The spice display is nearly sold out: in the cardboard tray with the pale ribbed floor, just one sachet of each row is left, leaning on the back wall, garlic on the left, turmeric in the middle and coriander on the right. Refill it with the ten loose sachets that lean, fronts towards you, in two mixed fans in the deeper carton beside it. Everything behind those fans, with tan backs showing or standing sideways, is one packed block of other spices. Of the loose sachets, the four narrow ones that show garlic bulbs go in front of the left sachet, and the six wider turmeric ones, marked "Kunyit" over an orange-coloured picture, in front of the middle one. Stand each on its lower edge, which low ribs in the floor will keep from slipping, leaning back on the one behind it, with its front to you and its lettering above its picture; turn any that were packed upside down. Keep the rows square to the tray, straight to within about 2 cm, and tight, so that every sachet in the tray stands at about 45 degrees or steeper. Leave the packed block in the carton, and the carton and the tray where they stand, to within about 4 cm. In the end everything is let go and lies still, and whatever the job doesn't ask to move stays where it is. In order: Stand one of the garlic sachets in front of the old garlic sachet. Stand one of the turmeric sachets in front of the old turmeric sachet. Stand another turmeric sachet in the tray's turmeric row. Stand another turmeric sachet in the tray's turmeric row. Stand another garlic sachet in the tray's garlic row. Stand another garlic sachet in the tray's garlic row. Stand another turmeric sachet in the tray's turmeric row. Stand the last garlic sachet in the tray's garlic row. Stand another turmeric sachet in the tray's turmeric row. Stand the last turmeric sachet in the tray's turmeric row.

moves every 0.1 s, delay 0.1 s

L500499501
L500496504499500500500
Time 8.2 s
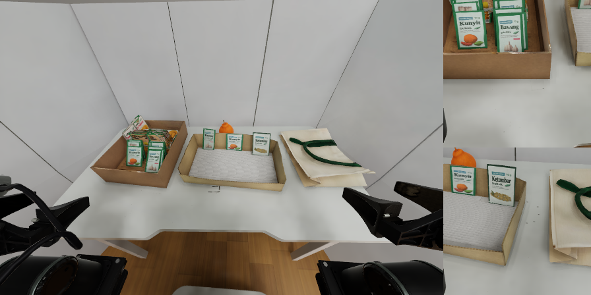C544 R568561283488547587599502513100 L421563280507556582599502490100

L500492508497500501500
L501487514496500501500
L501481521496500501500
L501478528496500501500
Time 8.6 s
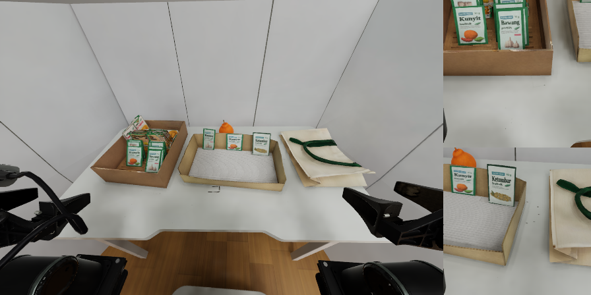C544 R568561283488547587599502513100 L421561282506561579599503490100

L500478535495500500500
L499479541494500500500
L498481548494500499500
L496485553493500499500
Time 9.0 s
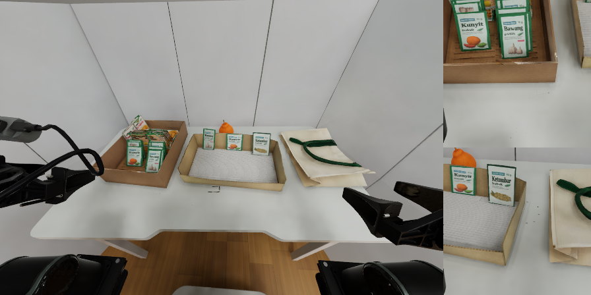C544 R568561283488547587599502513100 L420555295505569572599504489100

L493491558493499499500
L490497561493499499500
L488503563494499499500
L486509563494498498500
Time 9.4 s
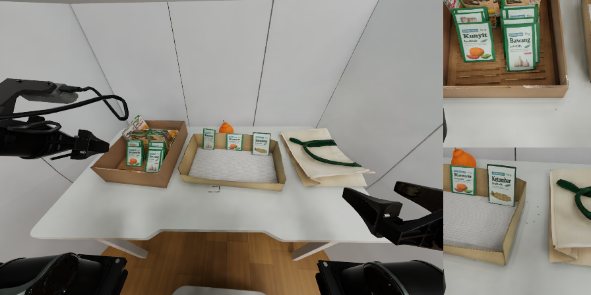C544 R568561283488547587599502513100 L418555311505576565599503489100

L485514561494498498500
L484518557494498498500
L484521551495498498500
L485521544496498498500
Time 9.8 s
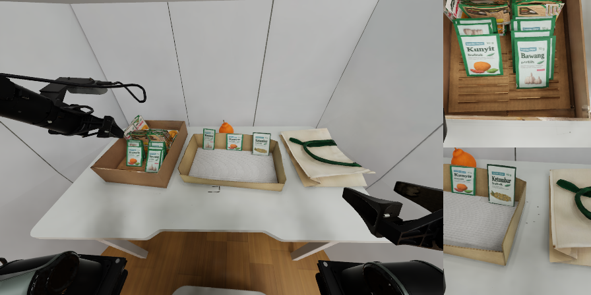C544 R568561283488547587599502513100 L412563332505583555600500491100

L486518537498498498500
L489514529499498498500
L492509520
L496502512
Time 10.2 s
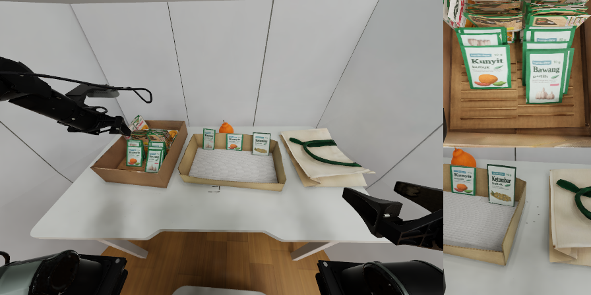C544 R568561283488547587599502513100 L408570341505586551600499492100

L498498507
L499496505
L499496505
L499496505
L499496504
L499497504
L499497504
L500497504
L500497504
L500497504
L500497504
L500497504
L500497504
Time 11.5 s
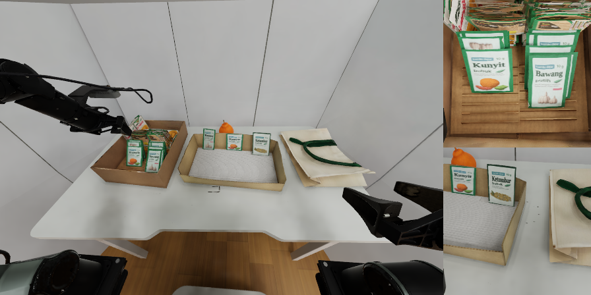C544 R568561283488547587599502513100 L408570342505585552600499492100

L499498503
hold
hold
hold
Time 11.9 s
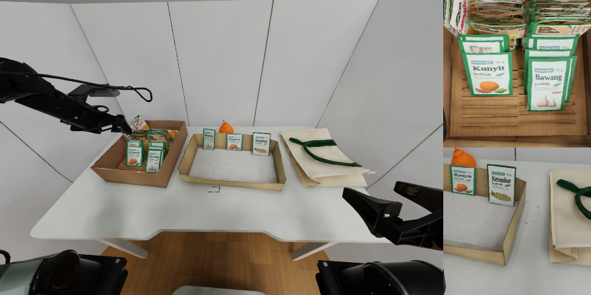C544 R568561283488547587599502513100 L408570343505585553600498493100

hold
L507512502493500501500
L514525504486500501500
L520535503480500501495
L521539500477500502495
L521540499477499502495
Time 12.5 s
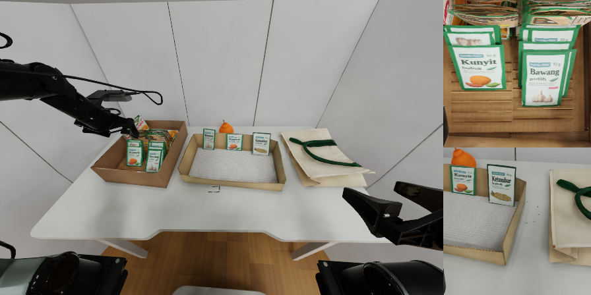C544 R568561283488547587599502513100 L413579345505593538600498493096

L520540499478499502500
L514528498484500502500
L511529498487500502500
L509531499489500502500
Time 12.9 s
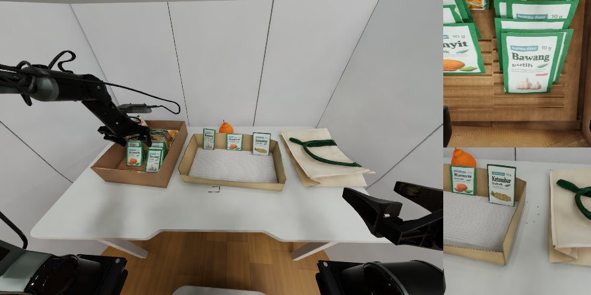C544 R568561283488547587599502513100 L418590346503598520600498494093

L509534499489500502500
L506524498492500502500
L503519498496501502500
L501517499
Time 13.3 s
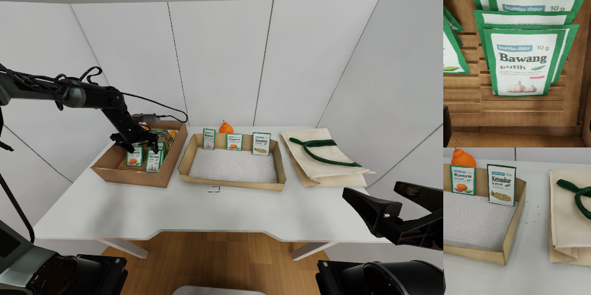C544 R568561283488547587599502513100 L420599347503599511600498495093

L501517500
L501518498
L501515497
L501513497
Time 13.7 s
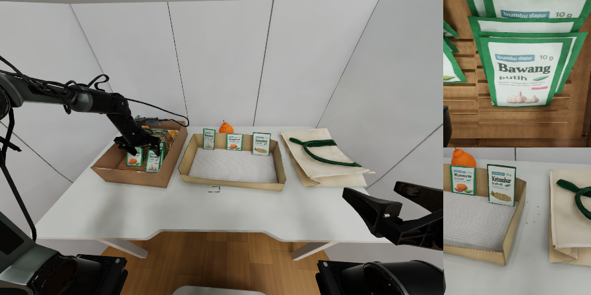C544 R568561283488547587599502513100 L420603348502599511600498495093

L501512496
L501511496
L501511496
L501510496
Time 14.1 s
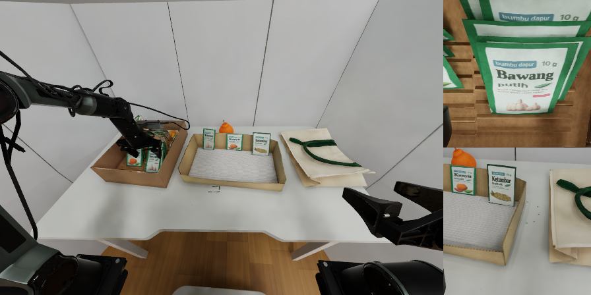C544 R568561283488547587599502513100 L420607348502599512600498495093

L501507496
L501504495
L501503495
L501503494
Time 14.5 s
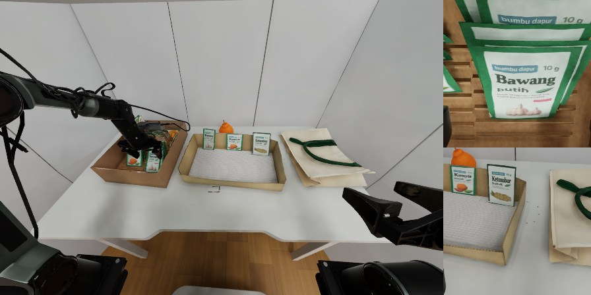C544 R568561283488547587599502513100 L420608348502599512600498495093

L501503495
L501503495
L501502495
L501502495
L501502495
L501502495
L501502495
L501502495
L500501496
L500500498
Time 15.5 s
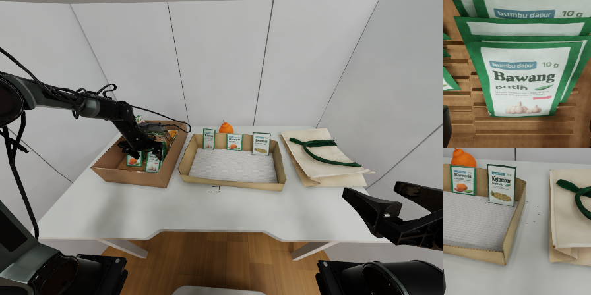C544 R568561283488547587599502513100 L421609347502599510600499494093

hold
hold
L500506499499500500495
L501511499499500500495
L501514499499501500495
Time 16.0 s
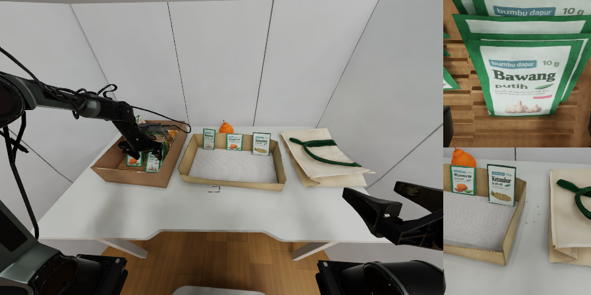C544 R568561283488547587599502513100 L421610347502600510600499494089

L501513499500501500495
L501511500500501500495
L501509501500501499495
L501509501
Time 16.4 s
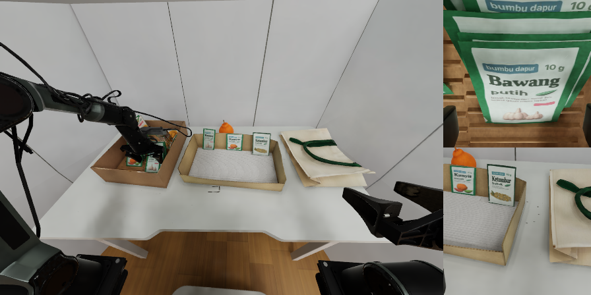C544 R568561283488547587599502513100 L421614347502600509600499494082

L500508500
L500507500
L500507500
L500505500
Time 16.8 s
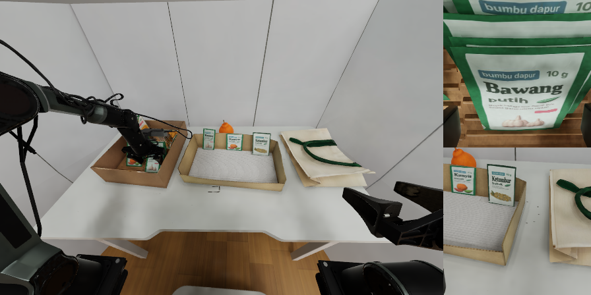C544 R568561283488547587599502513100 L421616347502600509600499493081

L500504500
L500502500
hold
hold
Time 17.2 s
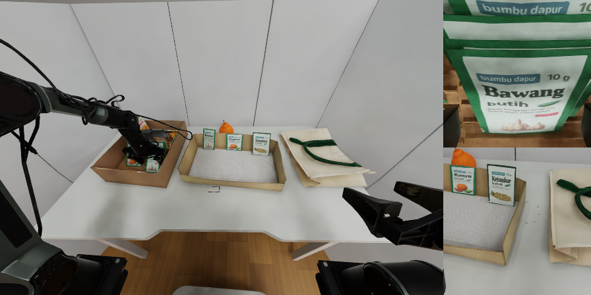C544 R568561283488547587599502513100 L421617347502600509600499493081

hold
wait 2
L500501499500500500495
L500501499500500500495
L500500500501500500495
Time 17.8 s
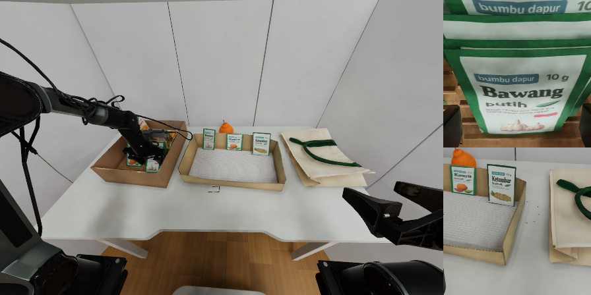C544 R568561283488547587599502513100 L421617347502600509600499493078

L499500500501500500495
L499500501500500500495
L500499501500500500495
L500498501500499500495
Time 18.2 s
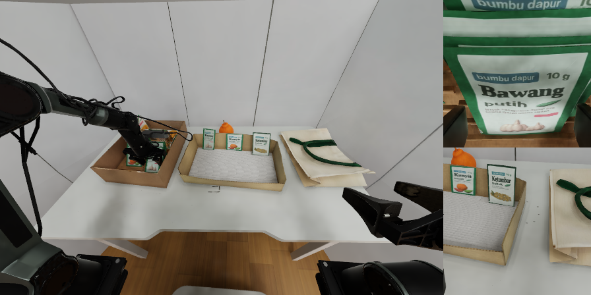C544 R568561283488547587599502513100 L421617347502600509600499493071

L500498501500499500495
L499498501500500500495
L499498501500500500495
L499498501500500500495
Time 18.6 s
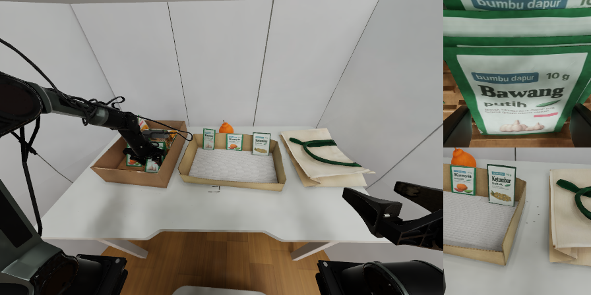C544 R568561283488547587599502513100 L421617347502600509600499493065

L500498501500499500495
L500476498506499500508
L499453495512500499500
L499435493516500499500
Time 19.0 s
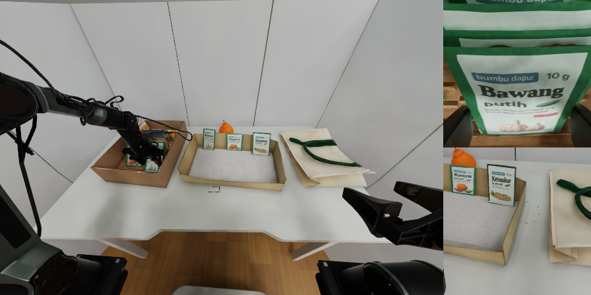C544 R568561283488547587599502513100 L421612345502599513600499493065

L499429494518500499500
L507432495518500499500
L514435495518500498500
L527456499514500498500
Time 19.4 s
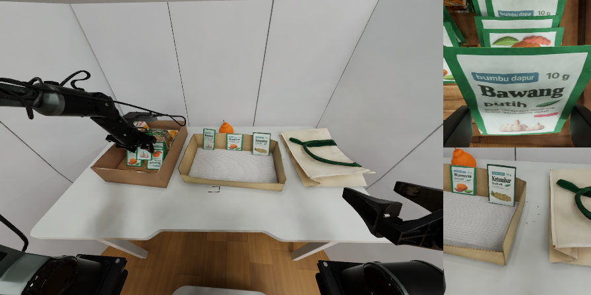C544 R568561283488547587599502513100 L422590345504594535600499492065

L537475503510500498500
L542488506509501499500
L542493509509501500500
L542494512509500499500
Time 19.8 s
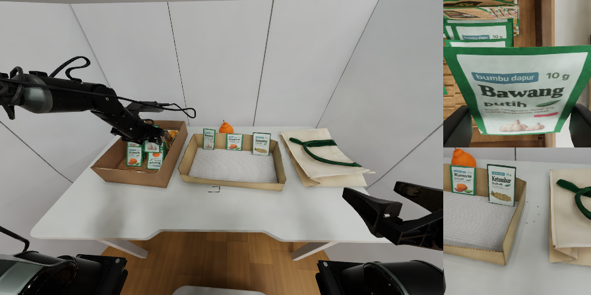C544 R568561283488547587599502513100 L434585345506590543600498491065

L542496513508500499500
L528497510506500499500
L529495512507500499500
L535494513507501499500
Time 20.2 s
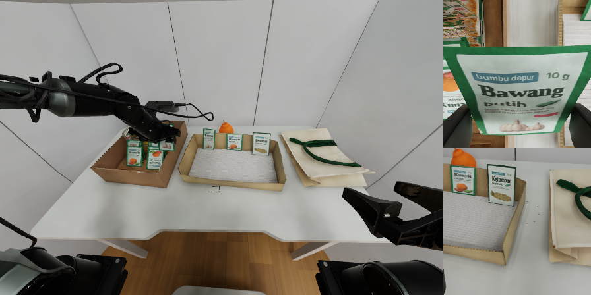C544 R568561283488547587599502513100 L446585348506587549599498490065

L543495515508501499500
L531495512507501499500
L531495512507500499500
L535494513507500498500
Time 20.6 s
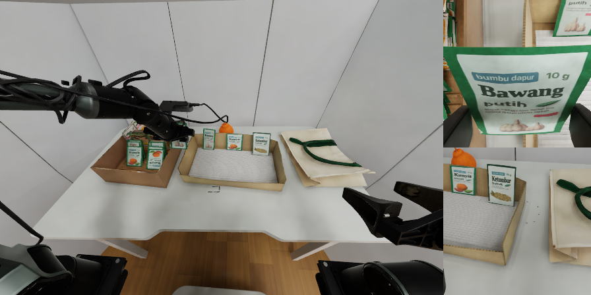C544 R568561283488547587599502513100 L457586351507584553599499489065

L543494514508501498500
L531494511507501498500
L529499513507501499500
L531505517507501499500
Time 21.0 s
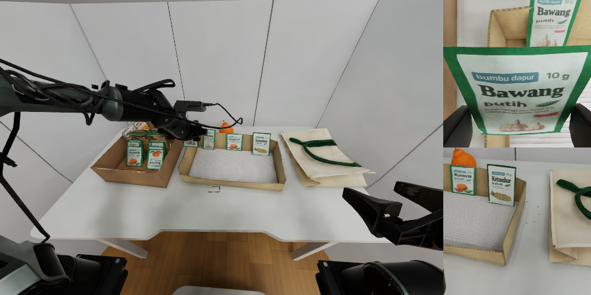C544 R568561283488547587599502513100 L468587354508581558599499488065

L535508520507501498500
L527504515505501498500
L516505514504500498500
L509507514503500499500
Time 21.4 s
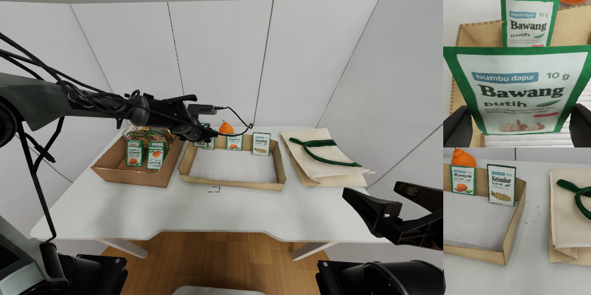C544 R568561283488547587599502513100 L476591358509579561599499487065

L507509515503500499500
L505508514
L504505512
L504502511
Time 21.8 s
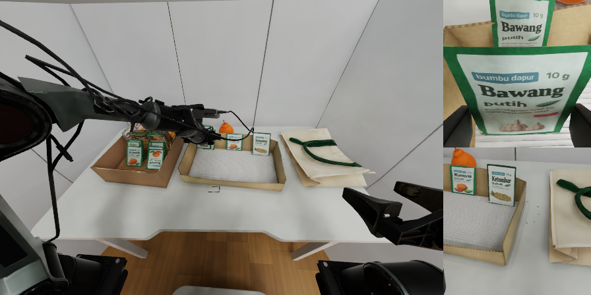C544 R568561283488547587599502513100 L478597360509578561599499486065

L502501511
L501500511
L501500510
L502500510
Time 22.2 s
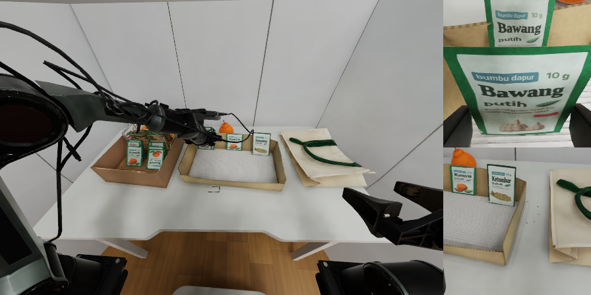C544 R568561283488547587599502513100 L479599362509578561599499486065

L502498509
L501495507
L500494506
L500493506
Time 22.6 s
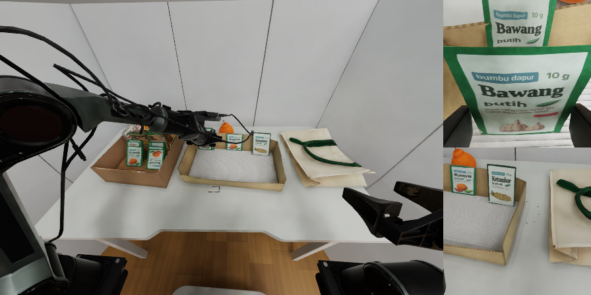C544 R568561283488547587599502513100 L479600363510578562599499486065

L500493505
L501493505
L501493505
L500493505
L500493505
L501493505
L501493505
L501493505
L500493505
L500500519
L500506529
L499507527
L499510521500501500500
L500512518
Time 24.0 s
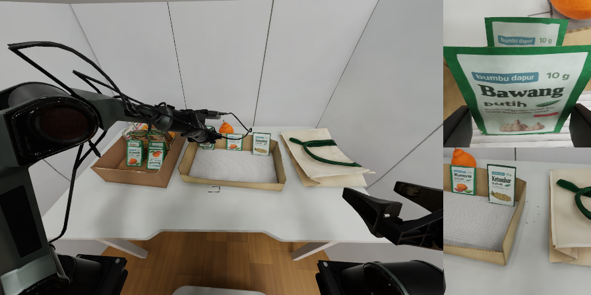C544 R568561283488547587599502513100 L479603370509578562599499486065

L501512516
L501507512
L501506508
L501504507
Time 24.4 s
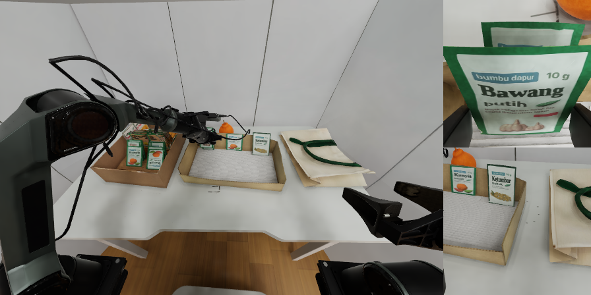C544 R568561283488547587599502513100 L479608374510578561599499486065

L501505506
L500505506
L500503506
L500503506
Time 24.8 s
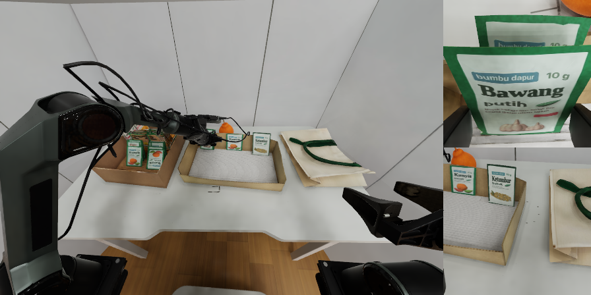C544 R568561283488547587599502513100 L479612375510578561599499486065

L500503506
L500502506
L500499505
L500497504
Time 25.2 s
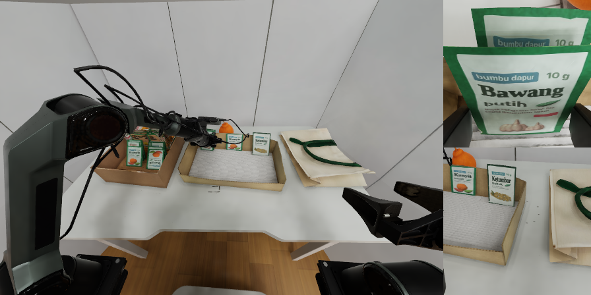C544 R568561283488547587599502513100 L479614375510578561599499486065

L500495504
L500495504
L500496504
L500496504
L500496503
L500496503
L500496503
L500496503
L500496503
L500496503
L500496503
L500496503501500499525
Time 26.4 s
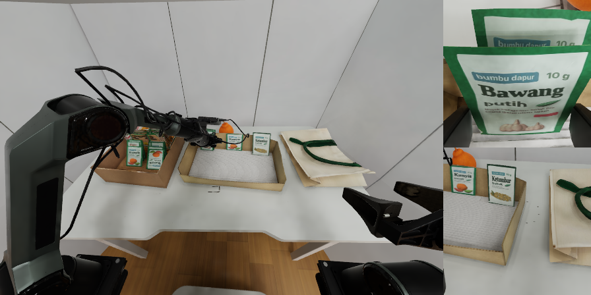C544 R568561283488547587599502513100 L479614375510578561599499486065

L500496503501500499525
L500496503501500499513
L500496503
L500496503
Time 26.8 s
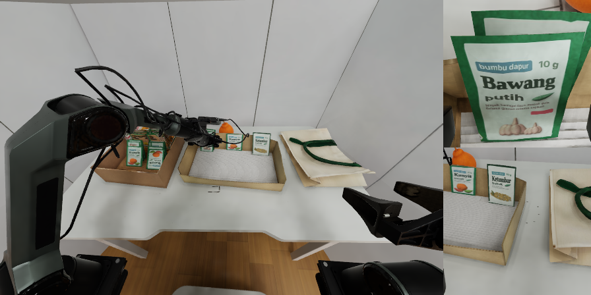C544 R568561283488547587599502513100 L479614376510578562599498485089

L500496503
L500496503
L498480486
L496465469
L483456459499499500500
L474455456498499500500
L465468466495498501500
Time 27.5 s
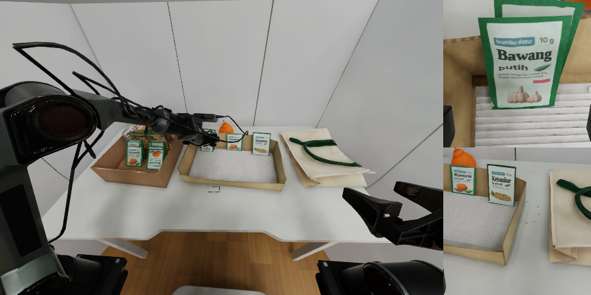C544 R568561283488547587599502513100 L474602365511578561599497486089

L459481476494498502500
L456489482493498502500
L467493488495498502500
L468493488495499502500
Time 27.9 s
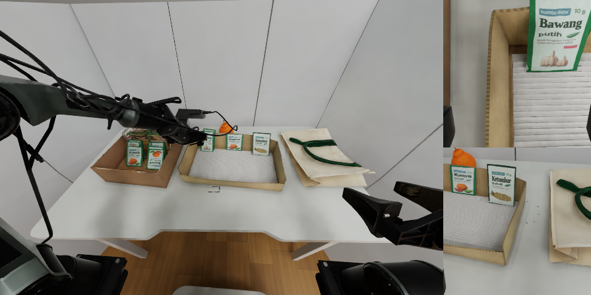C544 R568561283488547587599502513100 L462596358509582556599497488089

L465492488494499502500
L460492486493499502500
L469494489495499501500
L469494488495499501500
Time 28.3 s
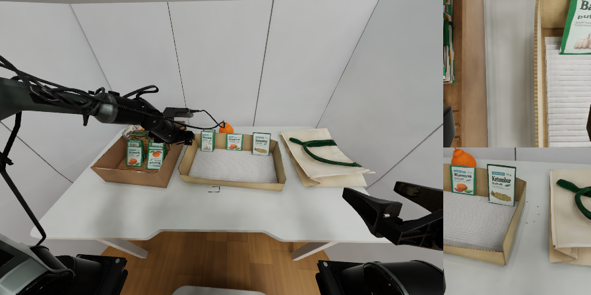C544 R568561283488547587599502513100 L453594356507585552599498489089

L465493487494499501500
L460492485493499501500
L470494488494499501500
L471495487494499501500
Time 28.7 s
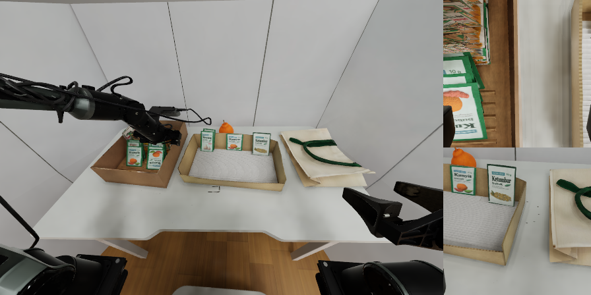C544 R568561283488547587599502513100 L440592352506589546600499490089

L467495486493499501500
L461494484493499501500
L471495488494500501500
L476508491492500501500
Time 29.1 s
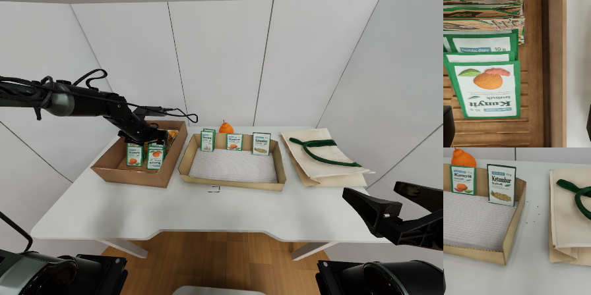C544 R568561283488547587599502513100 L428591349504592540600499492089

L476519493489500501500
L475524496488499500500
L483518497491499500500
L493517500493500500500
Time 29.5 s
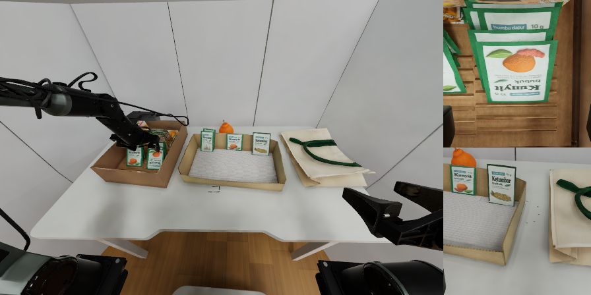C544 R568561283488547587599502513100 L421598347503596529600499493089

L499517502494500500500
L500518503494500500500
L500517502494500500500
L500514501495500500500
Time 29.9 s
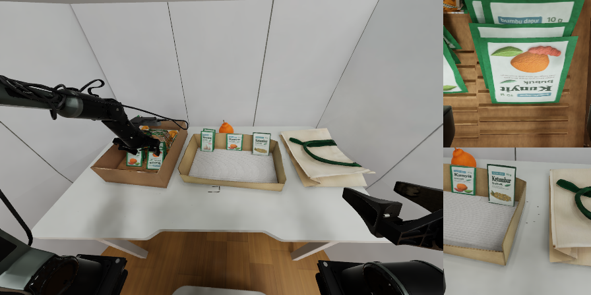C544 R568561283488547587599502513100 L421603348503597523600499493089

L500511501496500500500
L500509501497500500500
L500507501497500500500
L500507501
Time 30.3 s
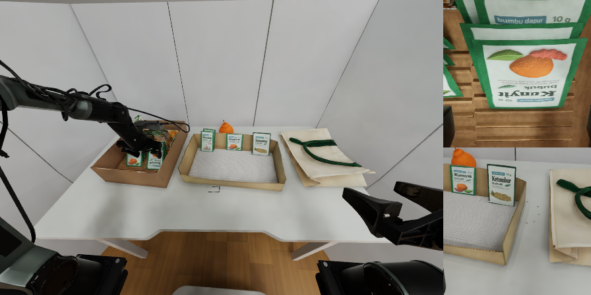C544 R568561283488547587599502513100 L421607349503598520600499493089

L500508501497500500500
L500505500
hold
hold
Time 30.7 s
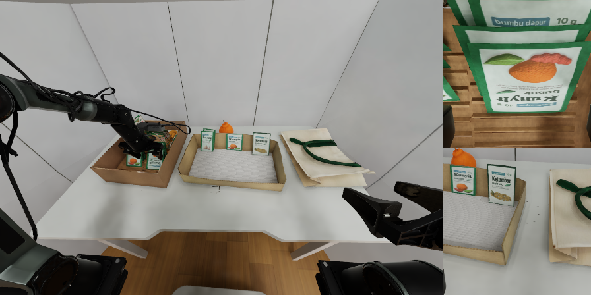C544 R568561283488547587599502513100 L421609349503598518600499493089

hold
hold
hold
hold
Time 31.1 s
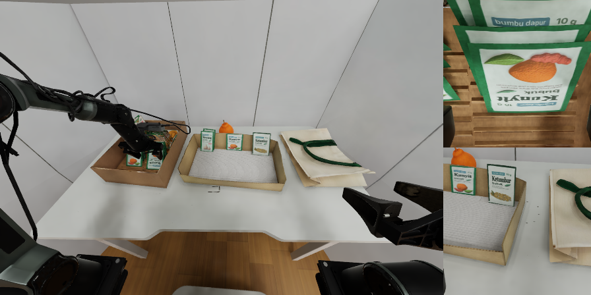C544 R568561283488547587599502513100 L421609349502598518600499493089

hold
L502505503
L503509505499499500500
L503510506
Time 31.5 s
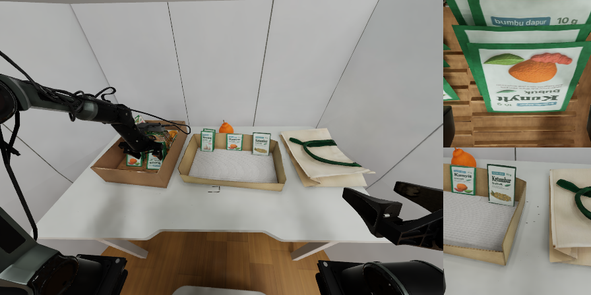C544 R568561283488547587599502513100 L421610349502599517600499493089

L503508505
L504506505
L504506506
L504506508501500500500
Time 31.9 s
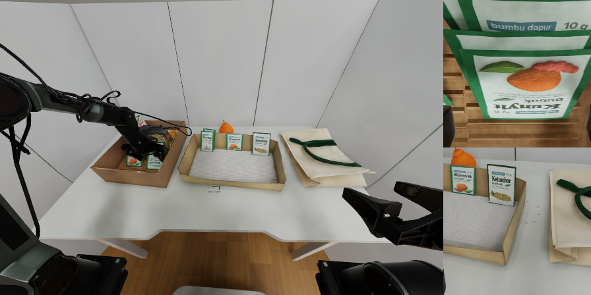C544 R568561283488547587599502513100 L421613349502599515600498494089

L504505507
L504504507
L504503505
L503501505
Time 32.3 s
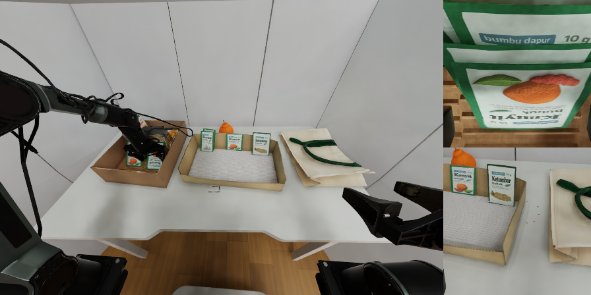C544 R568561283488547587599502513100 L422615351503599514600498494089

L503500504
L502499504
L502499504
L502499504
L502499504
L502499504
L502499503
L501500502
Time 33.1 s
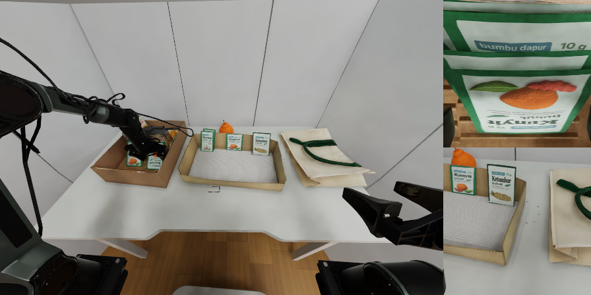C544 R568561283488547587599502513100 L422615351503599515600498494089

hold
hold
L500500500500500500495
L500500500500500500495
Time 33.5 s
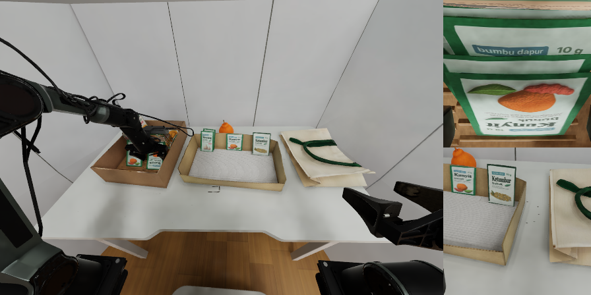C544 R568561283488547587599502513100 L423615352503599516600498494088

L500500500500500500495
L500500500500500500495
L500500500500500500495
L500500500500500500495
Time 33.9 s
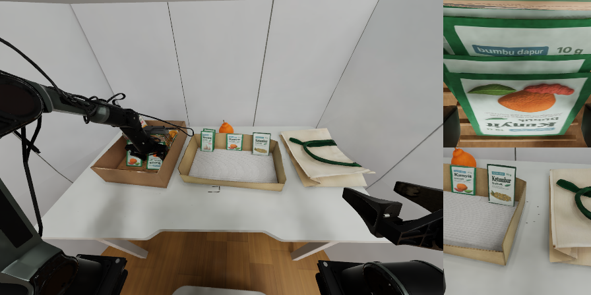C544 R568561283488547587599502513100 L423615352503599516600498494080

L500500500500500500495
L500500500500500500495
L500500500500500500495
L500500500500500500495
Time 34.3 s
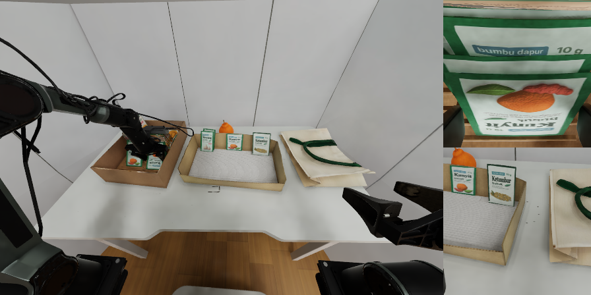C544 R568561283488547587599502513100 L423615352503599516600498494075

L500500500500500500495
L500500500500500500508
R497494504498501505500 L500485498503500500500
R495489508496502510500 L500470495506500500500
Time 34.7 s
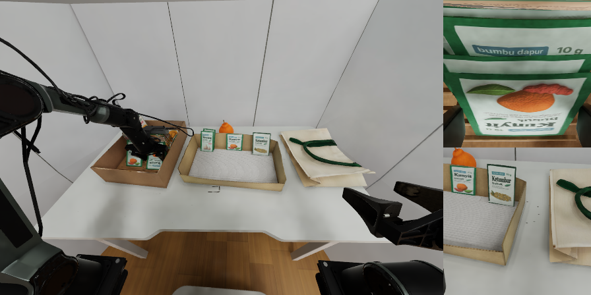C544 R568561283488548587599502513100 L423615352503599516600498494075

R493484511495503514500 L500461493508500500500
R491480514496504516500 L500456492508500500500
R490479515496503516500 L500457490508500500500
R490479516496503515500 L499458489507500500500
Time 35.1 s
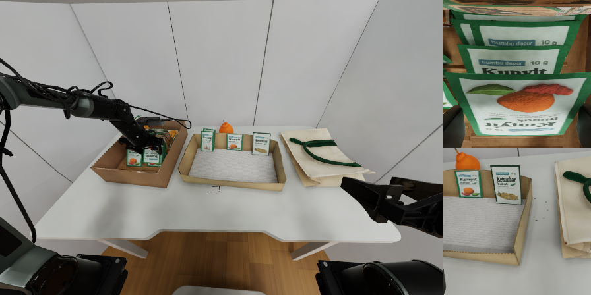C544 R566557287484551584598518508100 L423601351503596527600499494075

R490480517495504515500 L503459488506498499500
R489481519494504516500 L506459489505497497500
R489482519495504515500 L508461489505497496500
R488481523494505517500 L518468492502492493500
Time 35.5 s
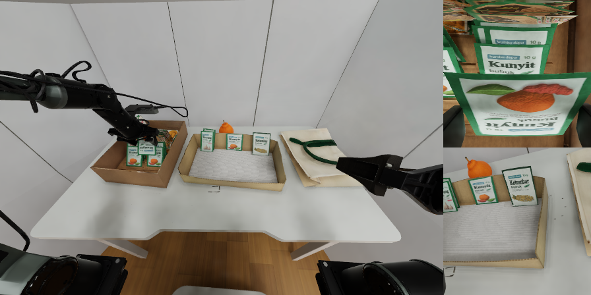C544 R563553292479555581594534502100 L423587349504594535600498496075

R485480527492505519500 L530472497500488488500
R484480531491507521500 L537481499497484485500
R483481533490508521500 L539488500496483484500
R482484535490509520495 L539493501495483484500
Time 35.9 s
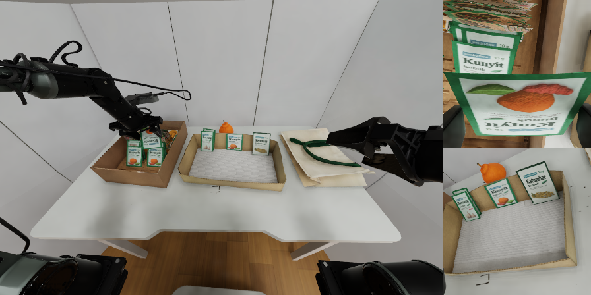C544 R558548299472558577586550493100 L432581350509593536599487509075

R480486536490510520495 L539497501493484484500
R481489538489511519500 L539498501493484484500
R480491539489510518500 L540498502493484484500
R477494539488510518500 L540497502493483483500
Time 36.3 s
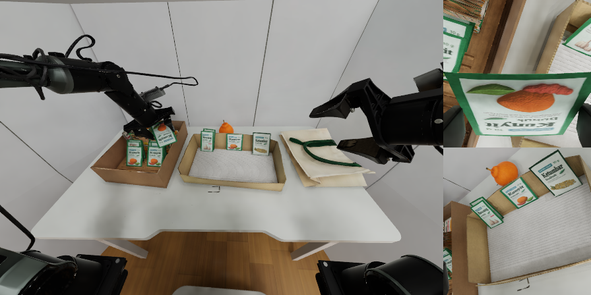C544 R551545311467562571570567474096 L447579351519592534591470530075

R475497539488510518500 L540497502493483483500
R473500539488510518500 L539497501493484484500
R473502538488510518500 L539496502494484484500
R480501527492507513500 L527497501496489489500
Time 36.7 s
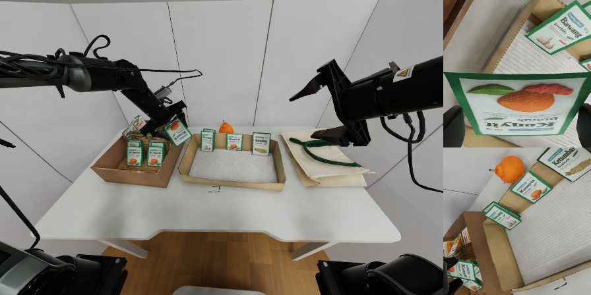C544 R544546324463566566552573456096 L459579352528590532577459548075

R479503526492507512500 L526496503496489489500
R476505529491508513500 L529496504496488488500
R480504525492507511500 L525496504497490490500
R479507526491507511500 L527496504497489489500
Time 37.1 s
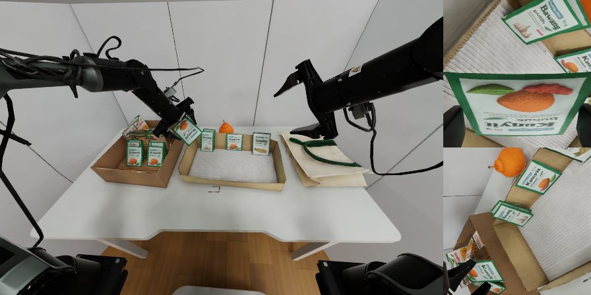C544 R538549331461568562541573445096 L467578353533589532567454558075

R476509528490508511500 L529496504497488488500
R478508524492507510500 L525496504497490490500
R477511525491508510495 L526495504497490489500
R474513526490509511495 L528495505497489488500
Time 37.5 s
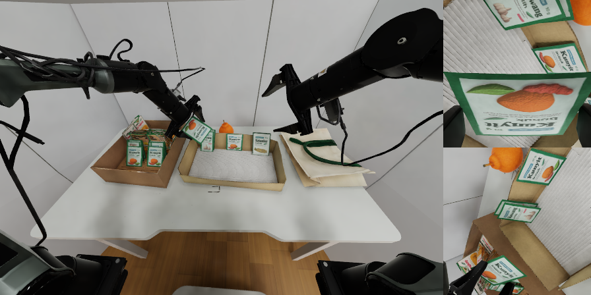C544 R531553339459571557527569433094 L476578354539586534553450568075

R477512523492508510500 L525495504497490489500
R476515523491508510500 L527495504497489489500
R474518524490509510500 L529495504497488488500
R476516522491508509500 L526496504497489489500
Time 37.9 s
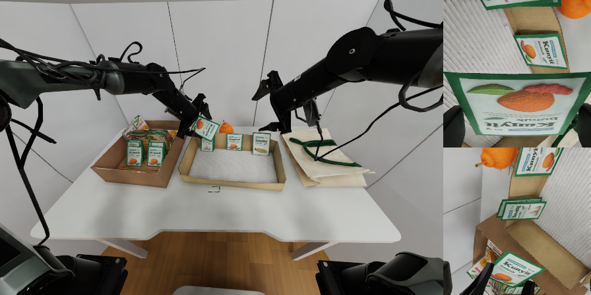C544 R524559347457573553513563423092 L485577355544582536538447576075

R476517520491508509500 L525496504497490489500
R477516519492508508500 L523496504497491490500
R478515517492507508500 L521495504498491491500
R481514514494506507500 L518495503498492492500
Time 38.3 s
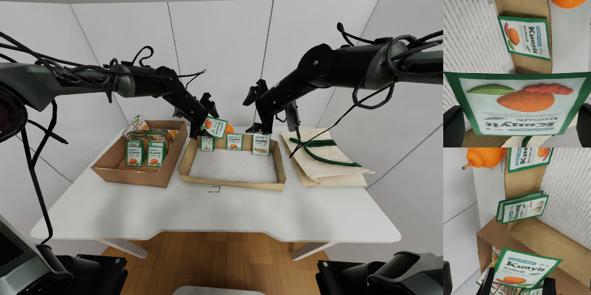C544 R517566353456575549501555417092 L493576356548579538524446581075

R487508510496504505500 L512496502499495495500
R492502506499503503500 L511496502499496495500
R495498504 L512496502499496495500
R496497503 L512496502499495495500
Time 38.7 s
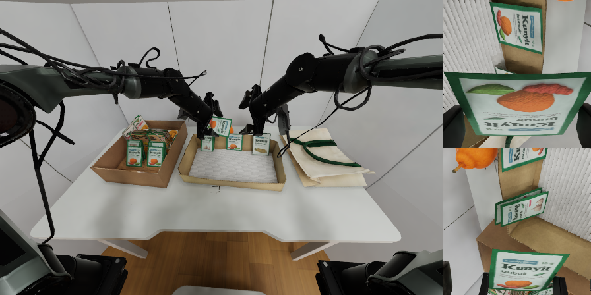C544 R515569354455575548496552415092 L496576357549577540516447583075

R497498503 L512497502499495495500
R497498502 L511497502499496495500
R497498502 L510497503499496495500
R497498502 L510497502499496496500
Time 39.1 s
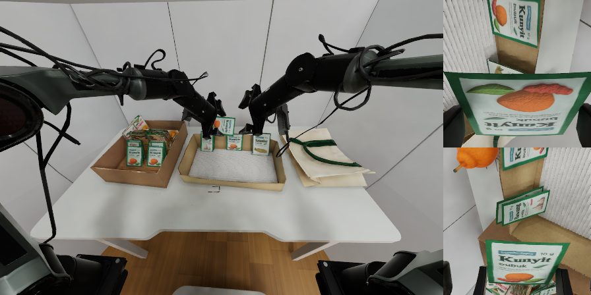C544 R515568354455575548496552415092 L500576357550576541510447585075

R497498502 L509497502500497496500
R497498502 L506497501500498497500
R498498502 L502497501
R498499502 L501498500
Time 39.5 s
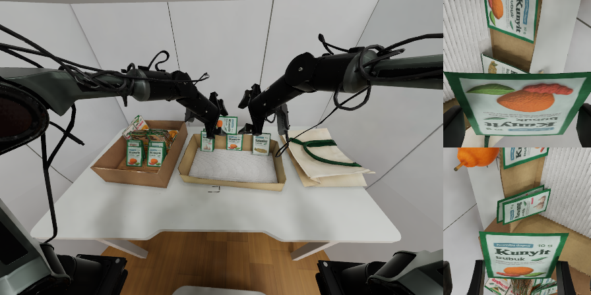C544 R515568355455575548496552415092 L502576358551575542506448585075

L501498500
L501498500
L501498500
L501498500
L501498500
L501498500
L501498500
L501498500
hold
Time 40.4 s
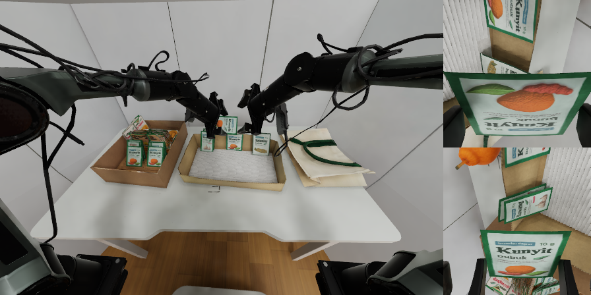C544 R514568355454575548495552415092 L502575358551575542505448585075

hold
hold
R493510506
R484520512500501501500
R482523513
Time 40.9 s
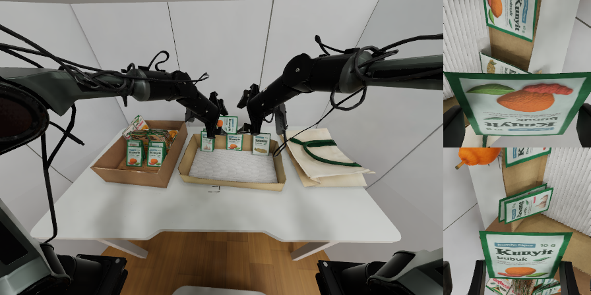C544 R512571357454575549495553415092 L502575358552574543505448585075

R484520511499502501500
R489512508
R493507506
R496503503
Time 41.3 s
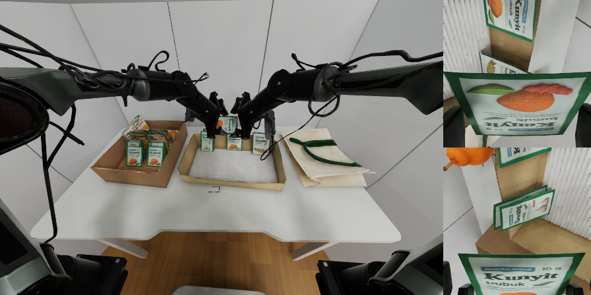C544 R508577360455575548493551414092 L502575358552574543505448585075

R498502502
R499500501501500501495
R500500501501500501495
R500500500500499500495
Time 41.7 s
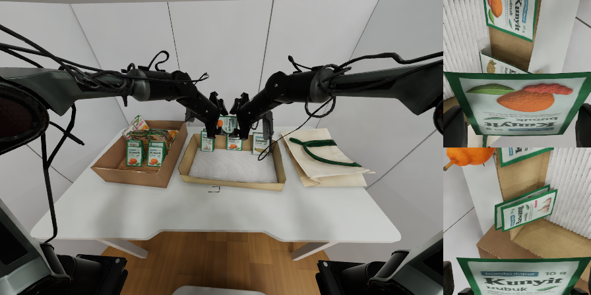C544 R507577361455574550493553415087 L502575358552574542505448585075

R501501499499499500495
R501501498499500500495
R501501498499500500495
R501501498499500500495
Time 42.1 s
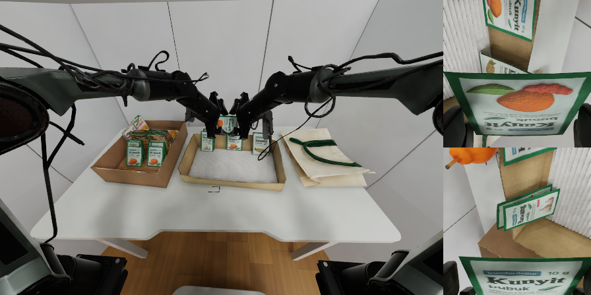C544 R507577361454574550494553415081 L502575358552574543505447585075

R501501498499500500495
R501501498499500500495
R501501499499500500495
R501500499499500500495
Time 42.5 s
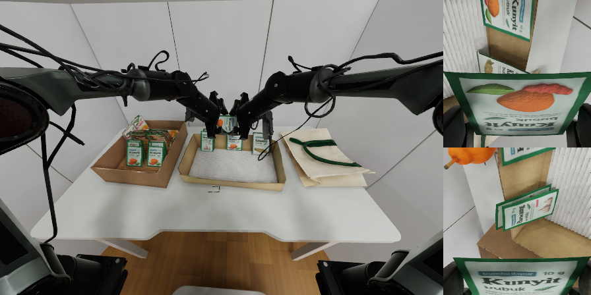C544 R507577361454574549494553415076 L502575358552574543505447585075

R501501499499500500495
R501501499499500500495
R501501499499500500508 L500501499499500501515
L500501499499500501515
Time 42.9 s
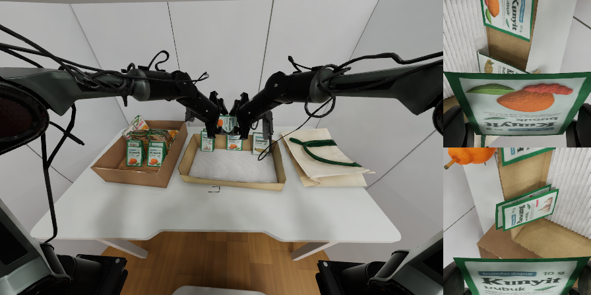C544 R507577361455574549494552415075 L502575358552574543505447585081

L500501499500500500508
hold
L499501502
L499501502
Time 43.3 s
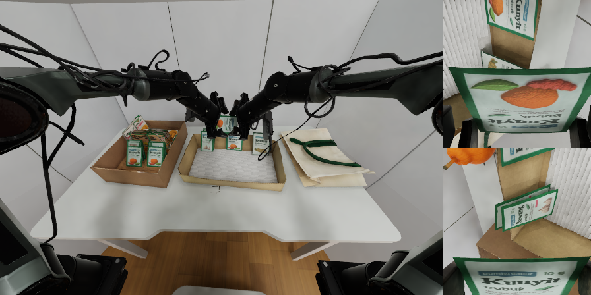C544 R507577360455574549494552415075 L502575357552575542506448585089

L488492496501501501500
L478483490501502503500
L469477485501503504500
L475485491501502503500
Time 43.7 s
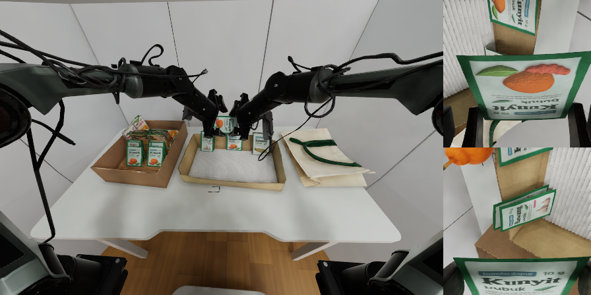C544 R507577360455575548494552415075 L499570354552575541509447584089

L470498495502507508500
L463508496503511512500
R500502499502496495500 L457514496504515516500
R501506499504491489500 L456515496505517516500
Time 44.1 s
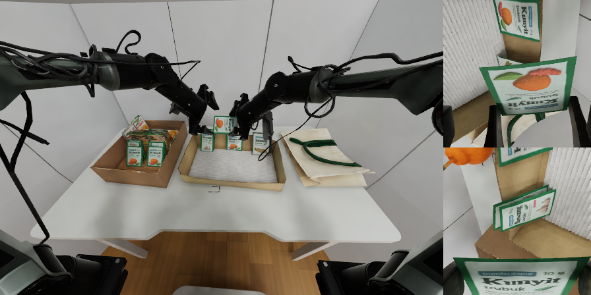C544 R507577360455575548495552415075 L488569352549579538525446580089

R503509499506488484500 L457515497505517517500
R502512498506485481500 L457516497505517517500
R501512498506485481500 L457515498505517517500
R501512498506485481500 L456516498505518517500
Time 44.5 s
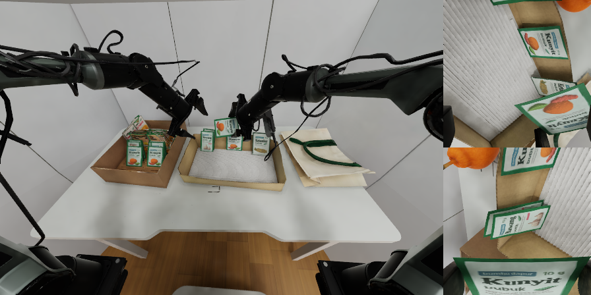C544 R508580360462579547516556419075 L475573350542584533549448570089

R502512498506485481500 L456516497505518518500
R502512498506485481500 L456516497505517518500
R502512498506485480500 L455516497505517518500
R502511499506485481500 L455515497505517518500
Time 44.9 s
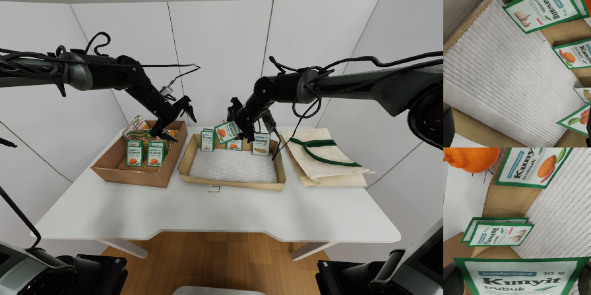C544 R509584359470583546540555426075 L462577349533589530571455554089

R502511499507485481500 L455515497505517518500
R502511499507485481500 L455515497505518517500
R502511499507485481500 L455515497505518517500
R502512498506485480500 L455515498506518517500
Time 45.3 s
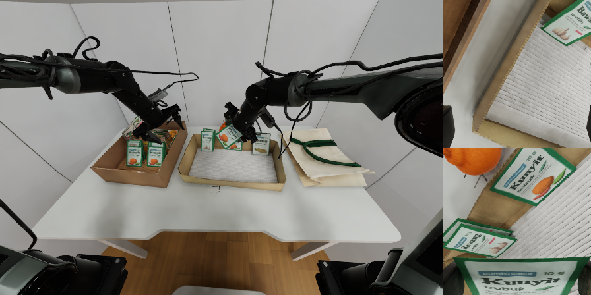C544 R510587359479585548561550438075 L448581348524593529588467535089

R502512498506485480500 L456515499506517518500
R502512499506485480500 L456514500507517518500
R503512499506485480500 L455516501506517517500
R503512499506485480500 L455518502506517517500
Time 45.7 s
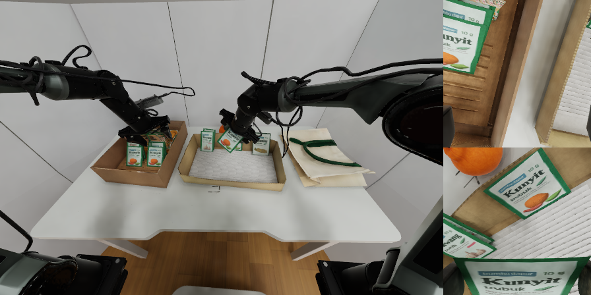C544 R511589359488585551577541451075 L437585347514594530597480516089

R503513499505486482500 L461526505504515515500
R504513498504488483500 L468533508502513513500
R504513498503489485500 L474535509500510510500
R504513498503490485500 L482541510497506507500
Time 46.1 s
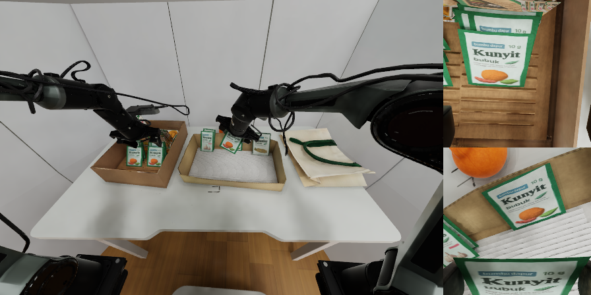C544 R511591360495583555589529464075 L426592348506595531600494498089

R503513499503490486500 L489544511495502504500
R504513499503490486500 L493545512494500502500
R503511498502492489500 L495534511496499501500
R503513501503490487500 L495519509
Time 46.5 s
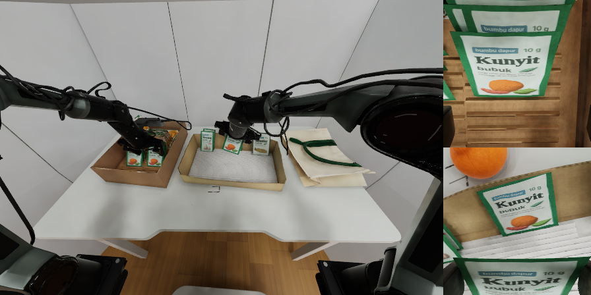C544 R512594361501581558595517475075 L424607350504597523600498493089

R503515503504488484500 L495508507
R504517508503490486500 L495503505
R503516511502492490500 L495503505
R502513512501495494500 L495503504
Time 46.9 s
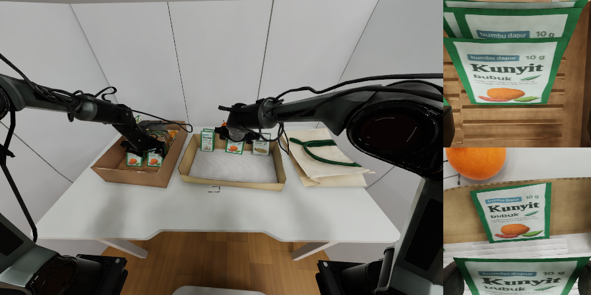C544 R514598363505579560598506484075 L424608350504597523600498493089

R500508513501496497500 L495503504
R500504513502497498500 L495503504
R501503512502498498500 L495503504
R501504511502498498500 L495503504
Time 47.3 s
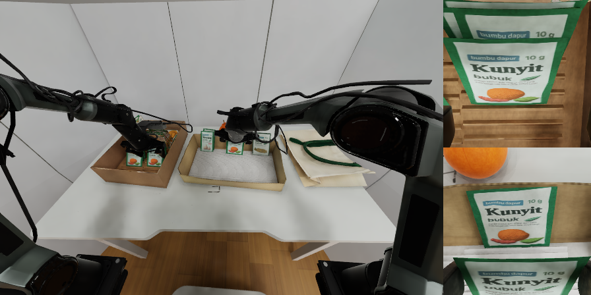C544 R514601366506579561599502487075 L423608351504597524600498494089

R501504511501498498500 L496503503
R501504511501498498500 L497502502
R500502508 L498501501
R500501504
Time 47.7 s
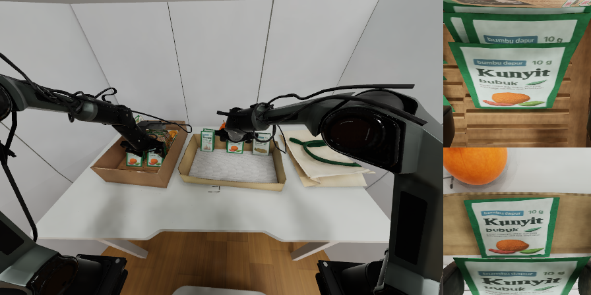C544 R514603369507579561599500488075 L422608351503597524600498494089

R500501503
R500500502
R500500502
R500500502
R500500502
R500500502
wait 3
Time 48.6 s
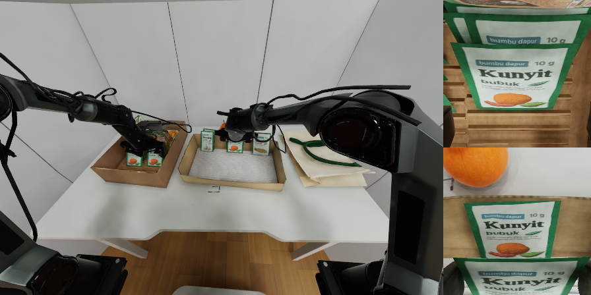C544 R514603369507578562599500489075 L422609351503597524600498494089

hold
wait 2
R500503509 L499508503
R500505517 L499513504501501500500
R500505519 L499515505
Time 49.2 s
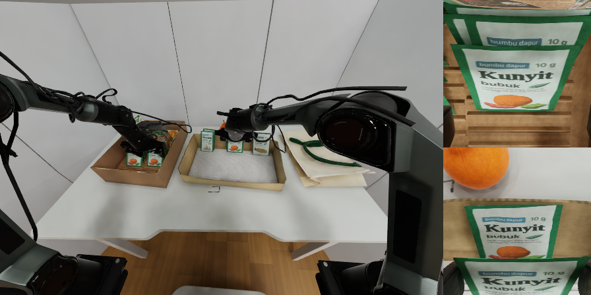C544 R514604372507578562599499490075 L422610352503597525600498495089

R499506515 L499513503
R498507512 L499512501501501500500
R498506509 L499510499
R498505507 L499509498
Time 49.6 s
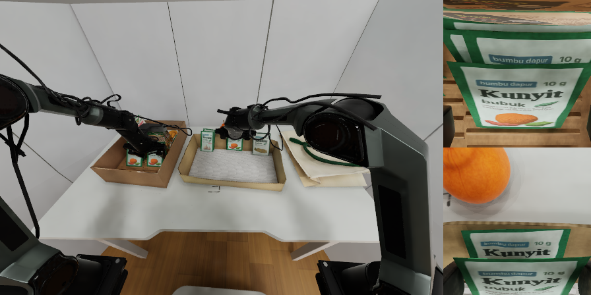C544 R514606377507578562599499490075 L421614354503596527600499494089

R499505505 L500507498
R498506504 L500507497
R498506504 L501506497
R498505503 L501505497
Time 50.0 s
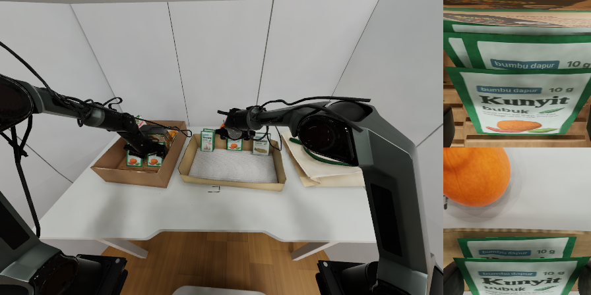C544 R514608378507578562599499490075 L421615354503596527600499494089

R499504502 L501505497
R499501501 L501504497
L501503496
L501502496
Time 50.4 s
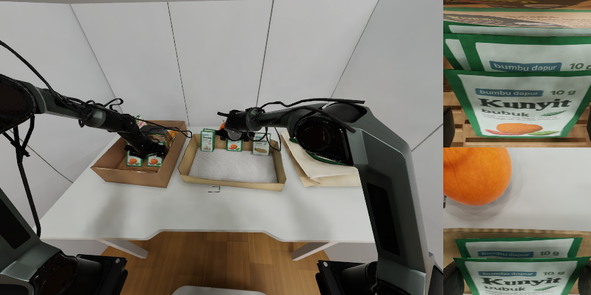C544 R514610379507579561599499490075 L421616354503596527600499494089

L501502497
L501502496
L501502496
L501502496
L501502496
L501502496
L501501497
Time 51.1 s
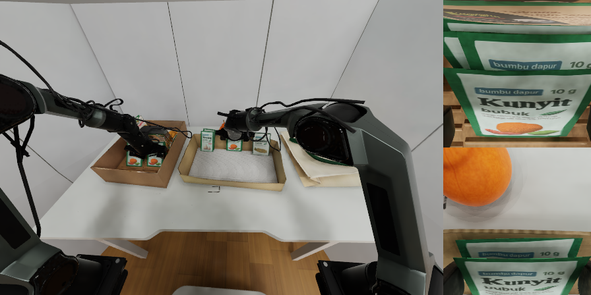C544 R514609379507579561599499489075 L421616354503596527600499494089

hold
hold
hold
R499500500501500500515 L500500500500500500495
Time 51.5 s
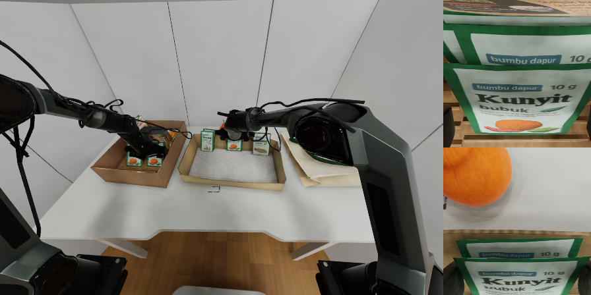C544 R514609379507579562599500489075 L421617354503596526600499494089

R499500500501500500515 L500500500500500500495
R500500500500500500507 L500499500500500500495
L500500500500500500495
L500500500500500500495
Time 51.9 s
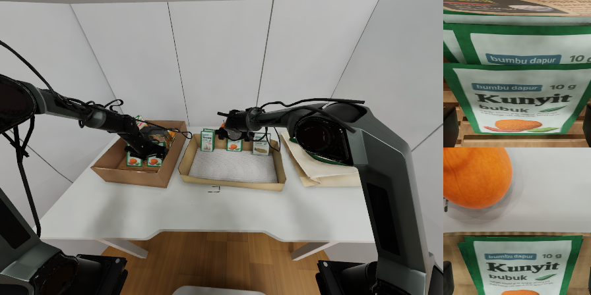C544 R514609379507578562599501488089 L421617354503596526600499494082

L500499500500500500495
L500499500500500500495
L500500500500500500495
L500500500500500500495
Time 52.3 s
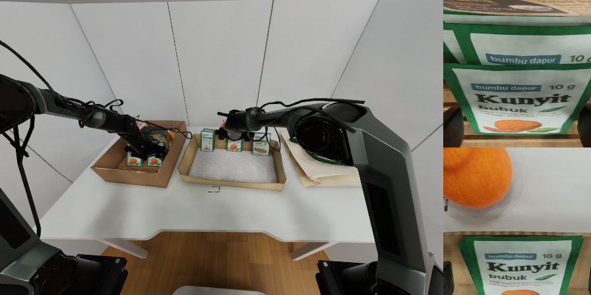C544 R514609379507578562599500489089 L421617354503596526600499494076

L500500500500500500495
L500499500500500500495
L500499500500500500508
R499488481 L500476497503500500500
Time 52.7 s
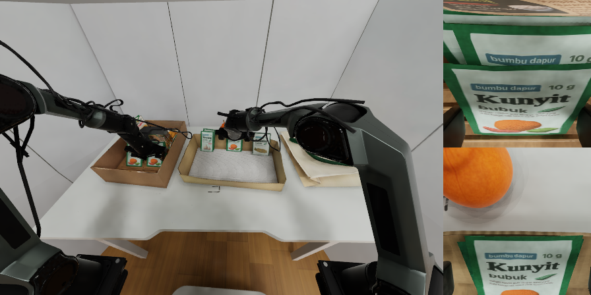C544 R514609379507578562599500489089 L421617354503596526600499494075

R498475462 L499453493505500500500
R506472457 L499444491506500499500
R511473460 L500448491505500499500
R519478465501499499500 L500455490504500500500
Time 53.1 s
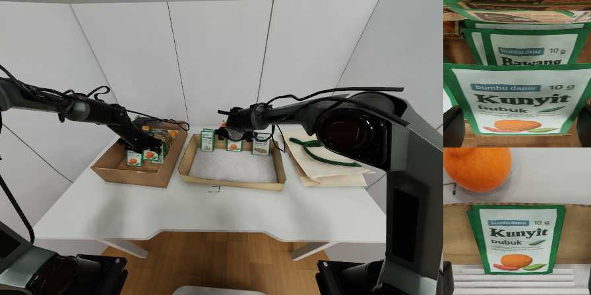C544 R514602369505578562599502489089 L421603353504594533600499493075

R517486476 L500470491
R521489480 L507472493502501500500
R527489480 L515469495504501500500
R534488479499499499500 L521464496505501500500
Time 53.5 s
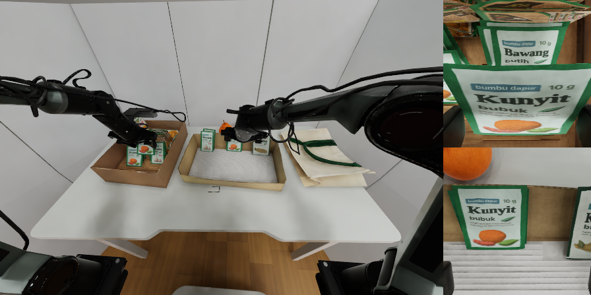C544 R521596361506578562599500490089 L422593350504593536600498493075

R525491486 L516472498504500500500
R527492487 L523484500503500500500
R529493483 L532493502503500500500
R535491480499498500500 L541495502504501500500
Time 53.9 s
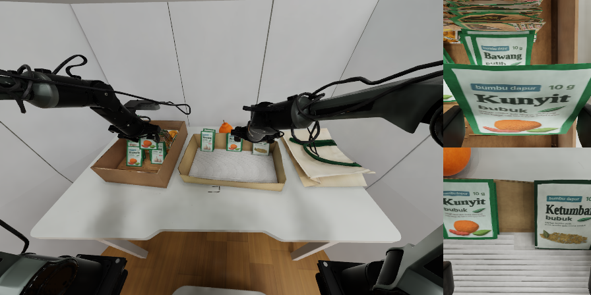C544 R530592356506578562600500490089 L429586349505592539600498493075

R526494485 L531495503504501500500
R526493485 L531497505504500500500
R529493483 L535500506504500500500
R534491480499498500500 L543501506504501500500
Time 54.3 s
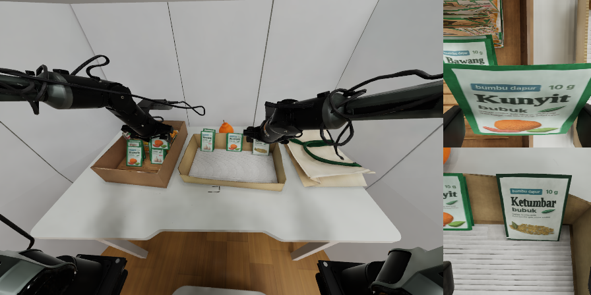C544 R540589351506578562600500491089 L440585349505591542600498492075

R526494485 L532500506504501500500
R525494484 L533499506504501500500
R528493482 L537499507504500499500
R534492480499498500500 L544499507505501499500
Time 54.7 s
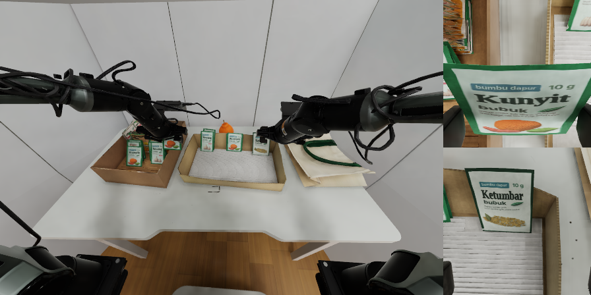C544 R551584345505579561600500492089 L453586350506589544600498491075

R525495485 L533499506504501499500
R525495484 L533499506504501500500
R528493483 L537499506504500500500
R533491480499498499500 L544499506504501500500
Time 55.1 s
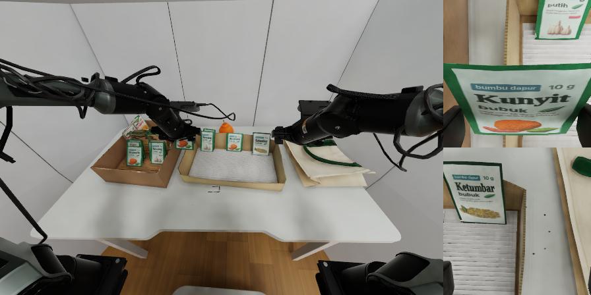C544 R561581340504579561600500493089 L464587351507588548599498490075

R524495485 L533499504503500500500
R524495484 L532500503503500500500
R528495482 L535501503503500500500
R534493479498498500500 L541501503504501500500
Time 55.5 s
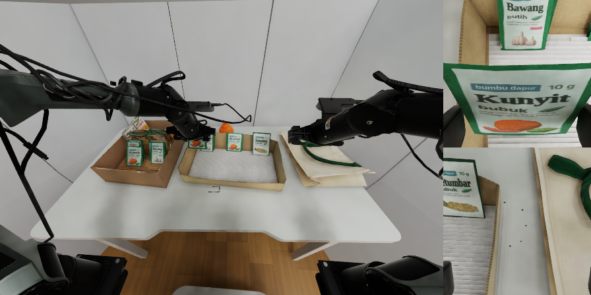C544 R570577336504579561600500494089 L477588352508586550599497489075

R524496483 L531501502503500501500
R511500489 L531500503503500501500
R502504493 L535500504503500501500
R500504495 L542501504504500500500
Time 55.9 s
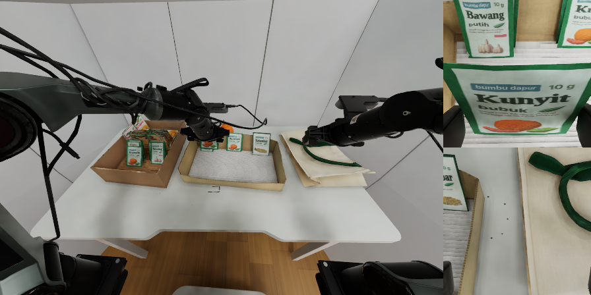C544 R576575333503579561600500495089 L487589352509585552599497488075

R500504496 L531500502503500500500
R500505496 L530502503503500501500
R500504496 L533504506503500501500
R500504496 L537505507504500501500
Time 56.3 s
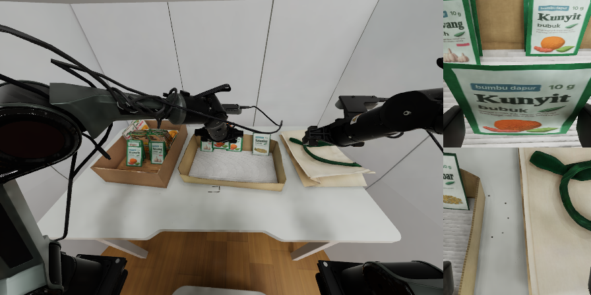C544 R576575332502580560600500496089 L500591354510583555599497487075

R500504496 L530504505503501501500
R500504496 L518508508
R500504496 L509511512
R500504497 L505512513
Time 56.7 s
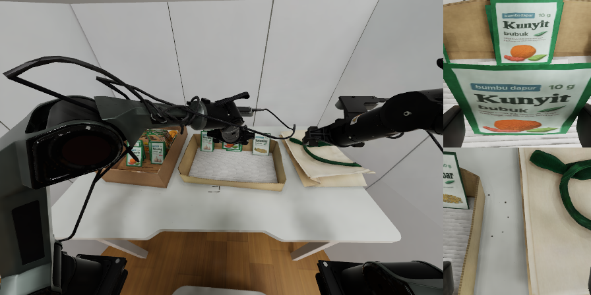C544 R576576332502580560600500496089 L508594356510582556599497486075

R500503498 L504510513
R500501500 L504507512
L503504512
L503503511
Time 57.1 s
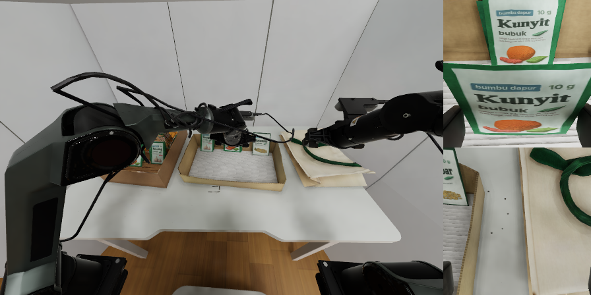C544 R576576331502580560600500496089 L509599358510583555599498486075

L504502511
L504502510
L503502510
L502500508
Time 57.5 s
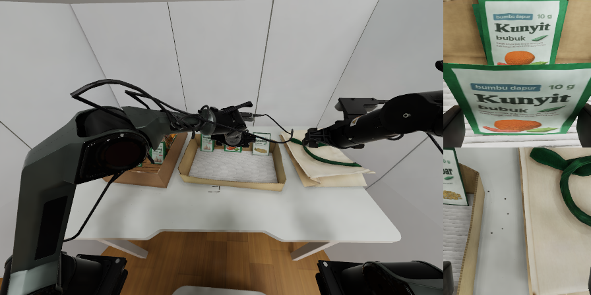C544 R576576331502580560600500496089 L510601360510583555599498486075

L502498507
L502496505
L501496505
L501496505
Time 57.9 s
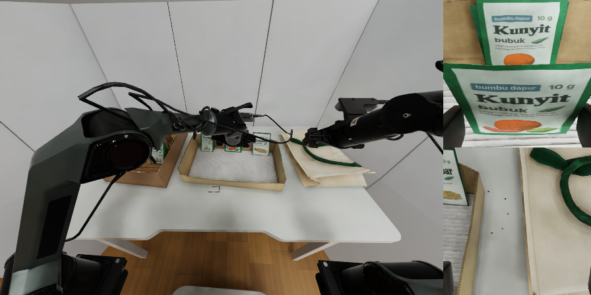C544 R576576331502580560600500496089 L510602360510583556599498486075

L501496504
L501496504
L501496504
L501496504
L501496504
L501496504
L501496504
L501497504
L501498503
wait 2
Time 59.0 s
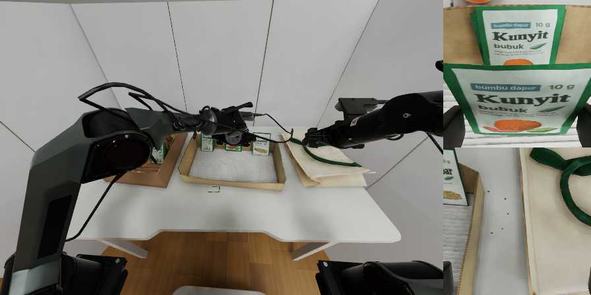C544 R576576331502580560600500496089 L510601361510582557599498486075

hold
L502506514
L504512525
L502512523
L500516518
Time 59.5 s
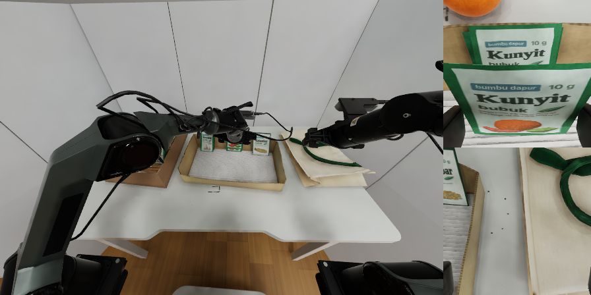C544 R576576331502580560600500496089 L512603368511581558599498485075

L500517513
L501517511
L501513506
L499512503
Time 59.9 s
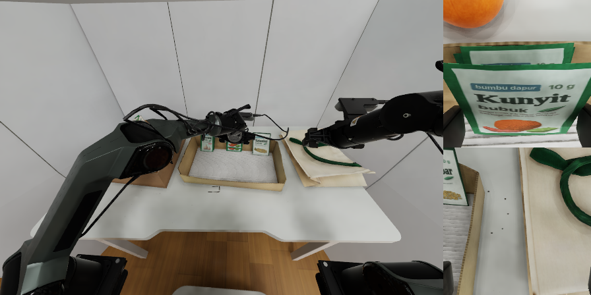C544 R576576331502580560600500496089 L513609373511581558599498485075

L499511501
L499510501
L500510501
L501508501
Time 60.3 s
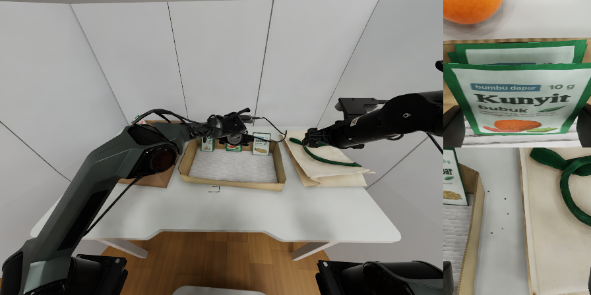C544 R576576331502580560600500496089 L512612373509582557599499485075

L501507501
L501507502
L501505502
L501503501
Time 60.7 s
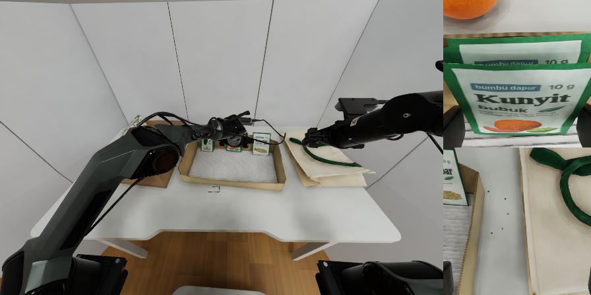C544 R576576331502580560600500496089 L512615374509582556599499485075

hold
hold
hold
L501499500501500498515
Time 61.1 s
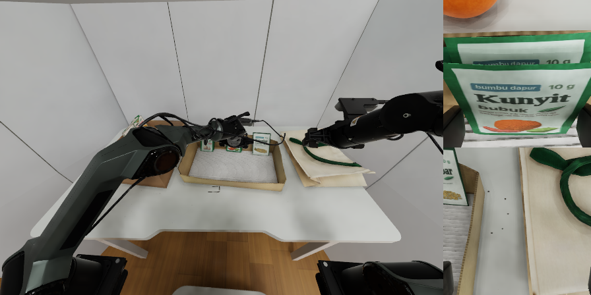C544 R576576331502580560600500496089 L512615374510582556599499485075

L500499500501500499515
L500500500500500499508
hold
L499499499
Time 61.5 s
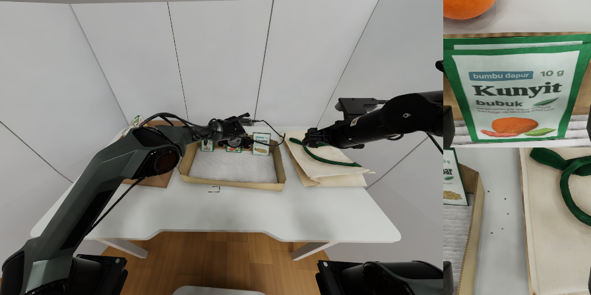C544 R576576331502580560600500496089 L512615374511581557599498485089

L499499499
L497482483
L495466467
L484456459
L478453457500500500500
L469467468499500500500
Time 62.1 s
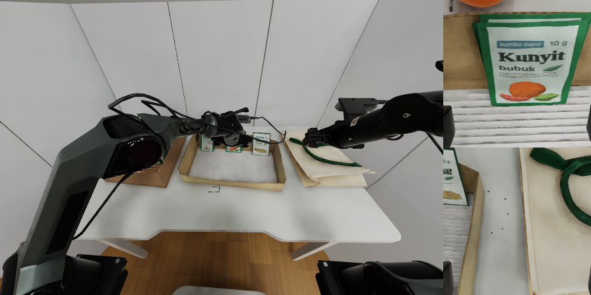C544 R576576331502580560600500496089 L508606365510582557599498486089

L462482480498499500500
L459491487497499500500
L469496494
L468496495498499501500
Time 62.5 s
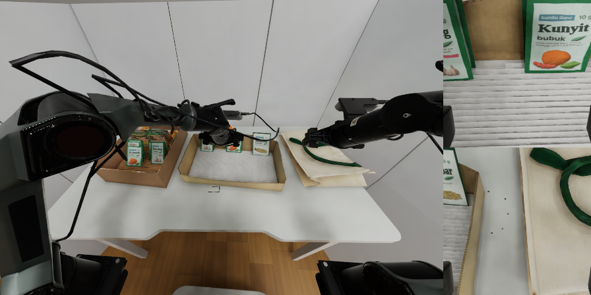C544 R576576331502580560600500496089 L497598359509583555599498487089

L465496493497500501500
L460496491496500500500
L471497493
L469497493
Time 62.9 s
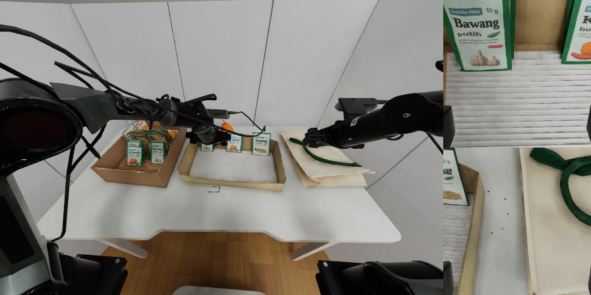C544 R576576331502580560600500496089 L483597358508585553599498488089

L465497493497499500500
L460496491497500501500
L470497493
L470497493497500500500
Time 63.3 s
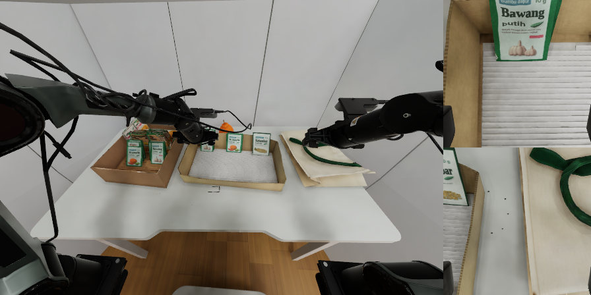C544 R576576331502580560600500496089 L472595356507586551599499489089

L466497492497499500500
L461497491497500500500
L471498493
L471498493497500500500
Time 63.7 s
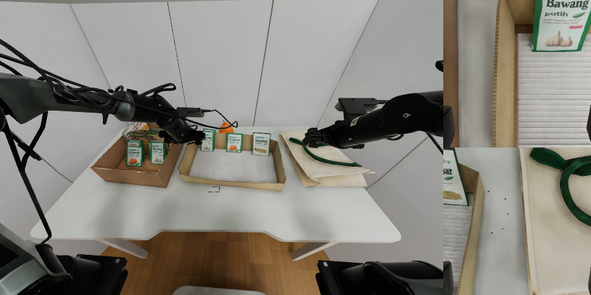C544 R576576331502580560600500496089 L460594355506587549599499490089

L467498492497500500500
L461497490497500500500
L471498492
L471498492497500499500
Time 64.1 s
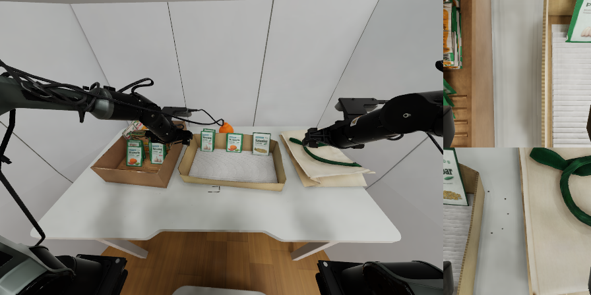C544 R576576331502580560600500496089 L449593354505588547600500490089

L468498492497499499500
L461497491497500500500
L472498492
L472499491496500500500
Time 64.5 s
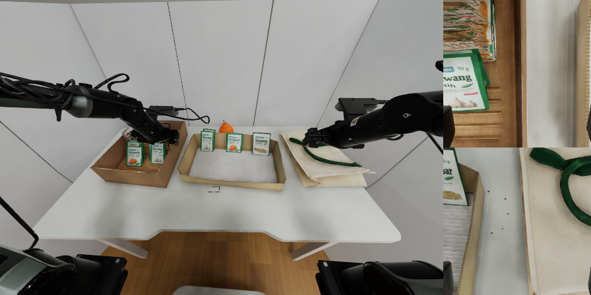C544 R576576331502580560600500496089 L438592353505589546600499491089

L467499489496500500500
L461499487495500500500
L471500489496500500500
L473500489496500500500
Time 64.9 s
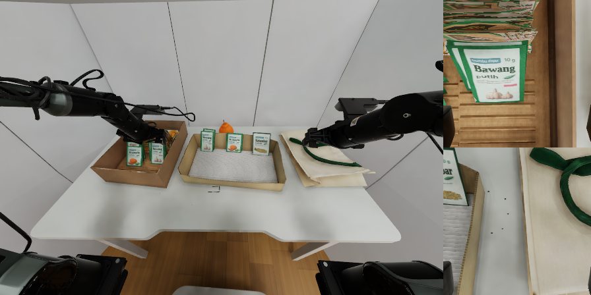C544 R576576331502580560600500496089 L428591352504590544600499492089

L469500489495500499500
L462499488495500499500
L473499490496500499500
L474498492497500499500
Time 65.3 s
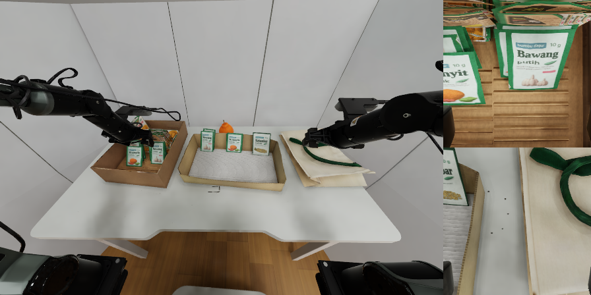C544 R576576331502580560600500496089 L415591349503592540600499493089

L470497493497500499500
L463497492497500500500
L475498493
L480512498496500499500
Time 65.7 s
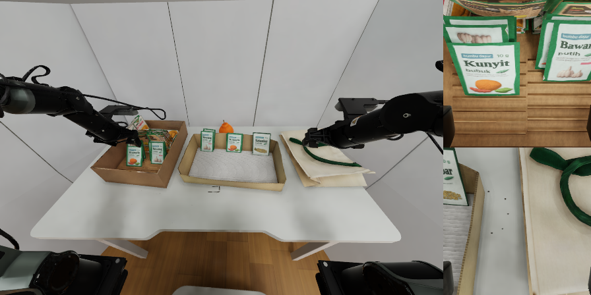C544 R576576331502580560600500496089 L405589348502592539600500494089

L482524502495500498500
L481530503494500498500
L487521502496500499500
L495518505
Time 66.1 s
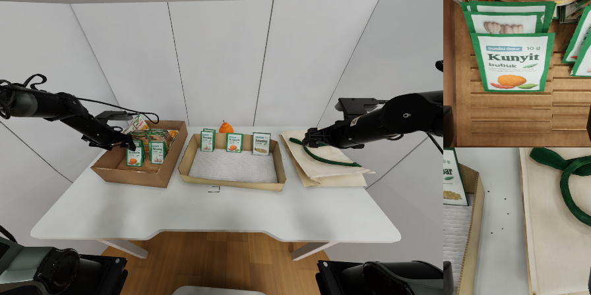C544 R576576331502580560600500496089 L397597348503594533600499494089

L500518507499500499500
L502519507
L503518506498500498500
L504515505
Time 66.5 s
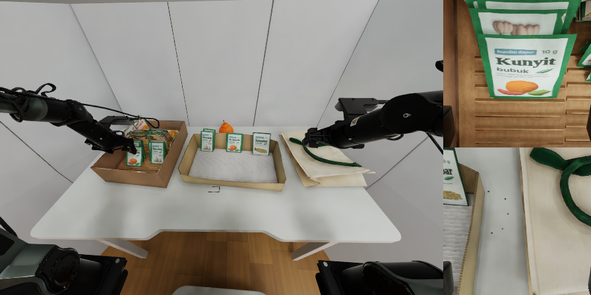C544 R576576331502580560600500496089 L396603350502595532600499495089

L504512505
L504510504
L505509504
L505509503499501499500
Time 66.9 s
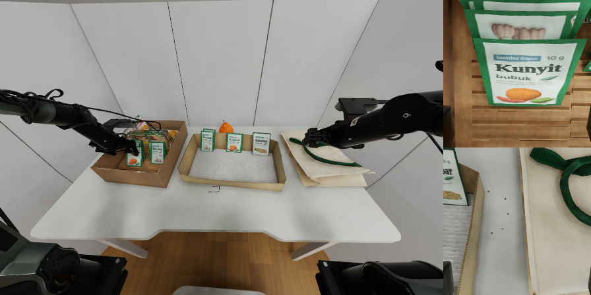C544 R576576331502580560600500496089 L396606351503595531600499495089

L505509503
L505507503
L505504502
L506502501
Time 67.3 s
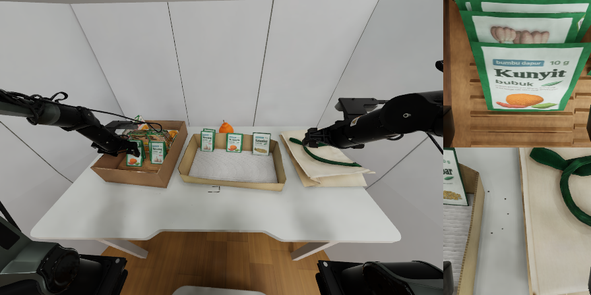C544 R576576331502580560600500496089 L395608352503595530600499495089

L506501501
L505501501
L505501500
L505501500
L505502500
L505502500
L505502500
L505502500
L505502500
L505501500
L504501500
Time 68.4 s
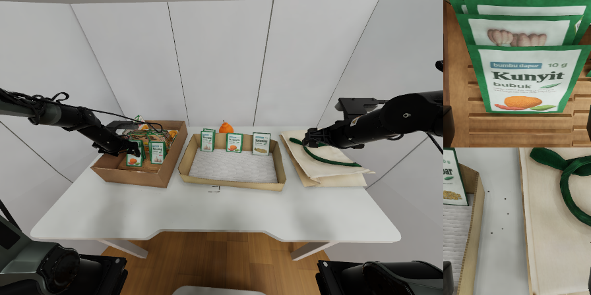C544 R576576331502580560600500496089 L396608352503595530600498494089

L502501499
hold
hold
L502509501
L502518504498500500500
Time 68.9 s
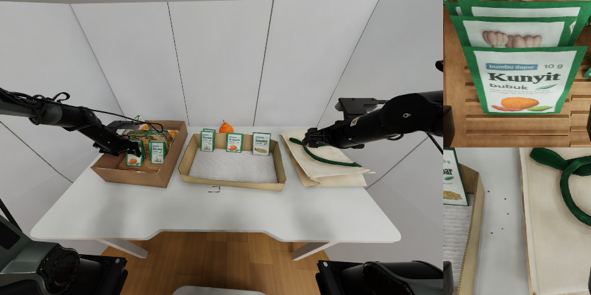C544 R576576331502580560600500496089 L397609353503595531600498494089

L502520504
L502518504
L500511504
L500507504
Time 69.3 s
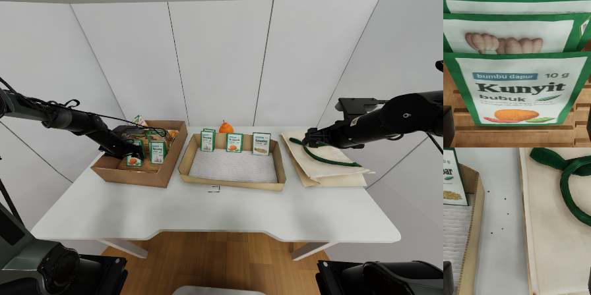C544 R576576331502580560600500496089 L397615353504596528600498494089

L500503503
L500501502
L500500502500500500495
L500500502500500500495
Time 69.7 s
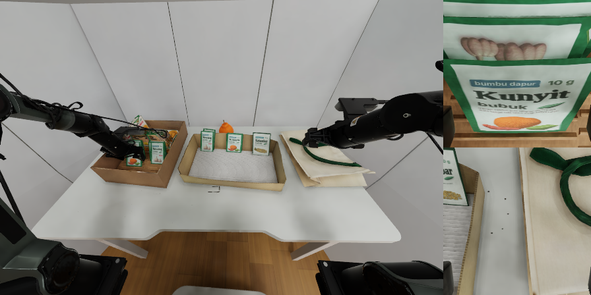C544 R576576331502580560600500496089 L397616354504596528600498494087

L500499501500500500495
L500499500500500500495
L500499500500500500495
L501499500500500500495
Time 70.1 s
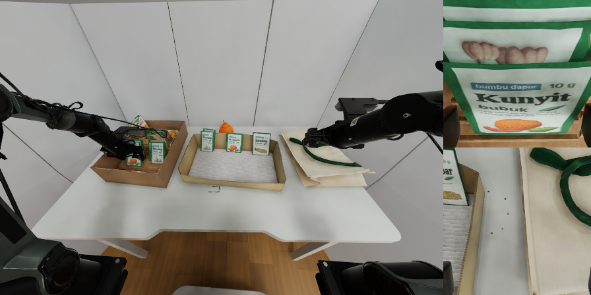C544 R576576331502580560600500496089 L397617354504596529600498494080

L501499500500500500495
L500499500500500500495
L500499500500500500495
L500499500500500500495
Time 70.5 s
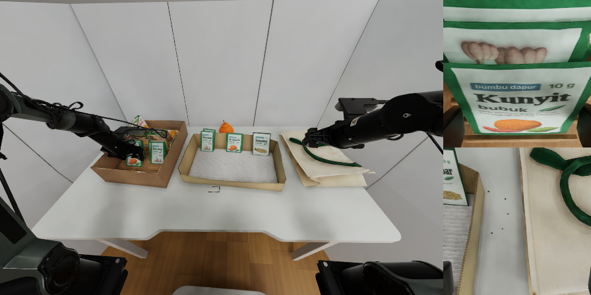C544 R576576331502580560600500496089 L397617354504596529600498494075

L500499500500500500495
L500499500500500500508
L500476496502500500500
L500453493504500500500
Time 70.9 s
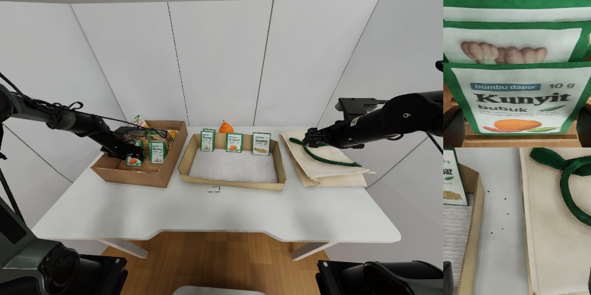C544 R576576331502580560600500496089 L397615354504596529600498494075

L500435489506500500500
L499430486506500500500
L511436486505500499500
L523442488505499499500
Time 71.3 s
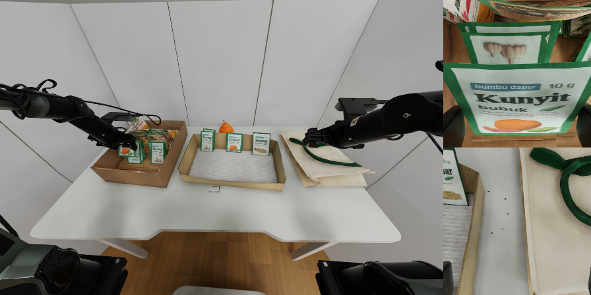C544 R576576331502580560600500496089 L398596352503593536600499492075

L534463492504499499500
L541482496
L542495497501500499500
L529500496
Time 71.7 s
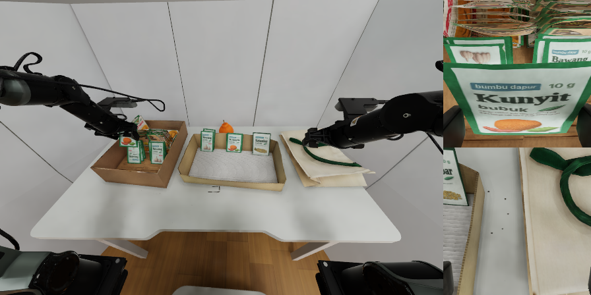C544 R576576331502580560600500496089 L409584351504591540600499492075

L529500499502499500500
L533499501
L540499502503500500500
L528499501
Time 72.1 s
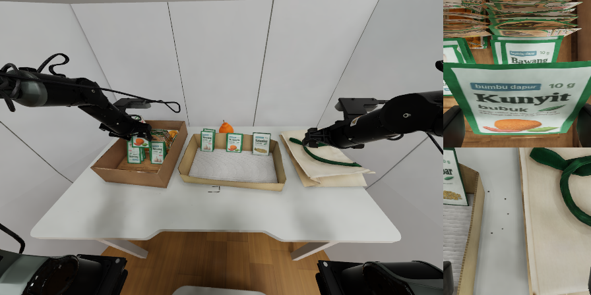C544 R576576331502580560600500496089 L423585351505591541600498492075

L528500501503499500500
L532501501
L539501501503500500500
L529502501
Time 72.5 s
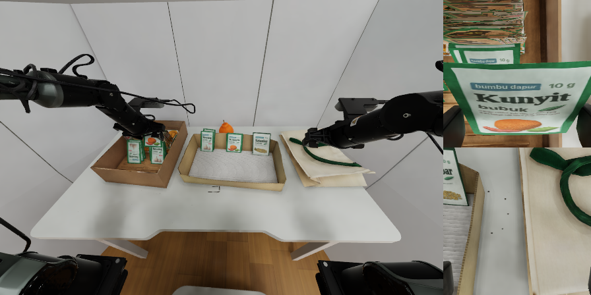C544 R576576331502580560600500496089 L435584351506590544600498491075

L529502502
L533502503502499500500
L540502504
L529501504502500500500
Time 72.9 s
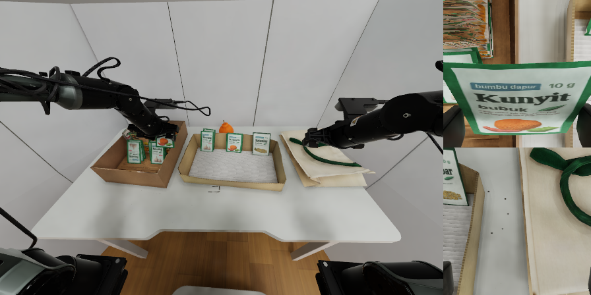C544 R576576331502580560600500496089 L446585351506589545600498491075

L529500504503500500500
L533500504
L541500504503499499500
L530500503
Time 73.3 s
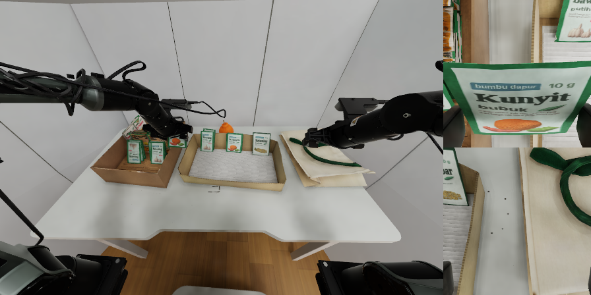C544 R576576331502580560600500496089 L458586352507588547599498490075

L529501502502499500500
L532502503
L538502503502500501500
L527501502
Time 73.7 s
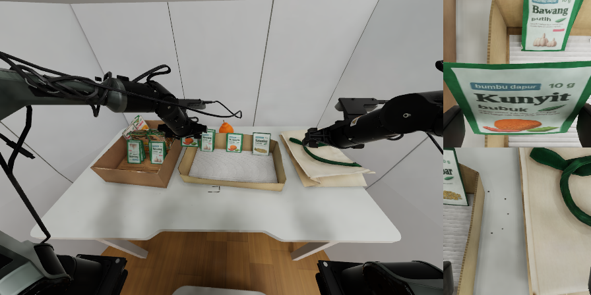C544 R576576331502580560600500496089 L470587353508587549599497490075

L527501502502500501500
L531501502
L538502502502499501500
L528501501
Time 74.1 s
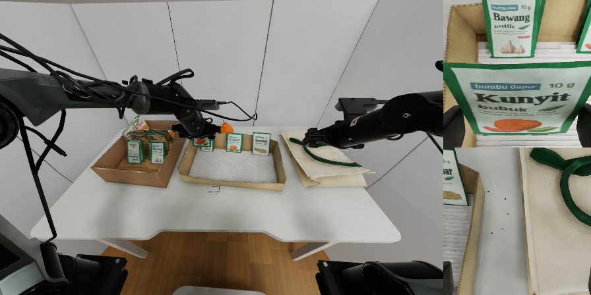C544 R576576331502580560600500496089 L480587354508586550599497489075

L528501502502499501500
L530501503
L537501503502500501500
L527501501
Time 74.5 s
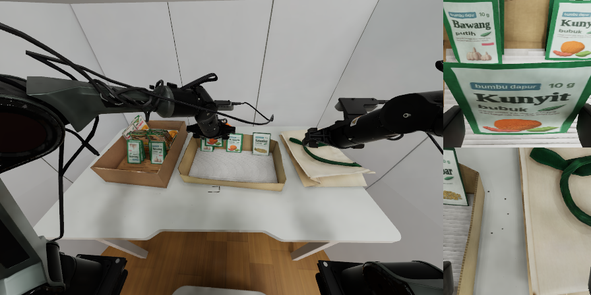C544 R576576331502580560600500496089 L493588355509585552599497488075

L527503503502500501500
L530504505
L534505506502499501500
L526504504
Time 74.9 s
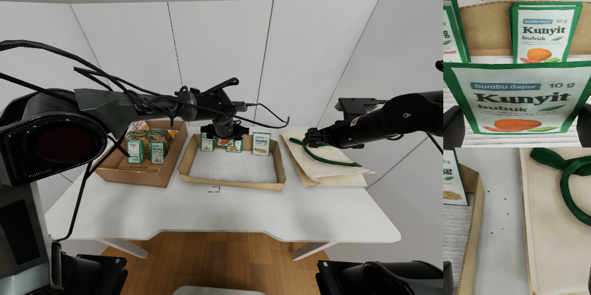C544 R576576331502580560600500496089 L503589356509584553599497487075

L514509507
L505513511
L501514513
L500513513
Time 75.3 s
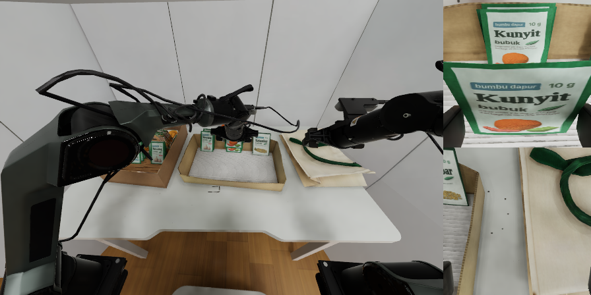C544 R576576331502580560600500496089 L510594357509584553599498487075

L499509512
L499506511
L499504511503499500500
L499503511
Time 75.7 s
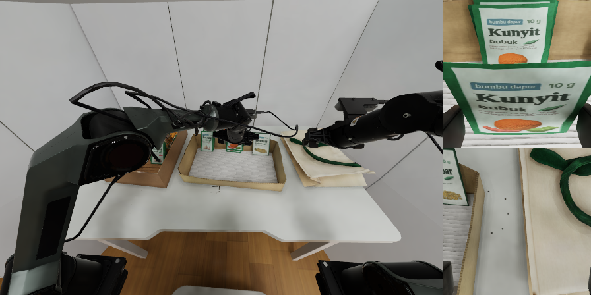C544 R576576331502580560600500496089 L511598359508584553599499487075

L499503511
L499504511
L498501510
L497499508
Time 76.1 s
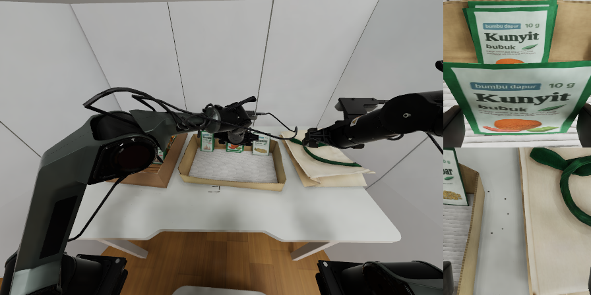C544 R576576331502580560600500496089 L512600360508584554599499487075

L497497506
L497497506
L497497506
L497497506
L497497505
L497497505
L497497505
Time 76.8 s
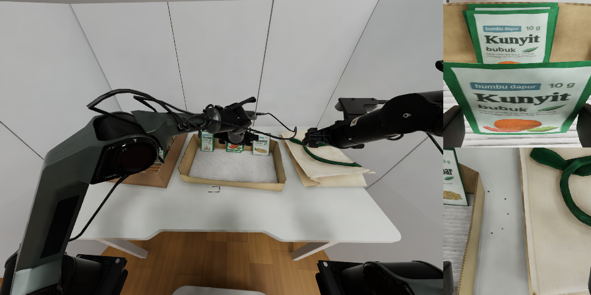C544 R576576331502580560600500496089 L512600361508584554599499487075

L498498504
L498498504
L498498503
L498498503
L498498503
L498498503
L498498503
L498498503
L498499502
hold
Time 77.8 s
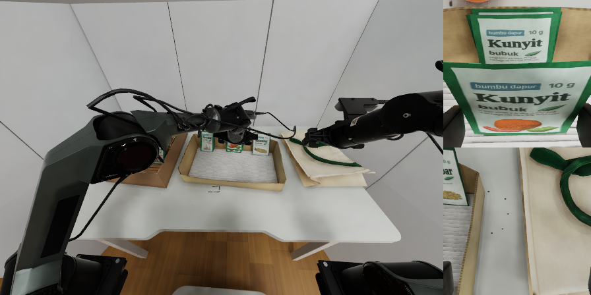C544 R576576331502580560600500496089 L511600362508583555599499487075

hold
hold
L501506512500502499500
L502514522
L501513520
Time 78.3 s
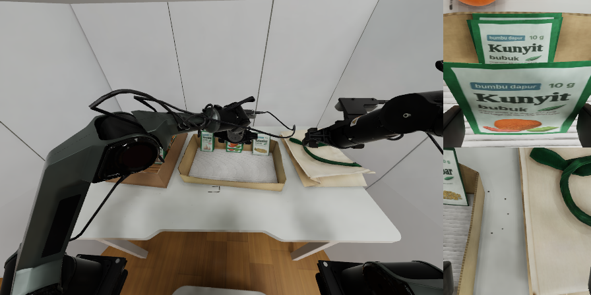C544 R576576331502580560600500496089 L512601365509583556599498487075

L501518515499502500500
L502519511498503499500
L504518511499503499500
L504517507
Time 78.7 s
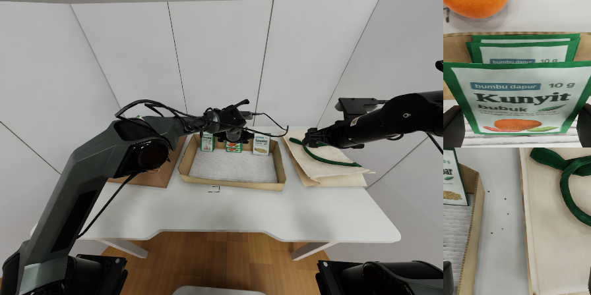C544 R576576331502580560600500496089 L511607370510583554599498485075

L503515504
L503512502
L502510502
L502509502
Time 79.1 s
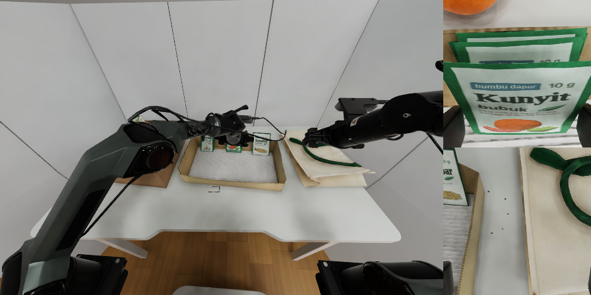C544 R576576331502580560600500496089 L512612371511584554599498484075

L501508502
L501508502
L501507502
L501505501
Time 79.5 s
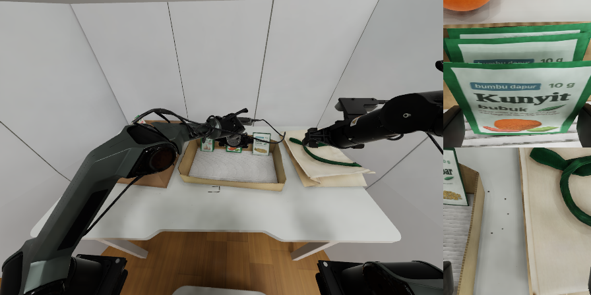C544 R576576331502580560600500496089 L512614372511584554599497484075

L501503501
hold
hold
hold
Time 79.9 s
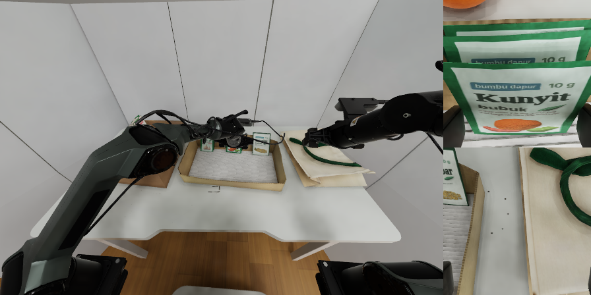C544 R576576331502580560600500496089 L512615372511584554599497484075

L500500500500500499514
L500500500500500500515
L500500500500500500508
hold
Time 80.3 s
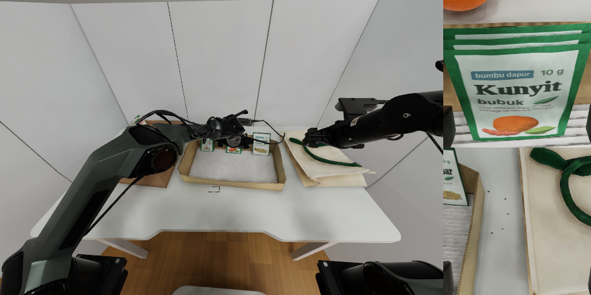C544 R576576331502580560600500496089 L512615372512583554599497484089

hold
hold
L497484483
L496468468
L485457460499499500500
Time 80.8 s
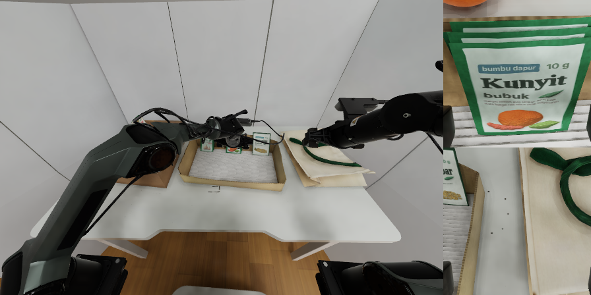C544 R576576331502580560600500496089 L510612369510584553599498485089

L480453457
L469467468498500500500
L463481479
L460490487497500501500
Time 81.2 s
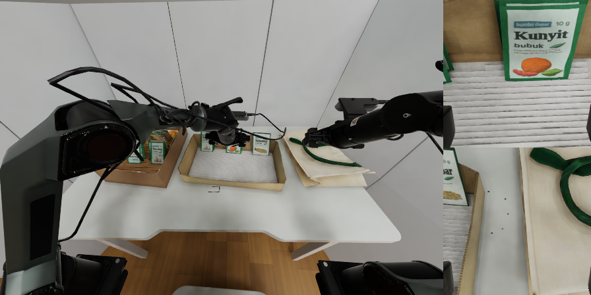C544 R576576331502580560600500496089 L502599358510584553599497485089

L471496493
L471496494497499500500
L467496493
L461495491497500500500
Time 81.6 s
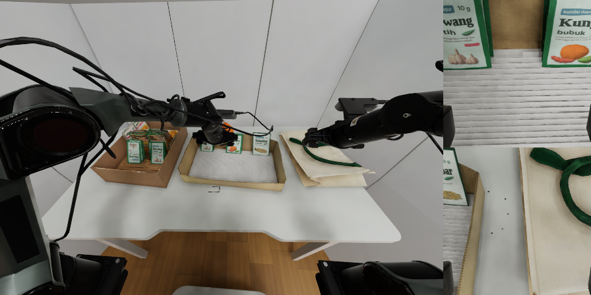C544 R576576331502580560600500496089 L490597356509586551599498487089

L472496494
L472496494498499500500
L467496493497499500500
L461496491497500500500
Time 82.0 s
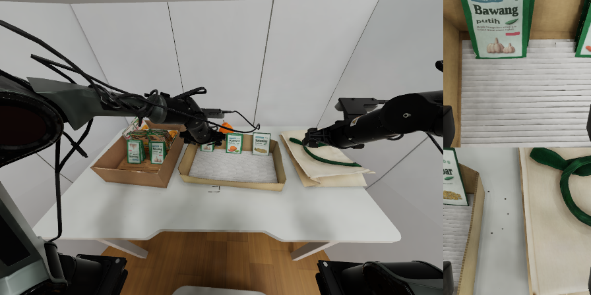C544 R576576331502580560600500496089 L479596355507587549599498488089

L471497493
L471497493497500500500
L468496492497499500500
L463496491497500500500
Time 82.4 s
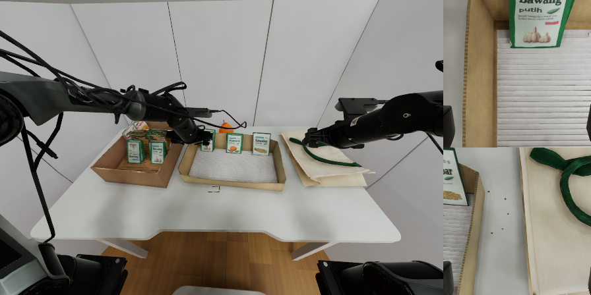C544 R576576331502580560600500496089 L468594353507588547599499489089

L472497493
L472497493498500500500
L468497492497500500500
L463496491497500500500
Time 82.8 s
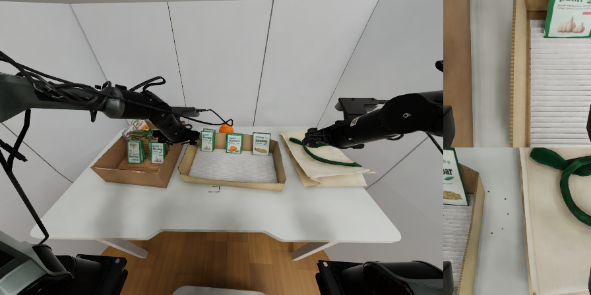C544 R576576331502580560600500496089 L457593352505589545599499490089

L472498493
L472498492497500500500
L468497491497499500500
L462497490496500500500
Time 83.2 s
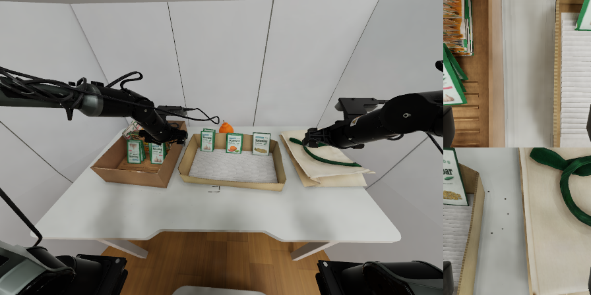C544 R576576331502580560600500496089 L447591351505590543600499491089

L472499491496500500500
L472500491496500500500
L467501490496499500500
L461500489495499500500
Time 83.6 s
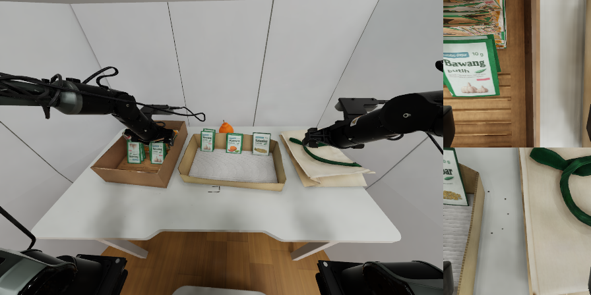C544 R576576331502580560600500496089 L435590350504591541600499492089

L472501490496500500500
L479513496496501500500
L482524501497500500500
L482530504497500500500
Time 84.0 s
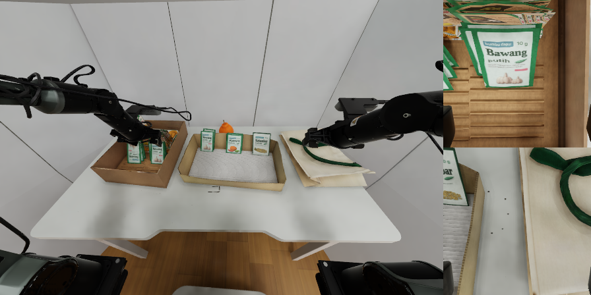C544 R576576331502580560600500496089 L426591349503592539600500493089

L487524503
L495522504
L501521505
L503522505
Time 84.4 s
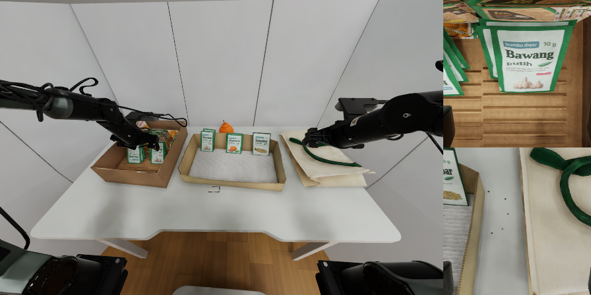C544 R576576331502580560600500496089 L421599351502593538600500493089

L503521504
L503518503
L503515502
L503513501
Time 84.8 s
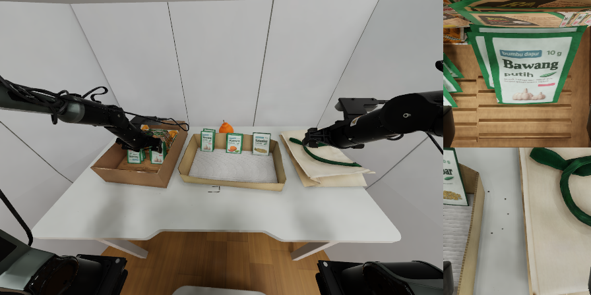C544 R576576331502580560600500496089 L421604353503593537600500493089

L502512500
L502512500
L502512501
L503510499
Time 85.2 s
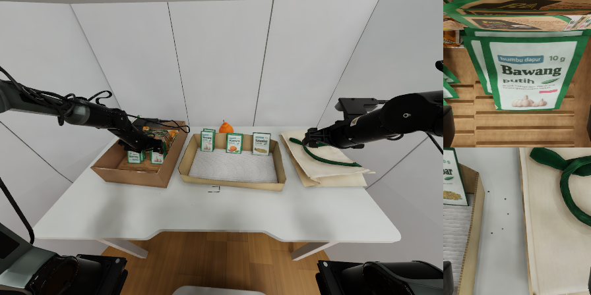C544 R576576331502580560600500496089 L421607354503593537600500493089

L502507498
L502504498
L502504498
L502504497
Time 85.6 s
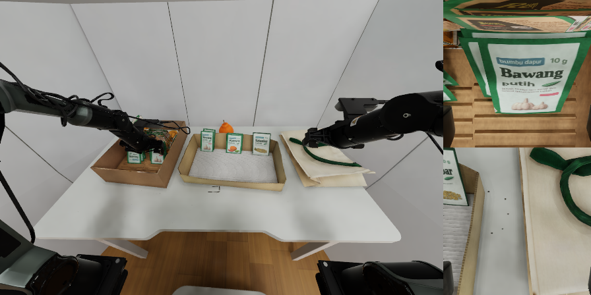C544 R576576331502580560600500496089 L421607355503593537600500493089

L502504497
L502504497
L502504497
L502504497
L502504498
L501503499
L501501499
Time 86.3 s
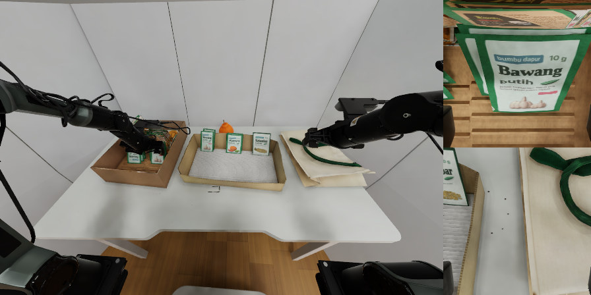C544 R576576331502580560600500496089 L422608354503593537600499493089

hold
hold
L502508503501501500495
L504516506502501500495
L504518507502501500495
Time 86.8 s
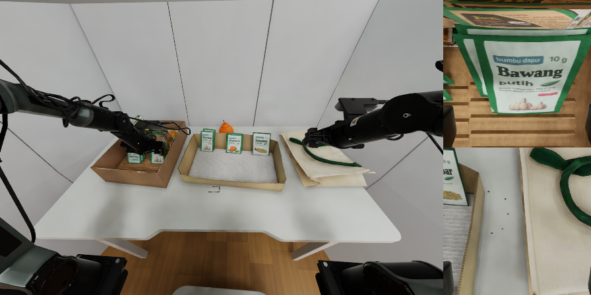C544 R576576331502580560600500496089 L422609355503593537600499493086

L504516507502500499500
L504510505
L504507504
L503504502
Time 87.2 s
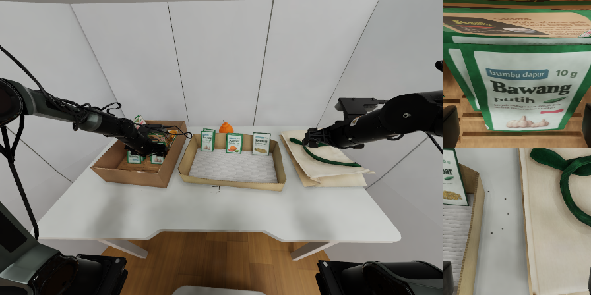C544 R576576331502580560600500496089 L422614356504592539600498494083

L503503501
L503501501500501500495
L503501501500501500495
L503500501500501500495
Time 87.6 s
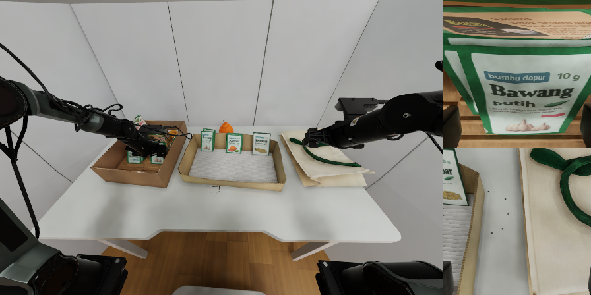C544 R576576331502580560600500496089 L422615357504592539600498494078

L503500501501501500495
L503499501501501500495
L503499500500501500495
L503500500500501500495
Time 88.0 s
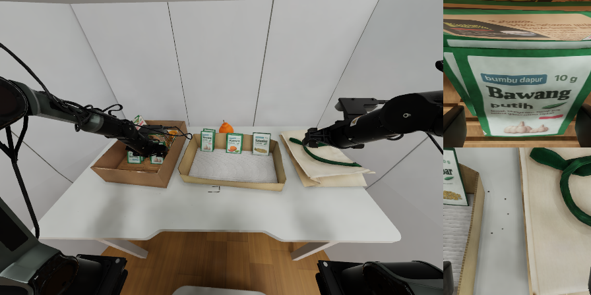C544 R576576331502580560600500496089 L422615357504592539600498494071

L503500500500501500495
L503500500500501500495
L502500500500501500495
L503500500500501500495
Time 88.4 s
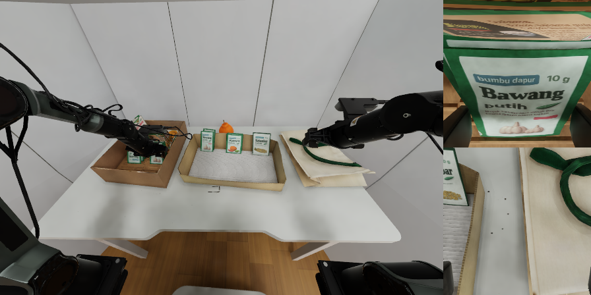C544 R576576331502580560600500496089 L422615357504592539600498493065

L502500500500500500495
L502500500500500500495
L502476496500501500508
L502453492
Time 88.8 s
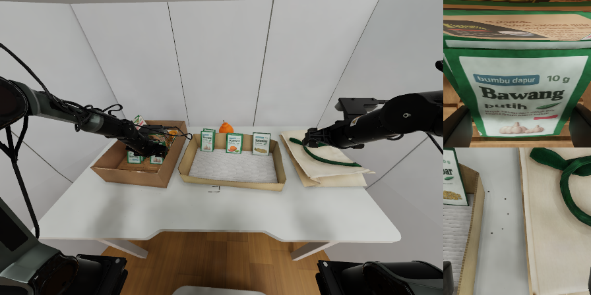C544 R576576331502580560600500496089 L422615357504592539600498493065

L502435489
L502427489
L515433490501501500500
L528440490502501500500
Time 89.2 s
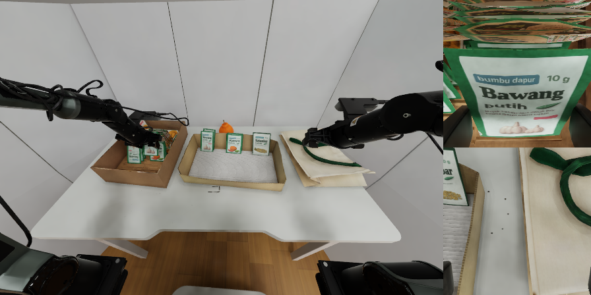C544 R576576331502580560600500496089 L423593354505591540600498493065

L538462494503501500500
L541480498504500500500
L542492501505500500500
L529495502504500500500
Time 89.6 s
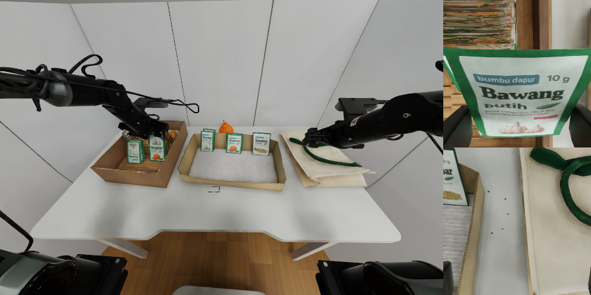C544 R576576331502580560600500496089 L437585353506590543600498491065

L530496504505500500500
L534498505505500500500
L541499506506500500500
L531498506505500499500
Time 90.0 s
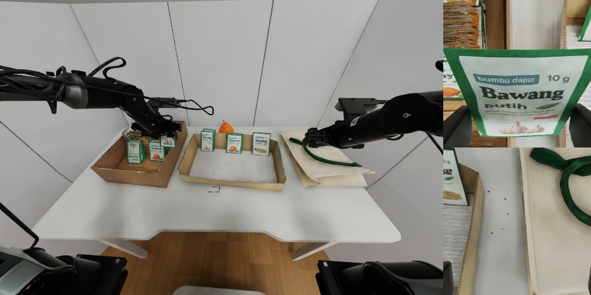C544 R576576331502580560600500496089 L447585353506589546600498490065

L532496507506501499500
L536496507506501499500
L543497507507501499500
L532497506506500499500
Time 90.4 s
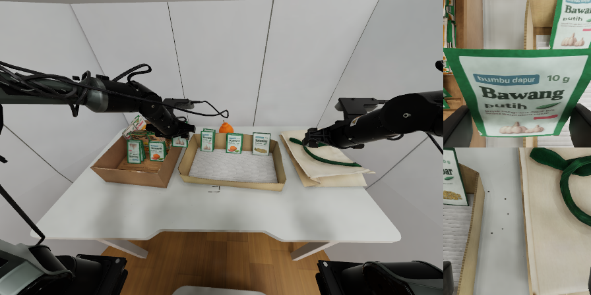C544 R576576331502580560600500496089 L460586354507586551599498489065

L532500508505500499500
L534503510505500499500
L538505511506501499500
L530503509505501499500
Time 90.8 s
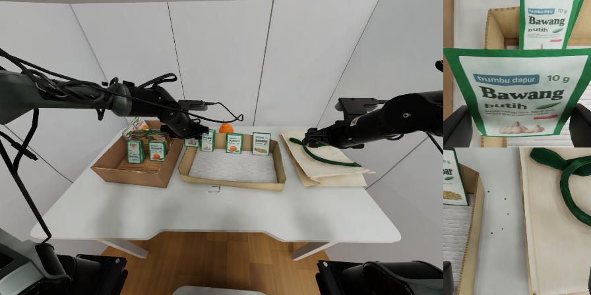C544 R576576331502580560600500496089 L469588355508584554599498489065

L518507511504501500500
L509510513503500500500
L506512514
L505510513
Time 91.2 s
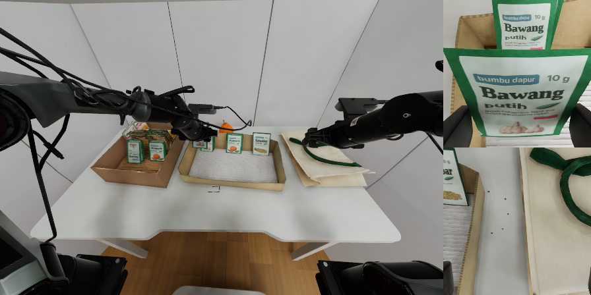C544 R576576331502580560600500496089 L475593358508583555599499488065

L504507512
L503504510
L502503509
L502502509
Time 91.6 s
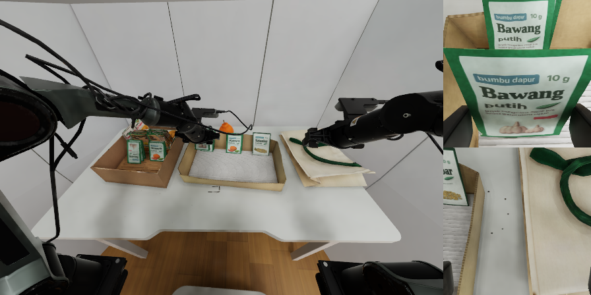C544 R576576331502580560600500496089 L477597360508583556599499487065

L502502510
L501502510
L500500508
L500497506
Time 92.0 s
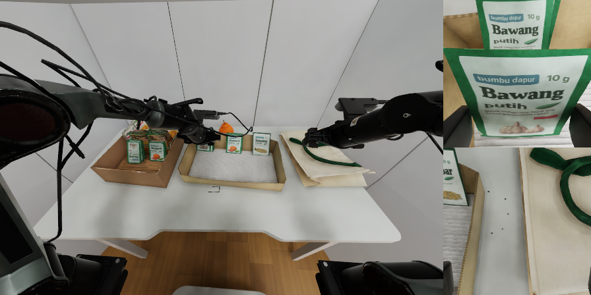C544 R576576331502580560600500496089 L477600361508583556599499487065

L500496506
L499495506
L499495505
L499495505
L499495505
L499495505
L499495505
L499496504
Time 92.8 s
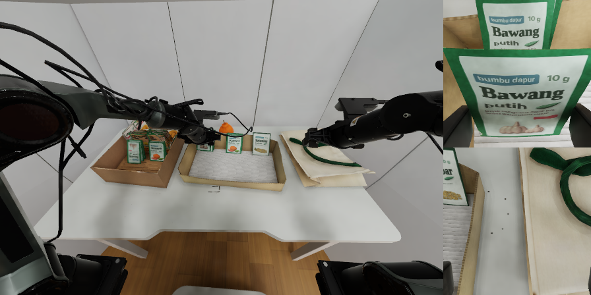C544 R576576331502580560600500496089 L477599362508582556599499487065

L500497503
L500497503
L500497503
L500497502
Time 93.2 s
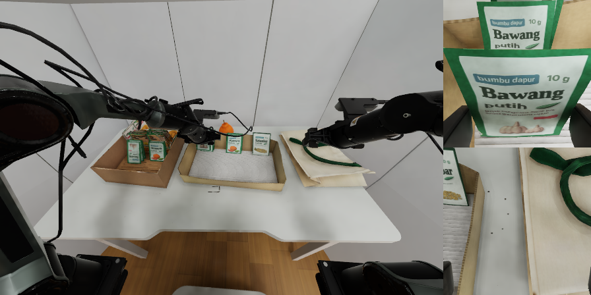C544 R576576331502580560600500496089 L477599362508582556599499487065

L500498502
L500498502
L499498502
L499498502
L500498502
L500498501
L500498501
L500498501
L500498501
L500498501
hold
L501506514
L503512525501501499500
L502512522
L501516518
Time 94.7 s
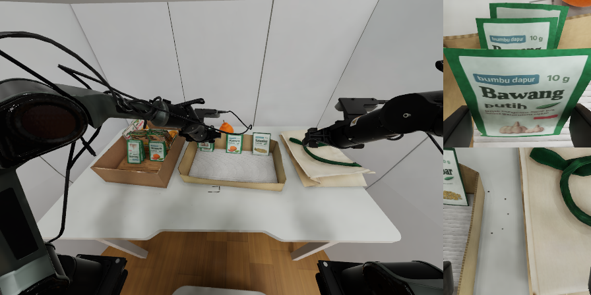C544 R576576331502580560600500496089 L478602368509581558599499487065

L502517515
L503517514
L502511509
L501510505
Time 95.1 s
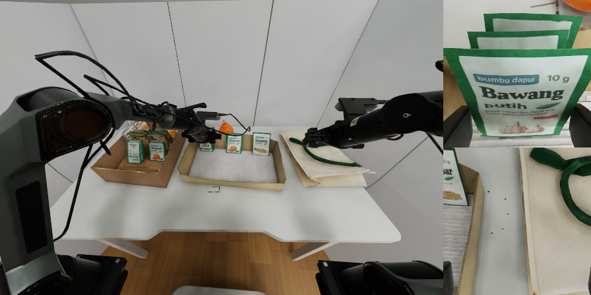C544 R576576331502580560600500496089 L478607372509582557599498487065

L501510504
L501510503
L500509503
L500508503
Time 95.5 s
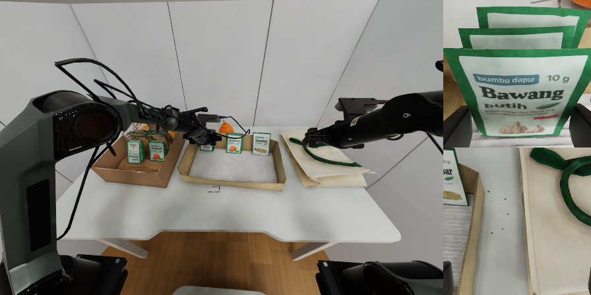C544 R576576331502580560600500496089 L479611373510582557599498486065

L500508503
L500509503
L500507503
L499504502
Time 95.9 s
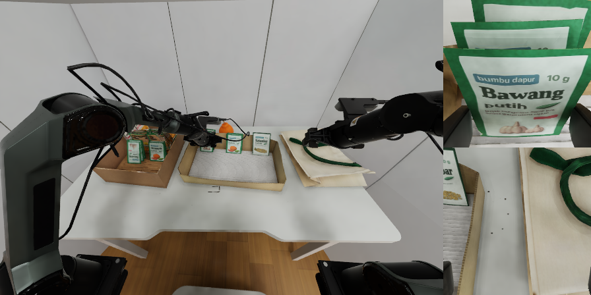C544 R576576331502580560600500496089 L479613373510582557599498486065

L499501502
L500499501
hold
L500500501500500499525
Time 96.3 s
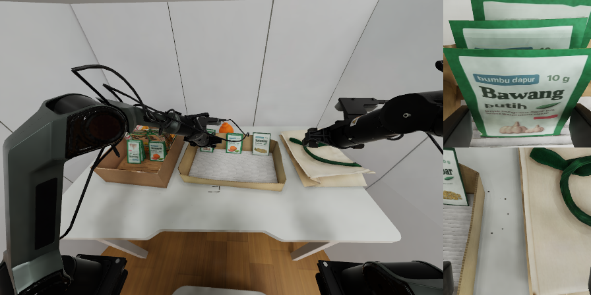C544 R576576331502580560600500496089 L479614374510582557599498486065

L500500501500500499525
L500499501500500499513
hold
hold
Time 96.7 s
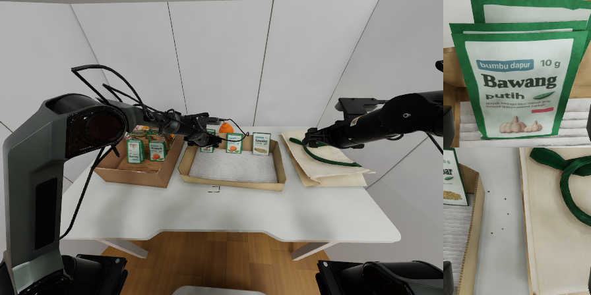C544 R576576332502580560600500496089 L479614374510581557599497486089

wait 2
L498484484
L496467468
L483458458499499500500
L475457456
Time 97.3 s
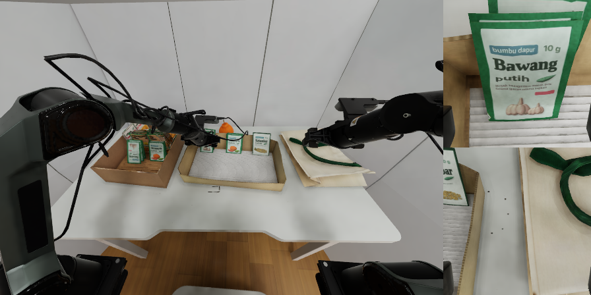C544 R576576332502580560600500496089 L477608369511581557599497486089

L464471466497499502500
L458485477496499503500
L455493484495498503500
L466498489496498502500
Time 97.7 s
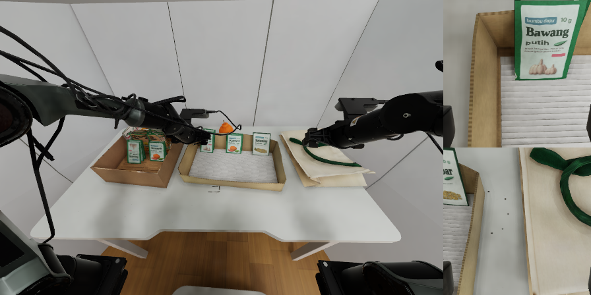C544 R576576332502580560600500496089 L465597359510582556599496488089

L467498489496499502500
L463498489496499502500
L459497488496500502500
L469498491497500501500
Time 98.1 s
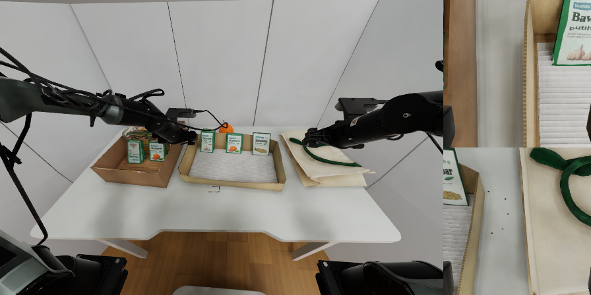C544 R576576332502580560600500496089 L453595357508584553599497489089

L469498491496500501500
L466497490496499501500
L460497488496500501500
L469499489496500501500
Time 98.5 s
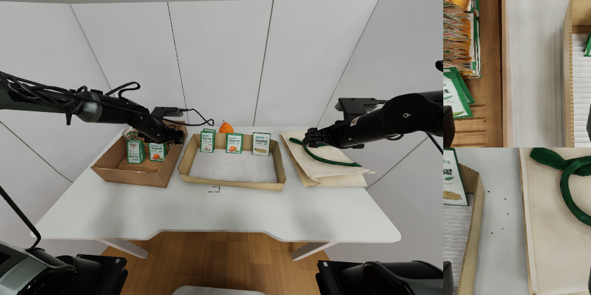C544 R576576332502580560600500496089 L444594356508585551599497490089

L469499489496500501500
L466498488495499501500
L461498487495500501500
L471499488496500501500
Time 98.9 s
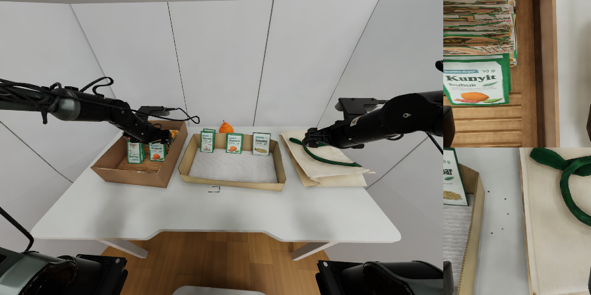C544 R576576332502580560600500496089 L432592354507587549600497491089

L471499488496500501500
L467499488495499501500
L461498487495500501500
L472498489496500500500
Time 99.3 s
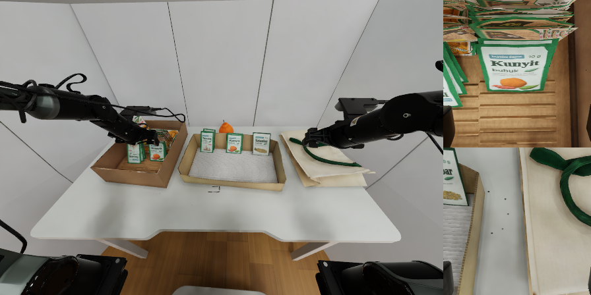C544 R576576332502580560600500496089 L420592351505589546600498492089

L473496491496501500500
L468496492496500500500
L462496491496500500500
L472498493
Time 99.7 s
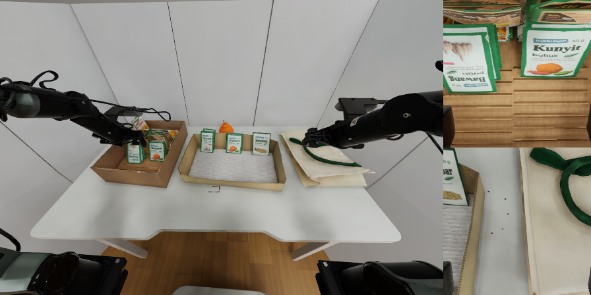C544 R576576332502580560600500496089 L407590349504591542600498493089

L478510498497500500500
L480523503497500500500
L479529506496500499500
L485521505
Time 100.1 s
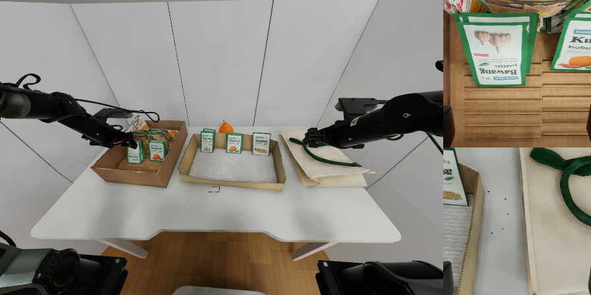C544 R576576332502580560600500496089 L399595349504592539600498494089

L493518508
L499518509
L501519509
L502517508
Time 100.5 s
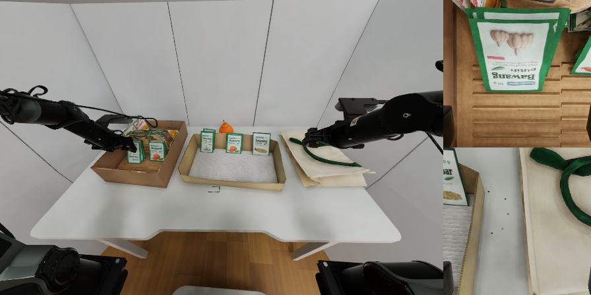C544 R576576332502580560600500496089 L396601351504592539600498494089

L503514507
L503512506
L504510505
L504509505
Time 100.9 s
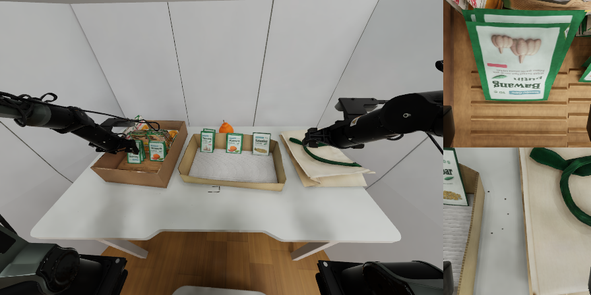C544 R576576332502580560600500496089 L396605353504592539600498495089

L504509505
L505510505
L505507504
L505504503
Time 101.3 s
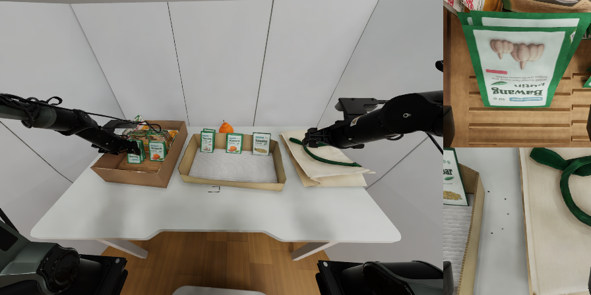C544 R576576332502580560600500496089 L396607354504592539600498495089

L504502502
L504502501
L504502501
L504502501
L504502500
L504502500
L504502500
L504502500
L504502500
L504502500
L503502500
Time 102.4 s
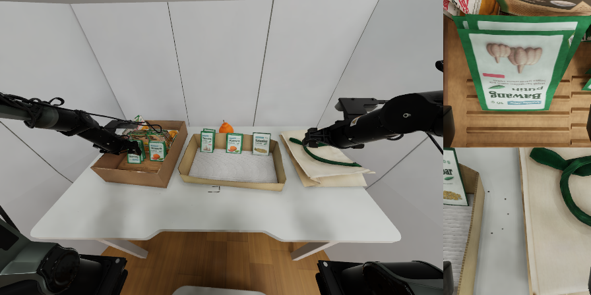C544 R576576332502580560600500496089 L397608354504592539600498494089

hold
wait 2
L500505503500500501495
L498508506499500501495
L498510507499500501495
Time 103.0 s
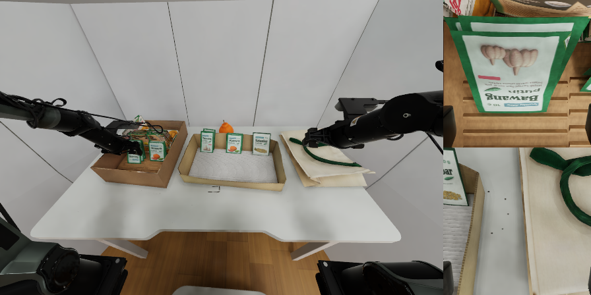C544 R576576332502580560600500496089 L397610355505592538600498494085

L497507506
L497505506
L497505506
L496505507
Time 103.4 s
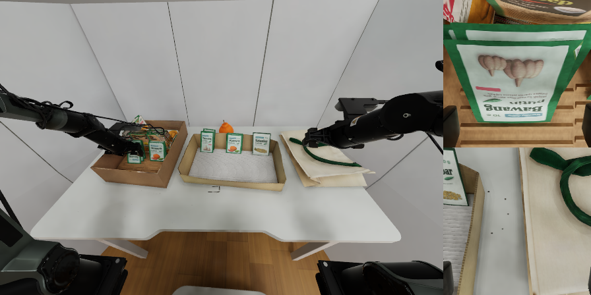C544 R576576332502580560600500496089 L397612356504593538600498494083

L497504506
L497503505
L498501504
L498500503
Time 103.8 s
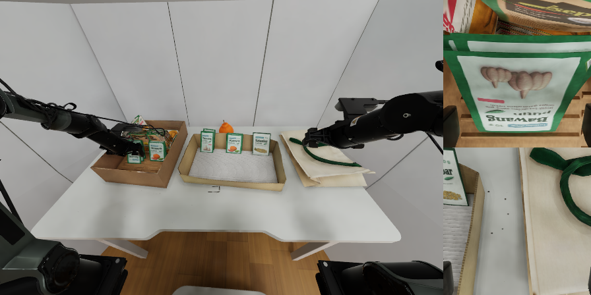C544 R576576332502580560600500496089 L396614358504593537600498494083

L498499502
L499499501
L499499501
L499499501
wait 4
L499499501500500500495
L499499501500500500495
L499500500500500500495
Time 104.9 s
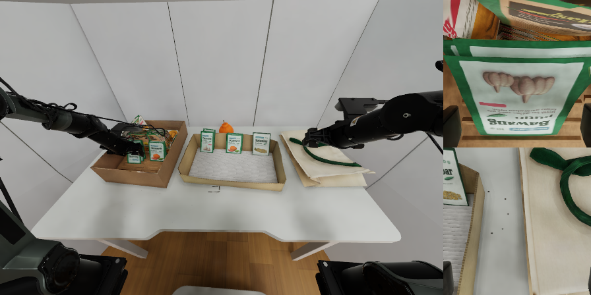C544 R576576332502580560600500496089 L396614358504592538600498494079

L500500499499501500495
L500500499499500500495
L500501499499500500495
L500501498499500500495
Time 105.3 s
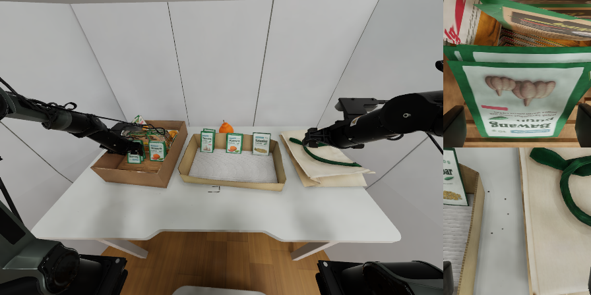C544 R576576332502580560600500496089 L396614359504592538600499494071

L500501498499501500495
L500501498499500500495
L500501498499500500495
L500501498499500500495
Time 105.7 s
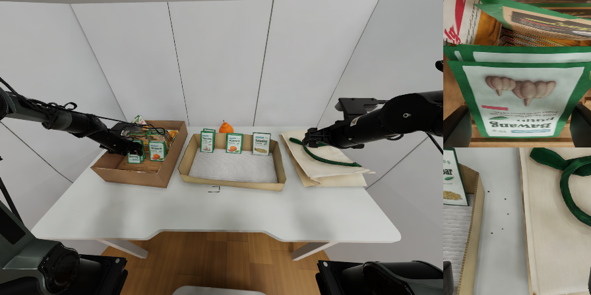C544 R576576332502580560600500496089 L396614359504592538600499494066

L500501498499500500495
L500501498499500500495
R494499502499503503500 L500486496499500500508
R487498504498506507500 L500472493
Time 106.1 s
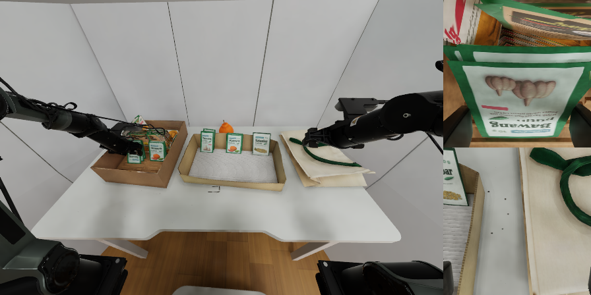C544 R576576332502580560600501495089 L396614359504592538600499494065

R483497506497509510500 L500459491
R487498504497506508500 L500467493
R486499504496506508500 L499466493
R484499504496507508500 L499464491
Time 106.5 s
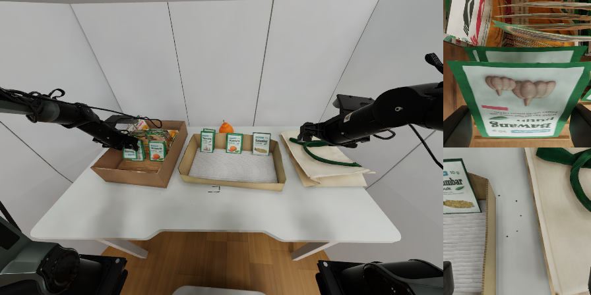C544 R572575334500582558598510486089 L396603358504592538600499493065

R480499505495509511500 L499457490500500499500
R485499504496507508500 L498467491
R485499504496506508500 L506469491499497498500
R481499504496507510500 L513468491498494496500
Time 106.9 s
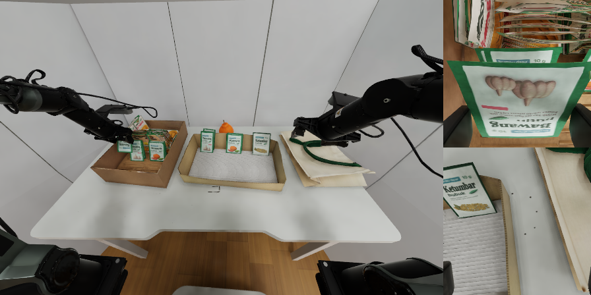C544 R567575336497583555595519476089 L397591356504592539600498493065

R479498505495508511500 L516464491497492494500
R477498506495510513500 L528471494497491491500
R475497506494511514500 L537481495496489489500
R478498505495509512500 L536490496495489490500
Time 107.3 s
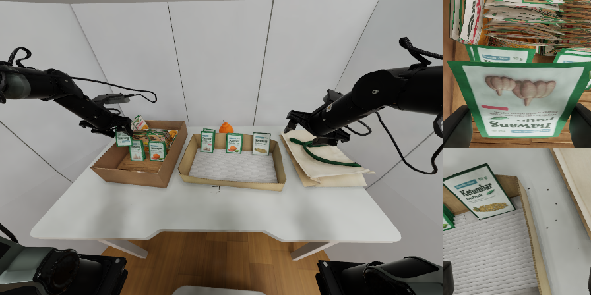C544 R560574338491585552588531465089 L404582355508593537600491503065

R477498505494509512500 L538493497495487489500
R476498505494510513500 L540493498495486488500
R478498504495509512500 L535495498496488489500
R478498505495510512500 L537495499496488488500
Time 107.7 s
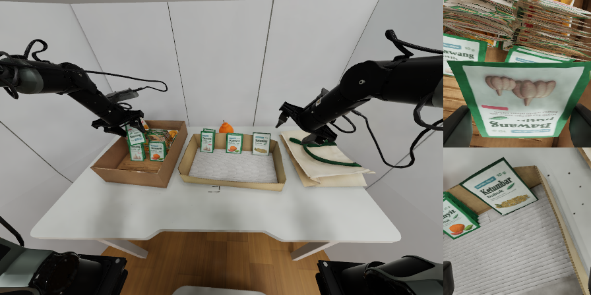C544 R553573341486586550579540453089 L417581355513593534597480517065

R476498506494510513500 L540496499495487487500
R478498505495509512500 L537496499495488489500
R477498504495509512500 L538497499495487488500
R476498505494509513500 L540498498495486488500
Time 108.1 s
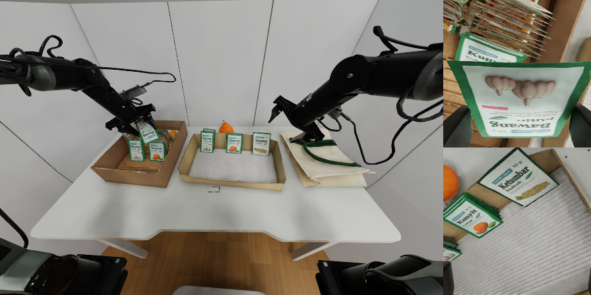C544 R547572343481585548568547444089 L428579356519592534591471528065

R478497504495508512500 L536499498495488489500
R477497504495509512500 L538498500495488488500
R475497505494510513500 L540497501495487487500
R477498505495509512500 L536497501496488489500
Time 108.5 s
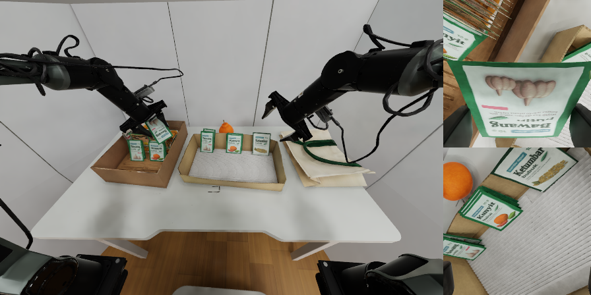C544 R540571346474584547553553434089 L442579355526591532581462543065

R477497505495509512500 L538497501496487488500
R475497505495509513500 L540497503496486488500
R477496506496508512500 L536497503496488489500
R476496507496509513500 L538496503496487488500
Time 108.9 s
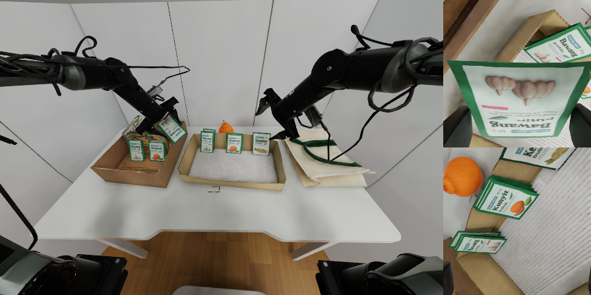C544 R533571348468583545537555425089 L455578356532589532569455556065

R475495508496510513500 L540496503496487488500
R477495507496509512500 L536496502497488489500
R476495507496509513500 L537496502496487488500
R475495508496510514500 L539496503496486488500
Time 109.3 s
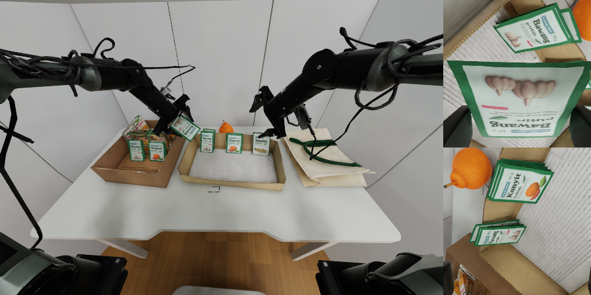C544 R527570351463581546523555420089 L465577356537587533557451565065

R477495507497509512500 L536496503496488489500
R476495507497509512500 L538496503496487488500
R475494507496510513500 L540496503496487488500
R477494507496509512500 L535496503497488489500
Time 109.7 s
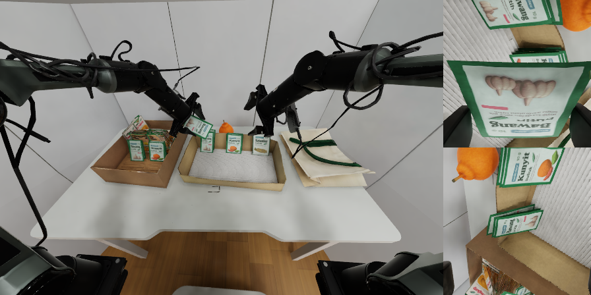C544 R519569354457577547504554416089 L480577357543583536540447575065

R484496504498505508500 L537496502496488489500
R491497501499502504500 L536496503497488489500
R495498500 L535496503497488489500
R496498499 L523497502498492492500
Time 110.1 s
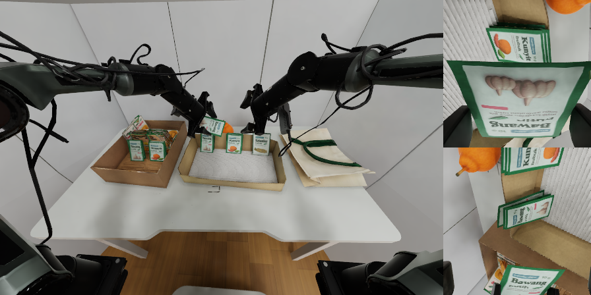C544 R517568355455576548496552415089 L491576357547580538525447581065

R496498499 L518497502498493494500
R496498499 L516497502498494495500
R496498499 L517497502498494495500
R496498499 L514498502499495496500
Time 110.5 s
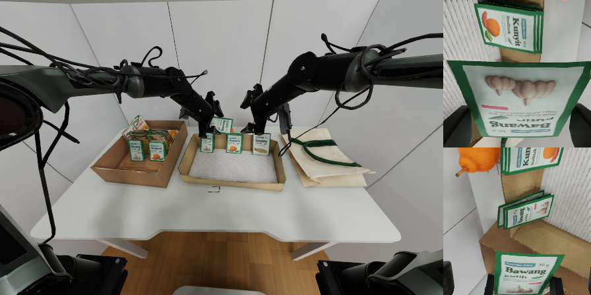C544 R516568355455576548496552415089 L498575358549577540513448584065

R496498500 L511498502500496497500
R498499500 L509498502500496497500
L509498502500497497500
L509498502500497497500
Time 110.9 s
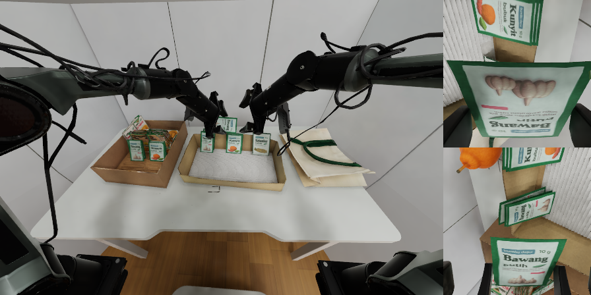C544 R516568355455575548496552415089 L502575358550576542508448585065

L509498502500497498500
L506498501
L503499501
hold
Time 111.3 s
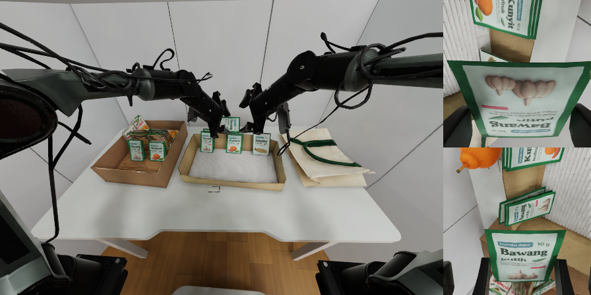C544 R516568355455575548496552415089 L504575358551575542505449586065

hold
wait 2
R493510505501500501495
R486520510501500501495
R484522512501501501495
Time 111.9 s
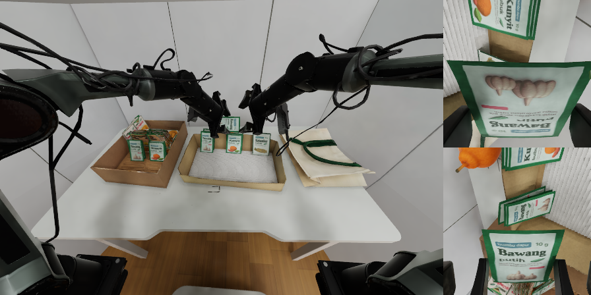C544 R514570357454575548495552415085 L504575358550575543504448585065

R487521511
R492514508
R495508507
R496503505
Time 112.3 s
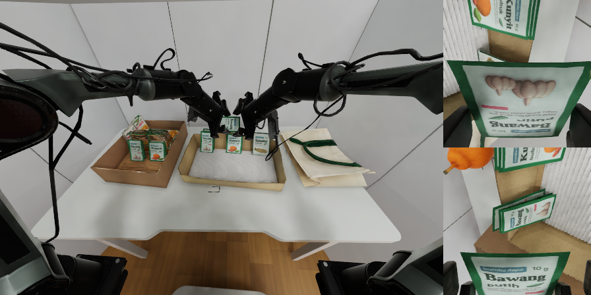C544 R510577359454575548495552414083 L504575358550575543504448585065

R497500504
R498499503502501501495
R499498503501501501495
R500499502501501501495
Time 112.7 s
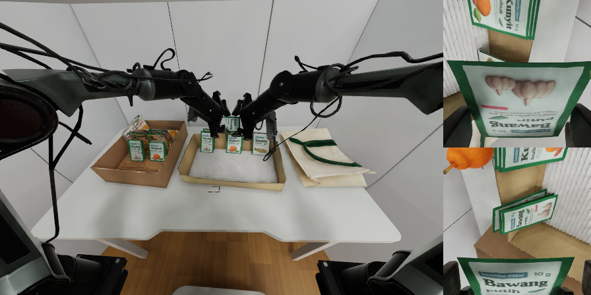C544 R509577360454575548495552415079 L504575358550575543504448585065

R500500501501500501495
R501499501501500501495
R501500501501500500495
R502501501501501500495
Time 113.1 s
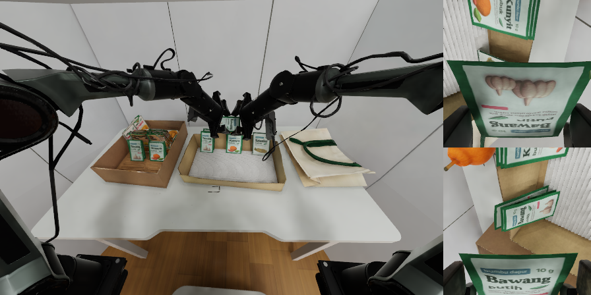C544 R509577360453574548494552415072 L504575358550575543504448585065

R503501501501501500495
R503501501501501499495
R503501500500500499495
R502502500500500499495
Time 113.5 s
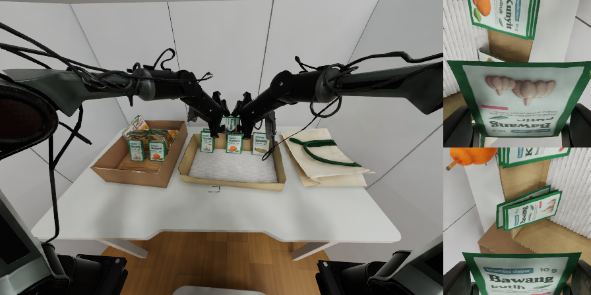C544 R509576360453573549494553415066 L504575358550575543504448585065

R502502500500500499495
R502502500500500499495
R502501500500500499508 L500500500500500500524
R502501500 L500500500500500500524
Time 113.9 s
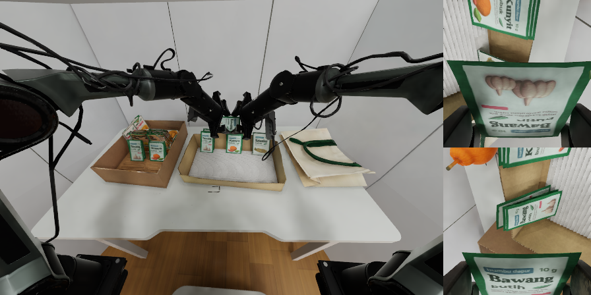C544 R509576360453573549494553415065 L504575358550575543504448585076

R502501500 L500500500500500500513
R502501500
R502501499
R502501500
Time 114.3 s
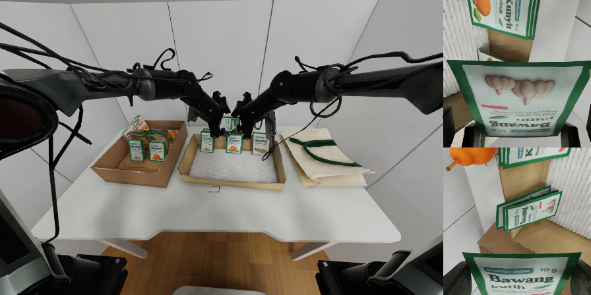C544 R509576360453574549494553415065 L504575358550575543504448585089

R502501500
R502501500 L489491494500501501500
R502501500 L479482487501503502500
R502501500 L471476482501504504500
R502501500 L463485484502508509500
R502501500 L457497487503512513500
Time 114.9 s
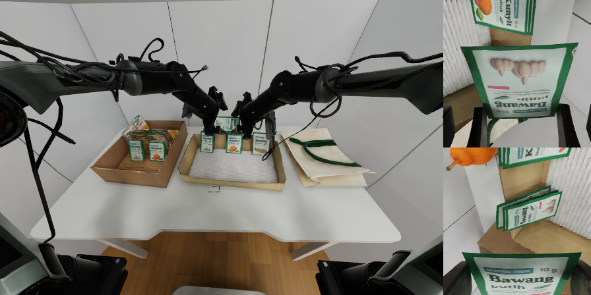C544 R509576360453574549494553415065 L499568354550575543510446584089

R496504498502496494500 L455508490505515516500
R491506496504492488500 L456513491505517517500
R485507495506489484500 L457513492505517518500
R483507495506488482500 L457513492505517518500
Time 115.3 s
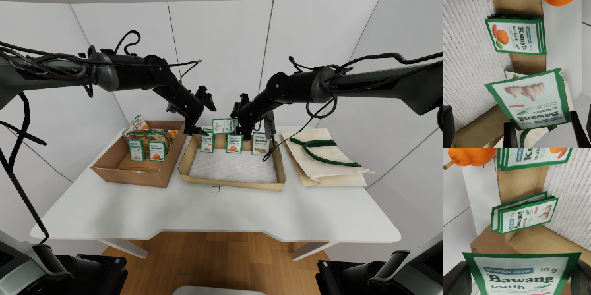C544 R507578359458577548506556417065 L485571353544580539533444576089

R484506495507487482500 L457513491505517518500
R485506495507487481500 L457513491506517517500
R485506495507487481500 L458513491506517517500
R484506495507488482500 L458513492505517517500
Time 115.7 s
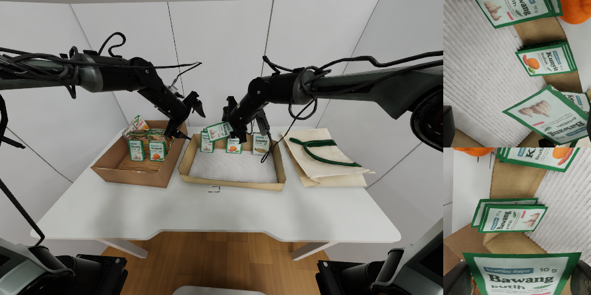C544 R501581357467581548530557424065 L472575351537585538556447564089

R484506496507488482500 L458512492505517518500
R485506496507487482500 L458512492505516518500
R485506496507487481500 L458512491505516517500
R485506496507487481500 L458512492505516517500
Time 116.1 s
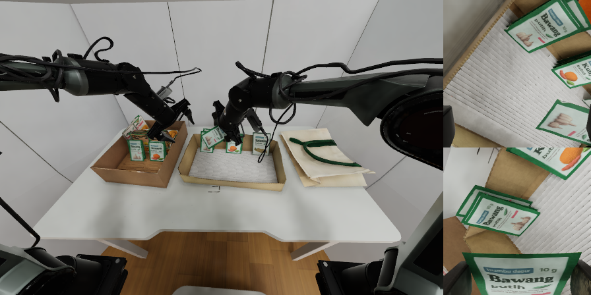C544 R496584356477583550552554434065 L459578349528588538576456548089

R485506495507487481500 L458512493506517517500
R485506495507487481500 L458511495507517517500
R485505496507486480500 L458511495507517517500
R485505496507486480500 L458511495507516517500
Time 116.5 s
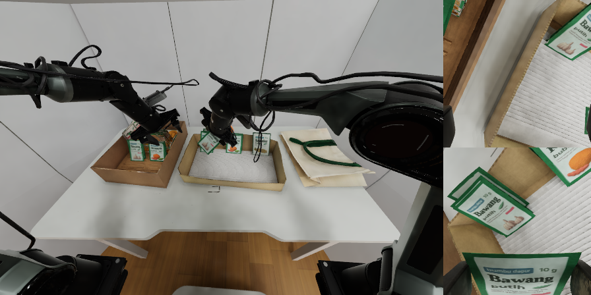C544 R491587354487584553571545446065 L446582348519590539590468529089

R485505496507486480500 L459511495507516516500
R486505496507486481500 L459511495507516516500
R486505496507486481500 L460513497507516517500
R485504496508486481500 L460516499507516517500
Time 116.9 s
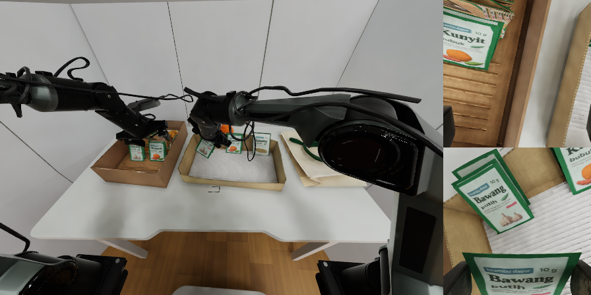C544 R486589353494582557585534460065 L435586347512590543597481512089

R487503497507488482500 L467524505506514514500
R488503498506489483500 L474531510504511511500
R491503500505490485500 L480534513503508508500
R492503502505491486500 L487538515501504505500
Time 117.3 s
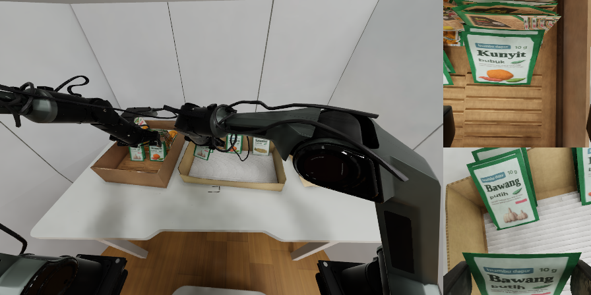C544 R481592352501578562595518475065 L424594350506588548600496494089

R492504503505491487500 L493538516500502503500
R492504504505492488500 L496536516
R494502503504493491500 L497527513
R497503508503495493500 L497514508
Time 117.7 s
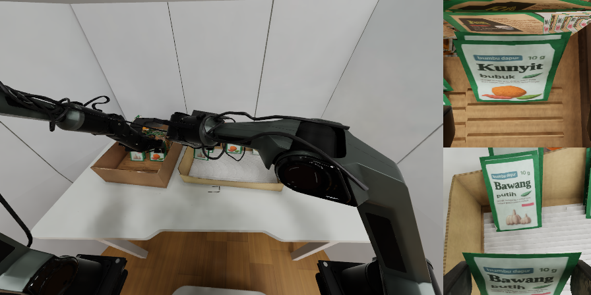C544 R478594353505575566599507485065 L424607355505588547600499492089

R499504513502497495500 L497505504
R501505515502498496500 L497501501
R503505515502498497500 L497500501
R504503514501499497500 L497501500
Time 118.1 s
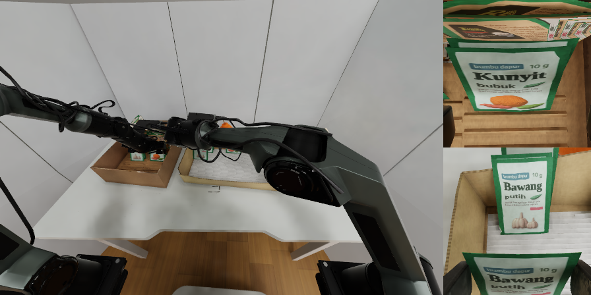C544 R477597356506574566599503488065 L424608356505588548600499492089

R503502513 L497501500
R502501512 L497501499
R502501511501499499500 L497501499
R501502510 L497501499
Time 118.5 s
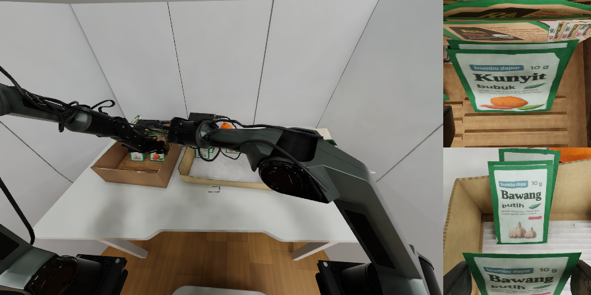C544 R477599359506574567599502489065 L424607356505588548600499492089

R502501509 L497501499
R502499506 L497501499
R502498504 L497501500
R501497503 L497501499
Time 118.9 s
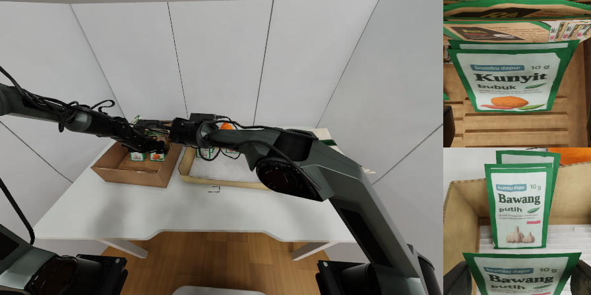C544 R478600360507574567599501488065 L423607356505588548600499492089

R501497503 L498501499
R501497503
R500497503
R500497502
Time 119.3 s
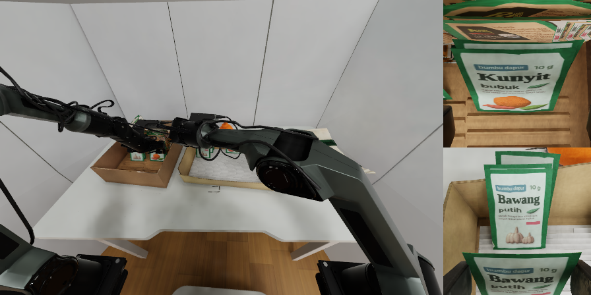C544 R478599361507574567599501489065 L423607356505588548600499492089

R500498502
hold
hold
R501502513 L500507503
R502505523501499499500 L499513506
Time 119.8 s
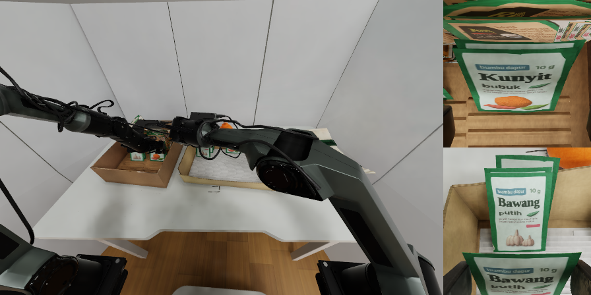C544 R478599362507574567599501489065 L423608356504588548600499492089

R503507526 L499514508
R504509522 L499510508501501499500
R502509517 L499506508
R502509513 L500504508
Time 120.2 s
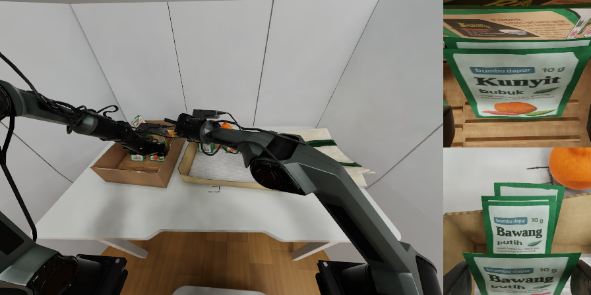C544 R479601371507573568599500489065 L422613357505588547600499490089

R501508509 L500503507
R501506505 L500501505
R501506503 L500501504
R501507502 L500500504
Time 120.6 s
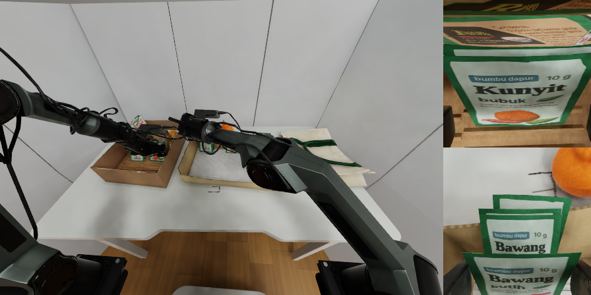C544 R479603374507573568599500490065 L422614358506588547600499490089

R501508502 L500501505
R501507501 L500500504
R501506501 L501499504
R501506501 L501499504
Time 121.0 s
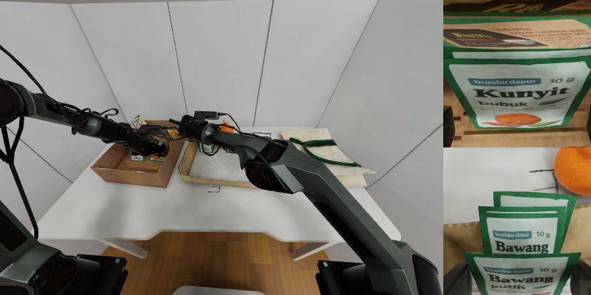C544 R479605374507573568600500490065 L422615359506588547600499490089

R500504501 L501499503
R499503501 L501499503
L501498503
L501498502
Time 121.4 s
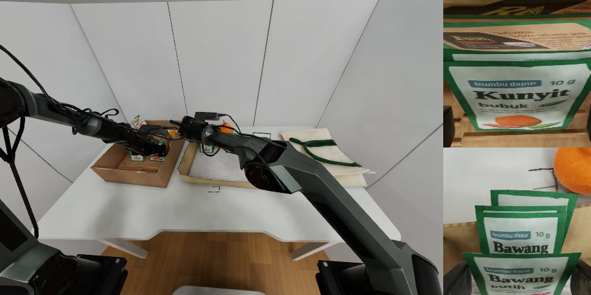C544 R479606375507573568599499490065 L422615359506588547600499490089

L501498502
L501498503
L501498503
L501498502
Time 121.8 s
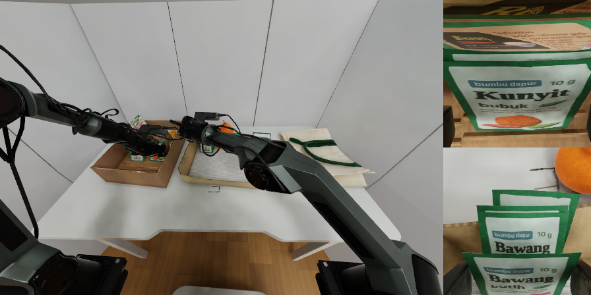C544 R479606375507573568599500490065 L422615359506588547600499490089

L501499502
L501499502
L501499502
L501498502
L501498502
R500500499500500500525 L501499502500499499495
R501499500500500500525 L501499502500499500495
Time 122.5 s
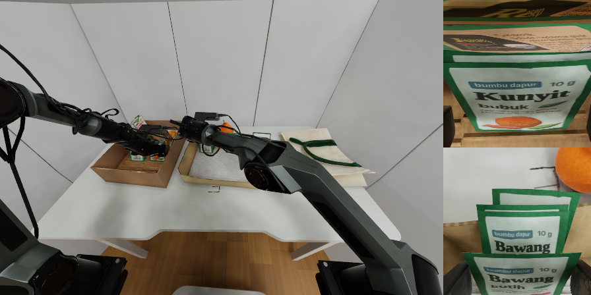C544 R479607375507573568599500490077 L422615359506588547600499491087

R501500500500500500513 L501499502500500500495
L501499501500500499495
L500499501500500500495
L501499500500500500495
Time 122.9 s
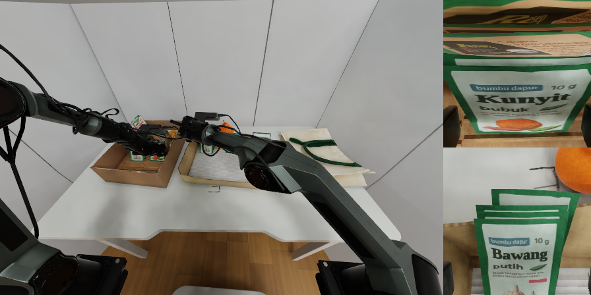C544 R479607375507573568599500490089 L422615360506588547600499491081

L501499500500499499495
L501499500500500500495
L501499500500500500495
L501499500500500500495
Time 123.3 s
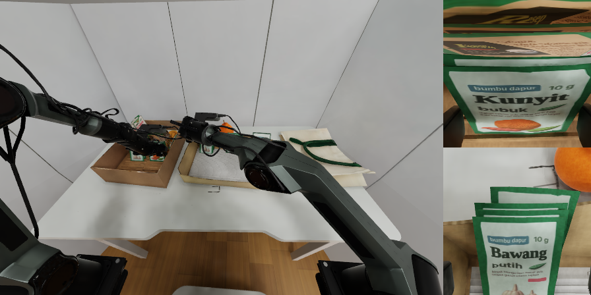C544 R479607375507574567599499490089 L422615360505588548600499491075

R499498500 L500499500500500500495
R499485480 L500476496500500500508
R499473460 L500453493
R508470458 L500444491
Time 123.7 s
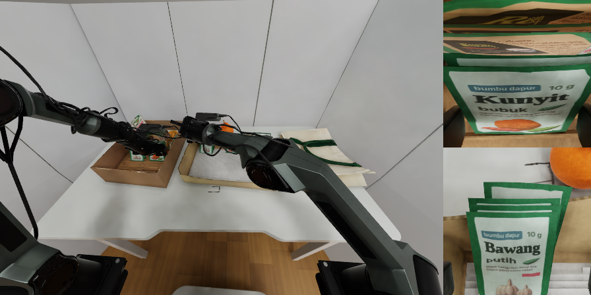C544 R482605370509574566599498488089 L422610359506588547600499491075

R512472462501499501500 L500445491
R521479469 L500452490
R517488481 L500467492
R521491486500499500500 L508471493
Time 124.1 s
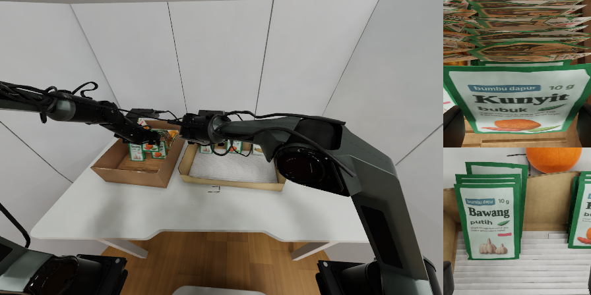C544 R487596360508574567599499489089 L421595357505587548600499491075

R527492488 L516471493
R536491488499498500500 L522466492
R528493492 L518473494
R530493494 L525483495
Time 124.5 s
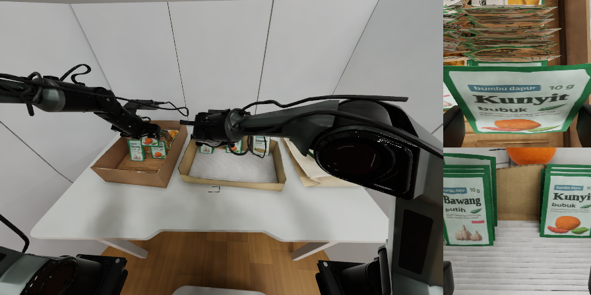C544 R496594355506575566600500491089 L425586356505588548600499491075

R533493492 L534493496500500499500
R538492490500499500500 L542496496
R528494493 L532496497
R529493493 L532498498500500500500
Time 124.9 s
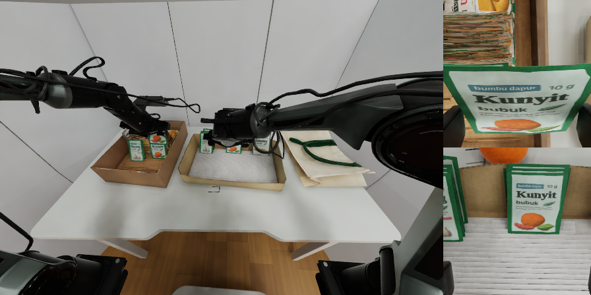C544 R508591351506575565600500491089 L437584355506587549600498491075

R533493492499499499500 L535501498
R538492490 L542502498
R529494493 L531501498
R529496492 L531501498499500500500
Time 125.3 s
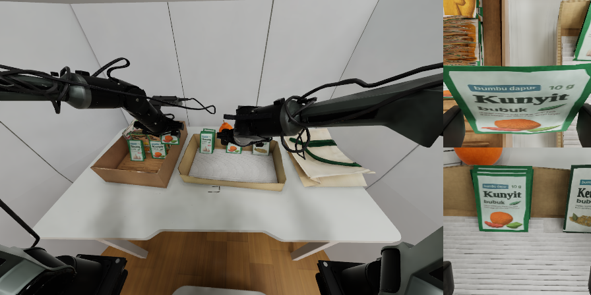C544 R518588349506576565600500491089 L448584355506587549599498490075

R533495490499499499500 L534501498
R538494489 L541502497500501500500
R529495492499499499500 L531501497
R529496491498499499500 L531501498
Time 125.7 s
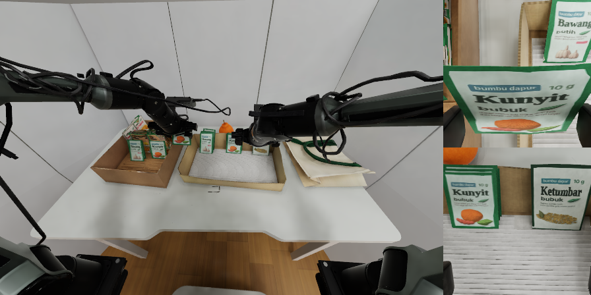C544 R529585346506576565600500491089 L459585355507587549599498489075

R532495490 L534501498
R538494488498498499500 L541502498
R528496491 L531501497
R528497491 L530501497500500501500
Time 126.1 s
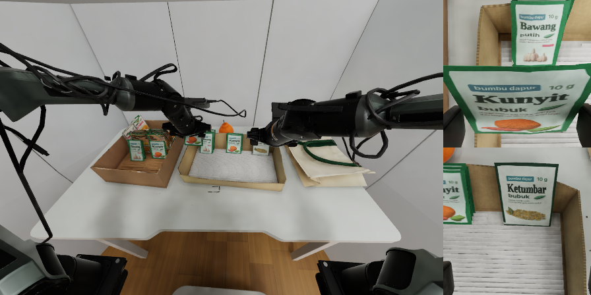C544 R542583342505577564600500492089 L473586355508587549599498488075

R532496490498498500500 L533501497
R538495488 L540501497
R527496491 L531501497
R527496491 L530501497500500501500
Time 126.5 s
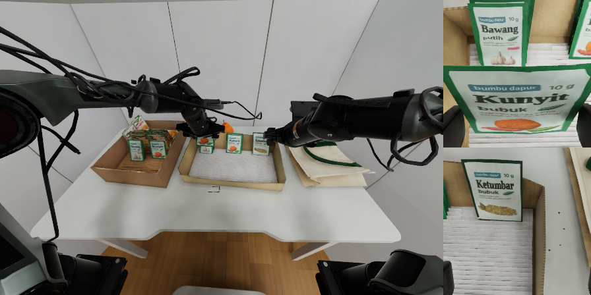C544 R554581339505578563600500492089 L484587354508587549599498488075

R531495490498498500500 L533500498
R537494489498498499500 L539501497500501501500
R526497491498498499500 L530500496
R526497491 L529502497
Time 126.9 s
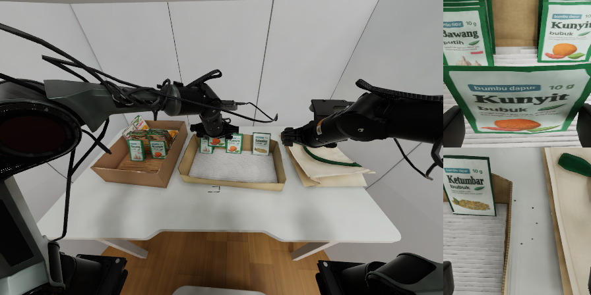C544 R565578335505579561600499493089 L496588354509587549599498486075

R530495491498498500500 L532504500
R534494490 L536504500
R525495492499497500500 L529504499
R513499495 L517508502501500501500
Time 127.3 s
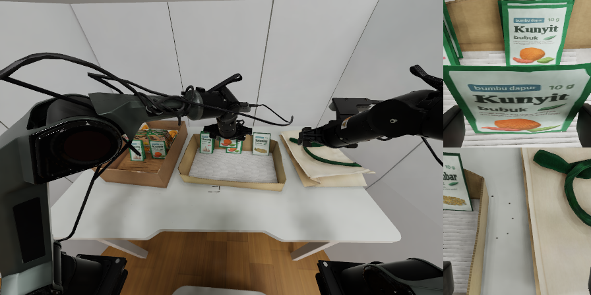C544 R574576333504579561600500494089 L505590355509587549599498486075

R503501497 L508512507
R500502498 L504513509
R499502499 L505510510
R499502499 L504507509
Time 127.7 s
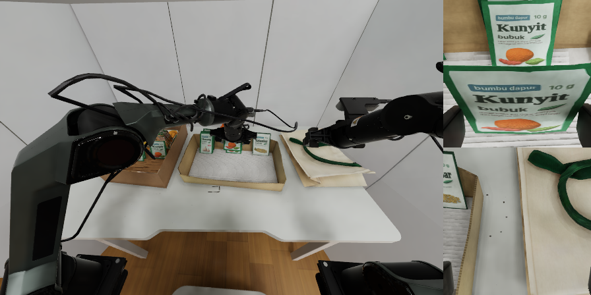C544 R576576332503579561600500496089 L509596356508587548599499485075

R499502499 L504504508
R499502499 L502502508
R499502499 L502502508
R499502499 L502502508
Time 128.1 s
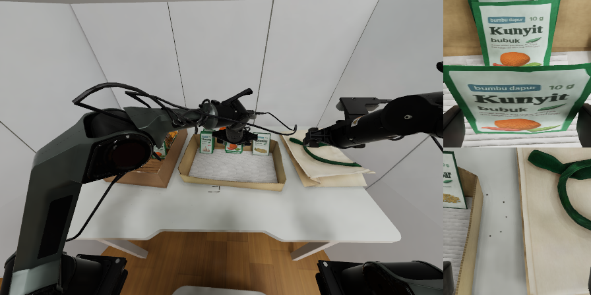C544 R576576332503579561600500496089 L510599358508587549599499485075

R499502499 L502502507
R498502499 L501501505
R499502500 L500498504
R499502500 L500496503
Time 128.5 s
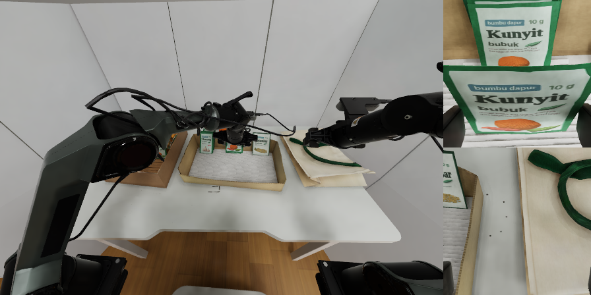C544 R576576332503579561600500496089 L511601359508587549599499486075

R499502500 L500495503
R499502500 L500495503
R499502499 L500496502
L500496502
R499502500 L499496502
L499496502
L500496502
L499496502
L499496502
L499496502
L500496502
L501503514
L502510525501499500500
L501510522
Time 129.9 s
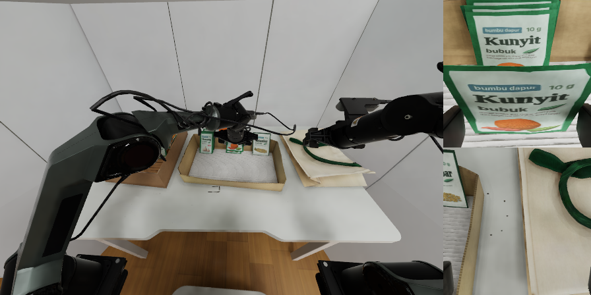C544 R576576331503579561600500496089 L512601362509586550599498486075

L499514517
L499515512
L500515511
L500510506
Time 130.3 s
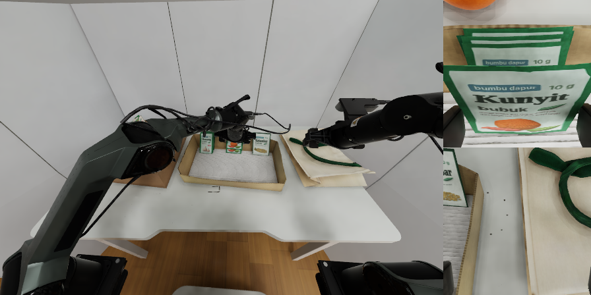C544 R576576331503580560600500496089 L512607369508586550599499486075

L500509503
L499508502
L499508501
L500507502
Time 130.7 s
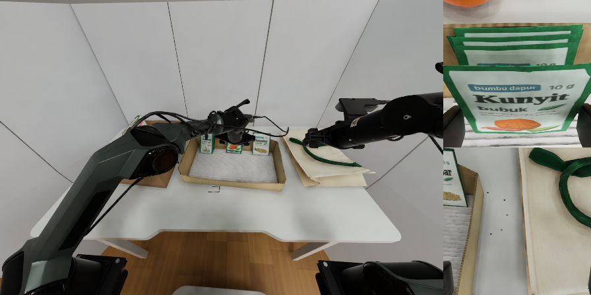C544 R576577331503580560600500496089 L512611370507587550599499486075

L501506502
L501506502
L501506502
L501504502
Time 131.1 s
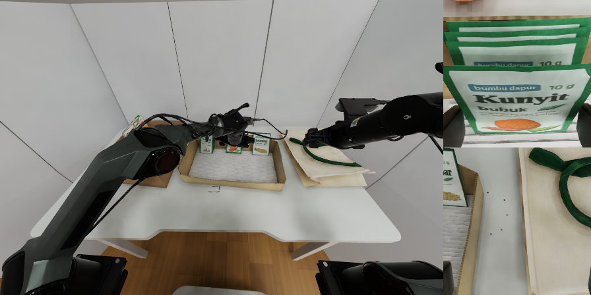C544 R576577331503580560600500496089 L512613370507587549599500486075

L501501502
L501499502
L500498501
L500497501
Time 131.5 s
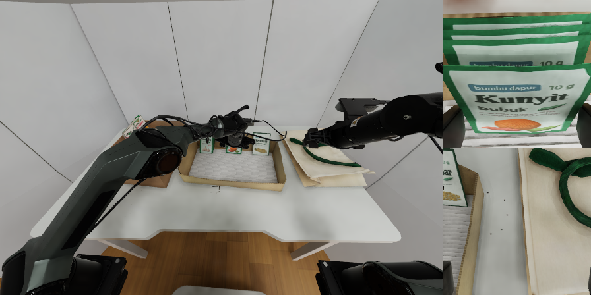C544 R576577331503580560600500496089 L512615371508587549599499486075

L500497501
L500497501
L500497501
L500497501
L500497501
L500497501
L500497501
L500497501
L500497501
L500497501501499500515
L500498501501499500515
L500498501500499500508
hold
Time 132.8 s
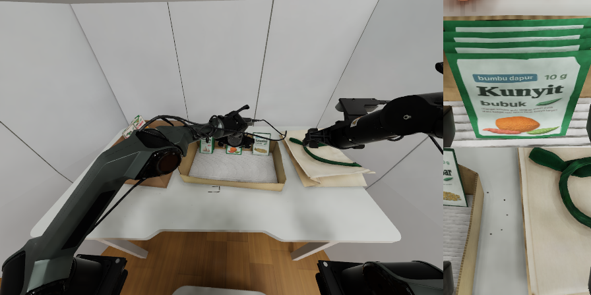C544 R576577331503580560600500496089 L512614371508586550599499487089

hold
L498502498
L496487481
L494471464
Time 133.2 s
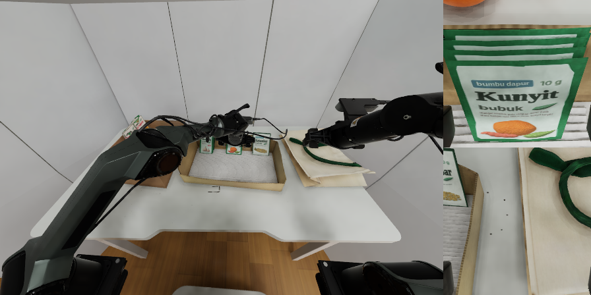C544 R576577331503580560600500496089 L512613371507587550599499487089

L482460458
L476455458
L468468471
L463482484
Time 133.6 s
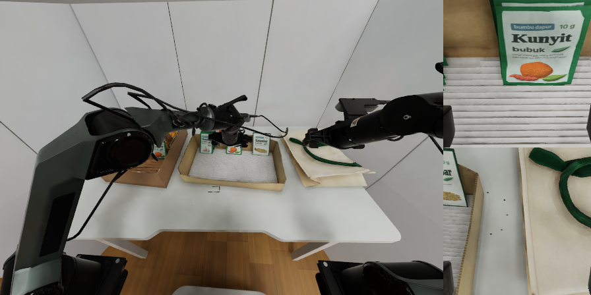C544 R576577331503580560600500496089 L503600358506587549599499488089

L460491491501500500500
L470495496
L470495497
L466495497
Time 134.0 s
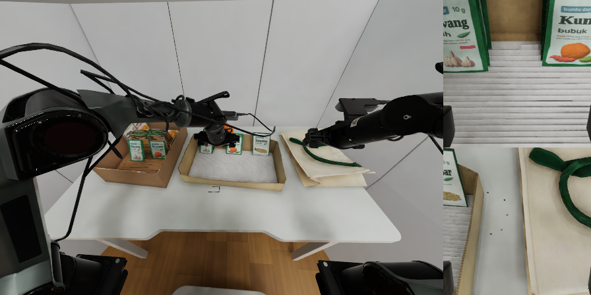C544 R576577331503580560600500496089 L492598356506587549599499490089

L461494496
L471495498
L470495497501500500500
L466496496
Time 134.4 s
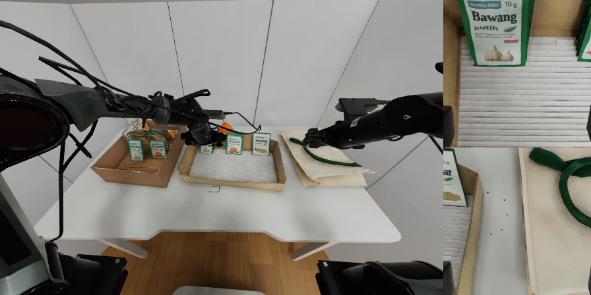C544 R576577331503580560600500496089 L480597355506587549600499490089

L461495494
L471496497
L471496497
L467496495
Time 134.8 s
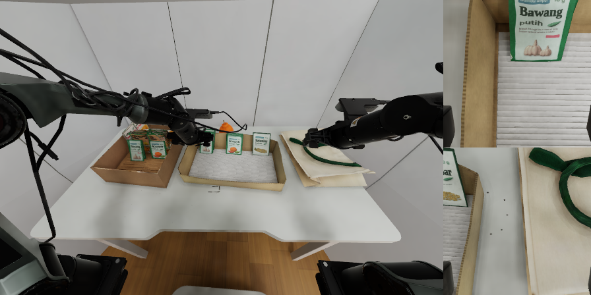C544 R576577331503580560600500496089 L469595354505586550600500490089

L462496493500500500500
L472497495
L472497495
L467497495
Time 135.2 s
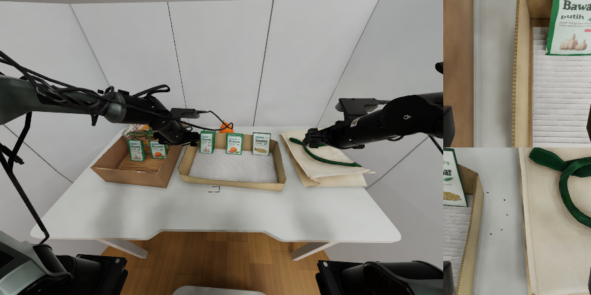C544 R576577331503580560600500496089 L458594353504587550600500491089

L461497494
L472497495
L473497495
L469497495500500499500
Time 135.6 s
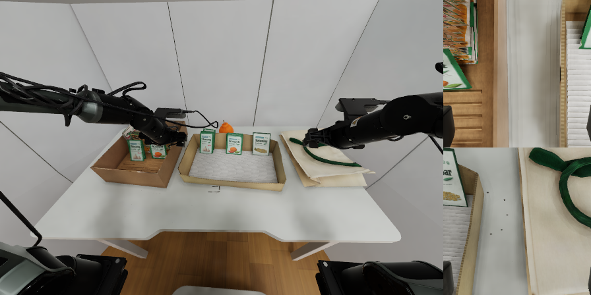C544 R576577331503580560600500496089 L446593351505587549600500491089

L462496494
L472497495
L472497495
L469497495
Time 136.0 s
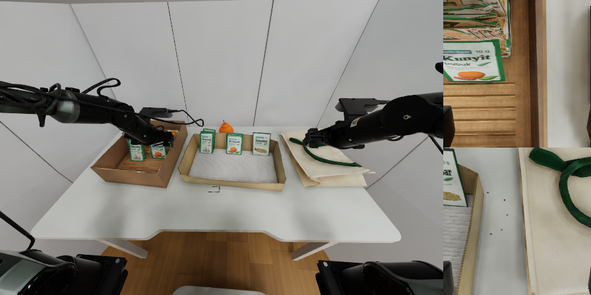C544 R576577331503580560600500496089 L435592350505587549600499492089

L462497495500500500500
L473498496
L473498495
L468498494
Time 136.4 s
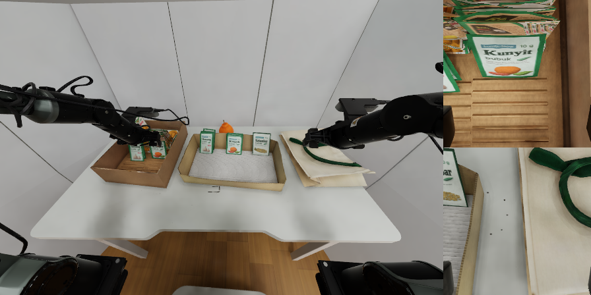C544 R576577331503580560600500496089 L425591350504587549600499493089

L461497493
L473498493
L474500493
L470500494
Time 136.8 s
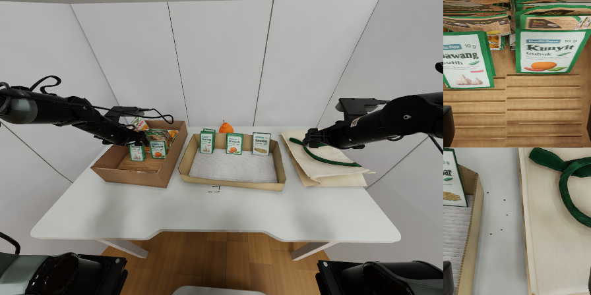C544 R576577331503580560600500496089 L412590349505587550600499493089

L462500494499500499500
L474500496
L480511504
L482523511
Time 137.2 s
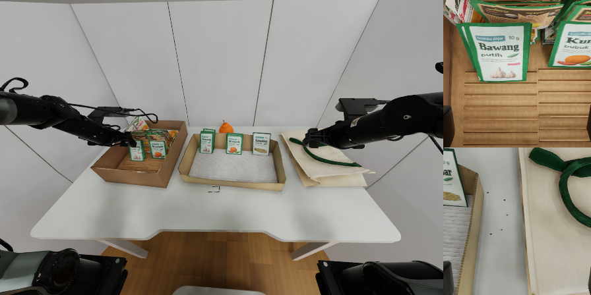C544 R576577331503580560600500496089 L402590348504587550600499493089

L481528514
L486519511
L494516511
L499516512
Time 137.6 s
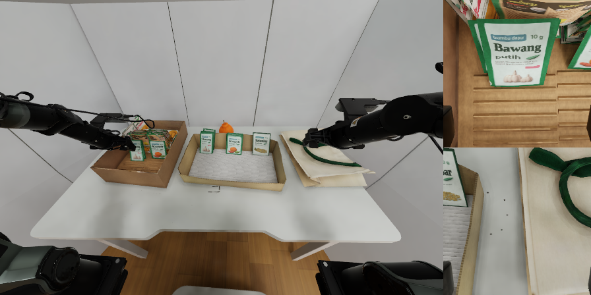C544 R576577331503580560600500496089 L396598351506587548600498492089

L500517513
L501516511
L503513510
L504510509
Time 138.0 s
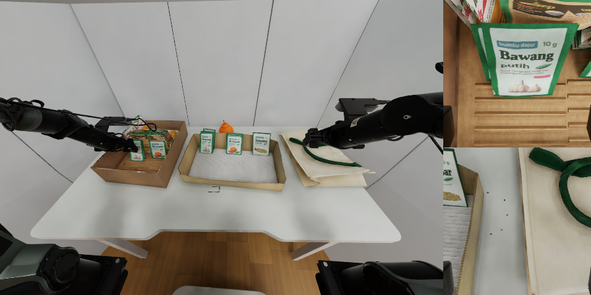C544 R576577331503580560600500496089 L396603354505587548600497494089

L504508508
L504508507
L504508507
L504508507
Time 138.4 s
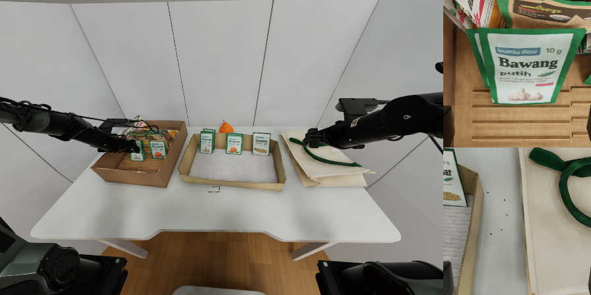C544 R576577331503580560600500496089 L396606356505587548600497494089

L503506505
L503503504
L504502503
L504501502
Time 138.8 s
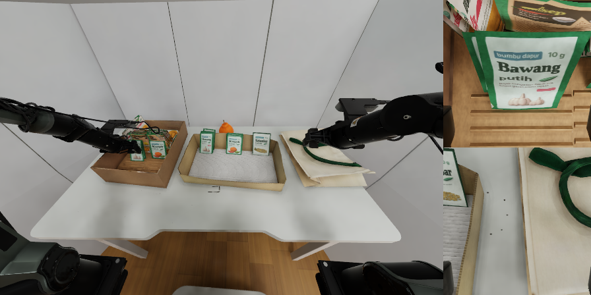C544 R576577331503580560600500496089 L396607356505587548600497493089

L504501502
L504501502
L504501502
L504501502
L504501501
L504501502
L503501501
L502501501
L502501501
L502501501
L502501501
L502501501
L502501501
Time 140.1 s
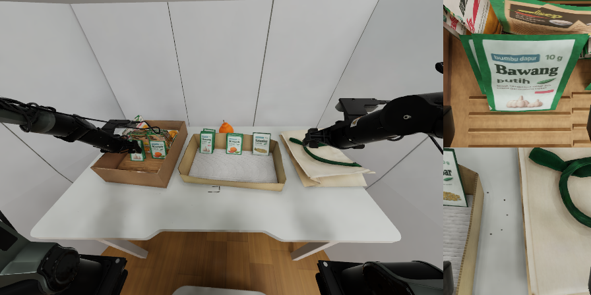C544 R576577331503580560600500496089 L396607357506587549600497493089

hold
hold
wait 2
L501507504501500501495
L502514509502500501495
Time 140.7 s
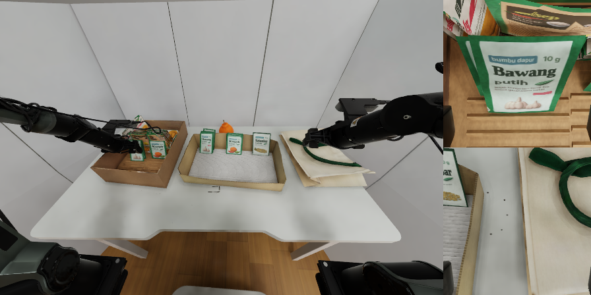C544 R576577331503580560600500496089 L397608357506587549600497493088

L502517510502500501495
L502516509501500501495
L501510506
L501506504
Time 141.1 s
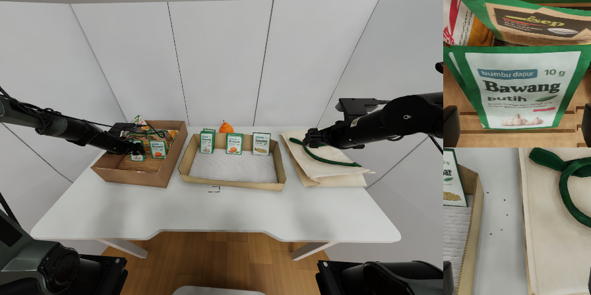C544 R576577331503580560600500496089 L397613360505586550600499493081

L500503503
L500501502
L500500501501501500495
L500500501500501500495
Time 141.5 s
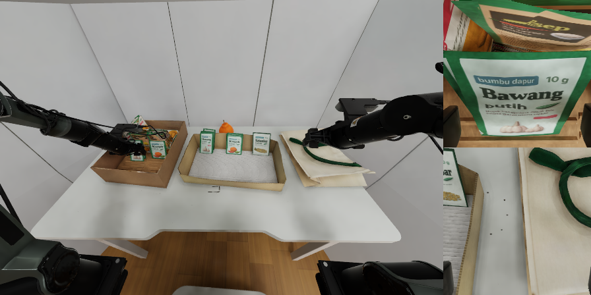C544 R576577331503580560600500496089 L398614361505586551600499493078

L500500500500500500495
L499500499500499500495
L500500499500500500495
L500501499500500500495
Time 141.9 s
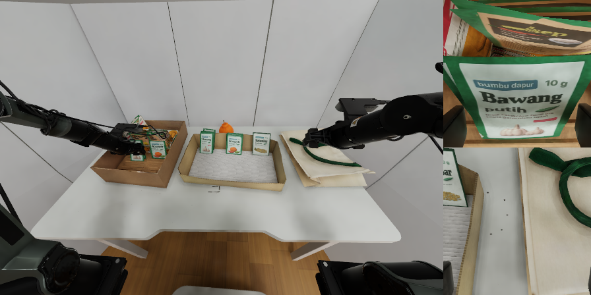C544 R576577331503580560600500496089 L397614361505586551600499492071

L500501499500500500495
L500501498499500500495
L500501498499500500495
L500501498499500500495
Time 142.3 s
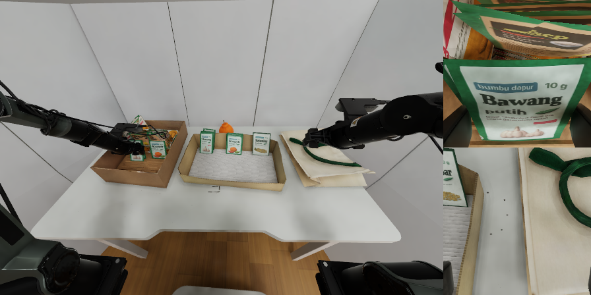C544 R576577331503580560600500496089 L397614362504586551600499493066

L501501498499500500495
L501501498499500499495
L500479494499500499508
L500458491
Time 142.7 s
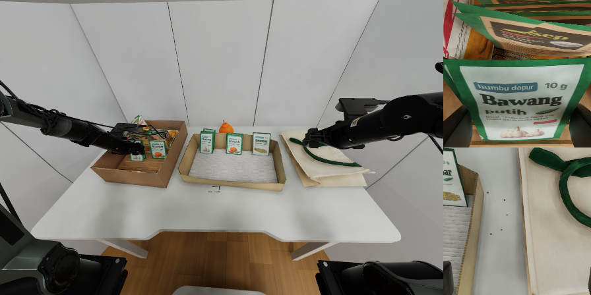C544 R576577331503580560600500496089 L397613361504586551600499493065

L499441488
L498434487
L506437486
L514441484
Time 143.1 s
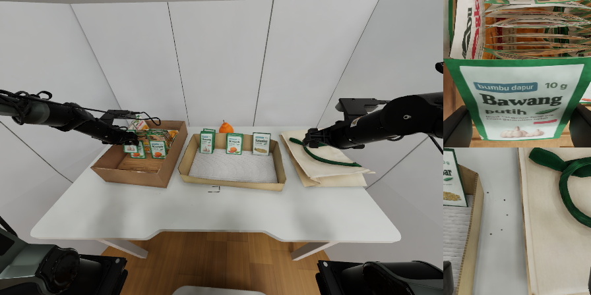C544 R576577331503580560600500496089 L398593359505585552600499492065

L526461487
L536479490499501500500
L539492492
L540498493
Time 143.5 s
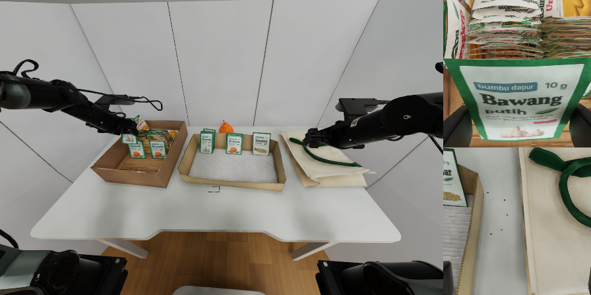C544 R576577331503580560600500496089 L407583357505585552600499491065

L541500494
L539500496500499500500
L539499497
L539499497501500500500
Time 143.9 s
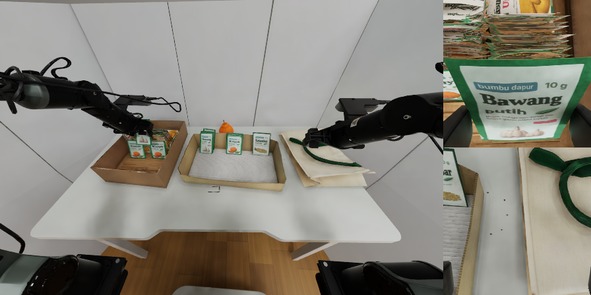C544 R576577331503580560600500496089 L422583356506586550600499490065

L539499497
L539500497
L539501498501499500500
L538502499
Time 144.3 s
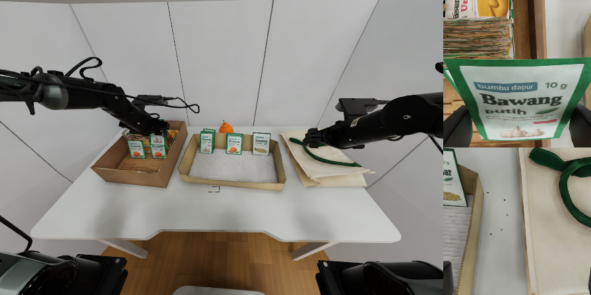C544 R576577331503580560600500496089 L438583355507586551599499489065

L539502500
L539501500501500500500
L538501500
L538501499
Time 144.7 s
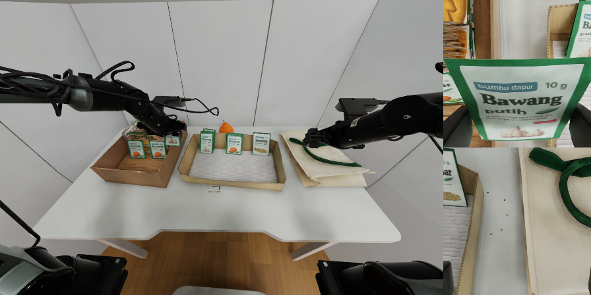C544 R576577331503580560600500496089 L453584355508585552599498488065

L538502499
L537502498500499500500
L536506501
L534511504
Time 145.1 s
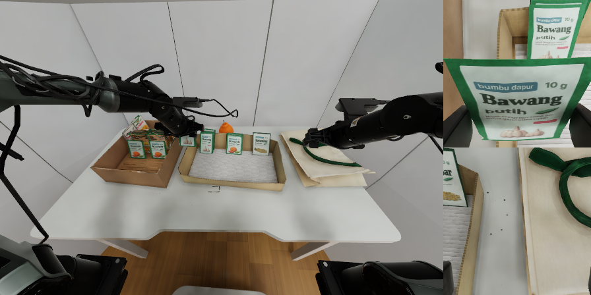C544 R576577331503580560600500496089 L467585355509585552599497487065

L531512506
L519509504
L508511506
L500513509
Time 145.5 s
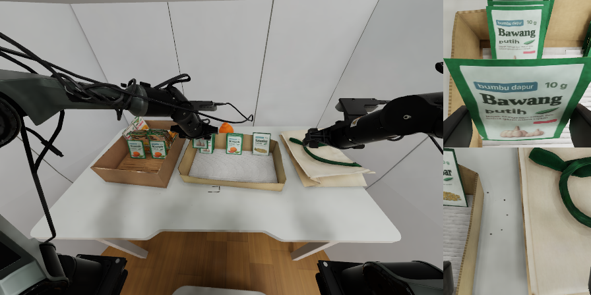C544 R576577331503580560600500496089 L476589356509585552599497488065

L498515510
L499512511
L499509511
L498506510
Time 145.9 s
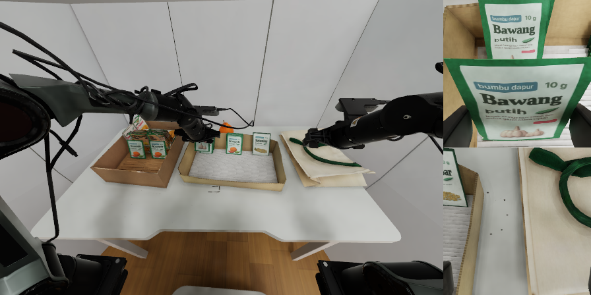C544 R576577331503580560600500496089 L477595358508586551599498488065

L498505509
L497505509
L496505509
L496504509
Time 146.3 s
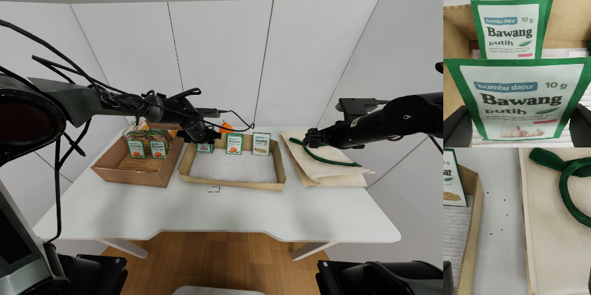C544 R576577331503580560600500496089 L478597359508586551599498487065

L496502507
L495499506
L495498505
L495497504
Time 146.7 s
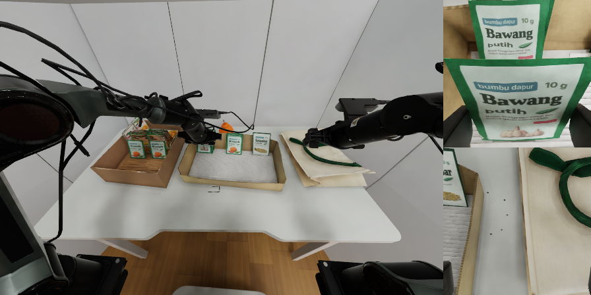C544 R576577331503580560600500496089 L478599360508586551599498487065

L495497504
L495498504
L495497504
L495497504
L495498504
L495497504
L495497504
L495498504
L495498504
L496505517501500500500
L496510528502501500500
L496510526
L496513521
L496514518
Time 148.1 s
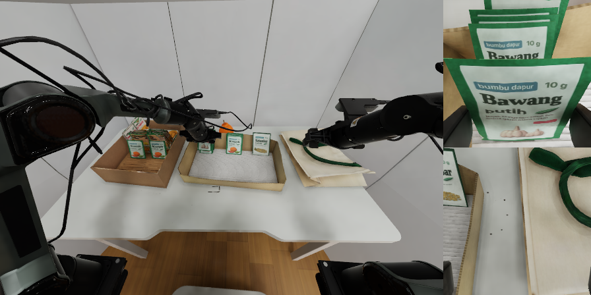C544 R576577331503580560600500496089 L478603367509585552599498486065

L497513517
L496508513
L496507509
L496507507
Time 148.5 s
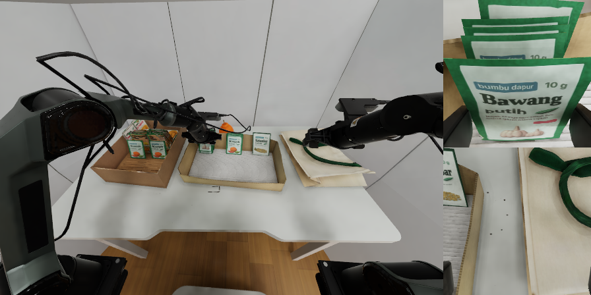C544 R576577331503580560600500496089 L478607370509585551599498486065

L496508506
L496507506
L495506506
L495506506
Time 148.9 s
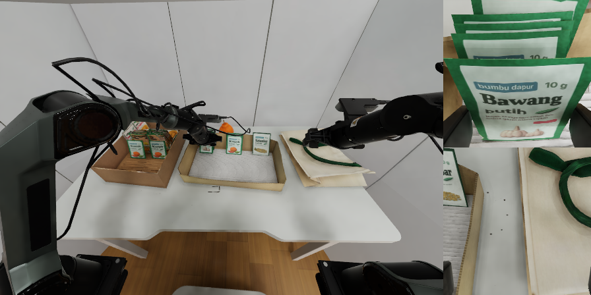C544 R576577331503580560600500496089 L479611371510585551599498486065

L495506506
L495504506
L495501505
L494498505
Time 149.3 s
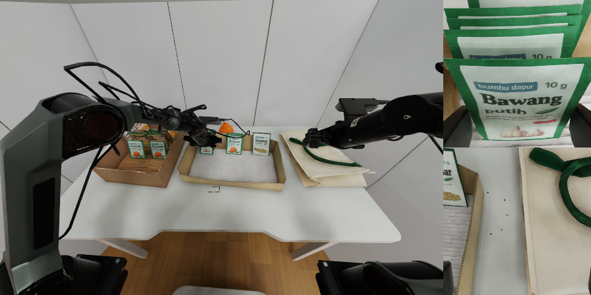C544 R576577331503580560600500496089 L479613371509585551599498486065

L495497505
L495497504
L495497504
L495497504
L495497504
L495497504
L495498504
L495497504
L496498503
L497498503
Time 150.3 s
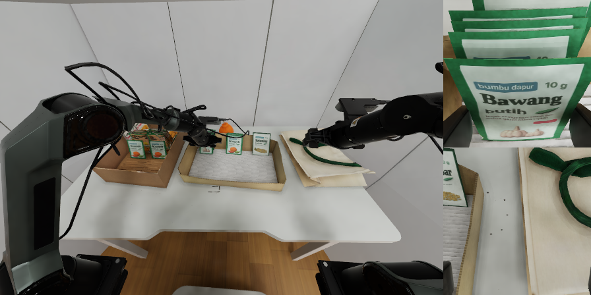C544 R576577331503580560600500496089 L478613372509585551599498486065

L497498503
L497498503
L497498503
L497498503
L497498502
L498499501
hold
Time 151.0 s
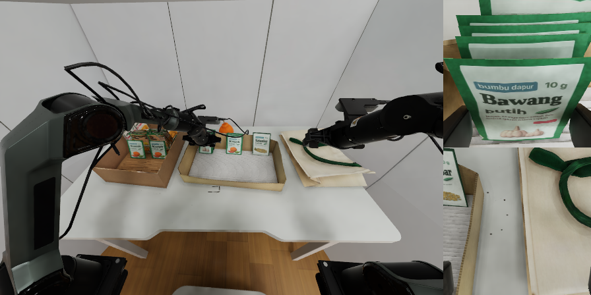C544 R576577331503580560600500496089 L478613372509585552599498486065

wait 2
L500499498
L499500497
L500500497
L500500497
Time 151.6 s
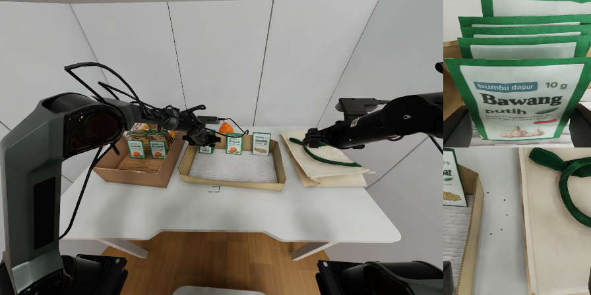C544 R576577331503580560600500496089 L477613372509585552599498487065

L500499498
L499499498
L500499498
L500499498
L500499498
L500499498
L500499498
L500499498
L500499498
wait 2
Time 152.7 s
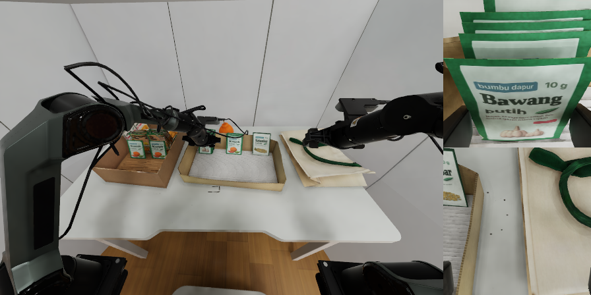C544 R576577331503580560600500496089 L477613372509585552599498487065

L500499499500501500525
L500499499500501500525
L500500500500501500513
hold
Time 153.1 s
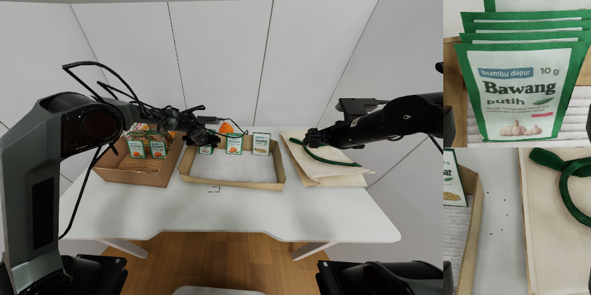C544 R576577331503580560600500496089 L477613372509585552599498486089

hold
hold
hold
L498485483
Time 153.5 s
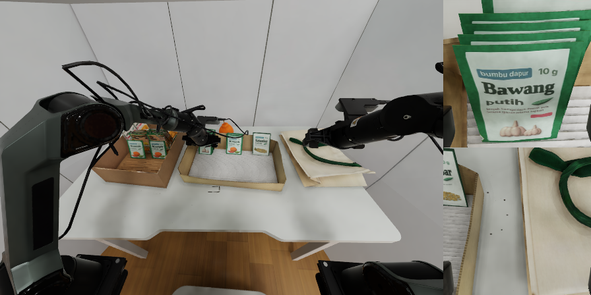C544 R576577331503580560600500496089 L477613372509585552599498486089

L496469467
L485460460
L477459458499498500500
L467473468
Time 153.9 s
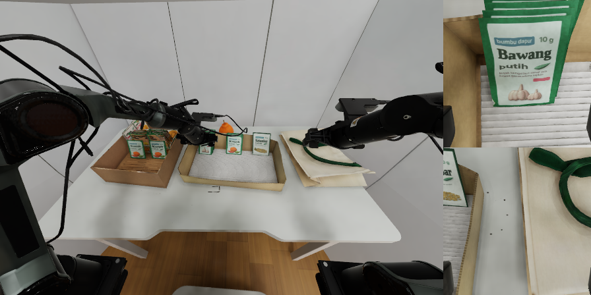C544 R576577331503580560600500496089 L473601362510584553599497486089

L461485478497498502500
L458492485497498502500
L455494488497498502500
L456494489
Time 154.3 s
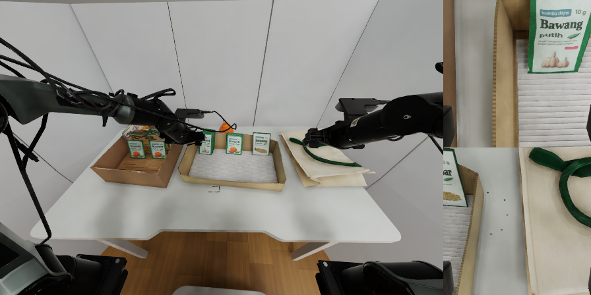C544 R576577331503580560600500496089 L462596356508585552599498488089

L457494490
L458494491499499500500
L459494492499499500500
L459493492499499501500
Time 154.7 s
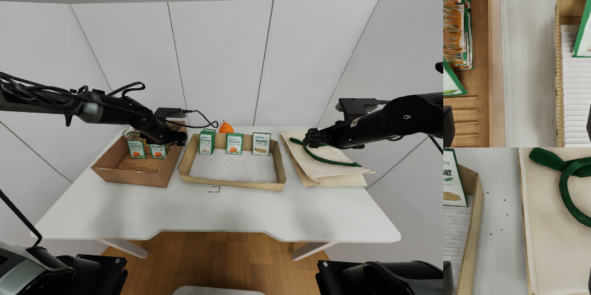C544 R576577331503580560600500496089 L445593352507586550599498490089

L474496495
L474497495
L468498494498499500500
L461498492
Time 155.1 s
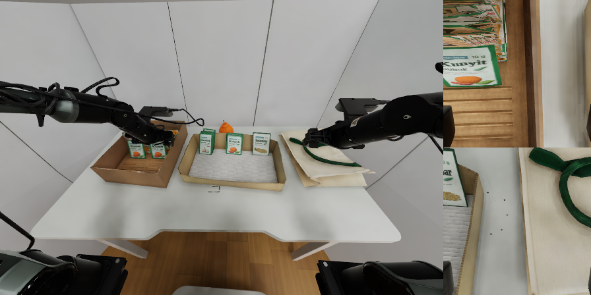C544 R576577331503580560600500496089 L434591351506586550600499490089

L464510500498499500500
L471522506
L478528510497500500500
L488522508
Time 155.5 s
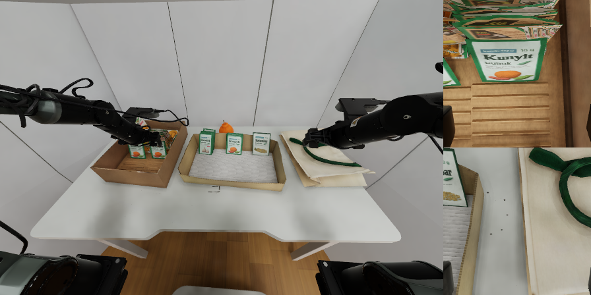C544 R576577331503580560600500496089 L423595352505587549600499491089

L495521508
L500519511
L501519512
L502516512
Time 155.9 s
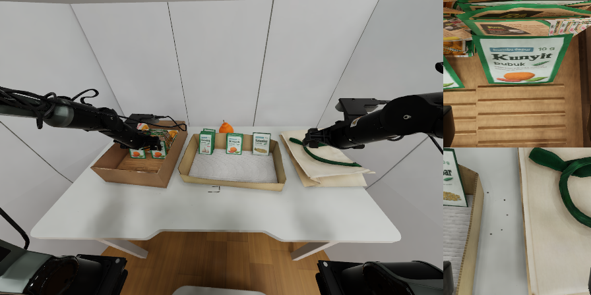C544 R576577331503580560600500496089 L422601354505588547600499491089

L502513510
L501510509
L501510508
L501509508
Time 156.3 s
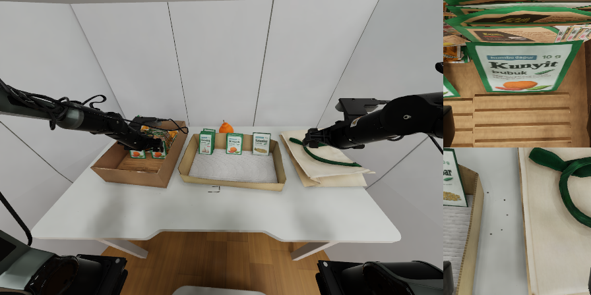C544 R576577331503580560600500496089 L422605356505588547600499491089

L502509508
L502509508
L501507506
L501504504
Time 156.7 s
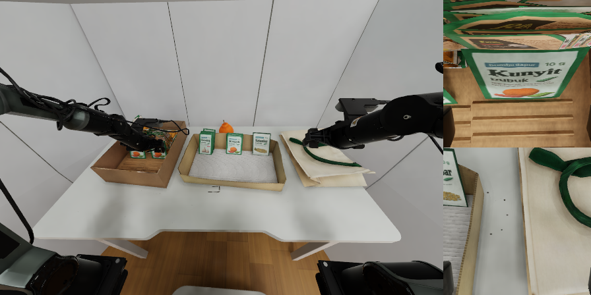C544 R576577331503580560600500496089 L422607357505588547600499491089

L501502503
L501502503
L501502503
L501502503
L501502503
L501502503
L501502502
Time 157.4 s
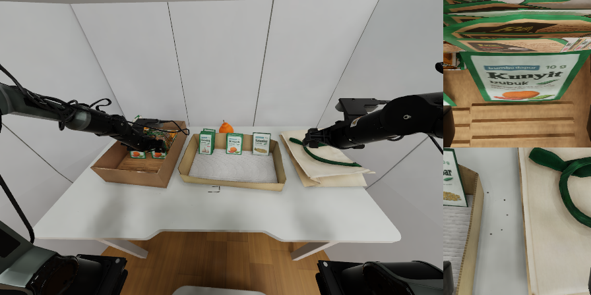C544 R576577331503580560600500496089 L422607358505588547600499491089

hold
hold
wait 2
L501507505
L502514509501499500500
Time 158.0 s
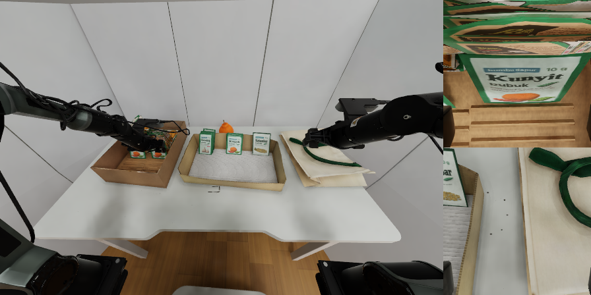C544 R576577331503580560600500496089 L422608359505588547600498491089

L503517510
L504515509
L504509507
L503505505
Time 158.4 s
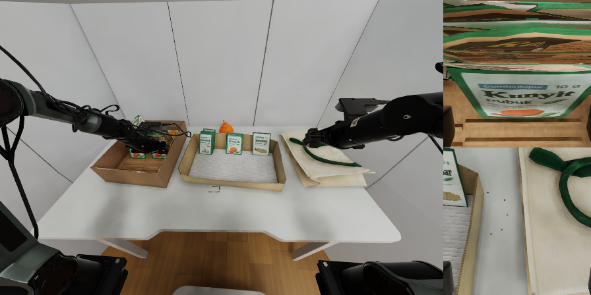C544 R576577331503580560600500496089 L422614361505588548600498493089

L503503503
L503502501
L503501500500501500495
L503500500500501500495
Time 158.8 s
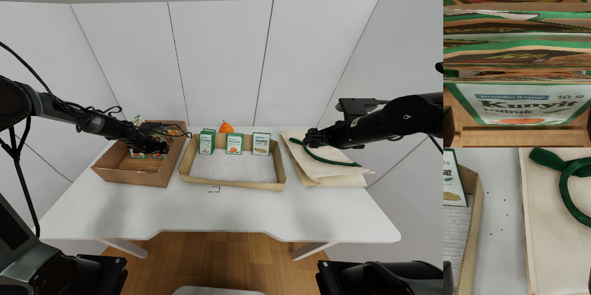C544 R576577331503580560600500496089 L422614362505588548600498493087

L502500500500501501495
L503500500500501501495
L503500500500501500495
L503500500500501500495
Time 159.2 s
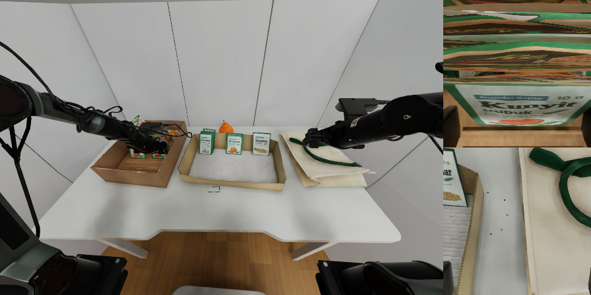C544 R576577331503580560600500496089 L422614362505588548600498493080

L502500500500501500495
L502500500500501500495
L502500500500501500495
L502500499500501500495
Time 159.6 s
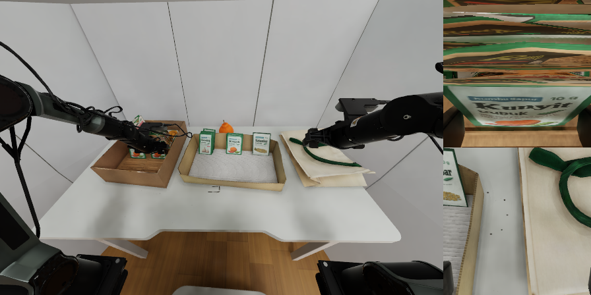C544 R576577331503580560600500496089 L423614362505588548600498493075

L502500500500500500495
L501478496500500500508
L501455492
L501437488
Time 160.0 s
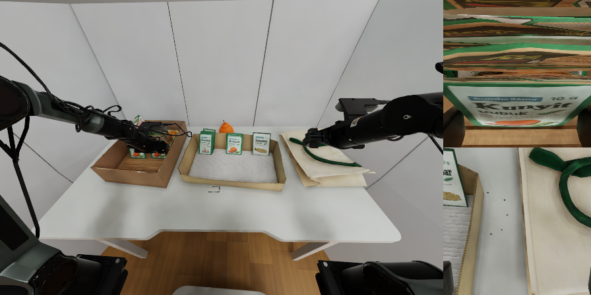C544 R576577331503580560600500496089 L423610362505587548600497493075

L501430487
L512436485
L524443484
L536465485
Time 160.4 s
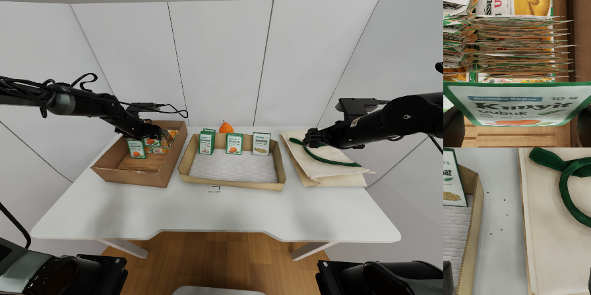C544 R576577331503580560600500496089 L424590360506587550600497493075

L541483488498501501500
L543495490
L528498493
L528500495
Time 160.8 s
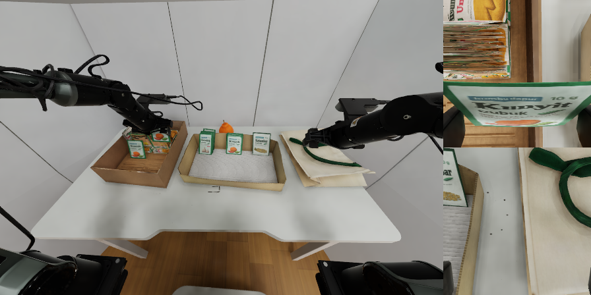C544 R576577331503580560600500496089 L438583357506587549600498492075

L532503495498500501500
L540504494
L529503495
L528503495
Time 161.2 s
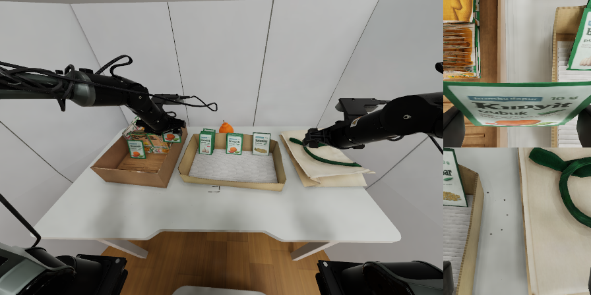C544 R576577331503580560600500496089 L451584356507587548600497491075

L532503495499500501500
L539504494
L528503495
L527502495499500502500
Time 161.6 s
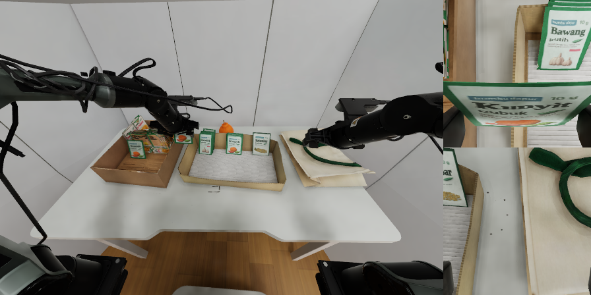C544 R576577331503580560600500496089 L462585355507587548599497490075

L531502495
L539503495499501502500
L528503495
L527502495
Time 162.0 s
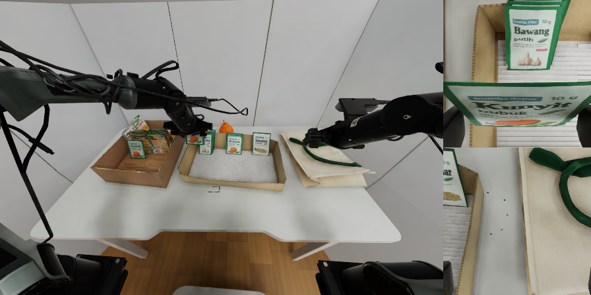C544 R576577331503580560600500496089 L474586354508588548599497489075

L530502495
L538502495499500501500
L527502495
L527502495
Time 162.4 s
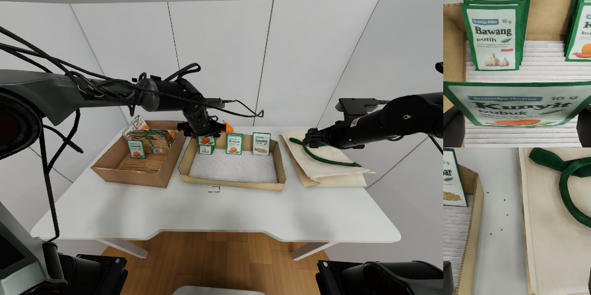C544 R576577331503580560600500496089 L485586353509588547599497488075

L530503495
L537503495
L526502495
L526504496499500502500
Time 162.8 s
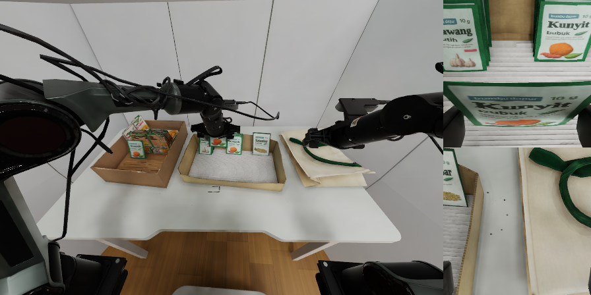C544 R576577331503580560600500496089 L495588353509588547599496488075

L529505498
L533506499
L525505497
L514510501
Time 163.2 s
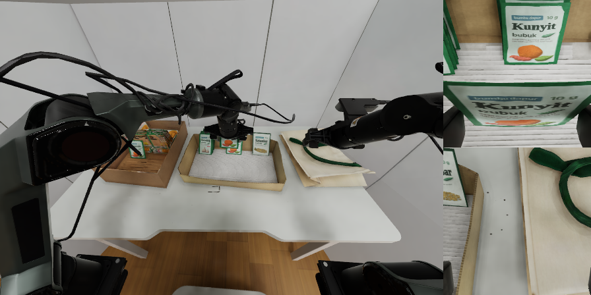C544 R576577331503580560600500496089 L507590353509588547599497488075

L506513506
L502515508
L500513508
L500509508
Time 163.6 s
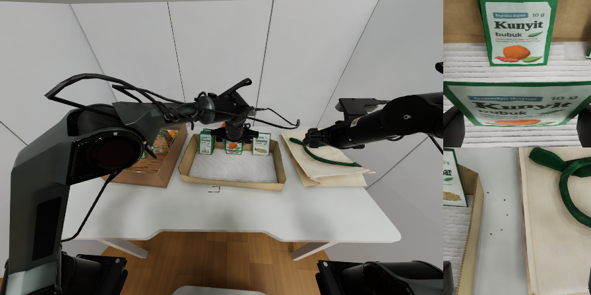C544 R576577331503580560600500496089 L510595354507589545599498488075

L501506508
L500504508
L500504507
L500504507
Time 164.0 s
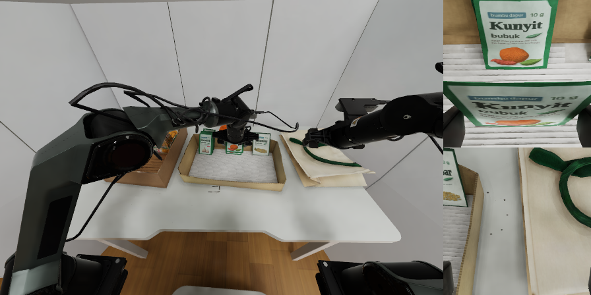C544 R576577331503580560600500496089 L511598356507589545599498488075

L500504507
L499502506
L498500504
L497498503
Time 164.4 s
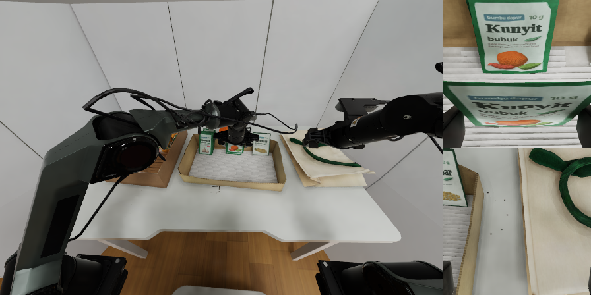C544 R576577331503580560600500496089 L511600357507589545599498488075

L497497503
L497497503
L497497502
L497497502
L497497502
L497497502
L497497502
L498497502
L498498502
L499498501
L499498501
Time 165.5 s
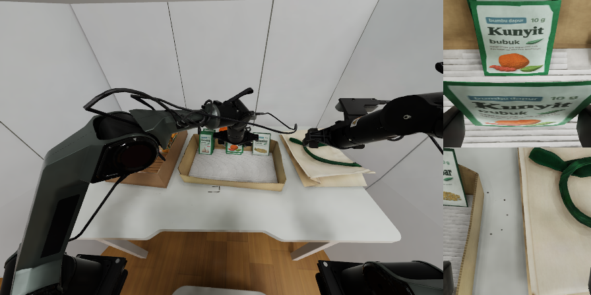C544 R576577331503580560600500496089 L511600358507588546599498488075

L499498500
L499498500
L499498500
L499498500
L499498500
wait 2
L501506512
L502513522500501500500
L501514520
L499521515
L501523512
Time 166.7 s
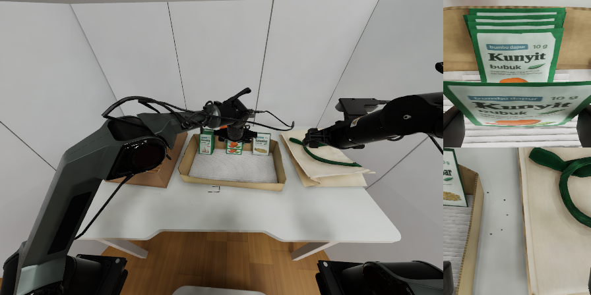C544 R576577331503580560600500496089 L511602364508588548599498487075

L502522511
L502516506
L502515502
L502514502
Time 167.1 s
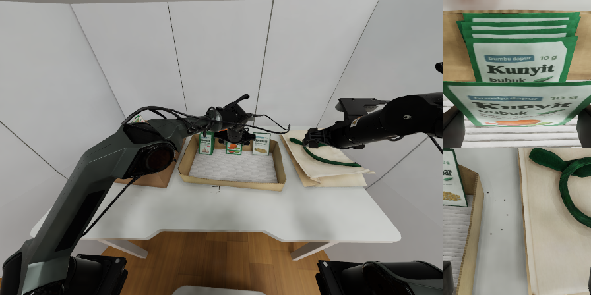C544 R576577331503580560600500496089 L511607367507588547599499488075

L503514502
L503514502
L503513502
L503513502
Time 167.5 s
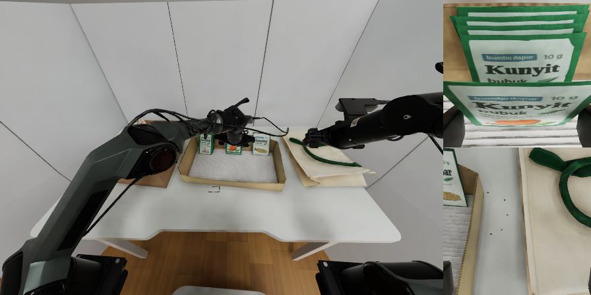C544 R576577331503580560600500496089 L511611367507588546599499487075

L502513502
L502511502
L501509501
L501507500
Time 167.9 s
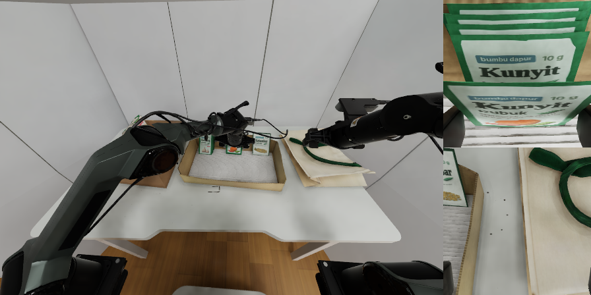C544 R576577331503580560600500496089 L512613368507588546599499487075

L501505500
L501505500
L501505500
L501505500
L501505500
L501505500
L501504500
L501502501
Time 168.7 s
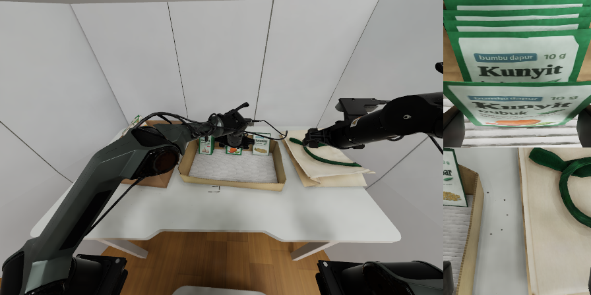C544 R576577331503580560600500496089 L512614368507589546599499487075

hold
hold
L500499500500500499514
L500500500500500499514
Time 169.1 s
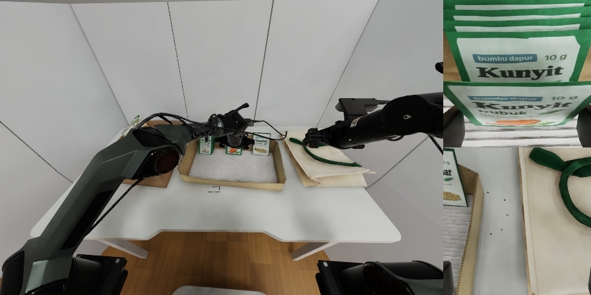C544 R576577331503580560600500496089 L512614368507588546599499487078

L500500500500500500508
hold
hold
hold
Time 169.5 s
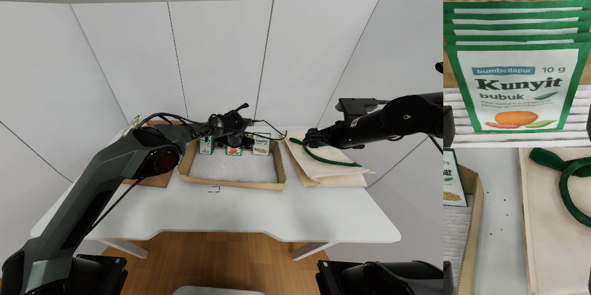C544 R576577331503580560600500496089 L512614368508588546599498487089

L497484482
L495468466
L483458459
L478454459
L468467472
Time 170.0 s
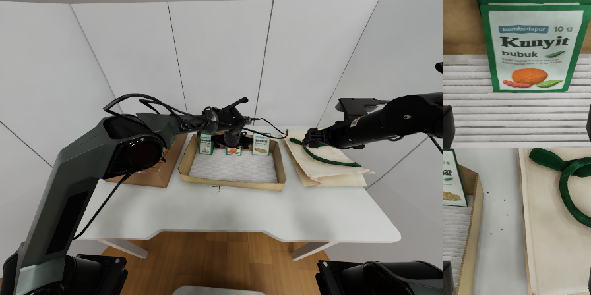C544 R576577331503580560600500496089 L506603357506589545599499488089

L462481485502500499500
L459491493
L470495498
L469495499
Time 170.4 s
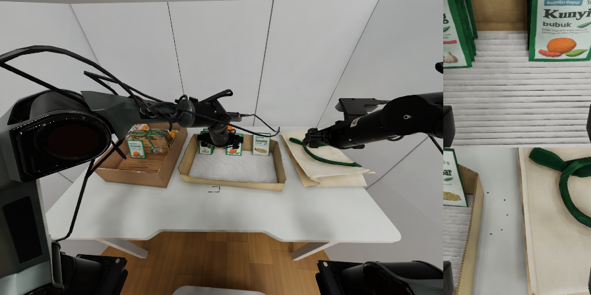C544 R576577331503580560600500496089 L494598353507589546599498489089

L466495499
L460494497502501501500
L470495499
L470495499
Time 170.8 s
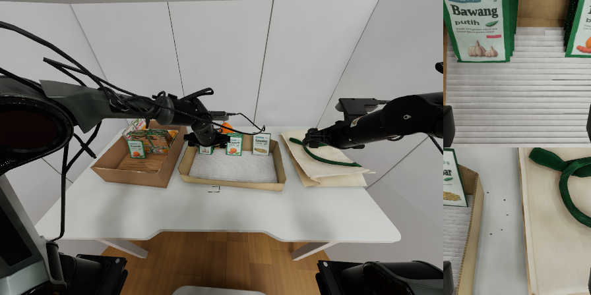C544 R576577331503580560600500496089 L482597353506588547600498490089

L466495498
L460495497
L470496498
L470497497501500500500
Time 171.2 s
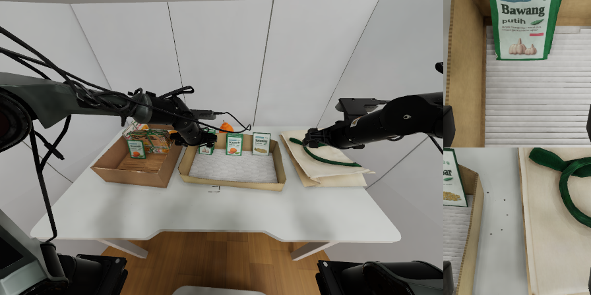C544 R576577331503580560600500496089 L470595353506588548599499490089

L467497496
L461496495
L471497497
L471497497
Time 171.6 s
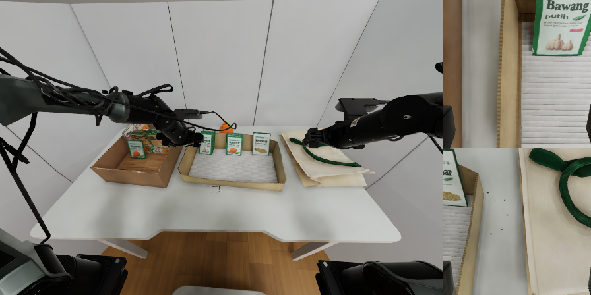C544 R576577331503580560600500496089 L461594352505588548600499491089

L468496496501500500500
L462496496
L472497497
L471497497
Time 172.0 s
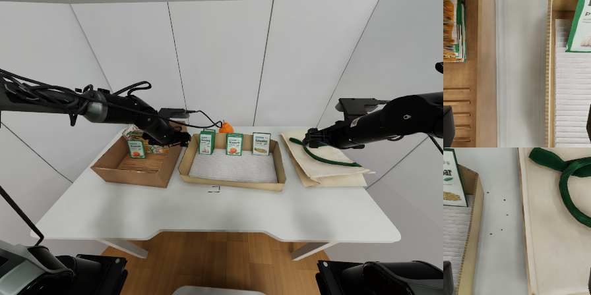C544 R576577331503580560600500496089 L448593351505587548600499492089

L468497496
L461496495502501500500
L472497496
L472497497
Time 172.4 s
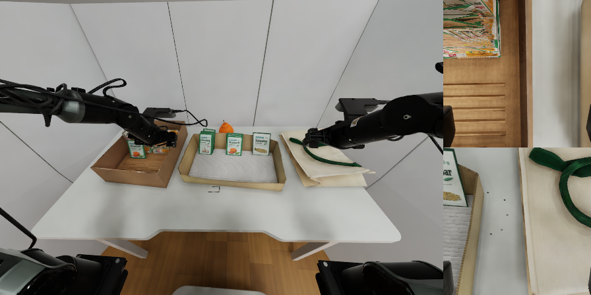C544 R576577331503580560600500496089 L438592350505587549600499492089

L468497497
L461496496
L473497497
L473497497
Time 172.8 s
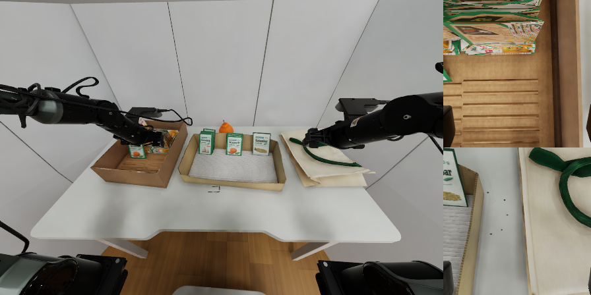C544 R576577331503580560600500496089 L425591350505587550600499492089

L468497496501500499500
L461497495
L472499495
L473500495
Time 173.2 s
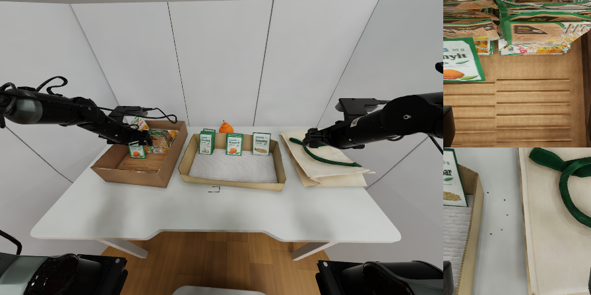C544 R576577331503580560600500496089 L414590350505586551600498492089

L469501495500500500500
L462500496
L474500498
L481511505
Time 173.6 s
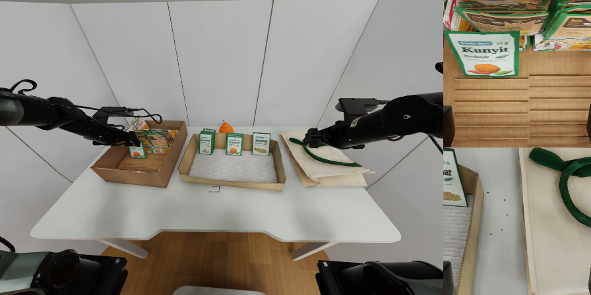C544 R576577331503580560600500496089 L402589349504585552600499493089

L484523512
L482529516
L486520512
L493516512
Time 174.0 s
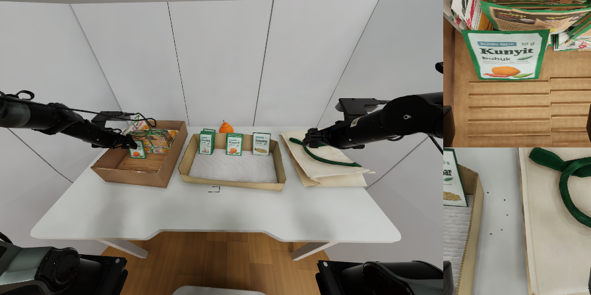C544 R576577331503580560600500496089 L398597352506586550600498492089

L498516513
L500517513
L501515511
L501512509
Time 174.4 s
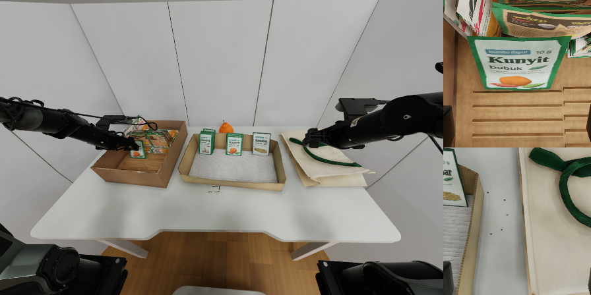C544 R576577331503580560600500496089 L396602355506586550600497493089

L503510509
L503509508
L504508507
L504508507
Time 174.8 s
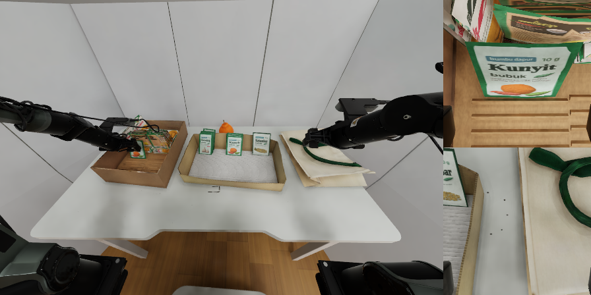C544 R576577331503580560600500496089 L396605357506586551600497493089

L504508507
L503505505
L503503503
L503501503
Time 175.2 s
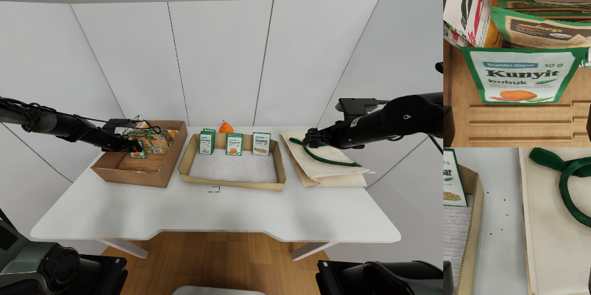C544 R576577331503580560600500496089 L396607359506586551600497493089

L503501502
L503501502
L504501502
L504501502
L503501502
L503501501
L503501501
L503501501
L503501501
L503501501
L503501501
L502502501
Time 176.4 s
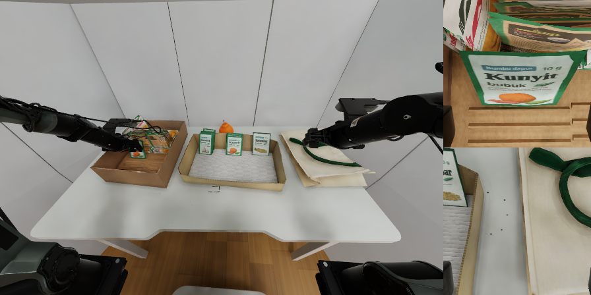C544 R576577331503580560600500496089 L397607359506586551600498493089

hold
hold
hold
hold
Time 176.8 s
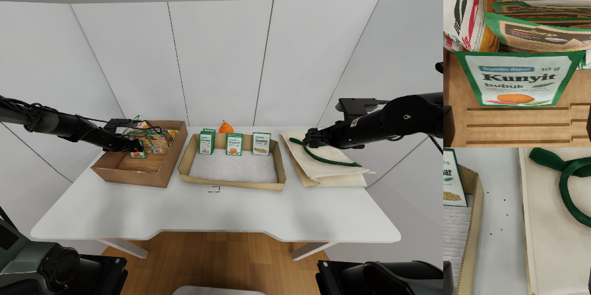C544 R576577331503580560600500496089 L397607359506586551600497493089

L500507505
L500515509501501501500
L500517511
L499514510
L499509508
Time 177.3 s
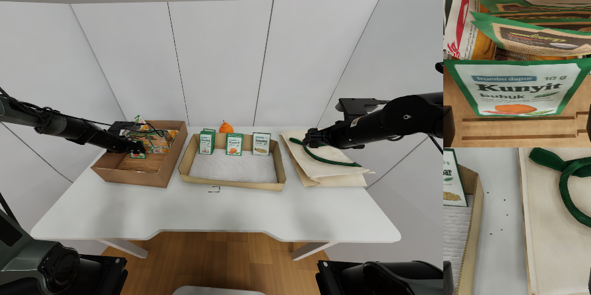C544 R576577331503580560600500496089 L397613362506586551600498491089

L499505506
L500503504
L500501502
L500500501501500500495
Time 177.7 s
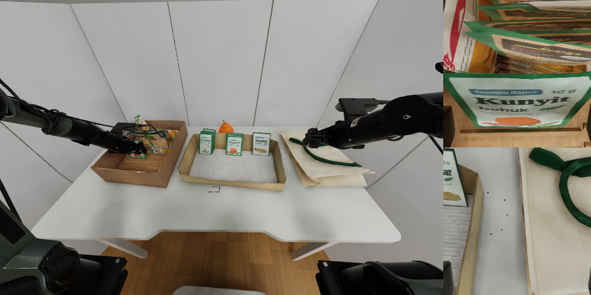C544 R576577331503580560600500496089 L397614363506586552600498492089

L500500501501500500495
L500500500501500500495
L500500499500500500495
L500501498499500500495
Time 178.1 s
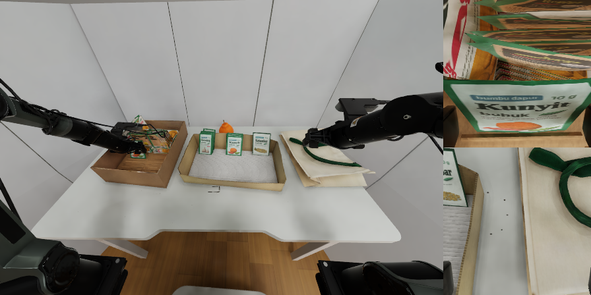C544 R576577331503580560600500496089 L397614364505585553600499491081

L500501498499500499495
L501501498499500499495
L501501498499500500495
L501501498499500500495
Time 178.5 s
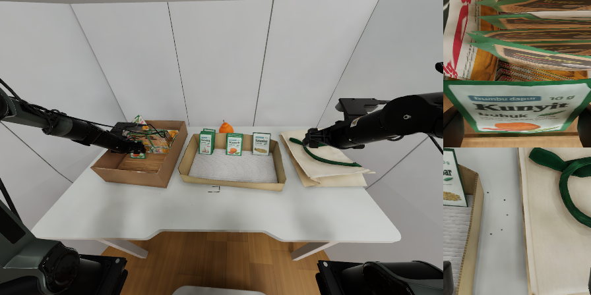C544 R576577331503580560600500496089 L397614364505585553600499492076

L501501498499500499495
L501501498499501499495
L500478494500501500508
L500454490
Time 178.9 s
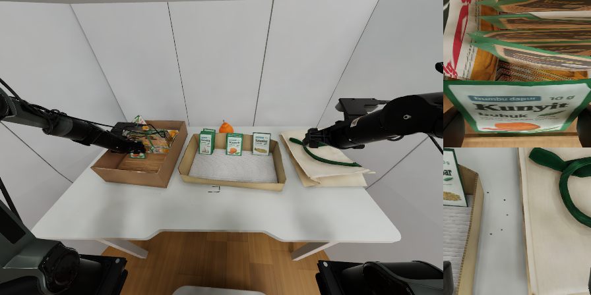C544 R576577331503580560600500496089 L397614364505585553600499492075

L500436487
L498429486
L510435485
L523443484498499499500
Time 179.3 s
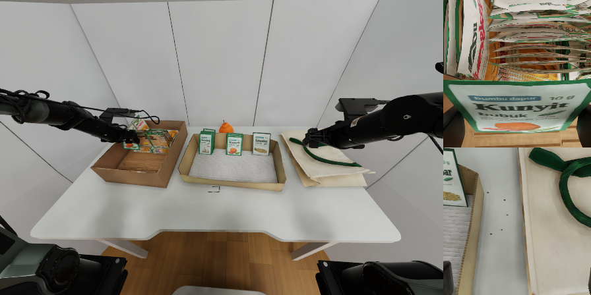C544 R576577331503580560600500496089 L398592361506584554600499491075

L534465486497499499500
L542484489497500499500
L543495491
L529499492
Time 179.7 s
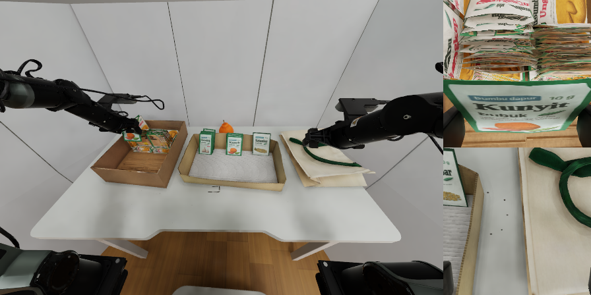C544 R576577331503580560600500496089 L409583359507585552600498490075

L528501493
L532500494499499501500
L539500495
L528499496
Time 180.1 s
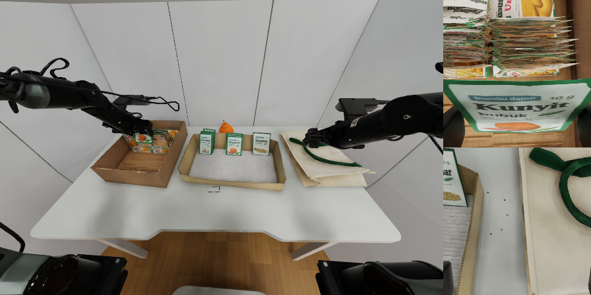C544 R576577331503580560600500496089 L421584357507586550599498490075

L527498496
L531499496500499500500
L538499496
L527499497
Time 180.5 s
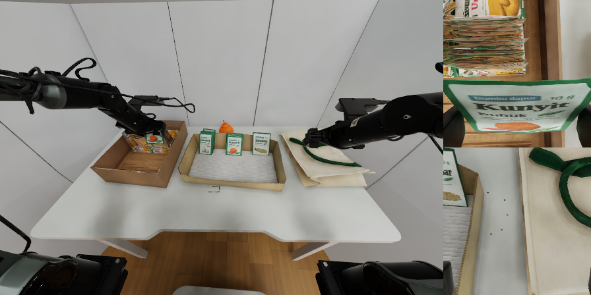C544 R576577331503580560600500496089 L435584356507586550599498490075

L527500497
L531501497499499501500
L538502497
L527502497
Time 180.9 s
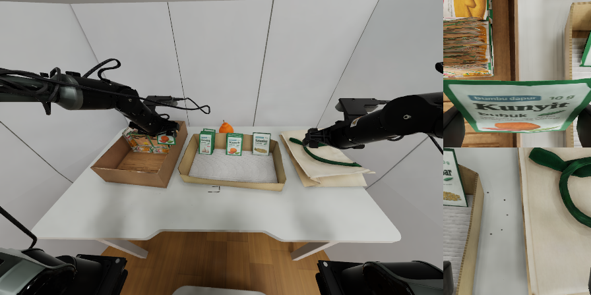C544 R576577331503580560600500496089 L446584355507586550599498489075

L527502497499499501500
L530501497
L537501497499500501500
L526501498
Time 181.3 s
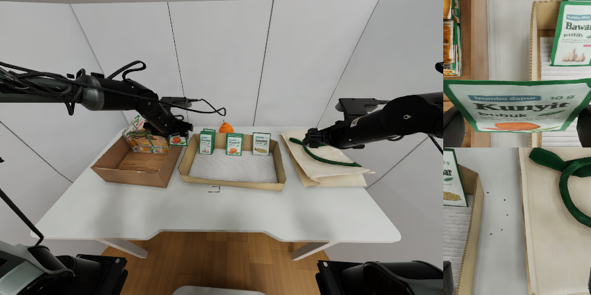C544 R576577331503580560600500496089 L458585354508587549599498489075

L526502497
L530502497499499501500
L537501497
L526501498
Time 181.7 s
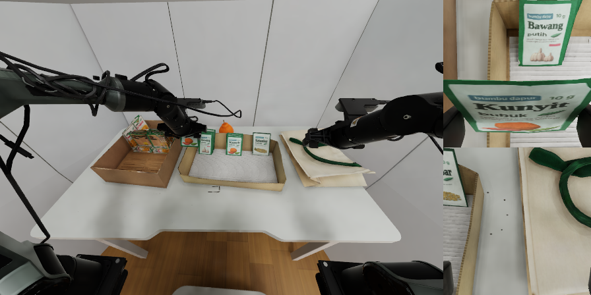C544 R576577331503580560600500496089 L468586353508587549599497488075

L526501498
L529501498499499501500
L536501497
L526500498
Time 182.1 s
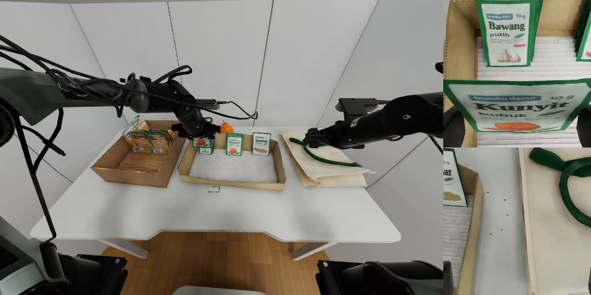C544 R576577331503580560600500496089 L480586352509587548599497488075

L526501498
L528501498
L535501498499499502500
L525500498
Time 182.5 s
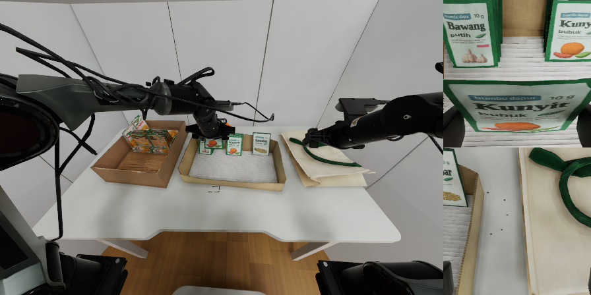C544 R576577331503580560600500496089 L491587351509588547599497488075

L525502499
L529504500
L533505501
L524504500
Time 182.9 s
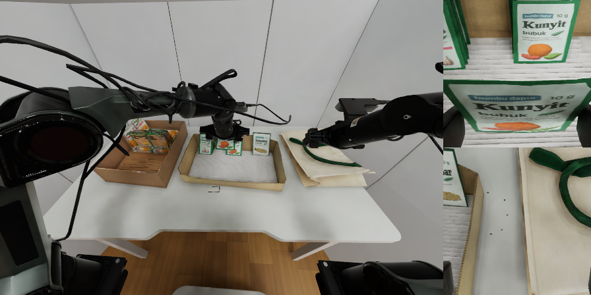C544 R576577331503580560600500496089 L505589351509588547599497487075

L512509505
L504512510
L500513512
L498512512
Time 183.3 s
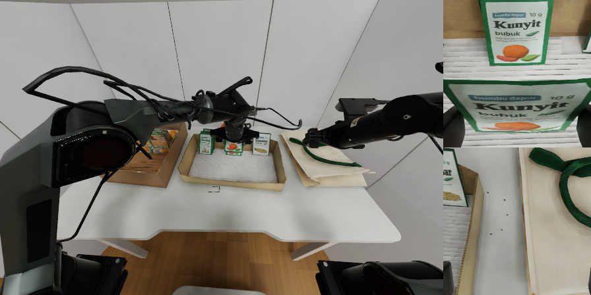C544 R576577331503580560600500496089 L510593352508588546599498487075

L498508512500499500500
L499505512
L498504512
L498504510
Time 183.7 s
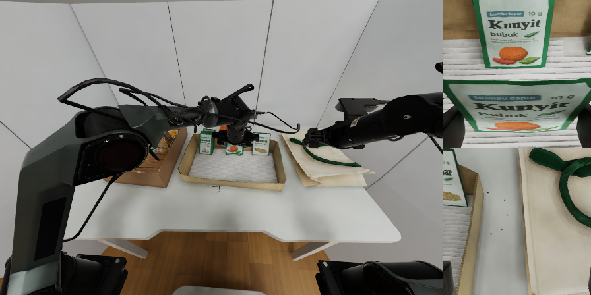C544 R576577331503580560600500496089 L511597354508589545599498487075

L499504509
L499504509
L498501508
L497499507
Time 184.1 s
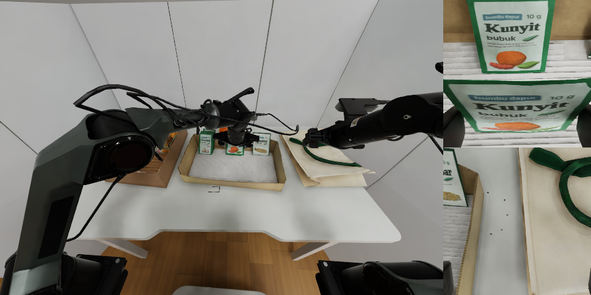C544 R576577331503580560600500496089 L512600355508589545599498487075

L496497506
L496497505
L496497505
L496497505
L496497505
L496497505
L496497505
L497497504
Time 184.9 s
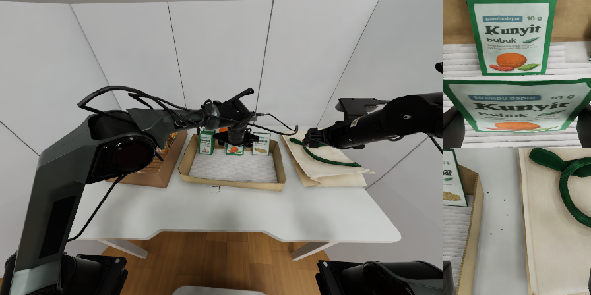C544 R576577331503580560600500496089 L511600356508589545599498487075

L498497503
L499498502
L500498501
hold
hold
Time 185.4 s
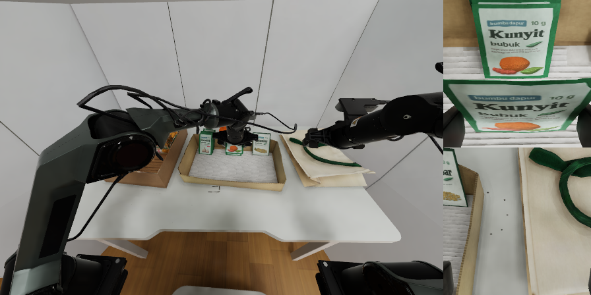C544 R576577331503580560600500496089 L511599357508589546599498488075

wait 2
L501507512
L502513523501500501500
L500514521
L498519516
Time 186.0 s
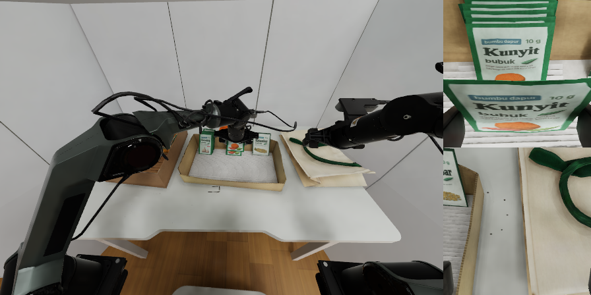C544 R576577331503580560600500496089 L512600361509588547599497487075

L499521512498499502500
L500520510
L499515505
L498514502
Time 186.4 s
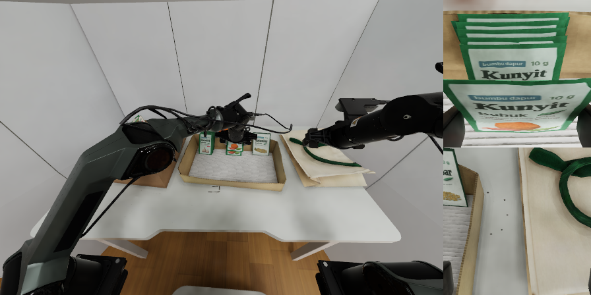C544 R576577331503580560600500496089 L512607367508588547599498487075

L498513500
L498513500
L500513501
L500513501
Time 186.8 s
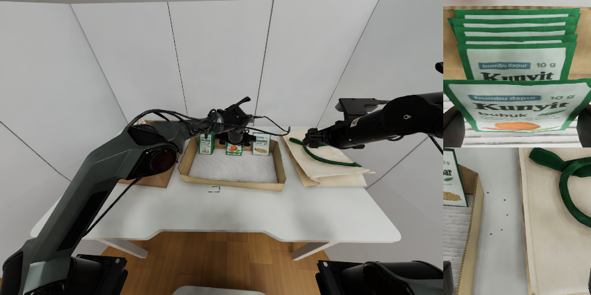C544 R576577331503580560600500496089 L512610367507588547599499487075

L500512501
L500511501
L500509501
L500506501
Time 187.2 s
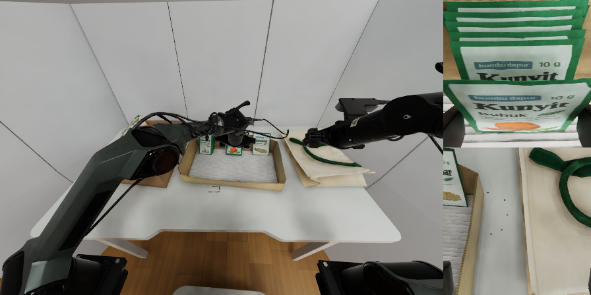C544 R576577331503580560600500496089 L512612367507588546599499487075

L499505500
L499504500
L499503500
L499504499
L499503499
L499503499
L499504499
L499504499
L499504499
L499503499
L499503499
L499503499
L499505499
L499506498
L499505498
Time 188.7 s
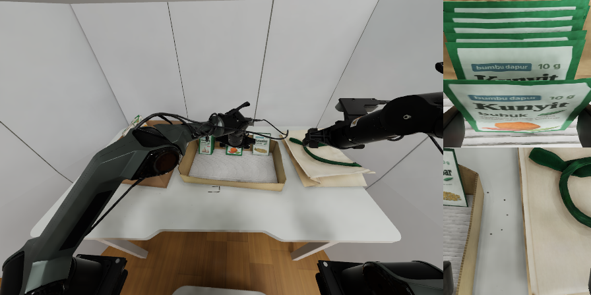C544 R576577331503580560600500496089 L512613368507588546599499487075

L499504498
L499504499
L499503499
L499503499
L499503499
L499503499
L499503499
L499502499
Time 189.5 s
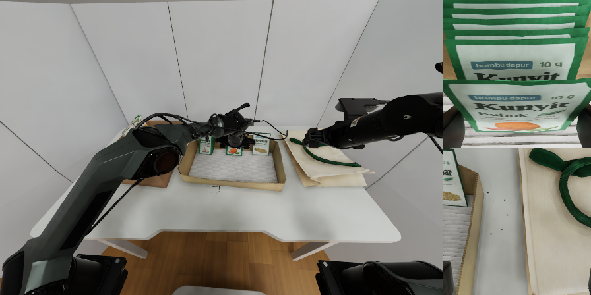C544 R576577331503580560600500496089 L512614367507589546599499488075

hold
hold
hold
L500500500500500500514
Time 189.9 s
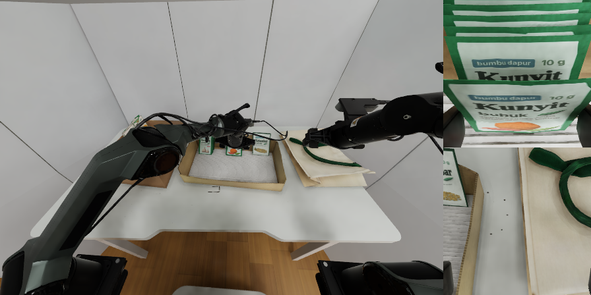C544 R576577331503580560600500496089 L512614367507589546599499488075

L500500500500500500514
L500500500500500500508
hold
hold
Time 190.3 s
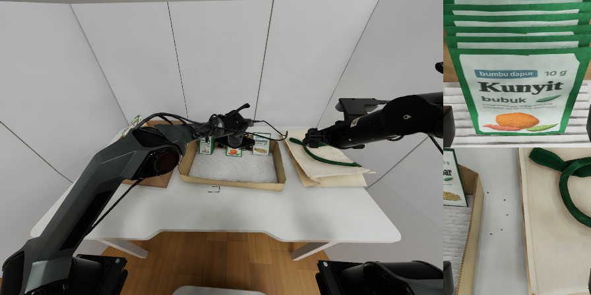C544 R576577331503580560600500496089 L512614367507589546599499488089

hold
L499483488
L497465475
L494450468
L494442464
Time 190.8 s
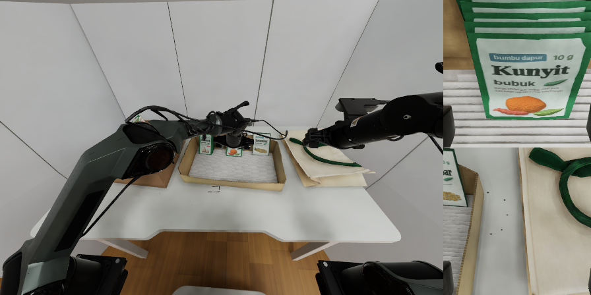C544 R576577331503580560600500496089 L510607362506589546599499489089

L484453468502500500500
L474466474
L469477481
L466483487502499500500
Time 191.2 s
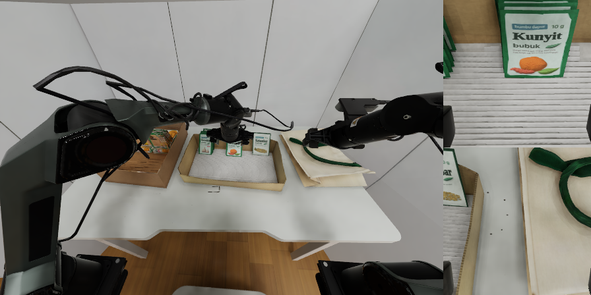C544 R576577331503580560600500496089 L504594354506588547599499488089

L463485491503499500500
L461487494504499499500
L460488495503499499500
L460488495503499499500
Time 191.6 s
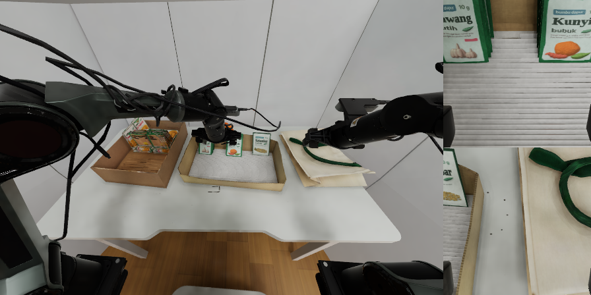C544 R576577331503580560600500496089 L490590349505587549599500489089

L461488495503499499500
L460488495504500500500
L459488494504500500500
L461488494503500500500
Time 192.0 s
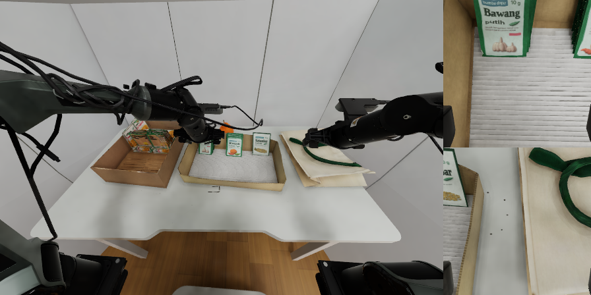C544 R576577331503580560600500496089 L478587348505586551600499491089

L460489494503501500500
L460489494503501500500
L461490494503501500500
L461490493503500500500
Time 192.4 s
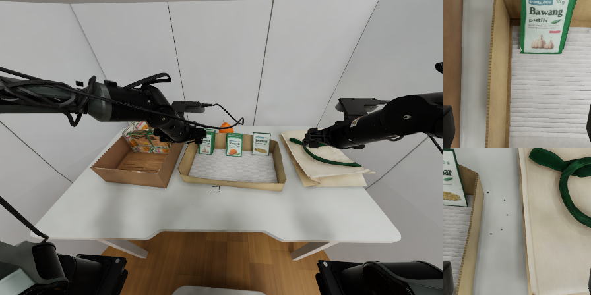C544 R576577331503580560600500496089 L462583345505584554600500491089

L461490493
L462490493502500499500
L462490493503500499500
L462490492
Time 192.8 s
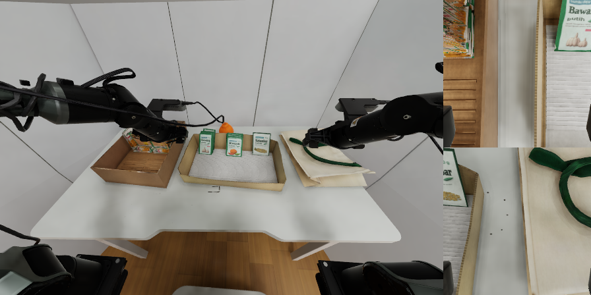C544 R576577331503580560600500496089 L449580343504582557600500492089

L464491493502500499500
L476493495
L481494496502501500500
L483495496
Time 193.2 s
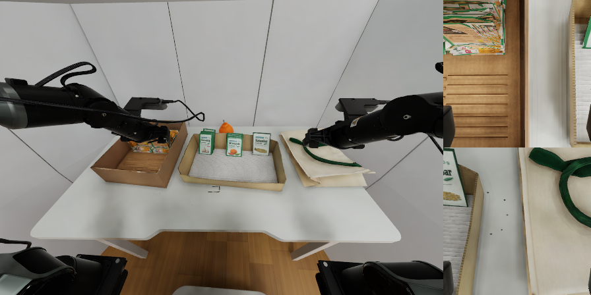C544 R576577331503580560600500496089 L439578341504582558600500493089

L484495496
L486495497501500499500
L489496498
L491496498
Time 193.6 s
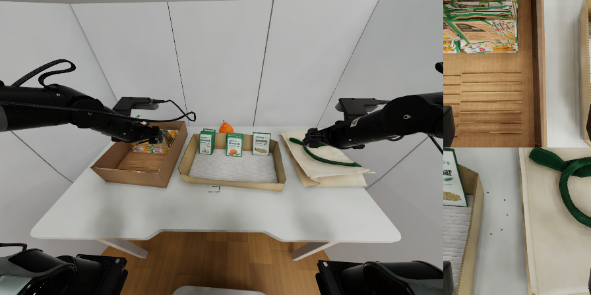C544 R576577331503580560600500496089 L433577340504581558600501492089

L492496499
L493496499502500499500
L493497498
L494497498
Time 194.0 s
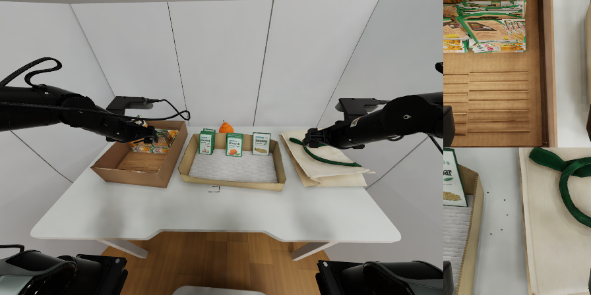C544 R576577331503580560600500496089 L430576340504581559600500493089

L497497499
L500497500
L501498501
L501498501
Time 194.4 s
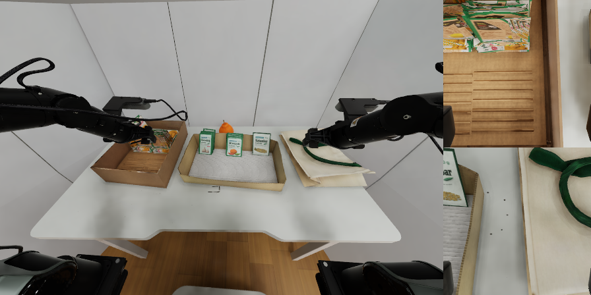C544 R576577331503580560600500496089 L429576339504580559600500493089

L501498501
L501498500
L501498500
L501498500
hold
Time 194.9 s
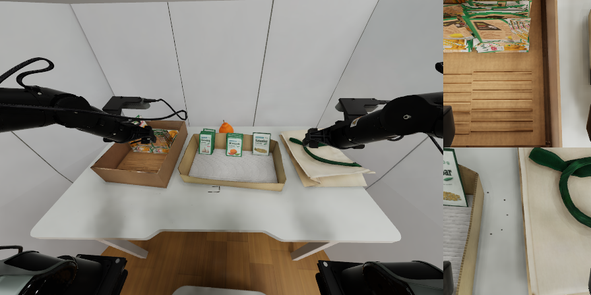C544 R576577331503580560600500496089 L429576339504580559600500493089

hold
hold
hold
hold
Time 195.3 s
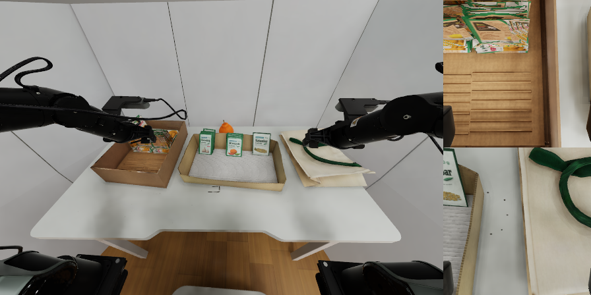C544 R576577331503580560600500496089 L429576339505580560600499493089

hold
hold
hold
hold
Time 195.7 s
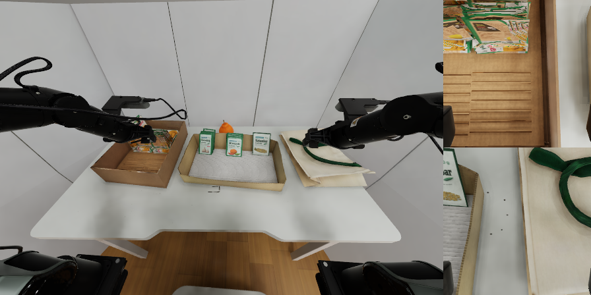C544 R576577331503580560600500496089 L429576339505580560600499493089

hold
hold
hold
hold
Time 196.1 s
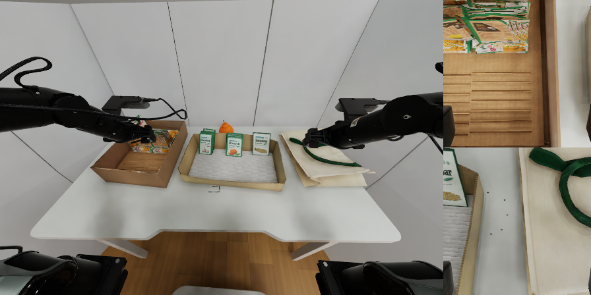C544 R576577331503580560600500496089 L429576339505580560600499493089

hold
hold
hold
hold
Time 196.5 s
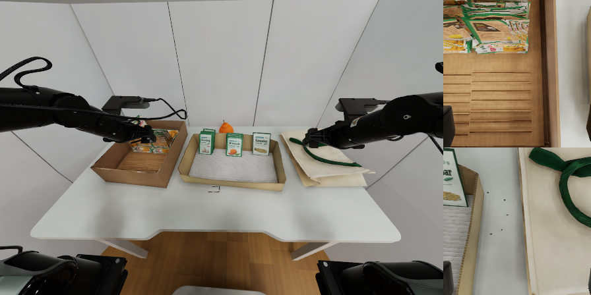C544 R576577331503580560600500496089 L429576339505580560600499493089

done
